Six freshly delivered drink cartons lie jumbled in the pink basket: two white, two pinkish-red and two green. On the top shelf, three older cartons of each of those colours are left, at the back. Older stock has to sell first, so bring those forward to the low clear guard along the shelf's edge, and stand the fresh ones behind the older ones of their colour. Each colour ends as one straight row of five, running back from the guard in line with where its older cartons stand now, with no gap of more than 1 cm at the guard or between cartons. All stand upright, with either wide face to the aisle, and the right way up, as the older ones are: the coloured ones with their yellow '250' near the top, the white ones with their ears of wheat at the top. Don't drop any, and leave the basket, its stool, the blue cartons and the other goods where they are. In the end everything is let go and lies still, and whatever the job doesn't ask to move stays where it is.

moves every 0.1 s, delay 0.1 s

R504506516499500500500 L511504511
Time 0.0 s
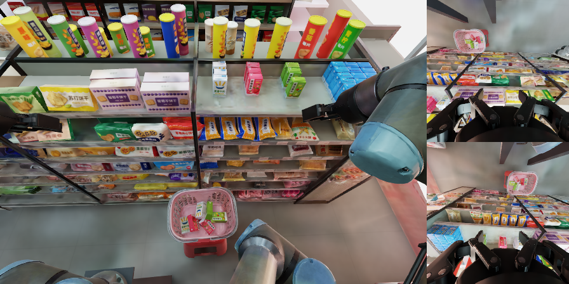C557 R575604338496588547400501490088 L395603325495588547400498493087

R508513532498501500500 L523507522499500500500
R513522556496502500500 L540513537498501500500
R516525566495502500500 L548515544497501500500
R518528575494502500500 L554516550497501499500
R518529575495502500500 L555516551497501499500
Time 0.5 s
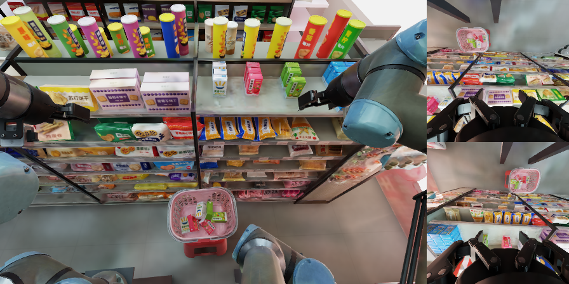C557 R580612358497590543400500492088 L409608337495589544400498494087

R518529575495502500500 L555516552497501499500
R518529575495502500500 L555517552497501500500
R518529575494502500500 L555517552497500500500
R518529575494503500500 L555517551497501500500
R518529575495503500500 L555517551497501499500
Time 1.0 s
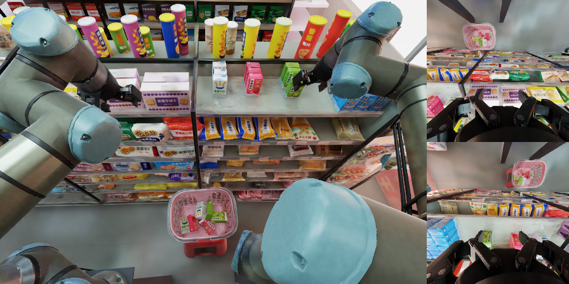C557 R588625391498594535400500496088 L434616360496592540400498495087

R518530576495502500500 L555517552497501499500
R517531573495502499500 L555517551497501499500
R516532570495502499500 L556517551
R511533547496502500500 L556517551497501500500
R506535528 L556517551497501500500
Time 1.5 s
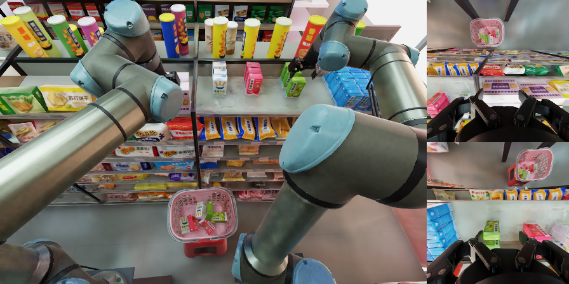C557 R596638423500596528400500499088 L459623383498593536400499497087

R502523508 L555517551496501500500
R501511504 L555518550497501499500
L555518551497501499500
L555518551497501499500
L556518551497501500500
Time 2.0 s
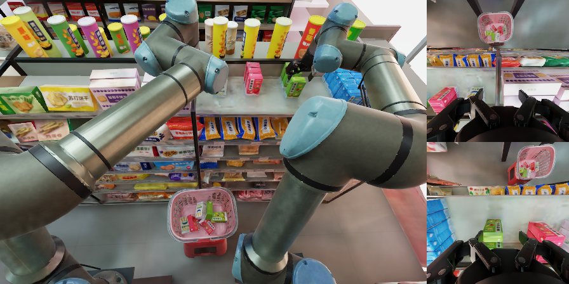C557 R598645428500596527400500500088 L486632408499595531400499499087

L556518551497500500500
L553521548497501500500
L550522546497501499500
L534526531
L520530517
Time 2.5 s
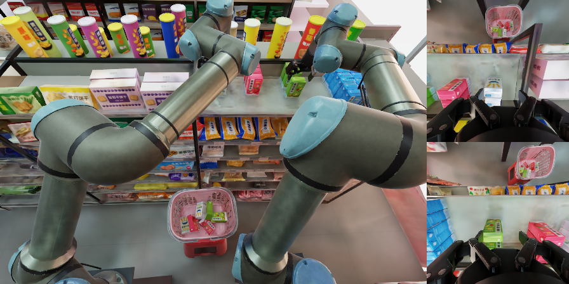C557 R598645428500596527400500500088 L508639428500596527400500500087

L506521504
L503510502
hold
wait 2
R508504510500499500495 L501510509500501500494
R516508519500498500495 L502518518500502500494
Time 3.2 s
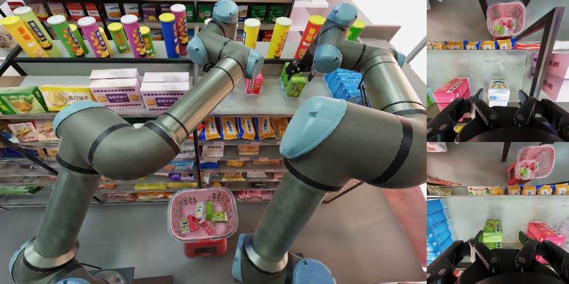C557 R598646428499596526400499500088 L511646431500596527400500500087

R518514523500498499495 L501524520500502500495
R513517518 L500524515
R507521513 L499524509
R503521510 L499524508
R501521508 L499515505500500500460
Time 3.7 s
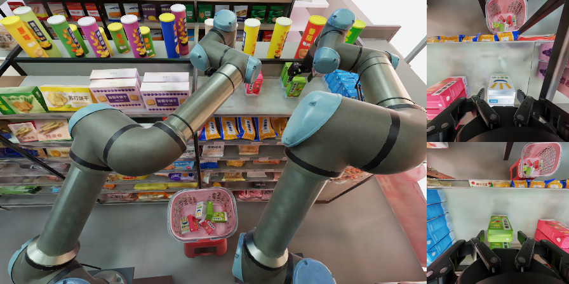C557 R603653436499597526400500498083 L512656437500596527400500502082

R500522506 L499507503500500500460
R500514504500500500460 L499501500500500500460
R500506502500500500460 L499500500500500500460
R500500501501500500460 L499501500500500500460
R500499501501500500460 L499501500499500500460
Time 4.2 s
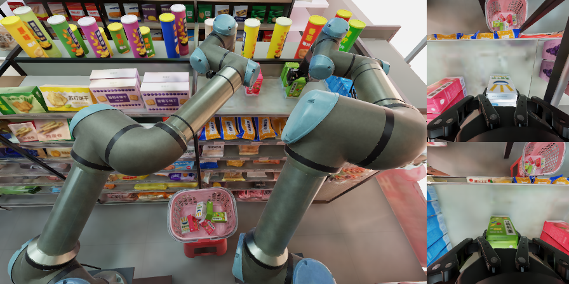C557 R603660437499597526400500498063 L512658438501596527400500502063

R500500501500500500460 L499501500499500500460
R499500500499500500460
R500500500500500500460
hold
hold
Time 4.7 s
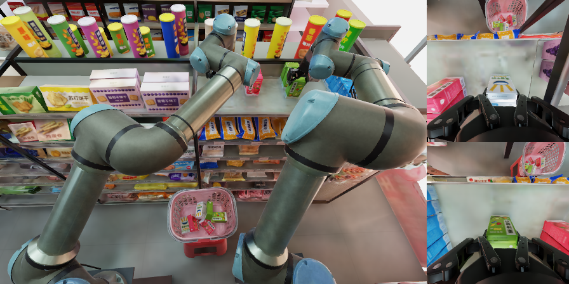C557 R603660438500596527400500498062 L512658438501596526400500502062

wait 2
R500495499 L499496500
R500491499 L499492499
R500489482 L500490482
R501488468 L501491465501499500490
R502492449 L502493446501498500490
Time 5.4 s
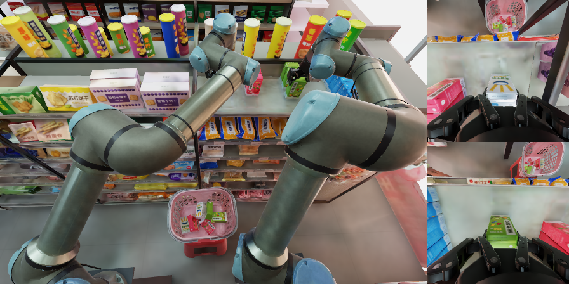C557 R603658434499597526400500498062 L511657434500597526400500502062

R503496443501501500490 L503495440501497500490
R502498448 L502498445
R502498457 L502498454501498499490
R501499479 L501499476
R502502490 L501502490
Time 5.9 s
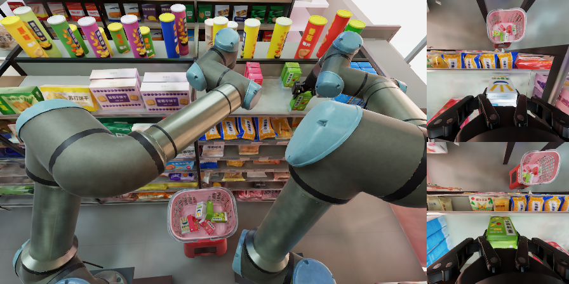C557 R603658412499596526400499498062 L512657411499596526400500498062

R501502501500501499520 L501501501500500500519
R501502500500501500521 L501502501500500500519
R501491513500501500521 L500492512501500500519
R500480525500500500514 L500481525502500500514
R499473545 L498474544503500500500
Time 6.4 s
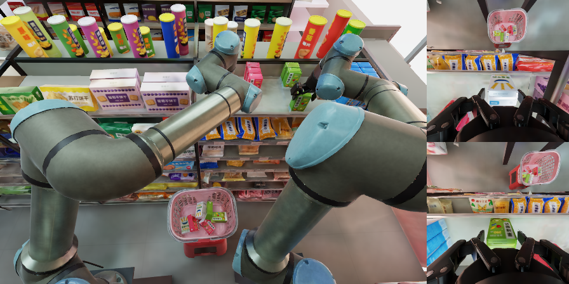C557 R604658413499596526400499499082 L512656412500596527400500498081

R498473554 L497475554504500500500
R499480563 L497482562505500500500
R499487564 L497489563505500501500
R499495553 L498496552504500501500
R499496542 L498497541504500500500
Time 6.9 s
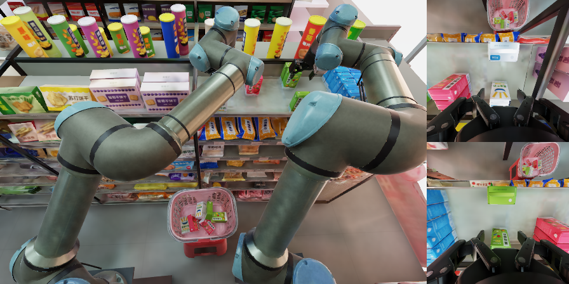C557 R603649438499597526400500499083 L512648437499594534400500498082

R499498520 L499500520
R500498509 L498499509
hold
R500498501
R500498501 L500497501
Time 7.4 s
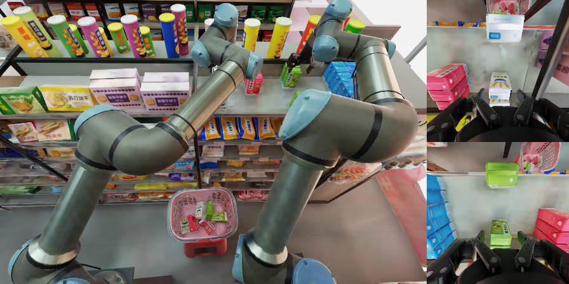C557 R603649446499597526400500499083 L511649444499593536400500498082

R500498501 L500497501
L499497501
L499501500
hold
hold
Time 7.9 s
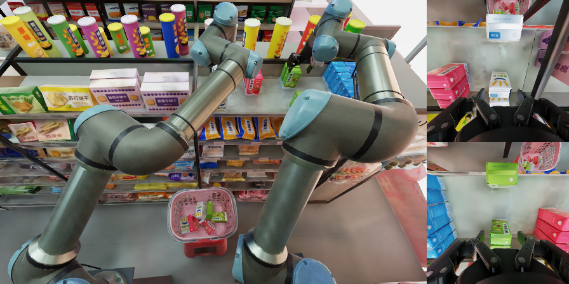C557 R603649446500597526400500499083 L511648444500593536400500498082

hold
R499505510501503500500 L500508505500502500500
R499511521500507500500 L499516510500503500500
R499520524500507500500 L499522513500503500500
R500526517499505500500 L500522511
R500527509 L501520508
R500527507 L500519507
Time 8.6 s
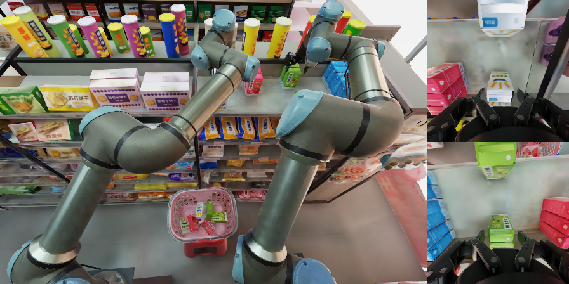C557 R603654453502596527400500506083 L511655448500593536400500501082

R500518504500500500460 L500512505500500500460
R499511501499500500460 L500508503500500500460
R499505499499500500460 L500502501500500500460
R499503499499500501460 L500501500500500500460
R500504500500500501460 L500501500499500500460
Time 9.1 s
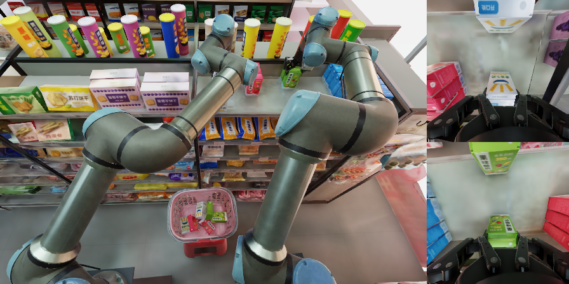C557 R603659455502596527400501507062 L511658450501593537400500501063

R500504500500500501460 L500501500499500500460
R501504499500500500460 L500501500500500500460
R501504498
R501504498
R501504498
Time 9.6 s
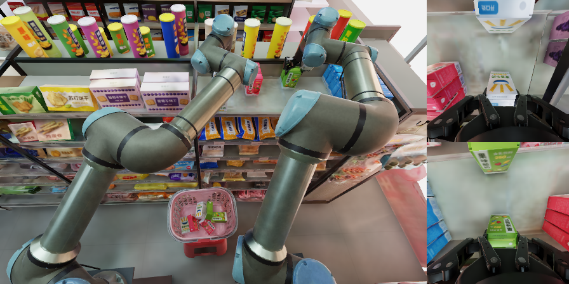C557 R603659455502596528400500507062 L511658450501593537400500501062

R501504498
R501497498 L500497499
R501491497 L500492499
R501490484499499500490 L500490486
R502490471 L502490475
R502494455500497500490 L502495460500499500490
R502496449500496500490 L503493456
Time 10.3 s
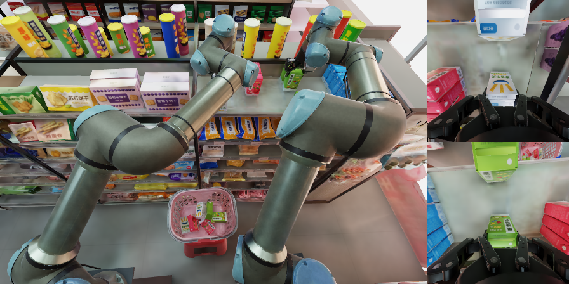C557 R603656448502596526400500506062 L511657444500593536400500501062

R502500445500495500490 L503498451500498500490
R502500444500496500490 L504497451
R502501453500497501490 L503498460500498500490
R501500462501498500490 L502498468
R501502481 L502500484
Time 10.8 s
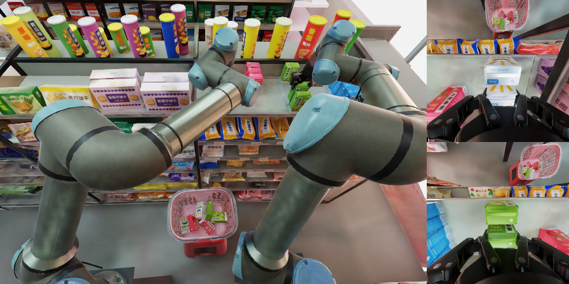C557 R603657425500597526400500500062 L511657424499593535400499498062

R500505491 L502503493
R501505499500500501521 L502502500501500499519
R501504499499500501521 L502502500500500499519
R500493514499500501521 L501492513502500500519
R499483529499500500514 L501480525504500500513
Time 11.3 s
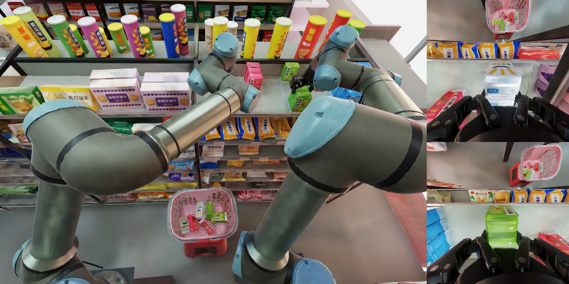C557 R603657422500596527400500499075 L511658421499593536400500498074

R498477552 L499476545508500500500
R498479561 L498477554509500500500
R498486571 L498484564510500500500
R498494572 L498492564510500501500
R498501560 L498499553508500501500
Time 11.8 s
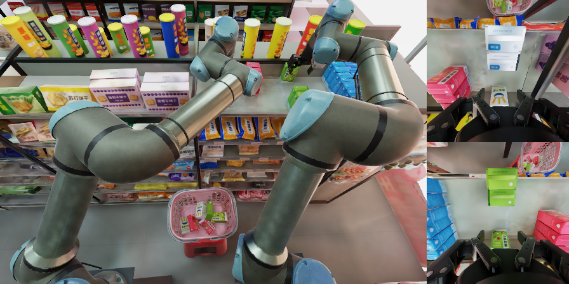C557 R603648447500596527400500499083 L511649442499588547400500498081

R498502546 L499500541507500501500
R499503523 L499500521503500500500
R499502510 L500501509
R500503499
hold
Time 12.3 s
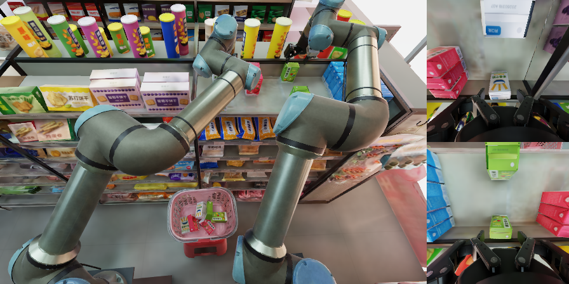C557 R603648462500596526400500499083 L511648455499584554400500498081

hold
hold
hold
R499508504500503500500 L500505511503494500500
R499516508500506500500 L499510522505487500500
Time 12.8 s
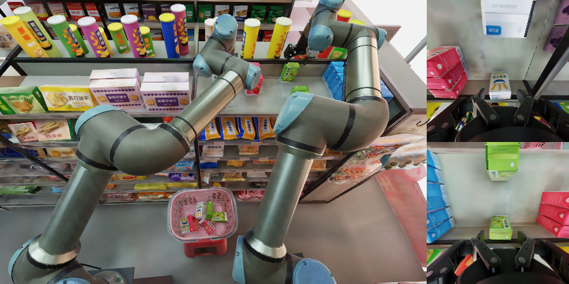C557 R603649462500596526400500499083 L511649456499584554400500498081

R499523510500505500500 L499516526505488501500
R499523508 L500519520503493501500
R499520506 L499520515
R499521505 L497519514
R499514503500500500460 L498512509500500500460
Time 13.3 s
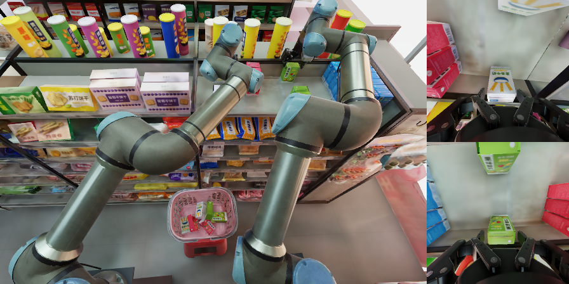C557 R603656465501596527400500504083 L511656465491581558401500485081

R500509502500500500460 L499506504499500500460
R499503500500500500460 L500501500500500500460
R500500501500500500460 L500500500500500500460
R500500500500500500460 L500500500500500500460
R500501500500500500460 L500500500499500500460
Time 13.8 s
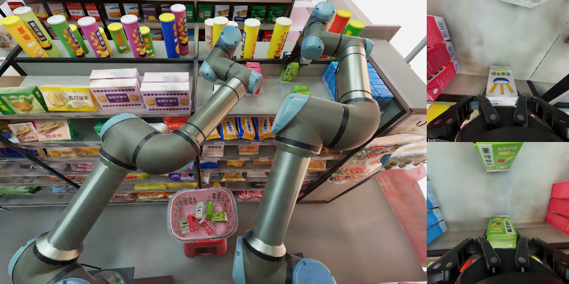C557 R603659466501596527400500504062 L510658467491581558401500485063

R500501500500500500460
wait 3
R500496499 L500496499
R500492499 L500492499
R500490485 L501491484500502500490
R501490471500499500490 L502489471501503500490
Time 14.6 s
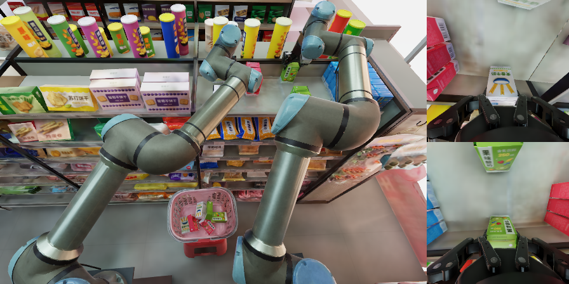C557 R603658465501596526400500504062 L510657466491582557401500485062

R502493454500498500490 L503493453501505500490
R502495449501497500490 L505491449501506499490
R502498444 L504497444500507500490
R502499444501497500490 L504496444501507500490
R502499453 L504497452501505500490
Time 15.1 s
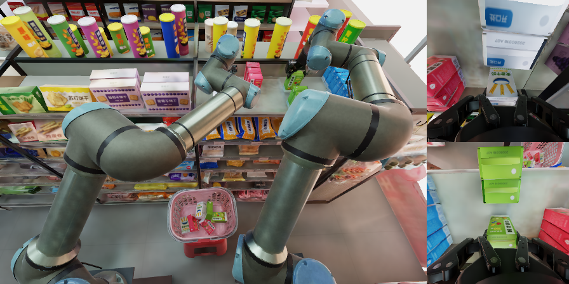C557 R603657444500596526400500501062 L511657445496582557400500493062

R501500462 L503497461501504500490
R501501480 L503499480
R501503491 L502502491
R501503501500499500521 L501501500500500499519
R501502501500499500521 L501501500500500500519
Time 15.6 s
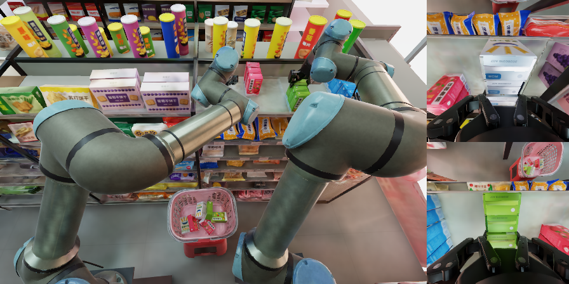C557 R603658432500596527400500499062 L512657433498581558400500498062

R501486501500499500521 L501485500500500500519
R501470500500500500514 L500470501500500500513
R500459500 L501459500
R500461500 L501460500
R500476500 L499474500
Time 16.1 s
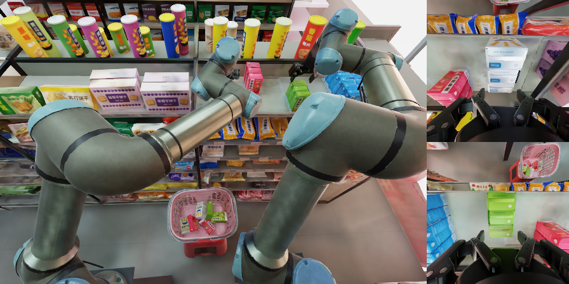C557 R603649432499596526400500498083 L512649433499582557400500498081

R501489500 L499487501
R500498500 L499497501
L500497501
L500497500
L500497500
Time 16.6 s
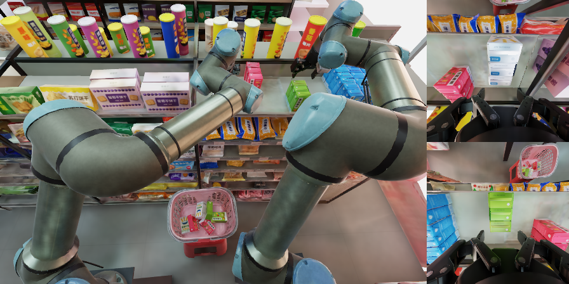C557 R603645432500596526400500498083 L512644433499582558400500498081

hold
hold
hold
L499496483500500501487
L497492466499499501487
L496487441497499502487
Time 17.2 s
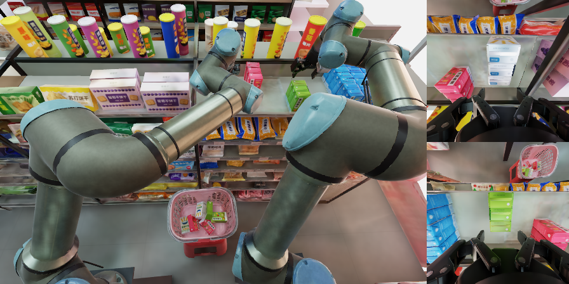C557 R603645432500596526400500499083 L511643430498582558400499498074

L495484430496499502500
L494483420496499503500
L494482420497498502500
R485499502 L494483419496498503500
R469498503 L494484419496499503500
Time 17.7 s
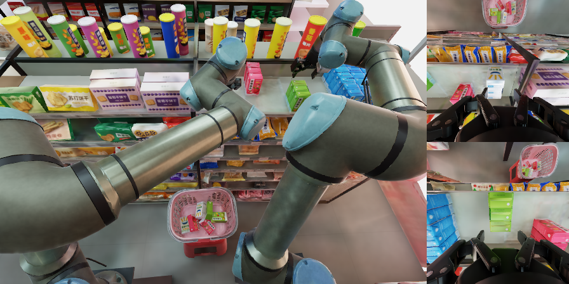C557 R602645432500596526400500499083 L508635394493585552400495495068

R445496506 L492492419495499503500
R434496506 L490500420495498503500
R425495507 L486522426494498503500
R425494507 L485538433495498504500
R427496507 L483560451495498503500
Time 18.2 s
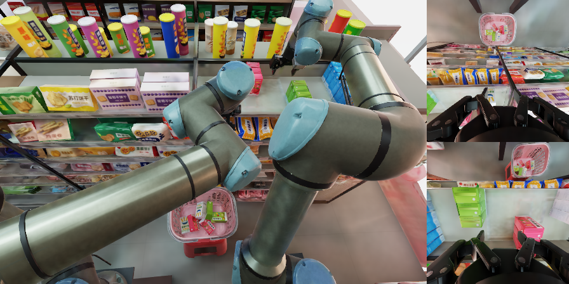C557 R577642435500596527400500499083 L503637363488588546401490494068

R429502507 L484568465495498503500
R451514505 L483577482495498503500
R471524503 L484580489495499503500
R492521501 L484582494496498503500
R496512500 L483582495496498502500
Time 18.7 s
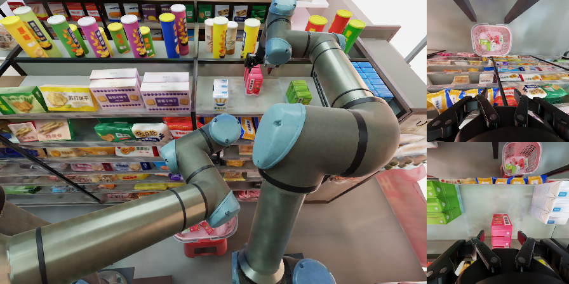C557 R554645437500596527400500499083 L495668350483590539402485492068

R500504500 L483582494496498503500
R500504500 L483581495495499503500
R500503500 L483581495495499503500
R500502500 L483582495495499503500
L482582494496498503500
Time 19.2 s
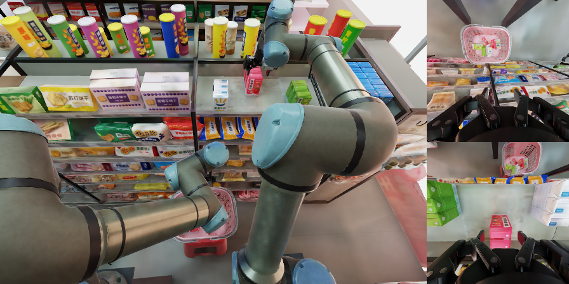C557 R554647438500596527400500499083 L488705348478592532402480491068

L482582494496498503500
L482582494496498502500
L483582494495499502500
L482582494495499503500
L483581494496499503500
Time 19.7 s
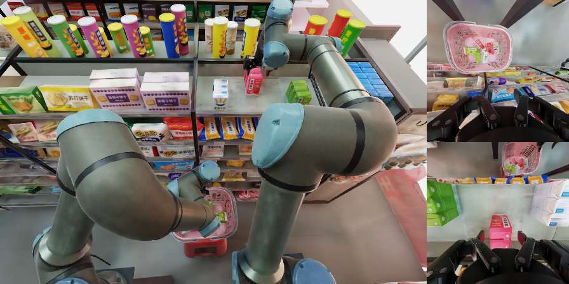C557 R554647438500596527400500499083 L480741346474593526403476490068

L484581495496498503500
L485582494496498503500
L490582495495498503500
L494583494495499503500
L503583494495498502500
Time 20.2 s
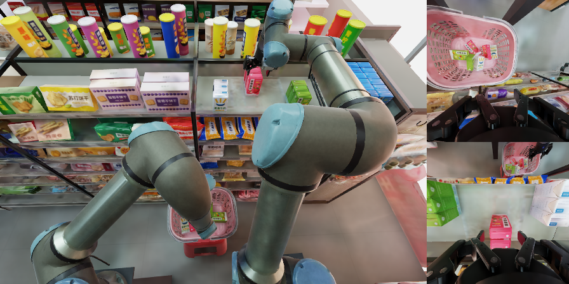C557 R554647438500596527400500499083 L474777344469593519405471489068

L509582493496498502500
L520580493496498503500
L526578493495499503500
L534574494495499503500
L538572493495498502500
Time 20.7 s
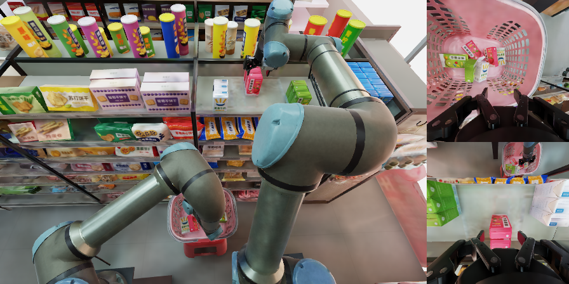C557 R554647438500596527400500499083 L482813342465593512407466489068

L543567493496498503500
L543565493496499503500
L535551495497499502500
L526541495497499501500
L512521497
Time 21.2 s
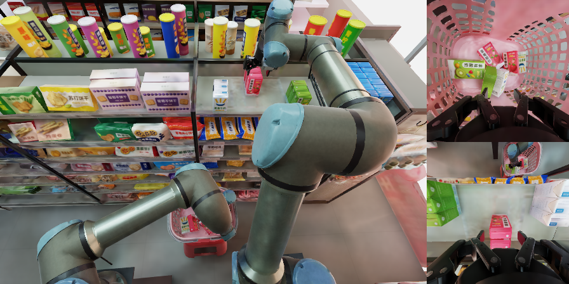C557 R554647438500596527400500499083 L499840339462592506408462489068

L505511497
L498502498
L499501498
L499501499
L499501499
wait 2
R499510503500498500500 L503514500
R499519507500497500500 L508528501501501500500
R498525508500497500500 L505536502
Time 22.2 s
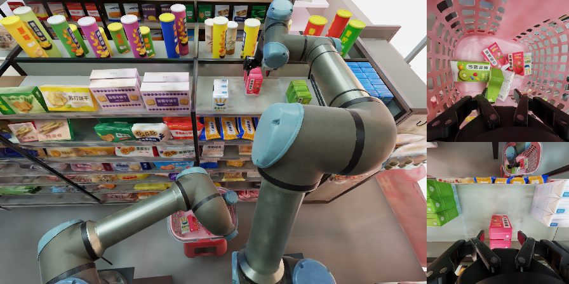C557 R554649438499596526400500497083 L502847339461592504408462489068

R499522507 L498534502
R499520506 L491528502
R500519506 L489525502
R500512504500500500460 L492514501500500501460
R500506501500500500460 L497506501500500500460
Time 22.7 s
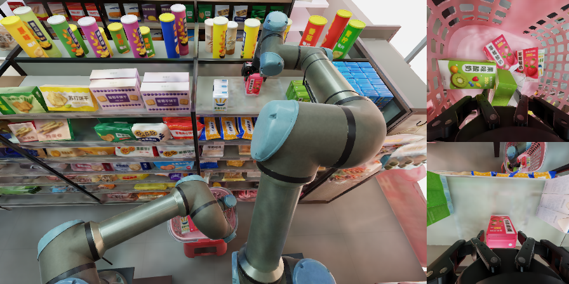C557 R553659441499596526400500496082 L501860339461592505408462490067

R499500500500500500460 L499500500500500500460
R499500500500500500460 L500500500500500500460
R499500500500500500460 L499500500500500500460
R500500500500500500460 L499500500500500501460
R500500500500500501460 L499500500500500500460
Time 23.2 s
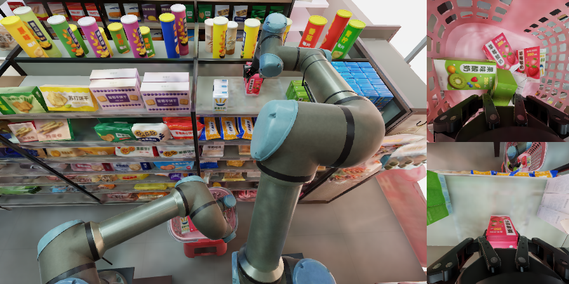C557 R553659441499596526400500496062 L501861340461592506408462490047

hold
hold
hold
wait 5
R499496499 L500485500
R499491499 L500470500
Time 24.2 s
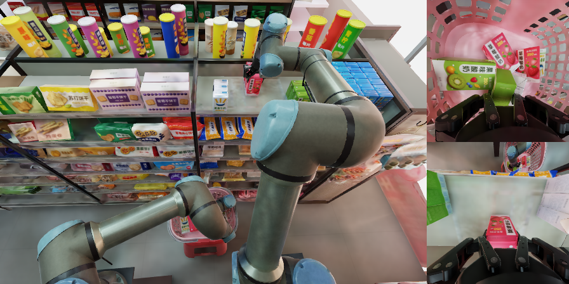C557 R553659441499596527400500496062 L500861339461592505408462490044

R500489486 L497452499500503497490
R501488475 L496446499500507494460
R502492459501501500490 L487436495500513488460
R502494454 L484431493501518484460
R502497450501502500490 L478427490502521481490
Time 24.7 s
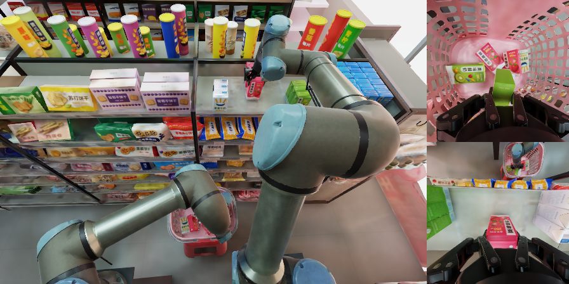C557 R553657431498597526400500496062 L496839338470595509405470500041

R503497450 L479426490503522481490
R503498459501502500490 L481425493504522482490
R502497467 L483424495505523482490
R501500484 L487423498507523482490
R502503493 L488421500508523482490
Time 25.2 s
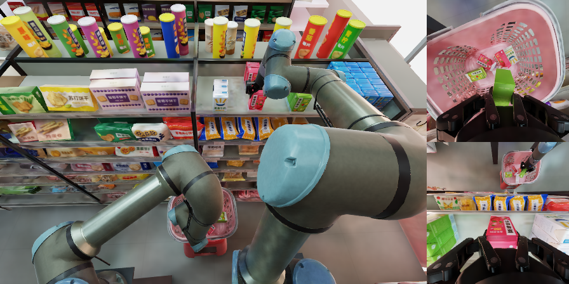C557 R553658412499596526400499498062 L487805334503598518406497533041

R502502500500501500521 L492421503510522483490
R501502500500501500521 L493420505511522484490
R501490514500501500521 L497420507512522484490
R500480529501500500513 L499420509513521484490
R499473550 L500420511514521484490
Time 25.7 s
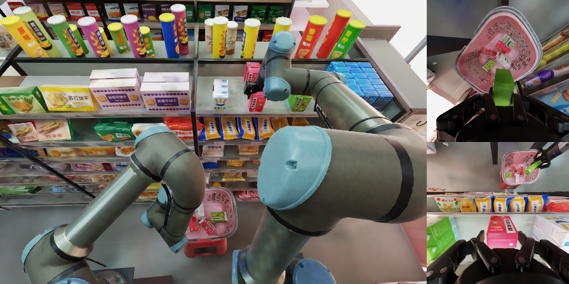C557 R554657414499596526400500499083 L483770335536590526424512564040

R498474559 L500420511515520484490
R498481568 L500419512516519485490
R498488569 L500419512517518485490
R498496557 L500419512519517485490
R499497545 L500419512520516485490
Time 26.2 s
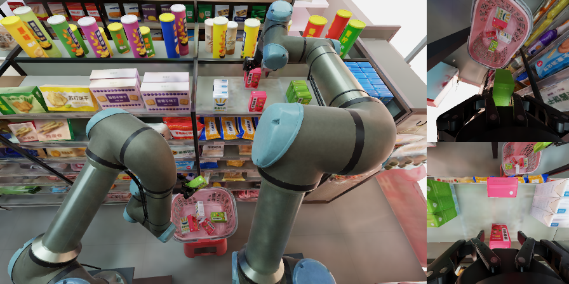C557 R553648441499596527400500498083 L483735340564571530450509586040

R500499522 L500419510521515485490
R500498510 L499419511521514485490
L499421510521513486490
L499423511521512486490
L500438508517509489490
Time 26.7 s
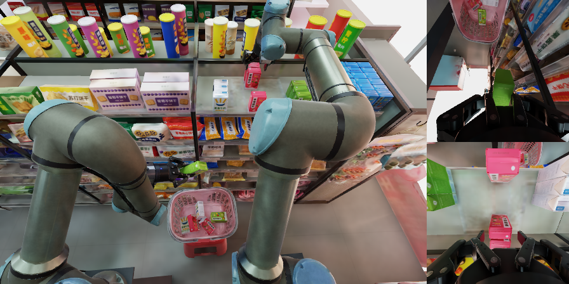C557 R553648449499596527400500498083 L482699345584544531471489595040

L500452507514506491490
L500475503507503496490
L500488502504501498490
L500498500
hold
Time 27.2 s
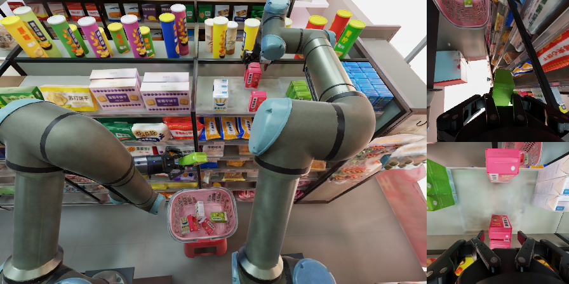C557 R553648449499596527400499499083 L482684347590531530476478595040

hold
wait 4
R500509503500502500500
R500518505500503500500
R499525507
R500526506
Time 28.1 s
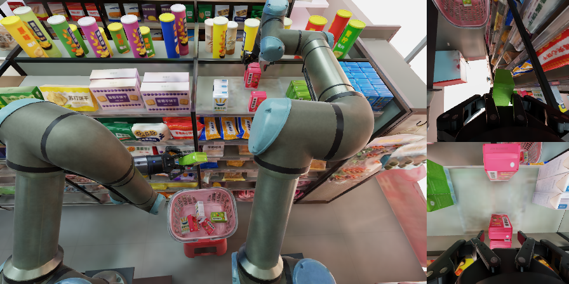C557 R553652450500596527400500501083 L482684347590531530476478594040

R500523506
R500522505
R500516503499500500460
R500510501499500500460
R500505500499500500460
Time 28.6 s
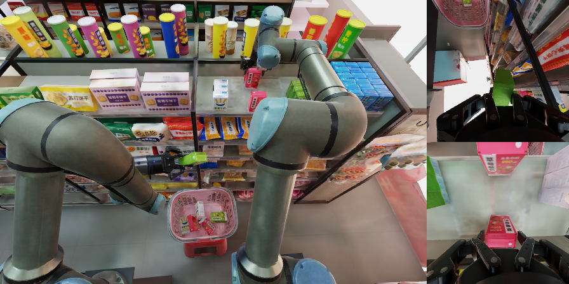C557 R553658452500596527400500501073 L482684347590531530476478594040

R500504501500500500460
R500504500500500500460
R500504501500500500460
R500504499499500500460
R500504499
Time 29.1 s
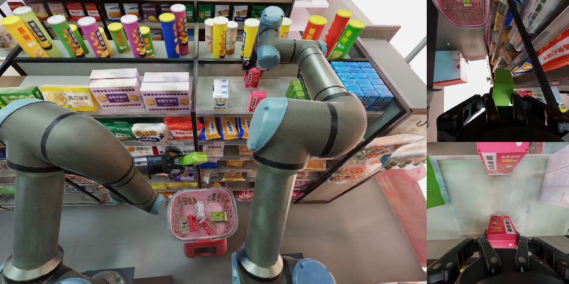C557 R553658452500596527400500501062 L482684347590531530476478594040

R500504500
R500504500
R500504500
R500504500
R500504500
R500498499
R500492499
R500490486
R501490474
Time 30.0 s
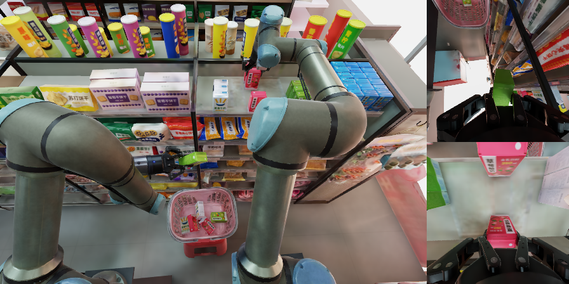C557 R553658452500597526400500501062 L482684347590531530476478594040

R501494458
R503496454501499500490
R502498449501498500490
R503500449
R502501457
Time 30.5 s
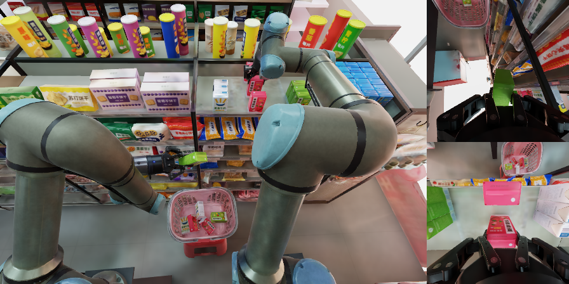C557 R553656430500596526400500499062 L482684347590531530476478594040

R502500467500499500490
R501502483
R501504493
R501504501501500500521
R501503501500500500521
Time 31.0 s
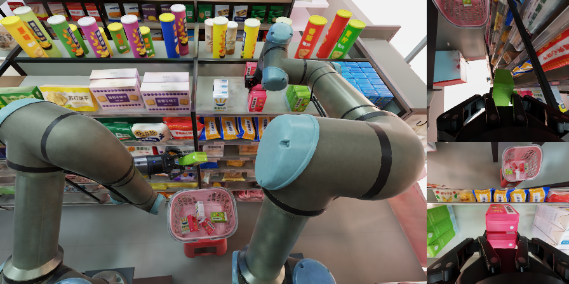C557 R553657422500596526400500498062 L482684347590531530476478594039

R500493514500500500521
R500483528500500500514
R499476550
R499477560
R498485570
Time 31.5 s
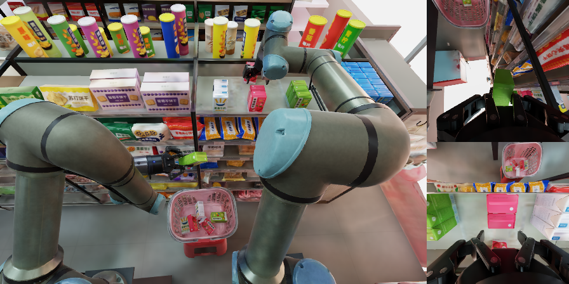C557 R553651433500596527400500499083 L482684347590531530476478594039

R498492570
R498500558
R499501545
R500503523
R500502511
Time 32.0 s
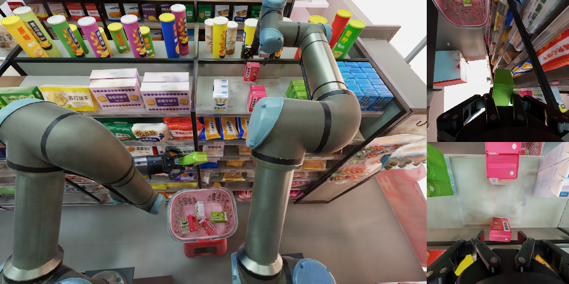C557 R553648459500596527400500498083 L482684347590531530476478594039

hold
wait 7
R499509503500506500500
R499517507500512500500
R499523508500511500500
R500523507500506500500
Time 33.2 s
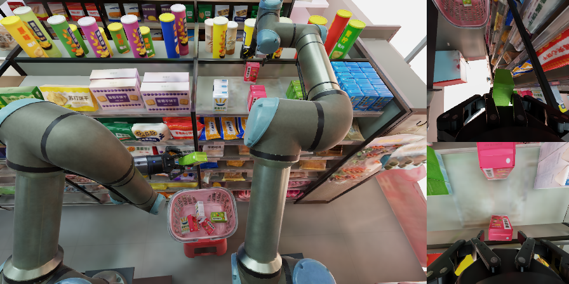C557 R553652462502596527400500507083 L482684347590531530476478594039

R500521506
R500521506
R500513503500500500460
R501507501500500500460
R500502499500500500460
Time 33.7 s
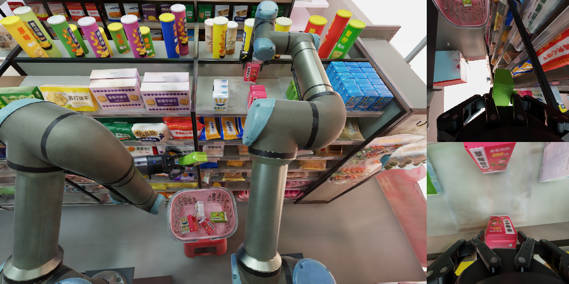C557 R553660464503596527401500510073 L482684347590531530476478594039

R500500500500500500460
R500500500500500500460
R500500500500500500460
R500496499500500500460
R500492499
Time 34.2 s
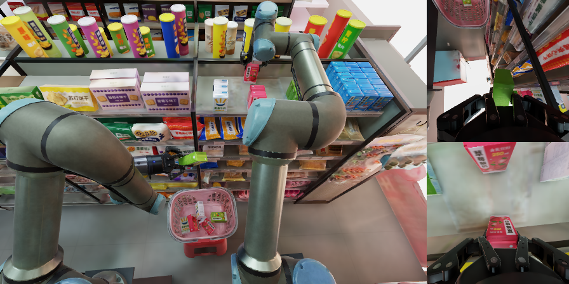C557 R553660464503596527401500510062 L482684347590531530476478594039

R500491485500498500490
R501489472500497500490
R502492456500495500490
R503493451501495500490
R502498446501494500490
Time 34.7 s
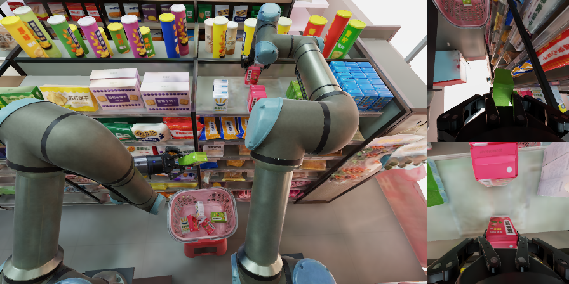C557 R553658453502597526400500506062 L482684347590531530476478594039

R502498446501494500490
R502498455500495500490
R502498464501496500490
R502500482
R501503492
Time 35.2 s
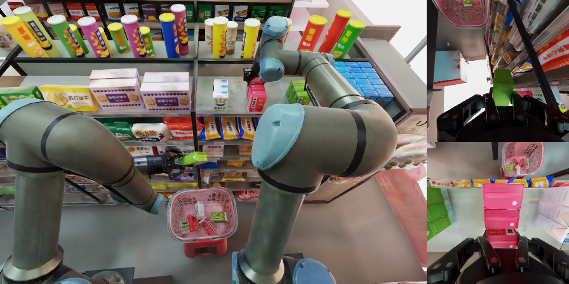C557 R553659433500597526400500498062 L482684347590531530476478594039

R501501500500500500521
R500502500500500500521
R501486500500500500521
R501469501500500500514
R501459500
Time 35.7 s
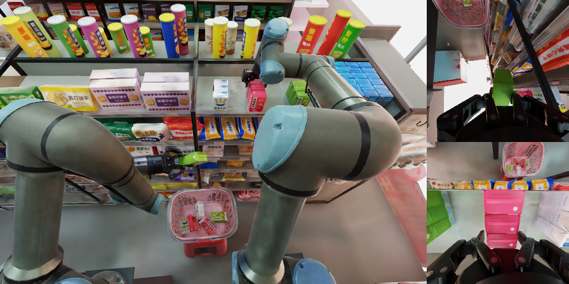C557 R553657432500596526400500498082 L482684347590531530476478594039

R501460501
R500476500
R500487500
R500497500
R501497500
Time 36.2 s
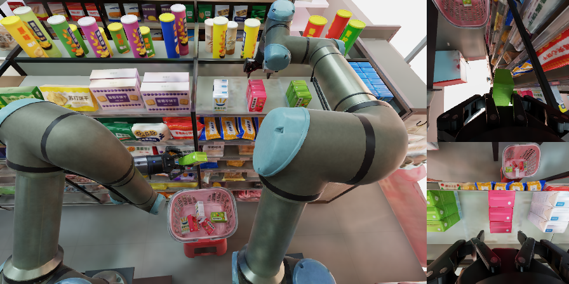C557 R553646432500597526400500498083 L482684347590531530476478594039

R501498500
R500498500
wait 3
R494498489499509505500
R487497478497518510500
R477495461493531517500
R472495453490537519500
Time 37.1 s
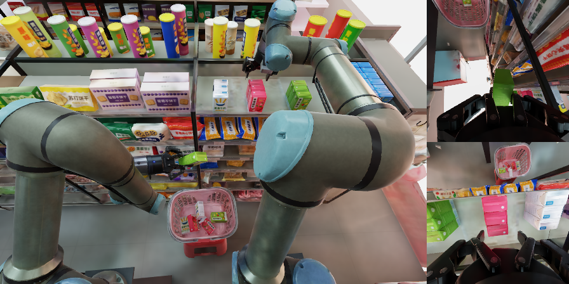C557 R549644425494597524402490517083 L482684347590531530476478594039

R468494447487542520500
R468495447485542519500
R466495447484542518500
R466495446482543518500
R467494446481542516500
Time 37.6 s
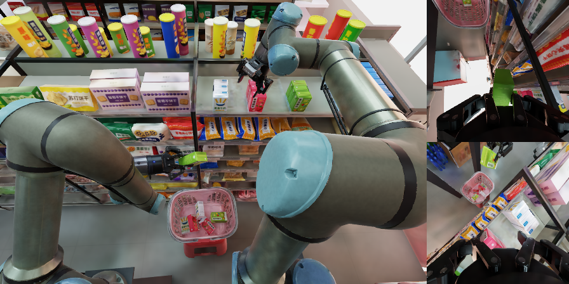C557 R536642404478597513434476572083 L482684347590531530476478594040

R467494446479542515500
R469497447477541513500
R468501448475541513500
R470508450474540511500
R470512452473540510500
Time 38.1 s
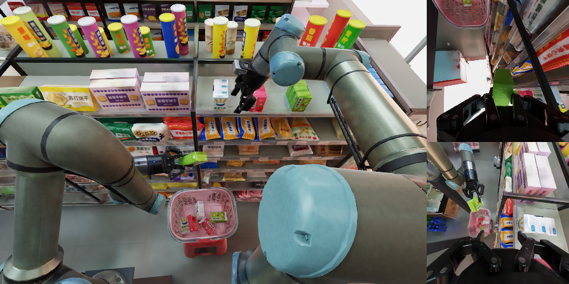C557 R522640381461592500497499600083 L482684347590531530476478594040

R472521455471539508500
R473526457470538508500
R475535459468537507500
R476539460467536506500
R478542464466534504500
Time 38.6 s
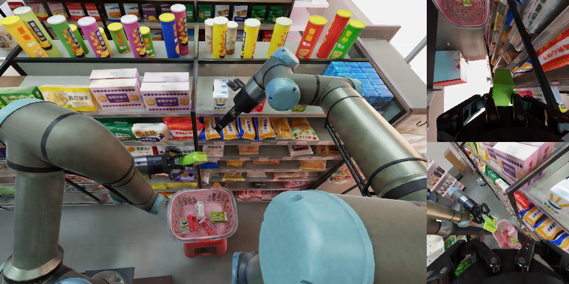C557 R508652360444582487554548569083 L482684347590531530476478594040

R479542465466532503500
R484534473473524502500
R487527478479518501500
R494514489489509500500
R497508495494504500500
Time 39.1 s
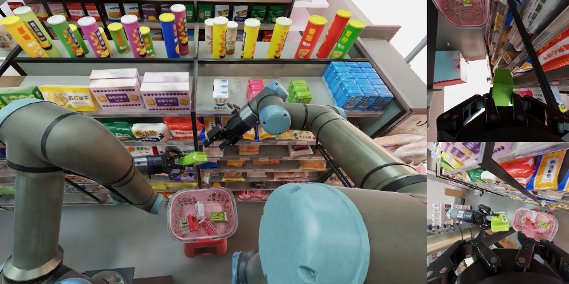C557 R501665349435573479569568525083 L482684347590531530476478594040

R499502499
R499502499
hold
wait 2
R493507501502492498500
R486513504504483496500
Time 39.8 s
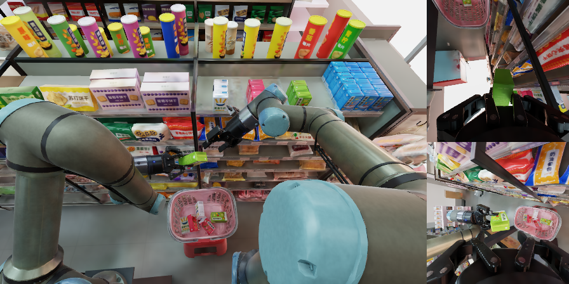C557 R501666348435573478569569523083 L482684347590531530476478594040

R478520506505474494500
R476523506505472494500
R477526499503479496500
R481527493502489498500
R485525489
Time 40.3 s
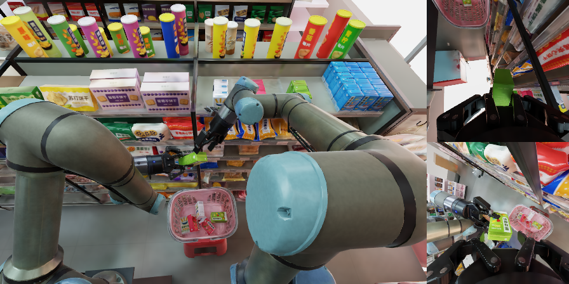C557 R491676349451579463562562549083 L482684347590531530476478594040

R486523489
R492514494500500500460
R496507497500500500460
R500501500500500500460
R500501500500500500460
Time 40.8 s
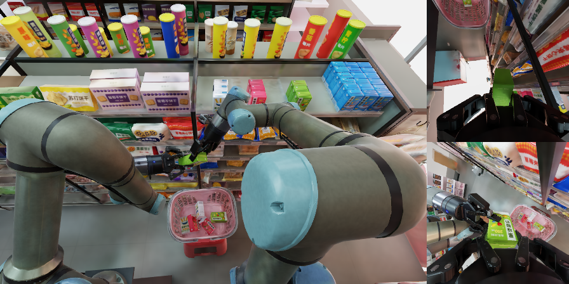C557 R487683346451579463561561550067 L482684347590531530476478594039

R500501500500500500460
R500501500500500500460
hold
hold
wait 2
L500499500500500500520
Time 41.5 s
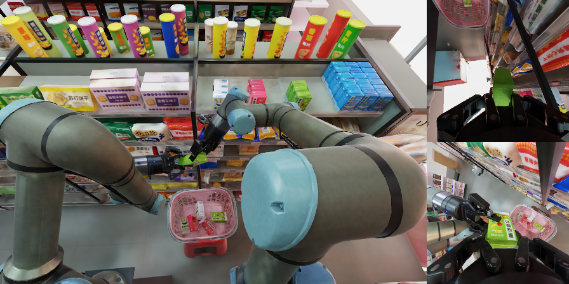C557 R487683346451579463561561550066 L482684347590531530476478594039

L500499500500500500520
R513488500 L488511500500500500520
R525476500 L476523500500500500513
R538456508506494501490 L475547496498501504530
R539446516512489502490 L484560492496501507528
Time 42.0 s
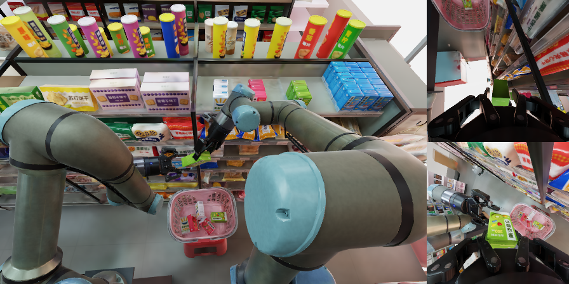C557 R492678346451579462561561551066 L477689346590532530476478595060

R539436526521481504490 L501574486494502513527
R537434531525477504490 L511578484492502515514
R537432536528472504490 L519580481491502517500
R538432536528471502490 L519580481491502517500
R542438539528470501490 L519579481492502517500
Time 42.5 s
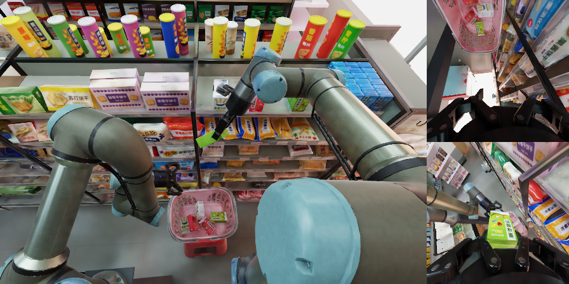C557 R509650358458587475535541584066 L479722340582552523483484597087

R545442542528469499490 L519580481492502517500
R550453548527467498490 L518580481492502517500
R553460551527466496490 L518580481491502517500
R558475555526465494490 L518579482491502517500
R560482557525466493490 L518579483491501517500
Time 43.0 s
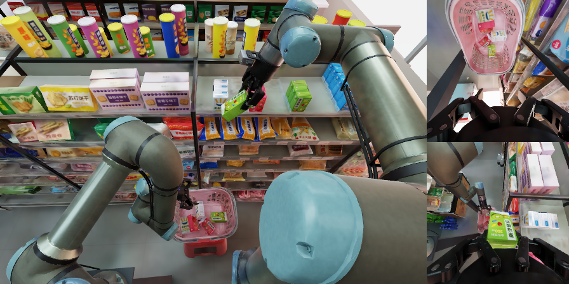C557 R531628378468595496486500599066 L488757332566574513490492599087

R561492558523467491490 L519579485492501518500
R562497559522468490490 L520580487492501518500
R561502559520468489490 L521580490492502518500
R562503559519468488490 L521580493492502518500
R562503559518468486490 L522579497492502518500
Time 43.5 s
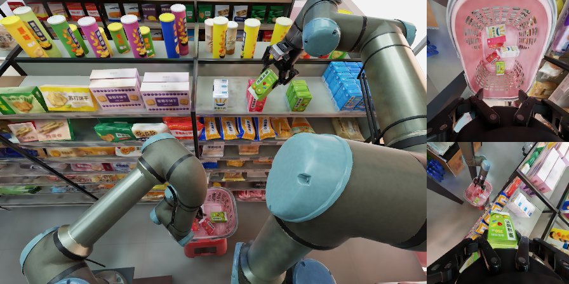C557 R558625404479597515438475574066 L497793326543590501493502600087

R562504558518469485490 L523578499492501518500
R562503558516469483490 L525578503492501518500
R562503558515469482490 L525577505493501518500
R561503557514470481490 L525575507493501517500
R559503556514471481490 L524573507493501517500
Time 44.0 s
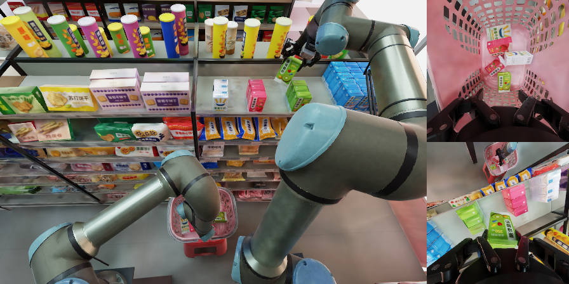C557 R586627430491594533406482528066 L509828327517598489493512599087

R547502544511477484490 L519559507494501513500
R537501534508483487490 L514545506496501511500
R520500517503492493490 L505523502498501505500
R510500508501497497490 L502511500499500503500
R502499501 L498501499
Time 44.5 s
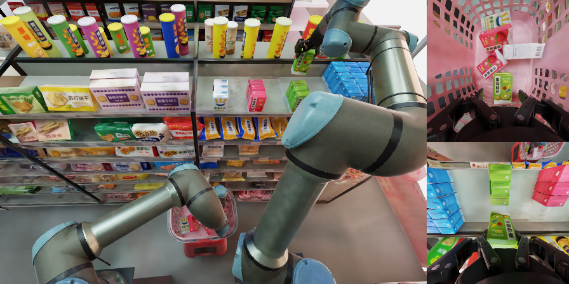C557 R603629446499590543400500498066 L516849329500598483492517598087

hold
L498501500
hold
hold
hold
hold
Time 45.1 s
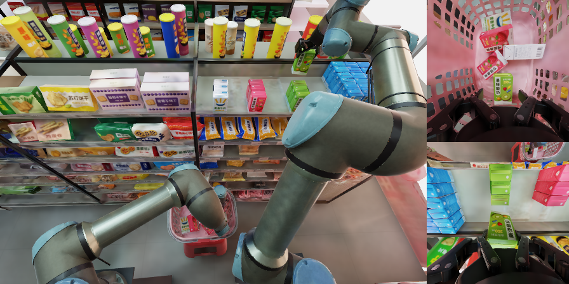C557 R603628446499590543400500498066 L516849329500598482492518598087

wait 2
R500516497501496500490 L503517500498499501500
R499532495502493501490 L506534501496498502500
R498549492503489501490 L507544499496498502500
R498550492504488501490 L504542496497498501500
R498549492504489501490 L501535493
R499544492503492501490 L501531493
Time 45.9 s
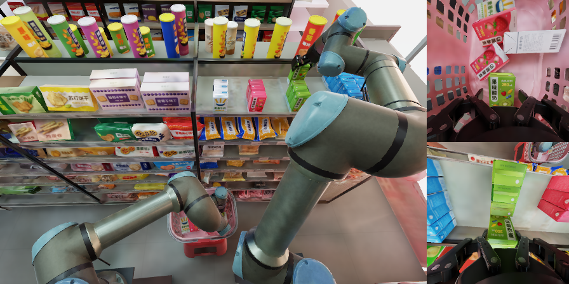C557 R603645444492589546401499485066 L518864329498598478489522597087

R499534494502496500490 L500517495500500500460
R500529494 L501508497500500500460
R500515497 L501500498500500500460
R500510497 L501500499500501500460
R500506497499500501514 L501500500500501500460
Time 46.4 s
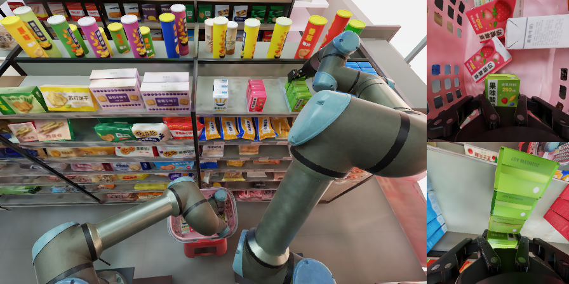C557 R602657442490587548402499480066 L518870327498597478488522597063

R500505498499500500514 L501500500500501500460
R500505498499500500514 L501500500500500500460
R500504498499500500509
R499503499
R499503499
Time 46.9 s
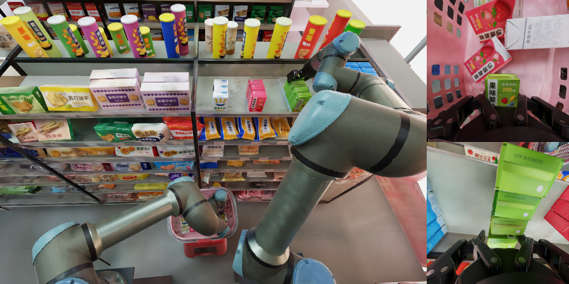C557 R602657442489587548402499480080 L518870327498597478489522597063

R500503499
R500502499
R500502499
R500502499
R500485496 L500484500
R501468493 L500468500500499500490
R492450483499495499505 L493448501501491499490
R482445474498491498505 L489441504503484497490
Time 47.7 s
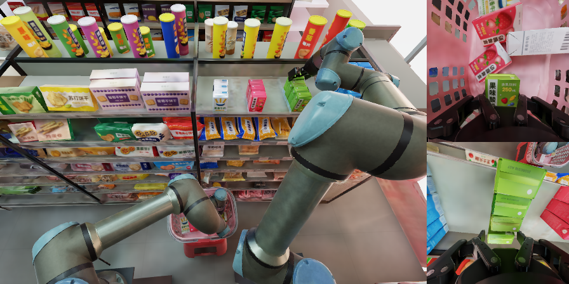C557 R602652440489588547402498479080 L517863327498597478487522597062

R460462460496482498505 L475432507503470495490
R446481452495477498500 L468429509504462493490
R436496446495473498500 L461426510502455492490
R436496446496473498500 L461427508501455491490
R436496446497473499500 L462426509497455490490
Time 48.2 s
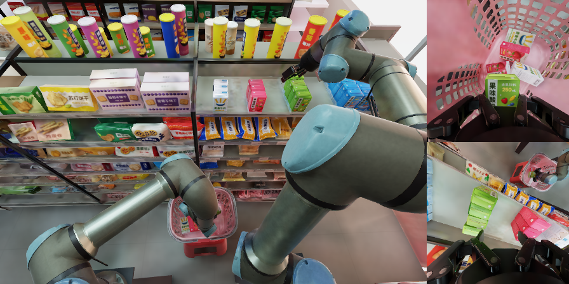C557 R582640421479591536413499451085 L503834329516598485443521579062

R436496446497472500500 L462426509496456489490
R436496446498472501500 L467423510493456488490
R436497446498472502500 L471422509492456488490
R437499446499473503500 L479419510490456486490
R436499445499473504500 L483418511489457485490
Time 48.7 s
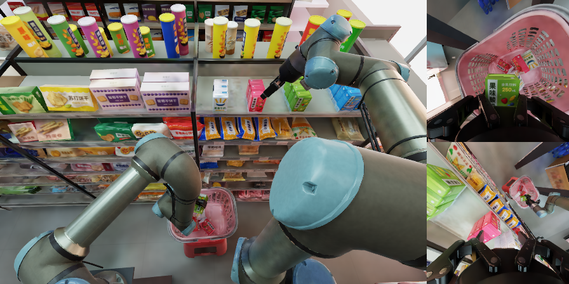C557 R554639397465592520442495419085 L488800333539592496411539522062

R437504446500473504500 L490417511486459484490
R436508446500472505500 L495416511485460483490
R438515447501472506500 L500415511483461482490
R439519447502472508500 L502415511482462481490
R441527449503472508500 L503414511480465480490
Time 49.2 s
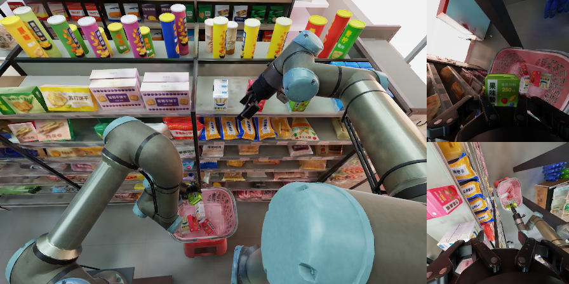C557 R525643373453588502481492402085 L484763337560580508431557456062

R442531450503472509500 L504414511479466480490
R446536454503474509500 L503415510477468479490
R449539456503476510500 L503415510476468478490
R460535466503481508500 L503415510475470476490
R469527473502485507500 L503414510475472476490
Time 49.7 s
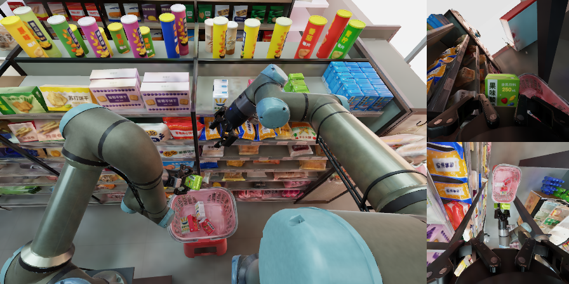C557 R500658353444581485523497403085 L486725342576562519484546413062

R485514487501493504500 L503417510474475476490
R493506493500497502500 L502418510474477476490
L502434508478482480490
L501448506483487484490
L501474502491494492490
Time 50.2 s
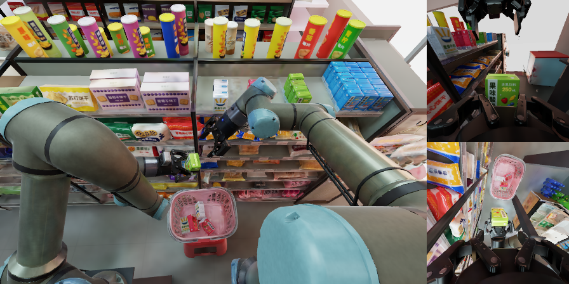C557 R495663348442579480532500405085 L487691346586543528528506404062

L500488501497497496490
L500498500
hold
hold
hold
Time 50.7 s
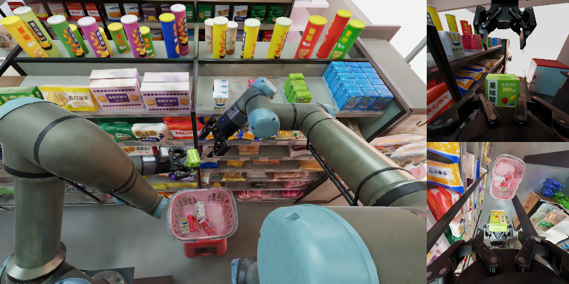C557 R495663348442579480532500405085 L487687347587540529532500405062

R493512499
R486523498499501501500
R480533497498501501500
R479533496497501501500
R481529495
R483524494
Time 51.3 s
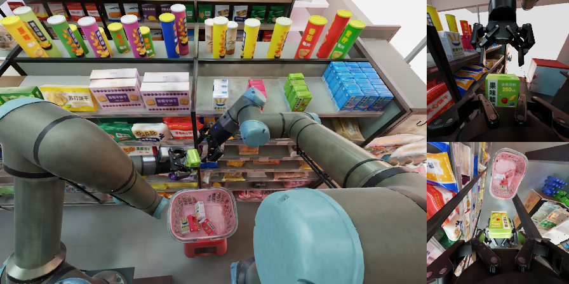C557 R488673347441578479531498405085 L487687346587540529532500405062

R485520495
R486519495
R491512497500501501460
R496506499500501501460
R499501500500500500460
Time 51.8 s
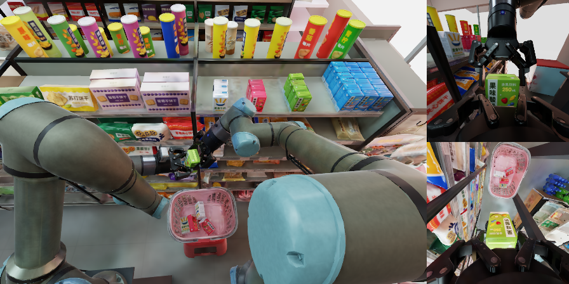C557 R482681345441578479531498405075 L487687346587540529532500405062

R500500501500500500460
R500500500500500500460
R500501500500500500460
R500501500500500500460
hold
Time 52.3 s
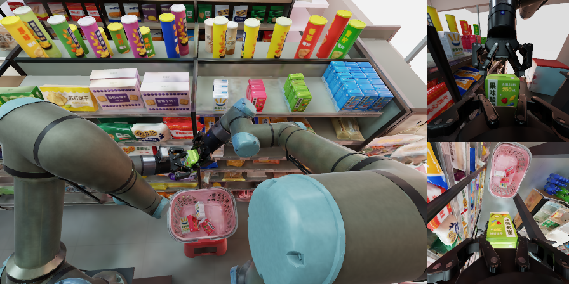C557 R482681345440578480531499405062 L487687346587540529532500405062

hold
L500500500500500500520
L500500500500500500520
R504484502 L496517499500500500520
R507467503 L493533497500500500514
R516446512499504498490 L490558495503502507487
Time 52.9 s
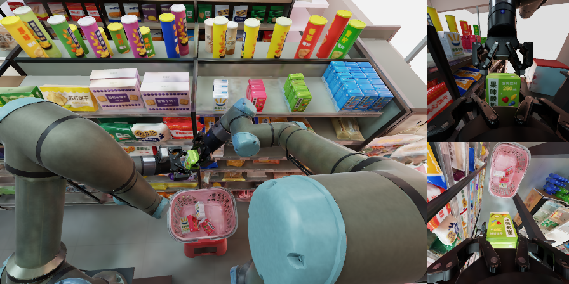C557 R483677345440578479531498405062 L486691346587540529532500405082

R523440519498509495490 L492567493507504513485
R532435530497516491490 L495579491512509523486
R535435534497519490490 L498582488515512528500
R538436538496522489490 L499585487516515532500
R539437538497522490490 L498585486515516532500
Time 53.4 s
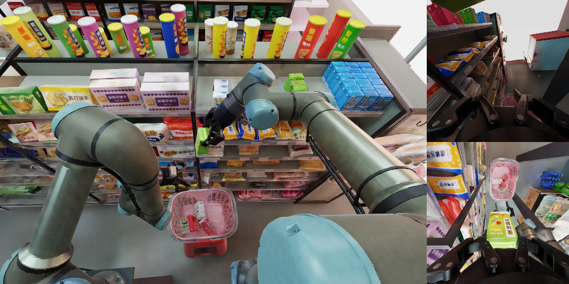C557 R495652355445583487511491401062 L485720343576558528518523404068

R543443542497524490490 L498585486513518532500
R547448545498525490490 L498584487512520532500
R552459550498526491490 L498584487509522531500
R555466553498526491490 L498584487508523531500
R558479555498526493490 L498583488505524530500
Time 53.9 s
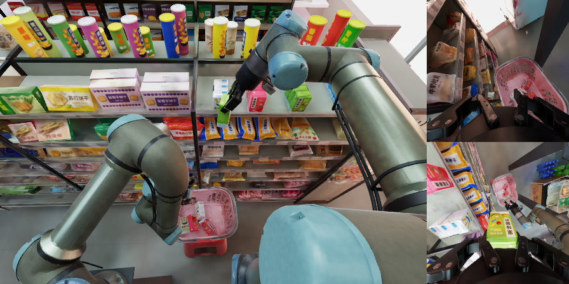C557 R518628377458591503468488406062 L484761337546586523468540414068

R558484556499526493490 L498583489505525530500
R560494557500526494490 L498583493502526530500
R560497558501525495490 L499584495500527530500
R561502558501525496490 L500584499497527529500
R561502559502525496490 L501583501495528528500
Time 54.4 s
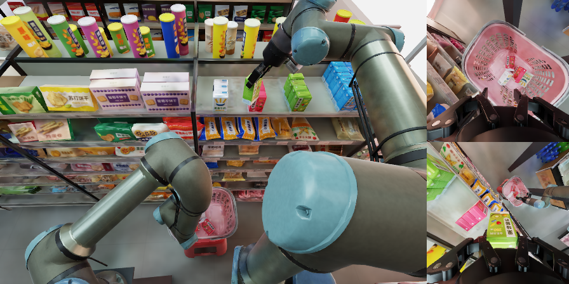C557 R542624399469594516436492424062 L485795334514598515426521435068

R560503558502525496490 L502582505493528527500
R561502559503525497490 L502582508491528527500
R560502558503524498490 L503579511489527525500
R561502558504524499490 L502576512487526524500
R560503558504524499490 L502561509488520519500
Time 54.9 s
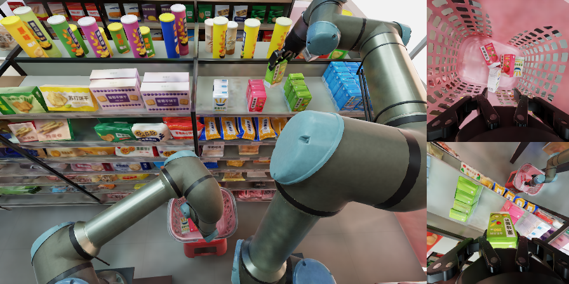C557 R572626428483594530410498457062 L487834339474597504406476478068

R561503558505525499490 L500548506490515515500
R559502556506524500490 L498524502495507508500
R558502554506523500490 L497511500497504503500
R546501544505518501490 L496502498
R536502535504514500490 L498501499
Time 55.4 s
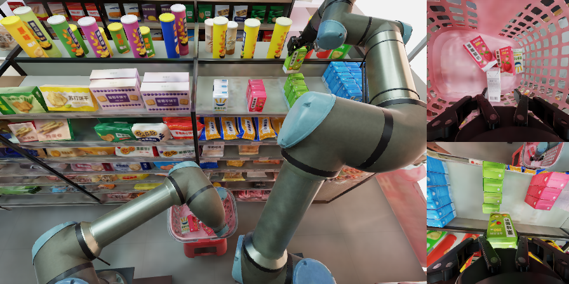C557 R595627450495591540401500488062 L488846341462593501408463493068

R519501517503507501490 L498501499
R509500508501503500490 L497501499
L498501499
L498501499
hold
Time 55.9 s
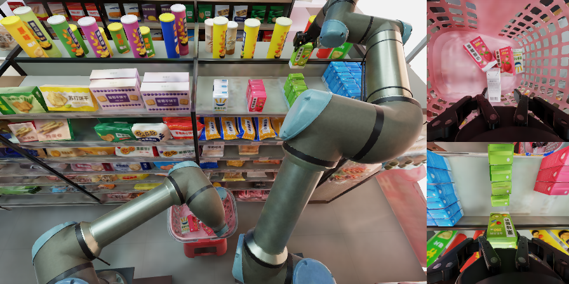C557 R602627456499590543400500498062 L487846341463593500407463493068

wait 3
R500516499 L502514500502498503500
R500533498 L504528500503496506500
R499551496 L501536501503496505500
R499552496 L496534500502498503500
R499550495501500499490 L491528500
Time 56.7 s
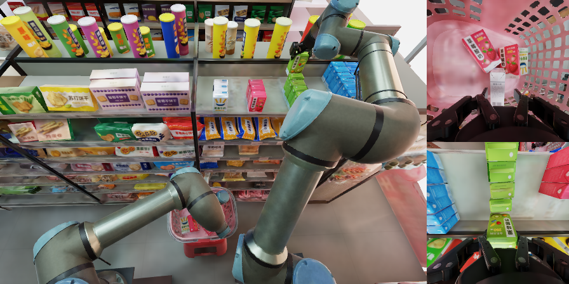C557 R602640456499590543400500498062 L487855341458591501410458489068

R499546495 L491525501
R499537495 L494514500500500500460
R500529495 L498506501500500500460
R500515497 L501500501500500500460
R500507498 L501500501500500500460
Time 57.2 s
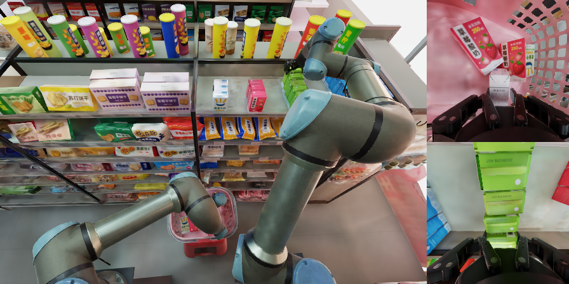C557 R602657454500590544400501497062 L484863340457590502410457488039

R500503498500500501518 L501500501500500500461
R500503499500500501518 L501499501500500500461
R501486497500500501518 L501499501500500500461
R501468496500500500513
R501456494
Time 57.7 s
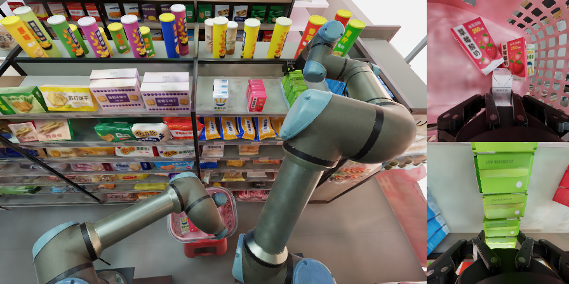C557 R602656453499590544400500497080 L484863341457590502410457488038

R501457495
R501472497
R501486499
R501496500
R501497500
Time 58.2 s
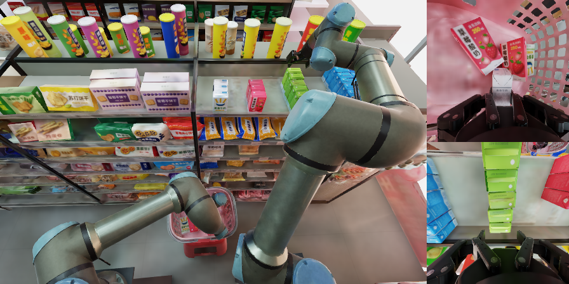C557 R602644451499590544400500497080 L484863341457590502410457488038

R501497500
R500496500
R500497500
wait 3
R489499489498499502505 L500486500
R478498477497498504505 L500472500
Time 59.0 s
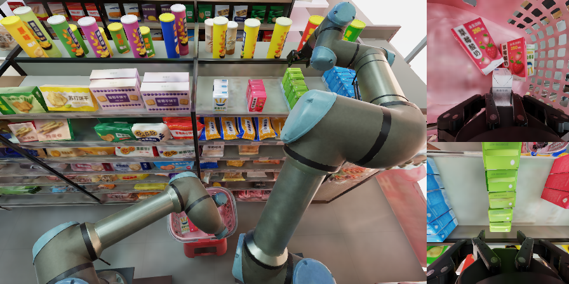C557 R602644451499590544400500497080 L485862341457590502410457488038

R461498460495497506505 L499454497502496497490
R452498452495496508500 L498448495503493495490
R445497446494496509500 L496437490506485491490
R445496445494496509500 L497431488508480488490
R445497445493496509500 L494427484509476485490
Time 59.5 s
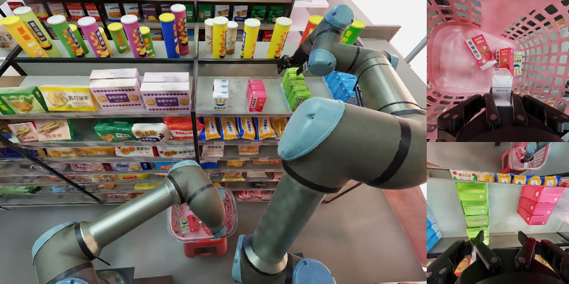C557 R583642433487592537401489493085 L484840339464593502409465476038

R445497444493496509500 L495426484508475484490
R445497445493496510500 L495425487506474484490
R445497444494496509500 L497424489505473484490
R445497445494496509500 L498424493504474484490
R445497444493496509500 L498423494503474484490
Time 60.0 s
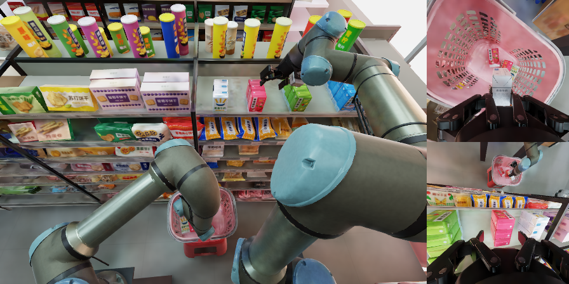C557 R559640408471592527404474488085 L483806334487599503422492438038

R445498445493496510500 L498424498501474484490
R445500444493495510500 L498423500500473484490
R445505444493495510500 L499424503499473484490
R446509444493495509500 L500423504498473484490
R447517445493496509500 L500424506496474484490
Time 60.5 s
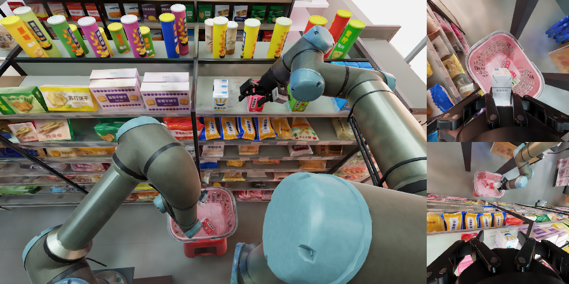C557 R534640383456589515410458485085 L482771334511599504454509412038

R447521446493496509500 L500424506495474484490
R449529449493496510500 L500424507493475484490
R451533450493495510500 L500424506492475483490
R456539454493496509500 L500424507491475483490
R459540457493496509500 L500424506490475483490
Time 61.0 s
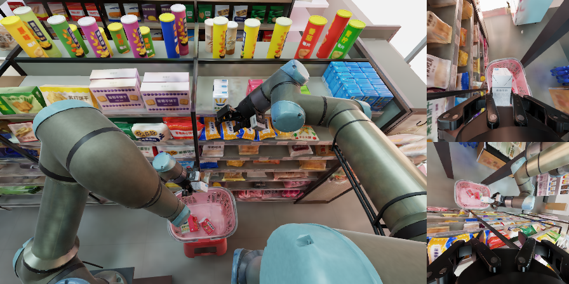C557 R511651360443582503419444485085 L483736337535594504495506400038

R468534467495497507500 L501424507489476484490
R475528475496497505500 L500424507488477484490
R487516487498498502500 L500426507486478484490
R494508494 L500428506486480484490
L501443505488484487490
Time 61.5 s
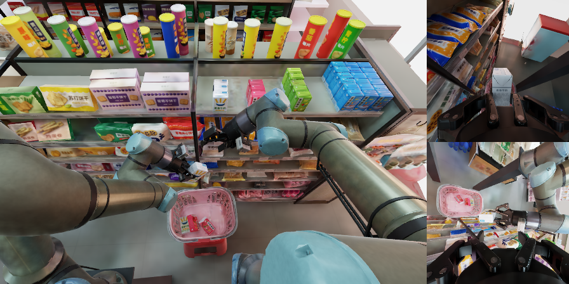C557 R499663349436577495424436485085 L483702341556583505530485406038

L501456504491488491490
L501480502495494496490
L500491500498498498490
L500501499
L500502499
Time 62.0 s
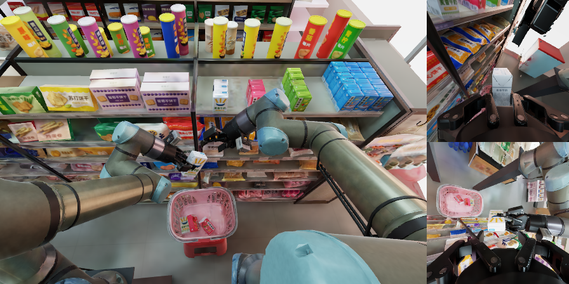C557 R499663349436577495424436485085 L483687343564577505540472413038

L500502499
L500502499
hold
hold
R494513498
R488526496501499501500
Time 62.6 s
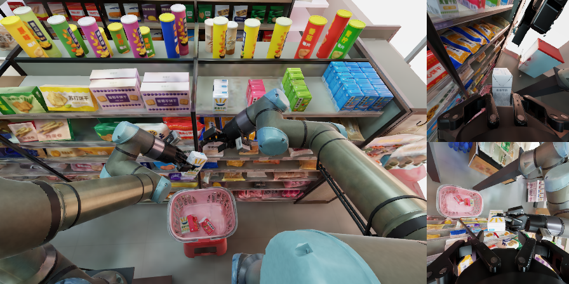C557 R499664348436577495425436485085 L483687342564577505540472413038

R481537494502499501500
R479538495503498501500
R479533496
R481527498
R484520499
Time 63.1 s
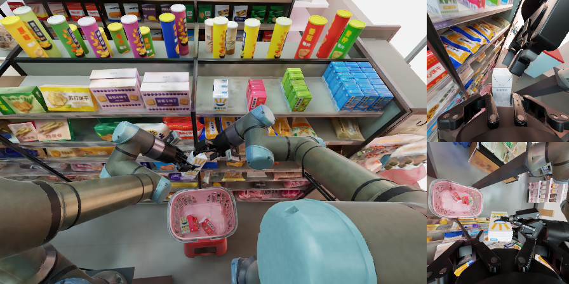C557 R491679346435576496426436482085 L483687342564577505540472413038

R484519499
R490511499500500500460
R495505499500500500460
R500500500500500500460
R500500500500500500460
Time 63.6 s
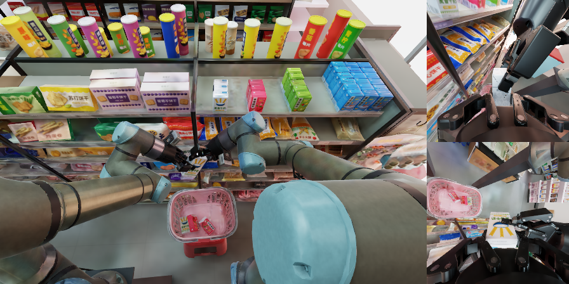C557 R486684346435576496425436482065 L483687342564577505540472413038

R500499500500500501460
R500499500500500501460
R500499500500500501460 L501500500500500500520
L500500500500500500520
R507488508 L492512492500500500520
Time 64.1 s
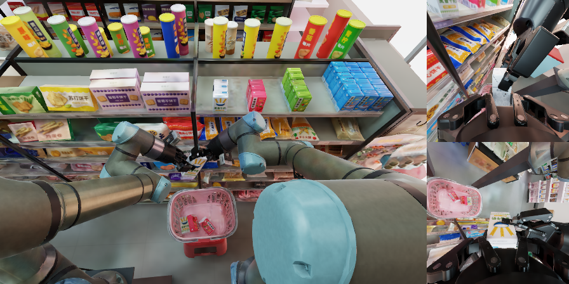C557 R486684346435576495426435482062 L483687342564577504540472413044

R515477515 L484523484500500500513
R521458525502501498490 L480544479501504504531
R520450527503502496490 L483555480503507508529
R515437529505504492490 L490570484505514514528
R510432529507505491490 L496575486505518517515
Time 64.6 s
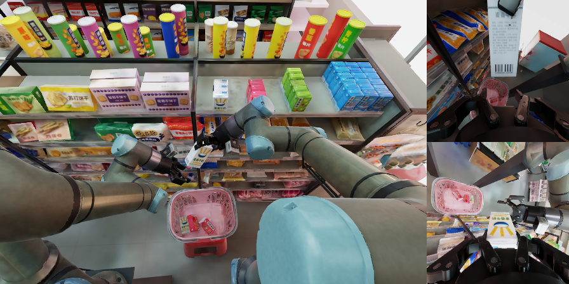C557 R492670354437578497424438482062 L477703336559580503537476410078

R506427528508506489490 L501579489505522518500
R506428529508505489490 L501579489504522518500
R507432536508506488490 L501579490503523518500
R508437543509506488490 L500578490502523518500
R511450555509507487490 L500578490500524517500
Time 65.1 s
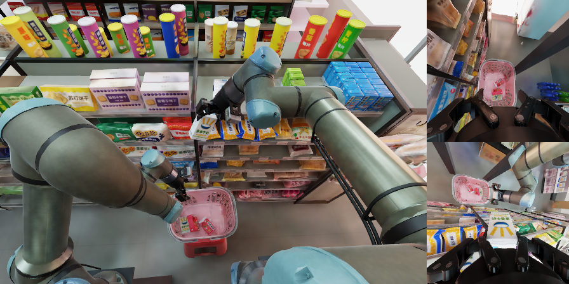C557 R496637370454588513412456483062 L476742330531595492506490401087

R512460563509507487490 L500579489499524517500
R514475571508507487490 L501578490497524516500
R513483573508506487490 L500578490497524516500
R514494575508506488490 L500578492495524515500
R514498576508505488490 L501579493494525515500
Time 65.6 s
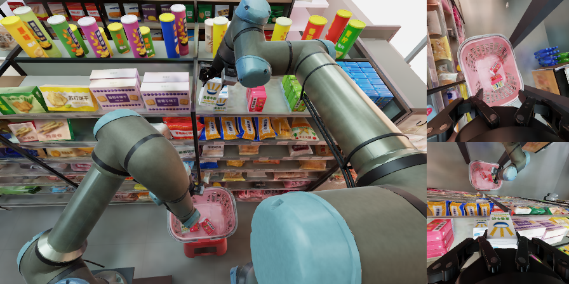C557 R502626397472592527404475488062 L476774326505598483475485404087

R515503575508506489490 L501578495492524515500
R514503576508505489490 L501578496492525515500
R514504573508506490490 L501578498491524514500
R513503571507505490490 L501579498489524514500
R510503556505504492490 L501578500487522513500
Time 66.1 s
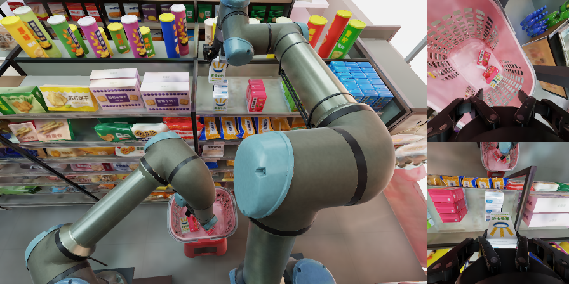C557 R509627430491592539400493494062 L477809324474593475447465423087

R508502543504503494490 L502578501487522513500
R504501521502502497490 L502575503486521512500
R502500510 L502573502486520512500
L501558502488516510500
L502545501490512507500
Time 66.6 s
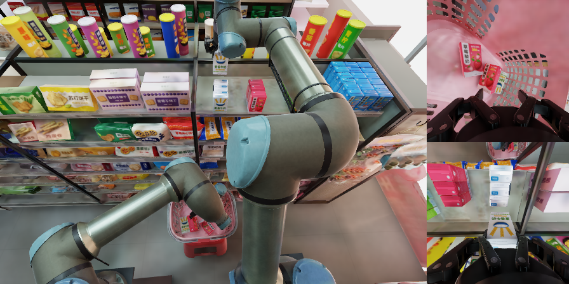C557 R511629444499590543400500498062 L478843325448580470436440452087

L500523500495506504500
L500510500498502502500
hold
hold
hold
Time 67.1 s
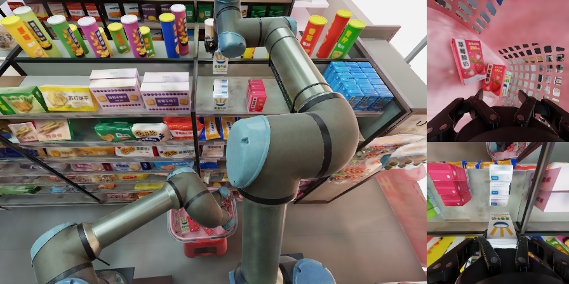C557 R511628444499590543400500498062 L478851325441575469436434461087

hold
R501516498 L499515500503501497500
R501532496501499499490 L497530499506501495500
R502550493 L491539496506500495500
R502550493 L487535493504500497500
R502549493 L485528493
R502545493501500500490 L485523493
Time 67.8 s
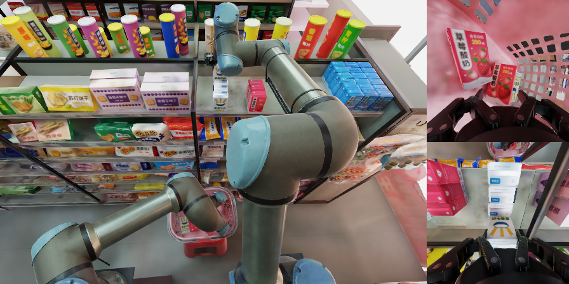C557 R512645442499590544400501497062 L475864324445580474432440457087

R501537494 L490513496500500500460
R501529494 L495506498500500500460
R501514497 L499501501500500500460
R500507498 L499501501500500500460
R500503499499500499517 L499501501500500500460
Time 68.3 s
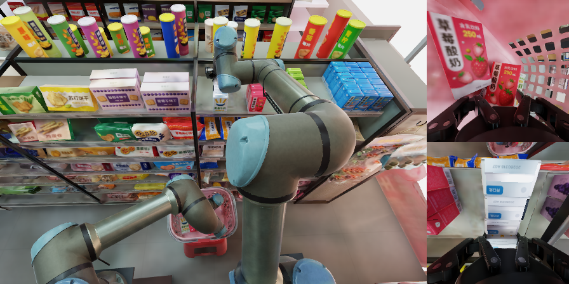C557 R512657440499589545400501497062 L472868323445580475432440457075

R500503499500500500517 L499501500500500500460
R500503499500500500517
R500502499500500500513
hold
hold
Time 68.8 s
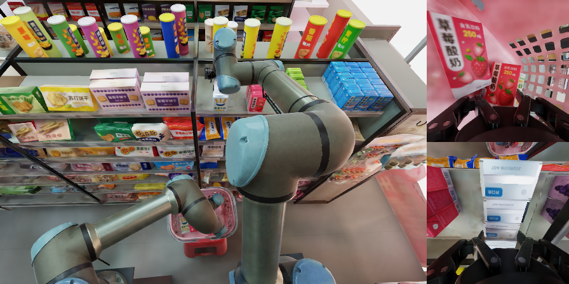C557 R512659440500589545400501497079 L472868323445580475432440458074

hold
hold
R500483497 L499486500
R500467495 L499472500
R498450482498496501500 L501452501503496497490
R496447472497491502500 L505445503506493494490
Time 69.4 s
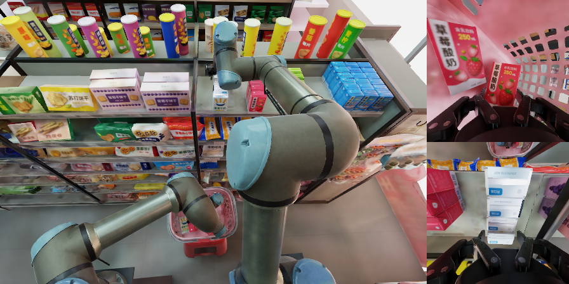C557 R512652439500590544400501497079 L471862322445580475432440457074

R493462449493480504505 L506433503512486488490
R492481434491473505505 L509427504516482484490
R490496421490467507505 L509421504518477480490
R489496421491466508500 L509421503516476479490
R489499422493466510500 L508421504514476479490
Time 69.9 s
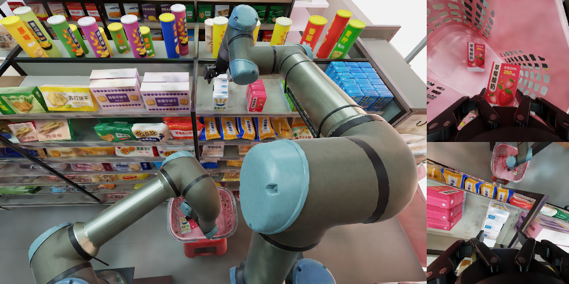C557 R508640413479593530408491462084 L474831323470594482436466431074

R489500422494466512500 L509421505513476478490
R490507422496465514500 L509421507511475478490
R490512423497464516500 L508420508510474477490
R490524427500465518500 L508420511507474476490
R490531430501466519500 L507420511506475475490
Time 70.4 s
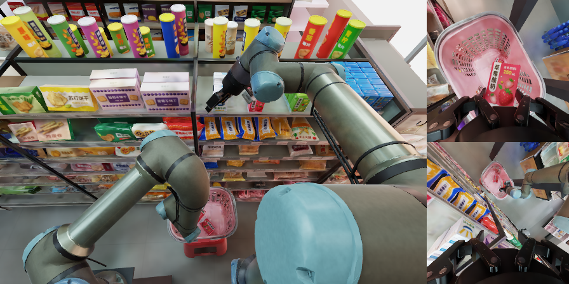C557 R502643374448585500450470419084 L478792326513599497466501406074

R491542438502468520500 L508420514503476474490
R492546446502471519500 L507420513502476474490
R495542461502478516500 L507420516500477474490
R497534471502484513500 L506421515499477473490
R499519486501492507500 L506420516497479472490
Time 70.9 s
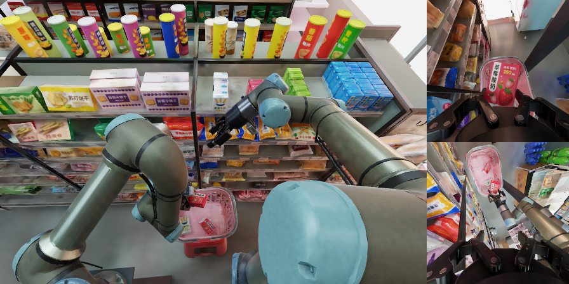C557 R499660353432570479494466406084 L481760331547588509502509400074

R499509494500497503500 L506420515496479471490
L506419515494481471490
L506420515493482471490
L505419515492484470490
L505419515491485470490
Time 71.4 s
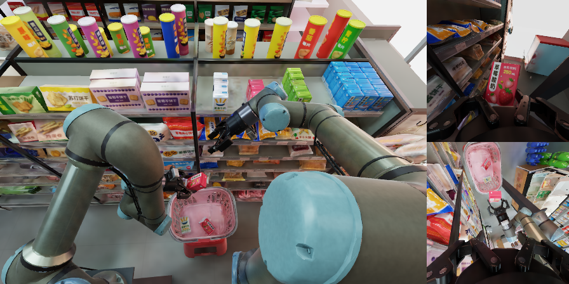C557 R498663351430567476499467406084 L484725337576561521533492406074

L505422515491487470490
L505424515490489470490
L503439512492492476490
L502452509494495481490
L501475504497498491490
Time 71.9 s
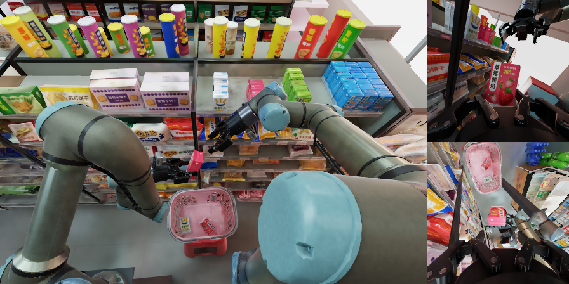C557 R498663351430567476500466406084 L486691344591527530539461417074

L500489502499499496490
hold
hold
hold
hold
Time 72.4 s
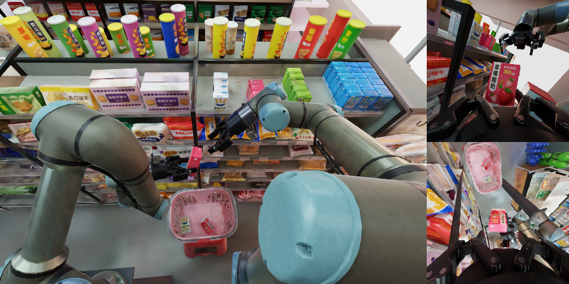C557 R498663351430567476500466406084 L486688344592524531538458418074

R492510498498498498500
R484521497497497496500
R477529495496496495500
R477529494497497496500
R479525492497498498500
R481522492
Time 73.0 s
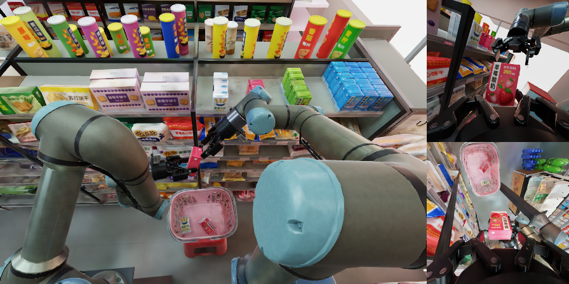C557 R490674349435570470502462407084 L486688344592524531538458418074

R484518491
R485517492
R491510494500500500460
R495505497500500500460
R499501499500500500460
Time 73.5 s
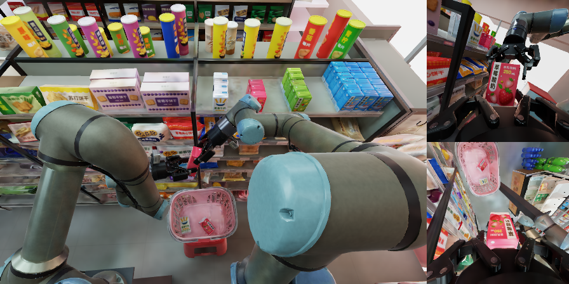C557 R484680346435570470502462408075 L486688344592524531538458418073

R500500499500501500460
R500500499500500500460
R500500499500500500460
R500500499500500500460
hold
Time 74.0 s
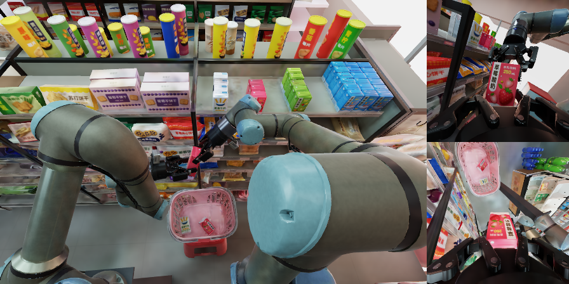C557 R484680346435570470502462408062 L486688344592524531538458418073

hold
hold
hold
L501500500500500500514
L501500500500500500514
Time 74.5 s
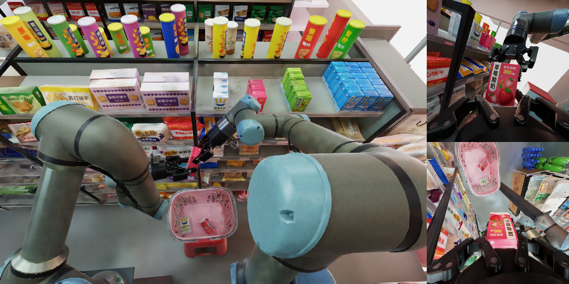C557 R484680346435570470501462408062 L486688344592524531538458418073

R504485506 L497514494500500500514
R509469512 L492529488500500500509
R515448523500504496490 L491552482495499502500
R518440526500508493490 L494562482490498505500
R520431531500515488490 L501573483481495509500
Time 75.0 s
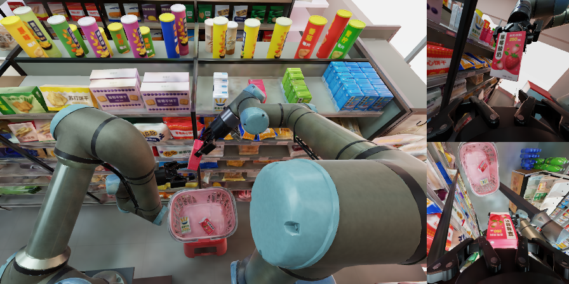C557 R488665352437572472496461408062 L484703339591527531540456420087

R522428532500519486490 L506577483476493512500
R525427536500523484490 L508581483472491513500
R527430539500524484490 L508581484473490514500
R533442547501526485490 L508580484474489514500
R537450554502528485490 L509580484475488515500
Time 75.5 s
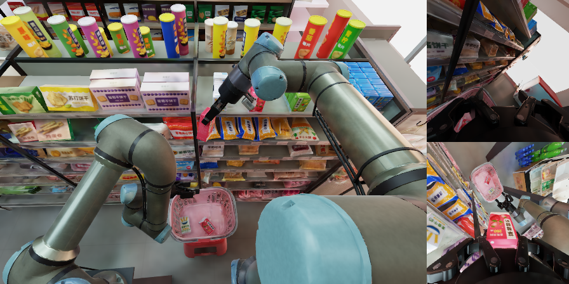C557 R498638367448585489461465415062 L486734333581553527558440444087

R543467562503529486490 L508580484476486515500
R545477566504529487490 L507580484477485515500
R548491569505527489490 L507580484478484515500
R548496570505527491490 L507580484478483516500
R548502570505526492490 L507581485480482517500
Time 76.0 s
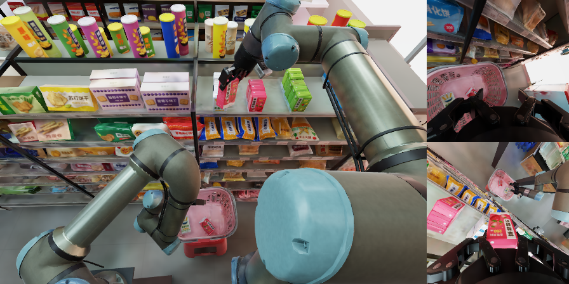C557 R520625398469594515420483442062 L491773326557580518582444486087

R548503569506526493490 L507580486481481517500
R548504570507525493490 L507580487483480517500
R549505569508525494490 L507579488484480517500
R547505568509525495490 L506580489485479518500
R546505565509524496490 L506580490486479519500
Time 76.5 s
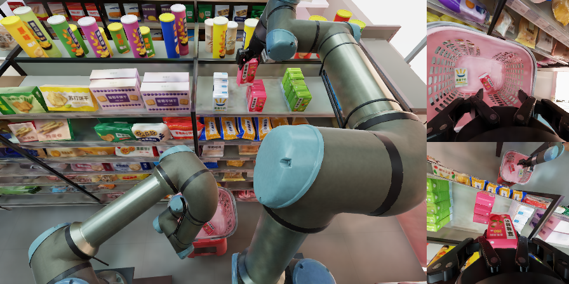C557 R540627426486594532404495474062 L494804321532594509592466522087

R537503553508519497490 L506580491488478520500
R530502542506515498490 L506580492490479520500
R516501521504508499490 L505577493491479520500
R507499510502504500490 L505574493492479519500
L503559494495483516500
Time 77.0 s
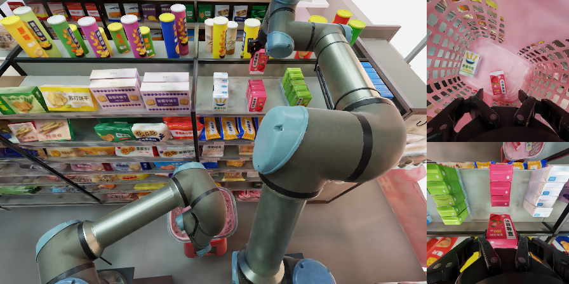C557 R553629445499590543400500498062 L498839318501600498584500555087

R501498500 L502547495497487513500
R501498500 L499524497498494507500
R501498500 L498512498499497503500
R501498500 L496502498
L497501499
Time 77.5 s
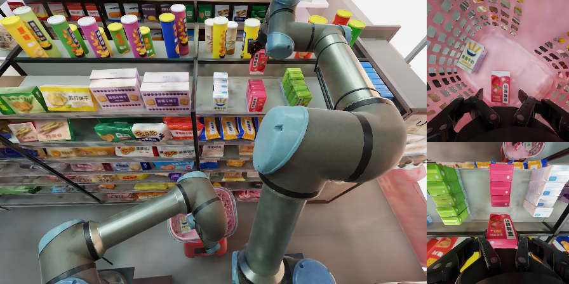C557 R553629445499590543400500498062 L500854317489599494574513566087

L496502498
L497502498
L498501499
hold
hold
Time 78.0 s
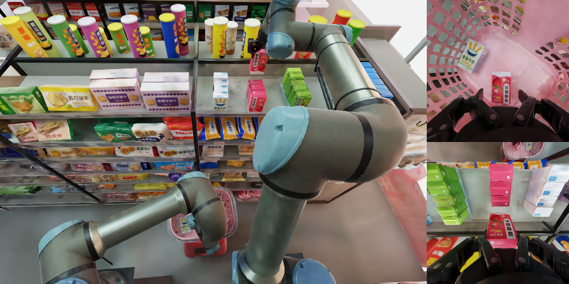C557 R553629445499590543400500498062 L499854316488599494574513567087

R499516499 L499516502498501500500
R499532498500499500490 L499531505497501499500
R498551496 L498541504497500499500
R498556496500498500490 L496538501498500499500
R499558495 L496533498
R499552495 L496529498
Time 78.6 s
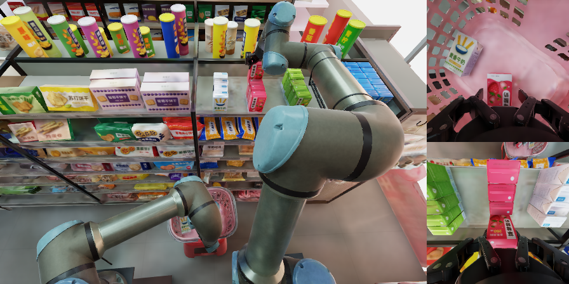C557 R553647444498590544400500496062 L498869317489599490574515565087

R500540495 L498517498500500500460
R500532495 L499508499500500500460
R500519496 L500501500500500500460
R500511498 L500500500500500500460
R500505499500499500518 L500500500500500500460
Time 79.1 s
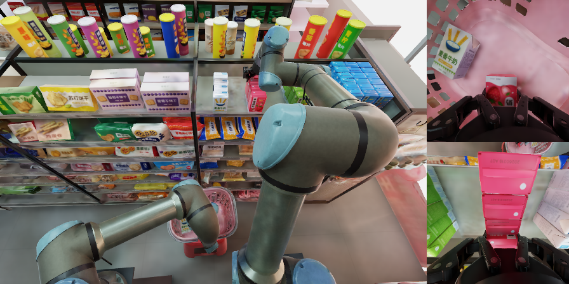C557 R553658442498590544400500496062 L497873317489599490574515565067

R500505500500499500518 L500500500500500500460
R500505499500500500518 L500500500500500500460
R499503499499500501513
R500503499
R499502500
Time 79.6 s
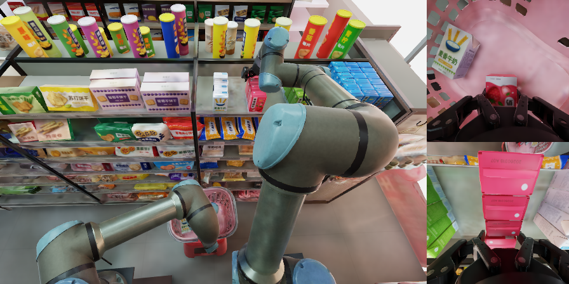C557 R553658442498590544400499496080 L497873317489599490574515565066

hold
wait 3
R500483497 L500485500
R500467495 L500470500
R494449482499495499500 L500450501500510496490
R489445473498489499500 L502443503500520492490
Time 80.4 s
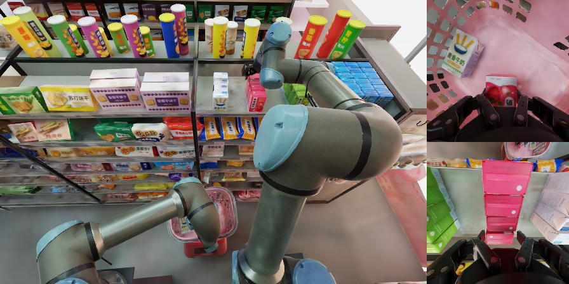C557 R552652440497590543400499495080 L497867317489599490575515565066

R475461452495476499505 L499439503501535488490
R465480440493466499505 L500441505503542486490
R459495429493460500505 L498442505505548485490
R458495430495459501500 L498442505506548485490
R457495429497459504500 L498441505508548486490
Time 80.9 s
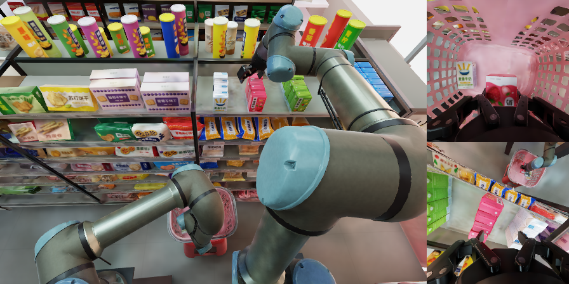C557 R540640417482593531412498453085 L496841318504600496599497513066

R457495429498459505500 L498441505510547487490
R458499429500459507500 L498441504512547488490
R458501429501459507500 L498442504513547488490
R458510430503458510500 L498442505515547489490
R458514431504458511500 L498442506517546489490
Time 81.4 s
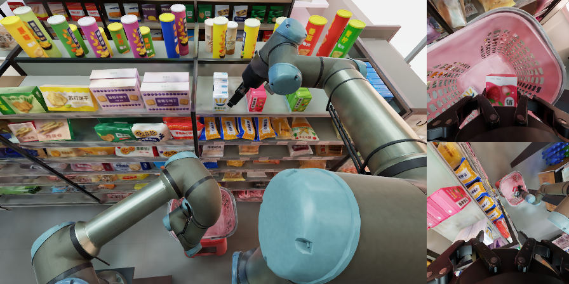C557 R520640386459591510459492409085 L494815319523597502578483440066

R461526434506458514500 L498441507520546490490
R462532436508459515500 L498442508521545490490
R466541442509462517500 L498442510523545492490
R469544447509465517500 L498442512524543492490
R477539460507473514500 L498441513527543493490
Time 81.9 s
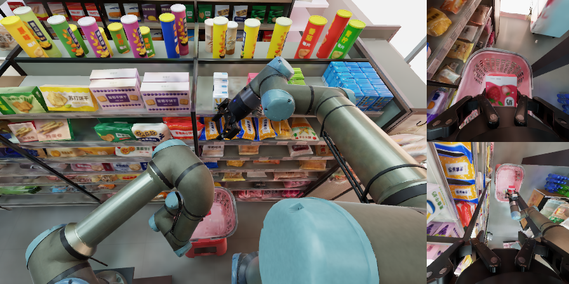C557 R503654358441580487522501402085 L493790322541591509517502401066

R482532469505480511500 L497442514528541493490
R491516485503490506500 L497442514530541495490
R495507492501496503500 L497442514531540495490
L497442514533539496490
L497442514534537496490
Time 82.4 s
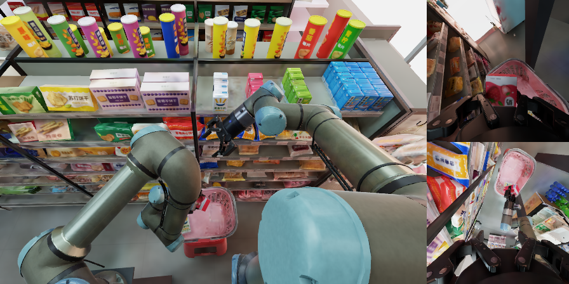C557 R497663349435573478543511410085 L491764328557580516458545421066

L497442514535536497490
L497442514536535497490
L497442514538533498490
L497441514539532498490
L497441514541530499490
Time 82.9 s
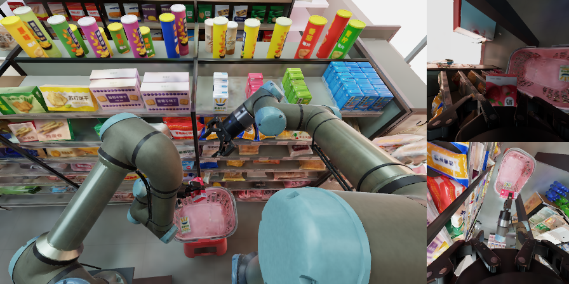C557 R497664348435573478543511410085 L490739334571567521434574489066

L496441514542529499490
L496442513543527500490
L496442514544525501490
L496441514545523501490
L496441514546522501490
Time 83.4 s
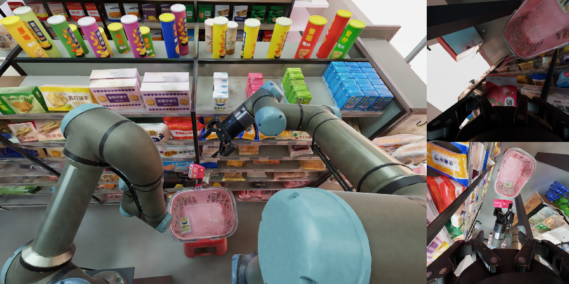C557 R497663348435573478543511410085 L488713340582550526446556563066

L496443513545520502490
L497445513545518502490
L497455510536513502490
L498464508528510501490
L499481504514504501490
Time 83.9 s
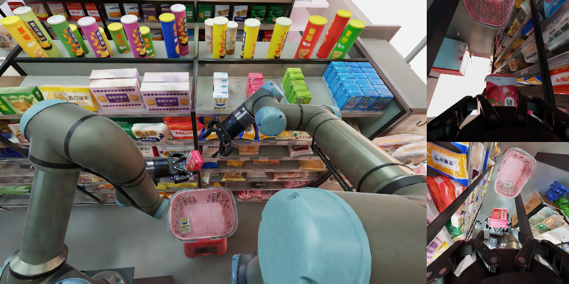C557 R497663348435573478543511410085 L487690345589534530468502595066

L499491502507502500490
hold
hold
hold
hold
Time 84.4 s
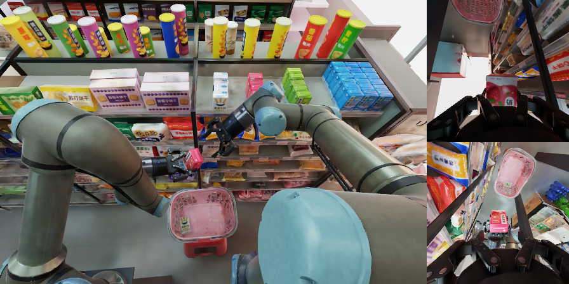C557 R497663348435573478543511410085 L486687346590531530471493595066

R493511499
R486521497
R479530495499500501500
R478529494
R480526494
R482522494
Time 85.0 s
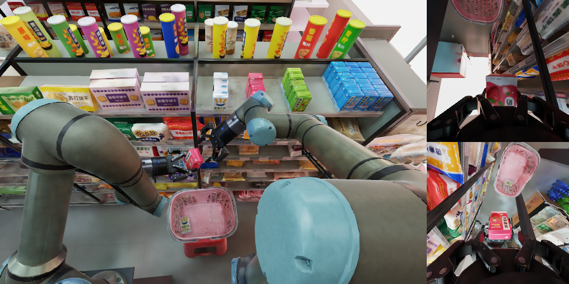C557 R490673347434572478542511410085 L486687346590531530471493595066

R485519495
R485517495
R491511497499500500460
R496506498499500500460
R500502500500500500460
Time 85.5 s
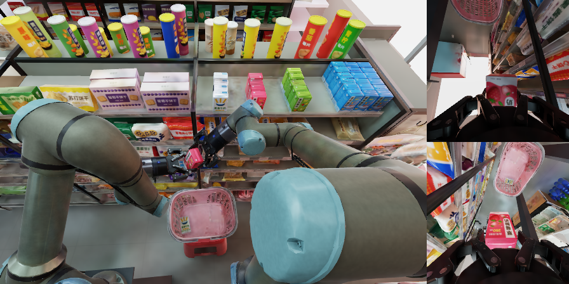C557 R484680344434572477542511410075 L486687346590531530471493595066

R500501500500500500460
R500502499500500500460
R500501499499500500460
R500501499499500500460
L501500501500500500520
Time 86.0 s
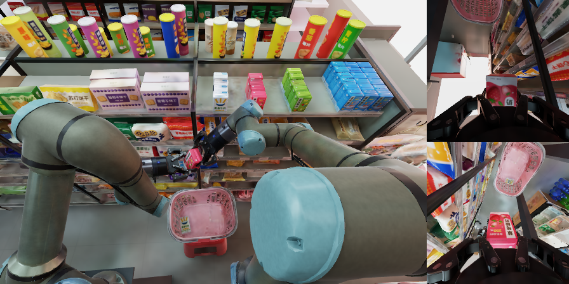C557 R484680345434572478542511410062 L486687346590531530471493595066

L500501501500500500520
R506485500 L495516500500500500520
R511470501 L490531498500500500514
R518449511499505497490 L488552494502502505460
R520442518498510494490 L490560491504504511460
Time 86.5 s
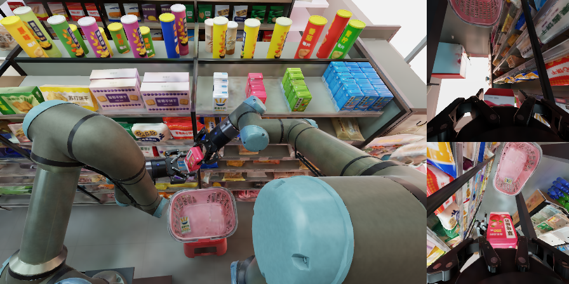C557 R486673344434572477542509410062 L484694346590531530471492595085

R523434531495519489490 L496571484507508520460
R523434536493524486490 L500575480509511526460
R524434543492528485490 L504577475510515529460
R525436543493529486490 L503577476510516529460
R529443550494531487490 L503577476509518528472
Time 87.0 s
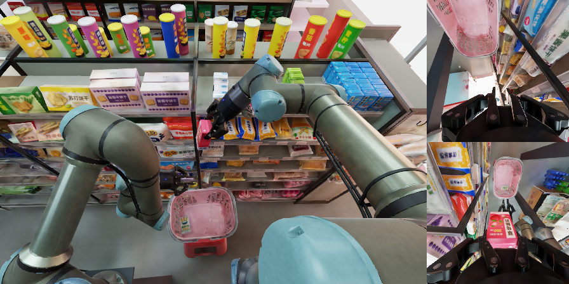C557 R496645358443581490512495401062 L483725339579556523492473596020

R532450555495533487490 L503577476508519528487
R537464564495534488490 L503577475507520527500
R539473567496535489490 L503576475506521526500
R541485571497534491490 L502576476504523525500
R540491571499534492490 L502576476502524525500
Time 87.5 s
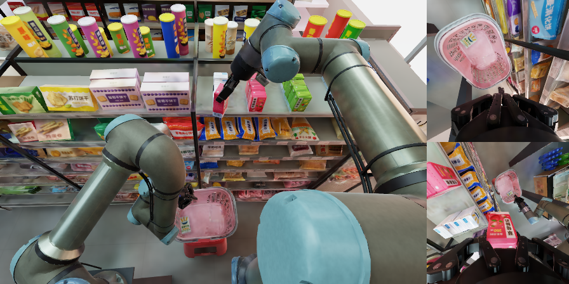C557 R511626384459591509459490409062 L484760328555583511534466588000

R541499573500533493490 L500576477501525524500
R541503572500533494490 L499576476500525524500
R542505573501532496490 L496576478498526523500
R542505572502532497490 L495577477496526523500
R542505572504532498490 L492576479494526521500
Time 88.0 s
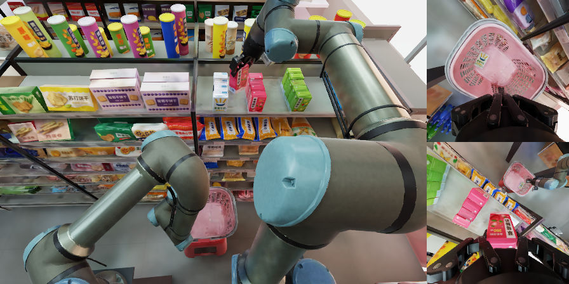C557 R529626416476594525419495441062 L484794318522598496574486566000

R542505572505532498490 L490575479493527521500
R541506570506531499490 L488575480491527520500
R540505568506530499490 L487575480490527520500
R532504555505524500490 L486573481488525518500
R525503543505518501490 L486569482487524517500
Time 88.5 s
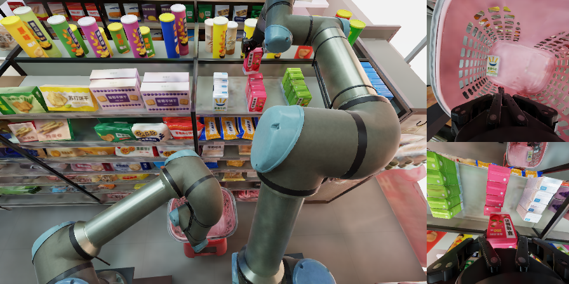C557 R547628447494592540401500486062 L479828309485597482594519529000

R513502522503509501490 L488555486489519513500
R508501510501504500490 L491542489491515511500
R502500501 L494521494495508506500
L497509497498503503500
L498500499
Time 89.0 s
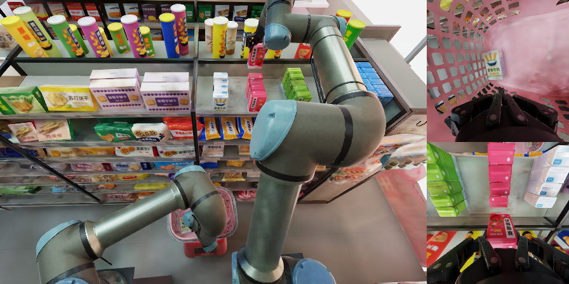C557 R552628455499590543400500497062 L475848305464590476593538502000

hold
hold
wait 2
R501516500 L493514493
R501532499501499500490 L487528487
R501550497 L487539486
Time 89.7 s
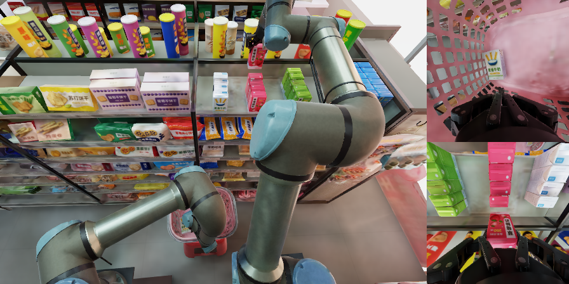C557 R552631455499590543400500497062 L474850304464590476592538503000

R501554496 L490539489
R502550495501499500490 L496535495
R502549495 L498532497
R502537495 L499526503
R501529495 L498522506
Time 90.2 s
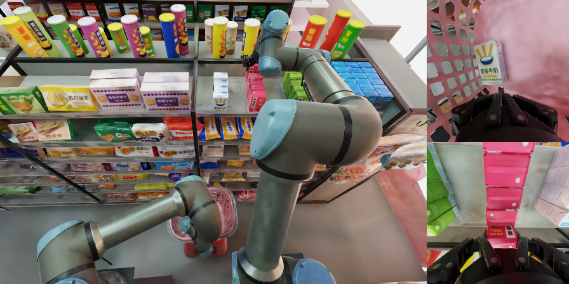C557 R553653453498590545400500495062 L470866300464590476592538503000

R501515496 L501512513501497501500
R501507498 L504505516502493502500
R501501500500500501517 L508501519504489503500
R501501500500500501518 L510500520505488503500
R501485497500500501517 L512500520506488503500
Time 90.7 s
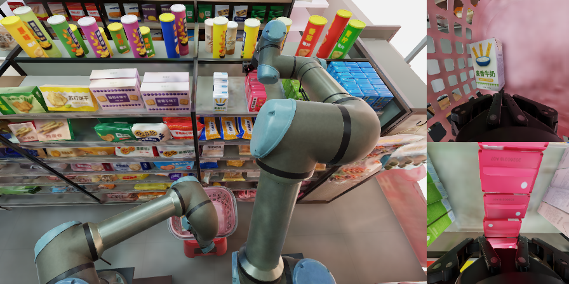C557 R553658453498589545400500495064 L472871306464590475591540512000

R501470495500500500513 L512499519505488503500
R501458494 L513499520505488503500
R501458495 L513499520505487503500
R501474496 L513499520505487503500
R501487498 L512500520505487503500
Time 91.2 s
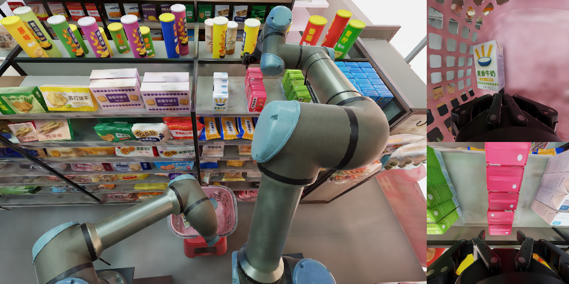C557 R553646451498590545400500495079 L477870314464590475584543532000

R500498499 L511500519505488503500
L510501519505488503500
L508494515505489503500
L506487512504491503500
L502472504502495502500
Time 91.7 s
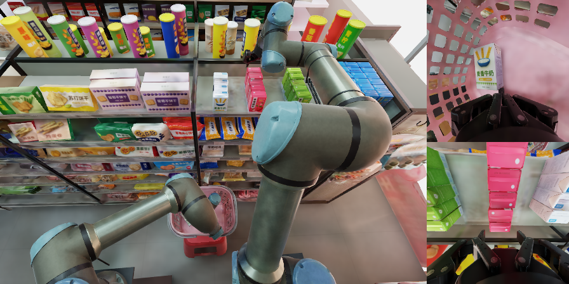C557 R553644450498589545400500495079 L481870322464590476575544550000

L502462501
L508451504
L515446511
L519450514
L515459512
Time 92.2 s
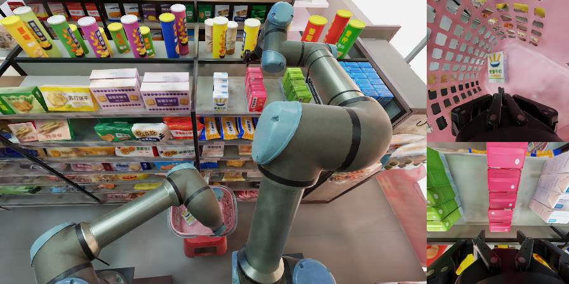C557 R553644450498589545400500495079 L484851324463590475573544553000

L510478507
L505490504
hold
hold
R497498484499497500505 L500496501497510496540
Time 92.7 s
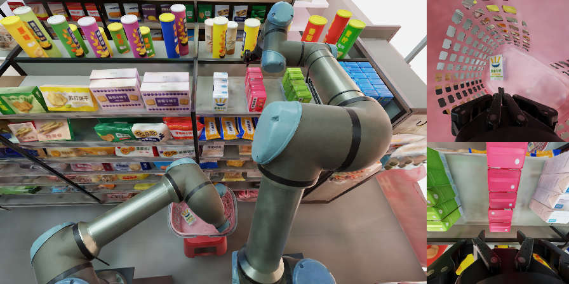C557 R553644450498589545400500495079 L487843326464590475573544553000

R493497467498493499505 L499493501493520492540
R488494443497487499505 L497487501489534488540
R485494433497484498500 L497485501487540486540
R483492423498482499500 L496482501486546484540
R482492423498482499500 L496482502486547484540
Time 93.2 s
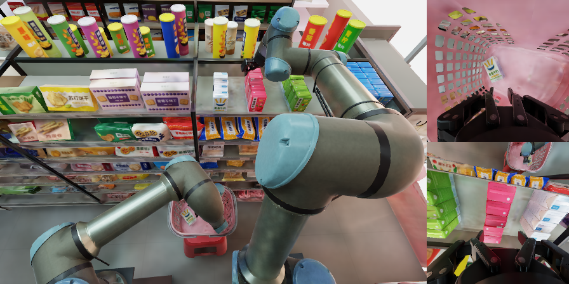C557 R548642430492591541402501480085 L486839326467592477593536511044

R482492422498482500500 L496482501487548485537
R482492423498483499500 L496483501488548485524
R483494422499482499500 L495485501489548486512
R483495422499482499500 L495488502489548486500
R483498424499482500500 L493496503489548486500
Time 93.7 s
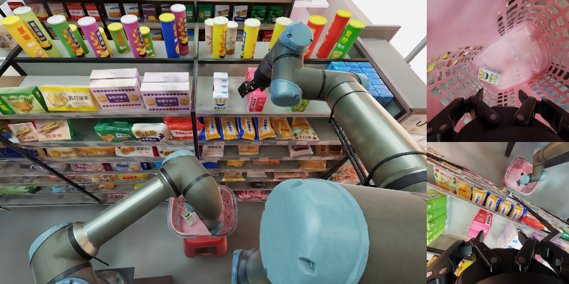C557 R540639395482592535412501453085 L484832326473594481578510438087

R483500427499483501500 L491502503489548486500
R487507444500486501500 L487513503490549487500
R491512458500489500500 L484521502491549488500
R496511481500494500500 L481532504492549488500
R499505492 L481537505493549488500
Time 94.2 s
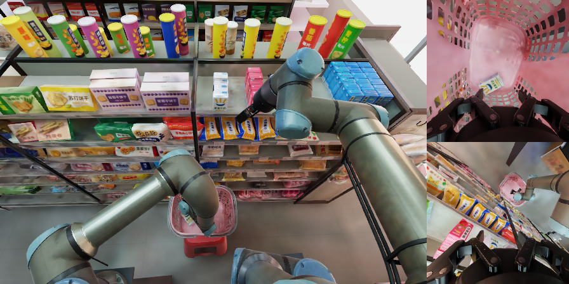C557 R533641368475592529425500434085 L478837328480597484504485401087

L480543504493548489500
L480543504494547490500
L483536504495538492500
L486527502497529494500
L493514501499514497500
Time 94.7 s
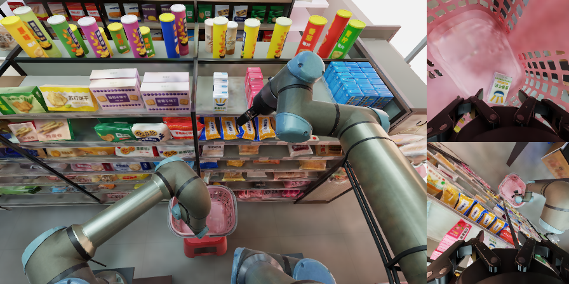C557 R533641368474592529425500434085 L471854330485598487441481422087

L497506500500506499500
hold
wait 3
L497515498
L494530497499502500500
L492540496
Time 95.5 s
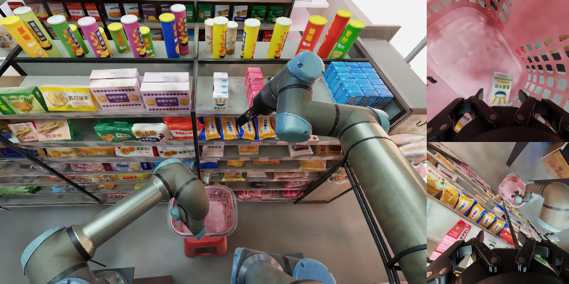C557 R533642368474592529425500434085 L469858330485598488436481425087

L492537496
L494531496
L495527496
L496516497500500500460
L498508498500500500460
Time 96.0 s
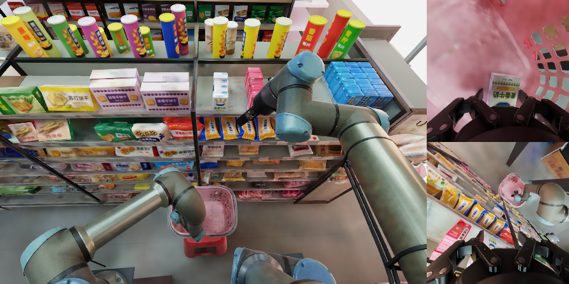C557 R533642368474592529425500434085 L467872329485598488435481426086

L499501499500500500460
L500500500500500500460
L499500500500500500460
L499500500500500500460
R489506494498492502500 L500486500
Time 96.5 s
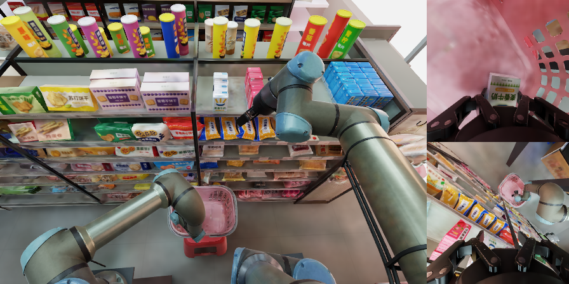C557 R533642368474592529425500434085 L467873328485598488435481426070

R478513489496483504500 L500471500500499500490
R462522481495471508500 L504451500502490498490
R454526478495464510500 L509443502505482496490
R448529475496460514500 L515437501507468493490
R448530475497460516500 L518437500508459492490
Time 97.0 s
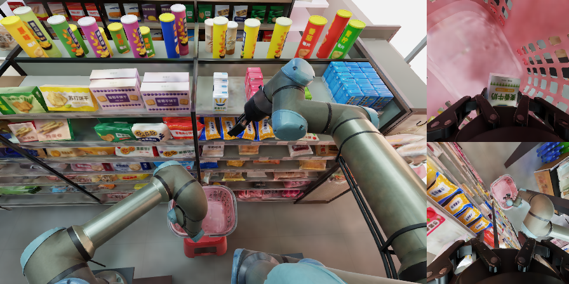C557 R520650361458590511454489412085 L468857328489599489446485417070

R450529476500463518500 L521436499506452490490
R452528476501465519500 L520436500505452489490
R461522481501473516500 L521435500502453487490
R470517485501479513500 L520436500501453487490
R484507494501490507500 L520436500498453486490
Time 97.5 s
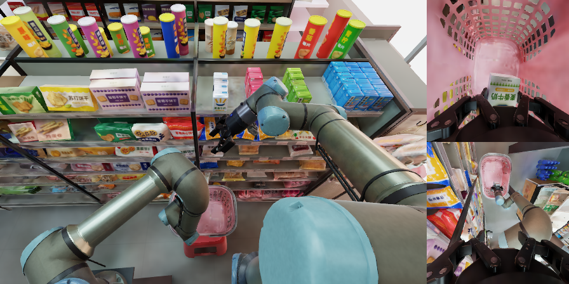C557 R500662351437576482509484402085 L476829327511599497513495401070

R493503498501496503500 L519436500496453486490
L517435501494454485490
L515435503492454484490
L511435505490455483490
L510434507488455482490
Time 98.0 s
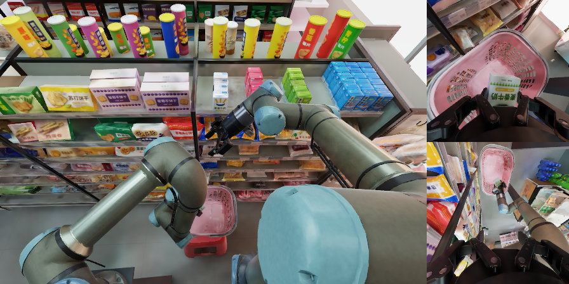C557 R497664350435573478515485402085 L484800327533594505573477436070

L506434509486457482490
L505433510485457481490
L502433511483458480490
L501433511481459479490
L500433512479461478490
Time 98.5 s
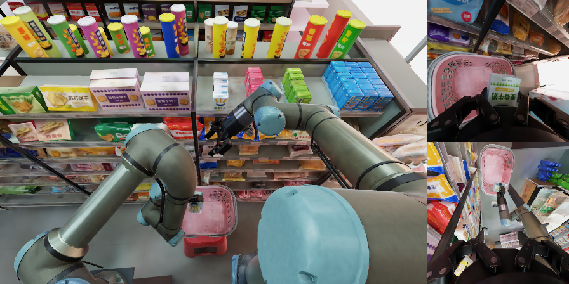C557 R497664350435573479515485402085 L486771331553584513584446502070

L501433512478463478490
L501433512476464477490
L500433512474465477490
L500433512472467476490
L500432512471468475490
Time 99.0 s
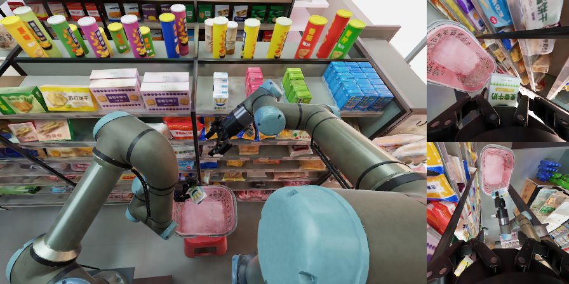C557 R497664350435573479515485402085 L486741336570568520543437565070

L500432511470471474490
L499432511469472474490
L500433511468475474490
L500433512467475474490
L500435511467478474490
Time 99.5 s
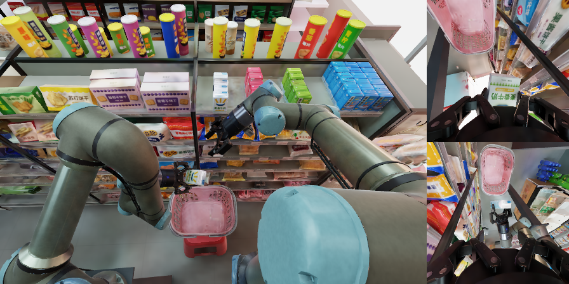C557 R497664350435573479515485402085 L487711341583549526486473595070

L499436511468480474490
L499449508474486478490
L499460507480490483490
L500479504490496491490
L500489502496498496490
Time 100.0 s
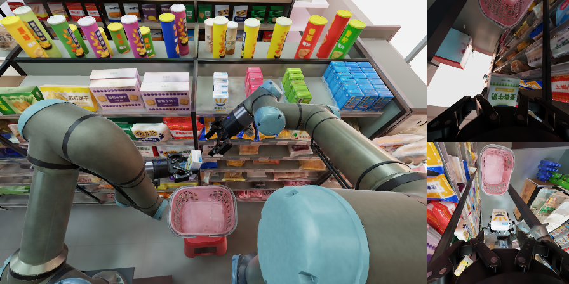C557 R497664350435573479515485402085 L487689345590532530462523590070

hold
hold
hold
hold
R494510498498499501500
R487520495496499502500
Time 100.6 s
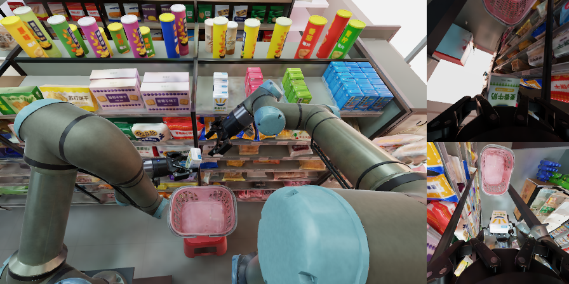C557 R497664350435573478516485402085 L487687345590531530462525589070

R480529493495499503500
R479529493496499502500
R481525493
R483521493
R485517493
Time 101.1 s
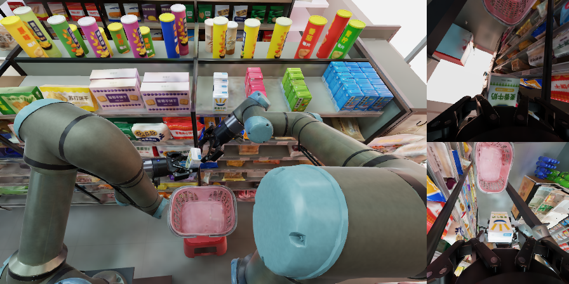C557 R489675347434570474518481403085 L487687345590531530462525589070

R485516494
R490510497500500501460
R495506499500500501460
R499502500500500500460
R500501500499501500460
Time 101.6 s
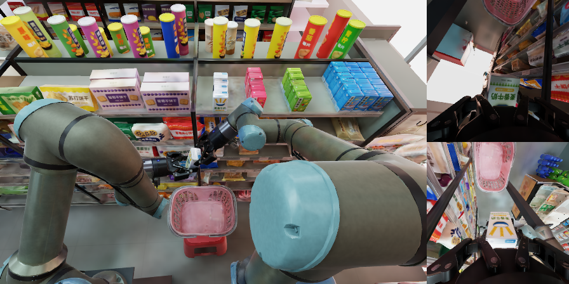C557 R484679345433570474518481403063 L487687345590531530462525589070

R500502499499501500460
R500501499499500500460
R500501499500500500460
hold
hold
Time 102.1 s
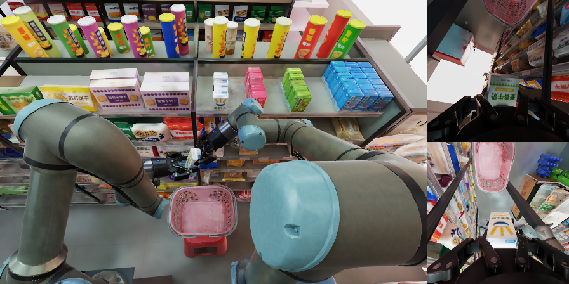C557 R484679345433570474517481403062 L487687345590531530462525589069

hold
hold
L500500500500500500518
L500501500500500500518
R505486503 L495516497500500500518
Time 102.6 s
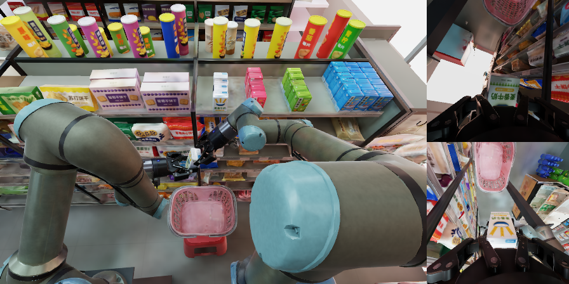C557 R484679345433570474517481403062 L487687345590531530462525589072

R510470507 L490533493500500500512
R513449518499504497490 L470540495497500510500
R513441523498508494490 L455535499494500519500
R511433531497517488490 L439519506490500528500
R510430534497522485490 L439510510490500530500
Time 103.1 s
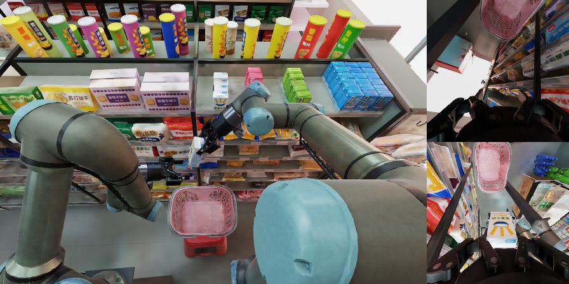C557 R488662351435573477510478403062 L476699344585545528459523588087

R505454524498516489490 L458500508493500521500
R505456527498517490490 L468500506495500516500
R507453532498520489490 L474503504495499513500
R511442553498530485490 L478500505497500511500
R512450559498531485490 L490501502498500505500
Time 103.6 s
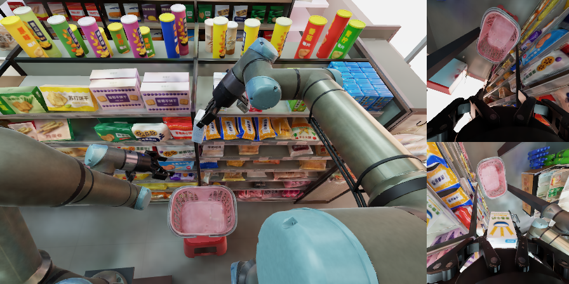C557 R492638365446584493474475407062 L458701347566571522452518586087

R514466570499533487490
R515476574500532488490
R516489578502531490490
R516494579503531491490
R516502579504530493490
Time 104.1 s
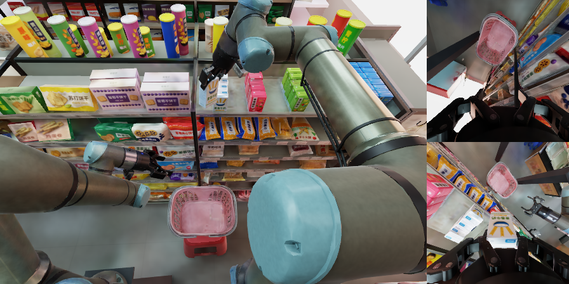C557 R499625397466593515429485432062 L457701347565573521452518586087

R516503580504530493490
R516505579505529494490
R516505580506529495490
R516506576507528497490
R515506575508527498490
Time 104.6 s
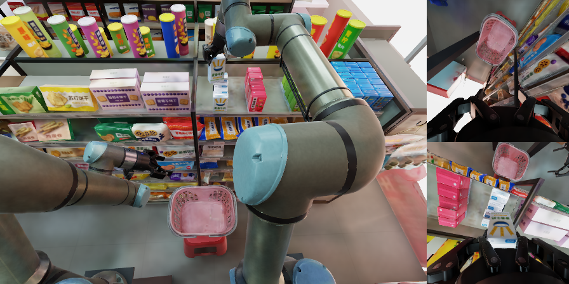C557 R508627436488593535403497475062 L456701347565573521452518586087

R512505560507521498490
R509504547506516499490
R504502523503508499490
R502501511501504500490
hold
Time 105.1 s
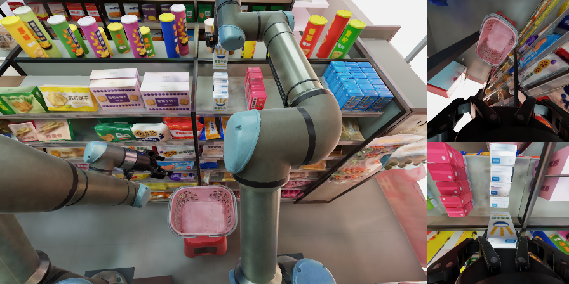C557 R512628453499590543400500497062 L456701347565573521451518586087

hold
hold
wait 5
R500516499
R500532498501499500490
R501550496
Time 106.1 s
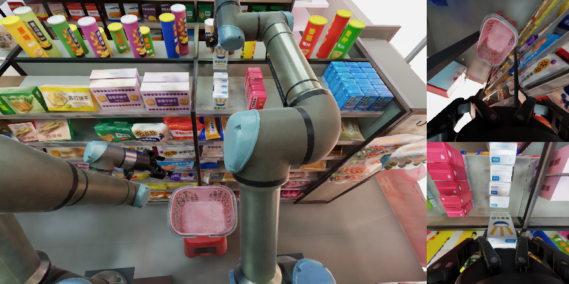C557 R512631454499590543400500497062 L456701347565573521451518586087

R501551496502499499490
R501549495
R501544495
R500535495
R500528495
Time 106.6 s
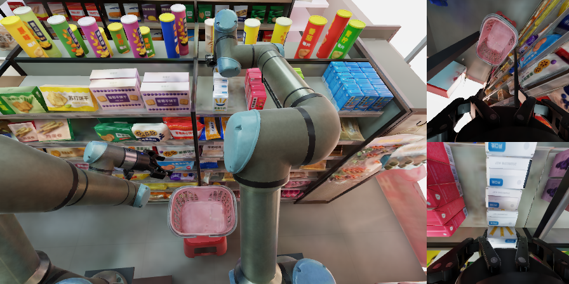C557 R512653452499590545400501497062 L456701347565573521451518586087

R499514497
R499507497
R499503498500499500518
R499503499500499500518
R500481495499499500518
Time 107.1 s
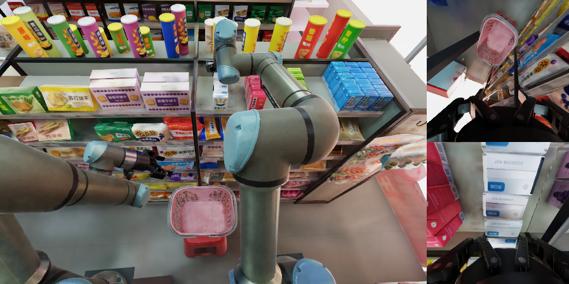C557 R512658451499589545400501496065 L456701347565573521451518586087

R501458492499500499512
R502436479
R502432468
R502440461
R502451463
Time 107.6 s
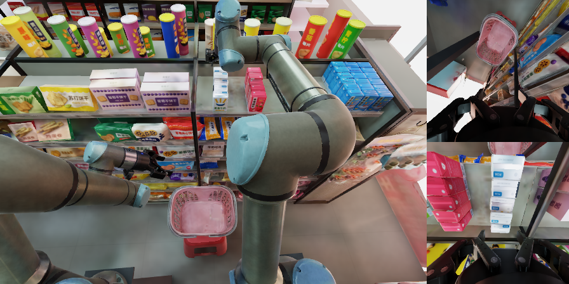C557 R513638444499590544400501496080 L456701347565573521451518586087

R501474477
R500488490
hold
hold
hold
L507516497497499501460
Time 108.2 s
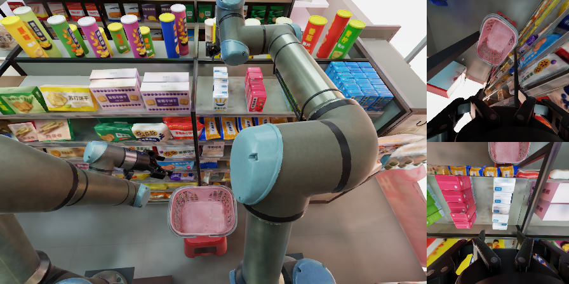C557 R513628436499590544400501496080 L456701347565573521451518586087

L513532493493497503460
L523555487487496505460
L526564485484495506460
L529573483483494507460
L529573484483493508460
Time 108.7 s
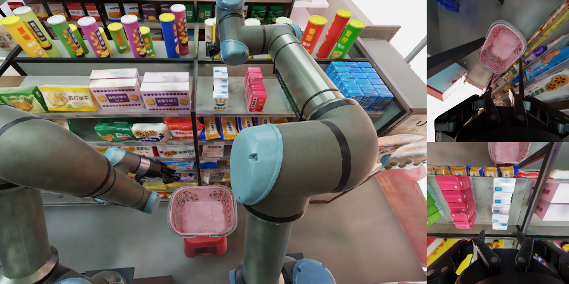C557 R513628436499590544400501496080 L465724342558581511444529578029

L530574483484493509470
L530573484484493509485
L530574483484493510495
L530574483484492510500
L529575482485492510500
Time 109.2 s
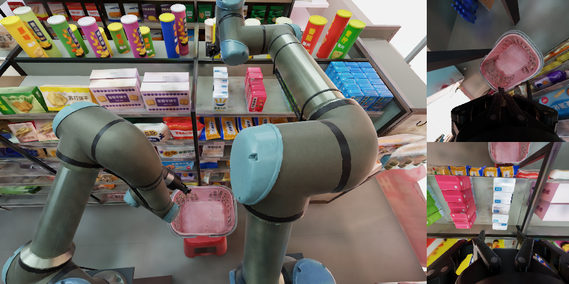C557 R513628436499590544400501496080 L477754335546589497433537564000

L528575482485492511500
L524576482485492512500
L521576482485492512500
L513578481486491512500
L509578480487491513500
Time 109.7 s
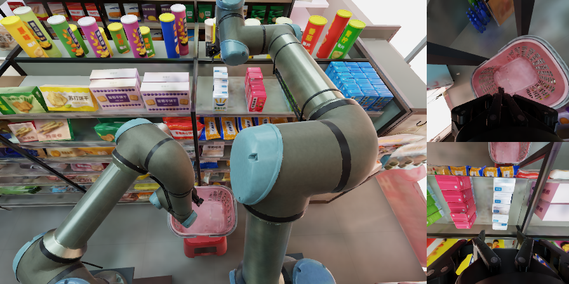C557 R513628436499590544400501496080 L488788328531593481419537545000

L500578480487491514500
L495578480487491515500
L485577480488492515500
L481576480489492515500
L478574480490492514500
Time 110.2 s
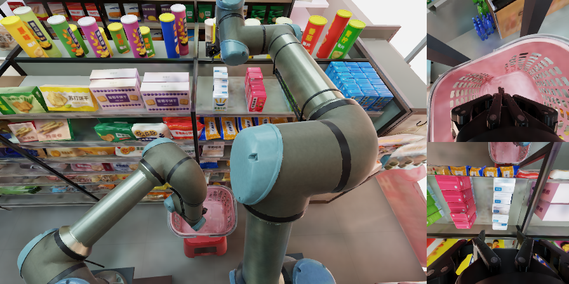C557 R513628436499590544400501496080 L486823319514593466407524527000

L480573480491492513500
L484564481494495509500
L489556482496498506500
L494546484
L496543484
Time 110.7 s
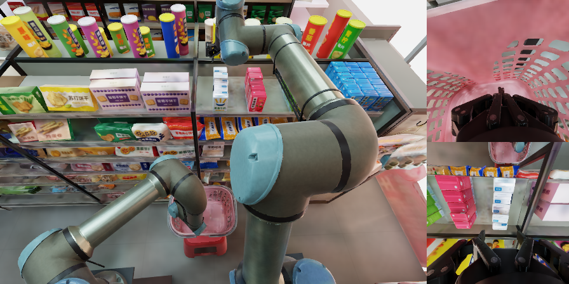C557 R513628436499590544400501496080 L479852311503590457402511517000

L498531483
L501521483
L502509483
L503504485
L503500486
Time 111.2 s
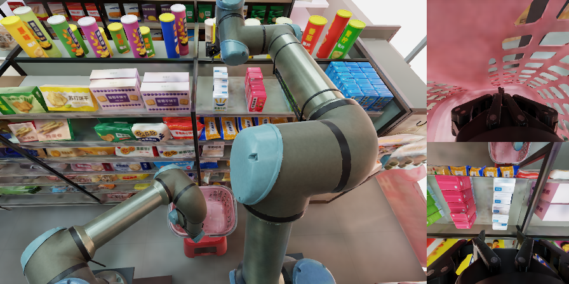C557 R513628436499590544400501496080 L478863304503590456402511517000

L503500486
L503500486
L503500485
L501500490
L500500495
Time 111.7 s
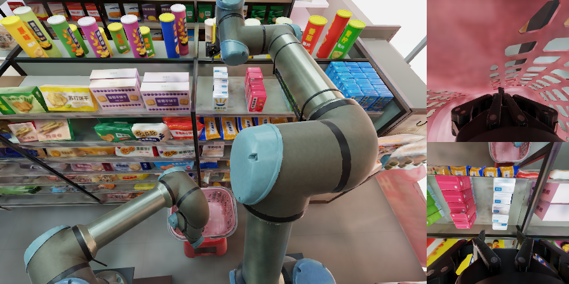C557 R513628436499590544400501496080 L480863298503590456402511517000

hold
hold
L500492508
L500483516
L502465524
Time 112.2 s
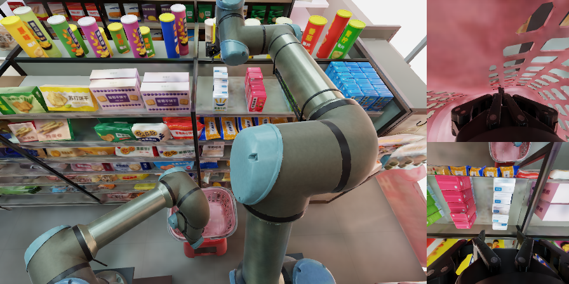C557 R513628436499590544400501496080 L479862299502590456402511517000

L505453524
L509441523501500499540
L512437523501500499540
L516433522501500500540
L518432522500500500540
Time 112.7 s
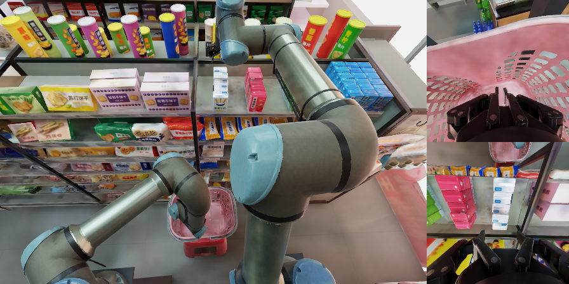C557 R513628436499590544400501496080 L482840308503590456402511517020

L519431521500500500540
L518431521500500500540
L517434520501500500536
L516437520501500500524
L514450516500500499512
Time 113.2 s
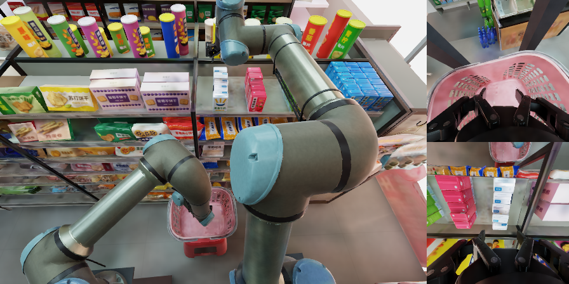C557 R513628436499590544400501496080 L490810317502590457402511517081

L511460513
L506480506
L503490503
hold
hold
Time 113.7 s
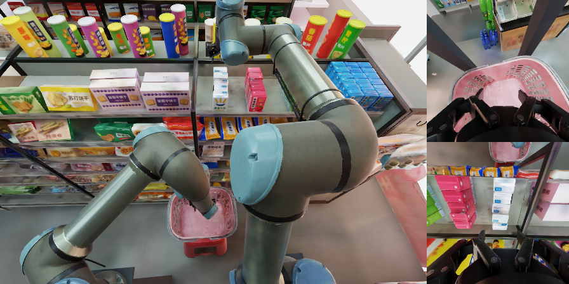C557 R513628436499590544400501496080 L493797320503590456402511517087

hold
hold
hold
hold
hold
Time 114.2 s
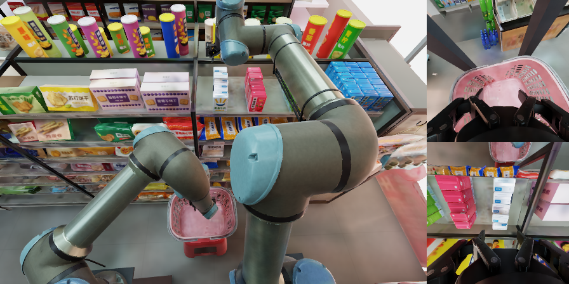C557 R513628436499590544400501496080 L493797321503590456402511517087

hold
hold
hold
hold
hold
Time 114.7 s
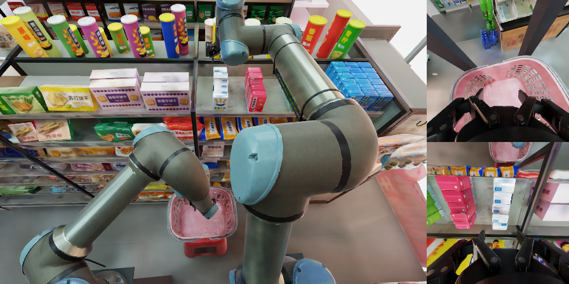C557 R513628436499590544400501496080 L493797321503590456402511517087

done
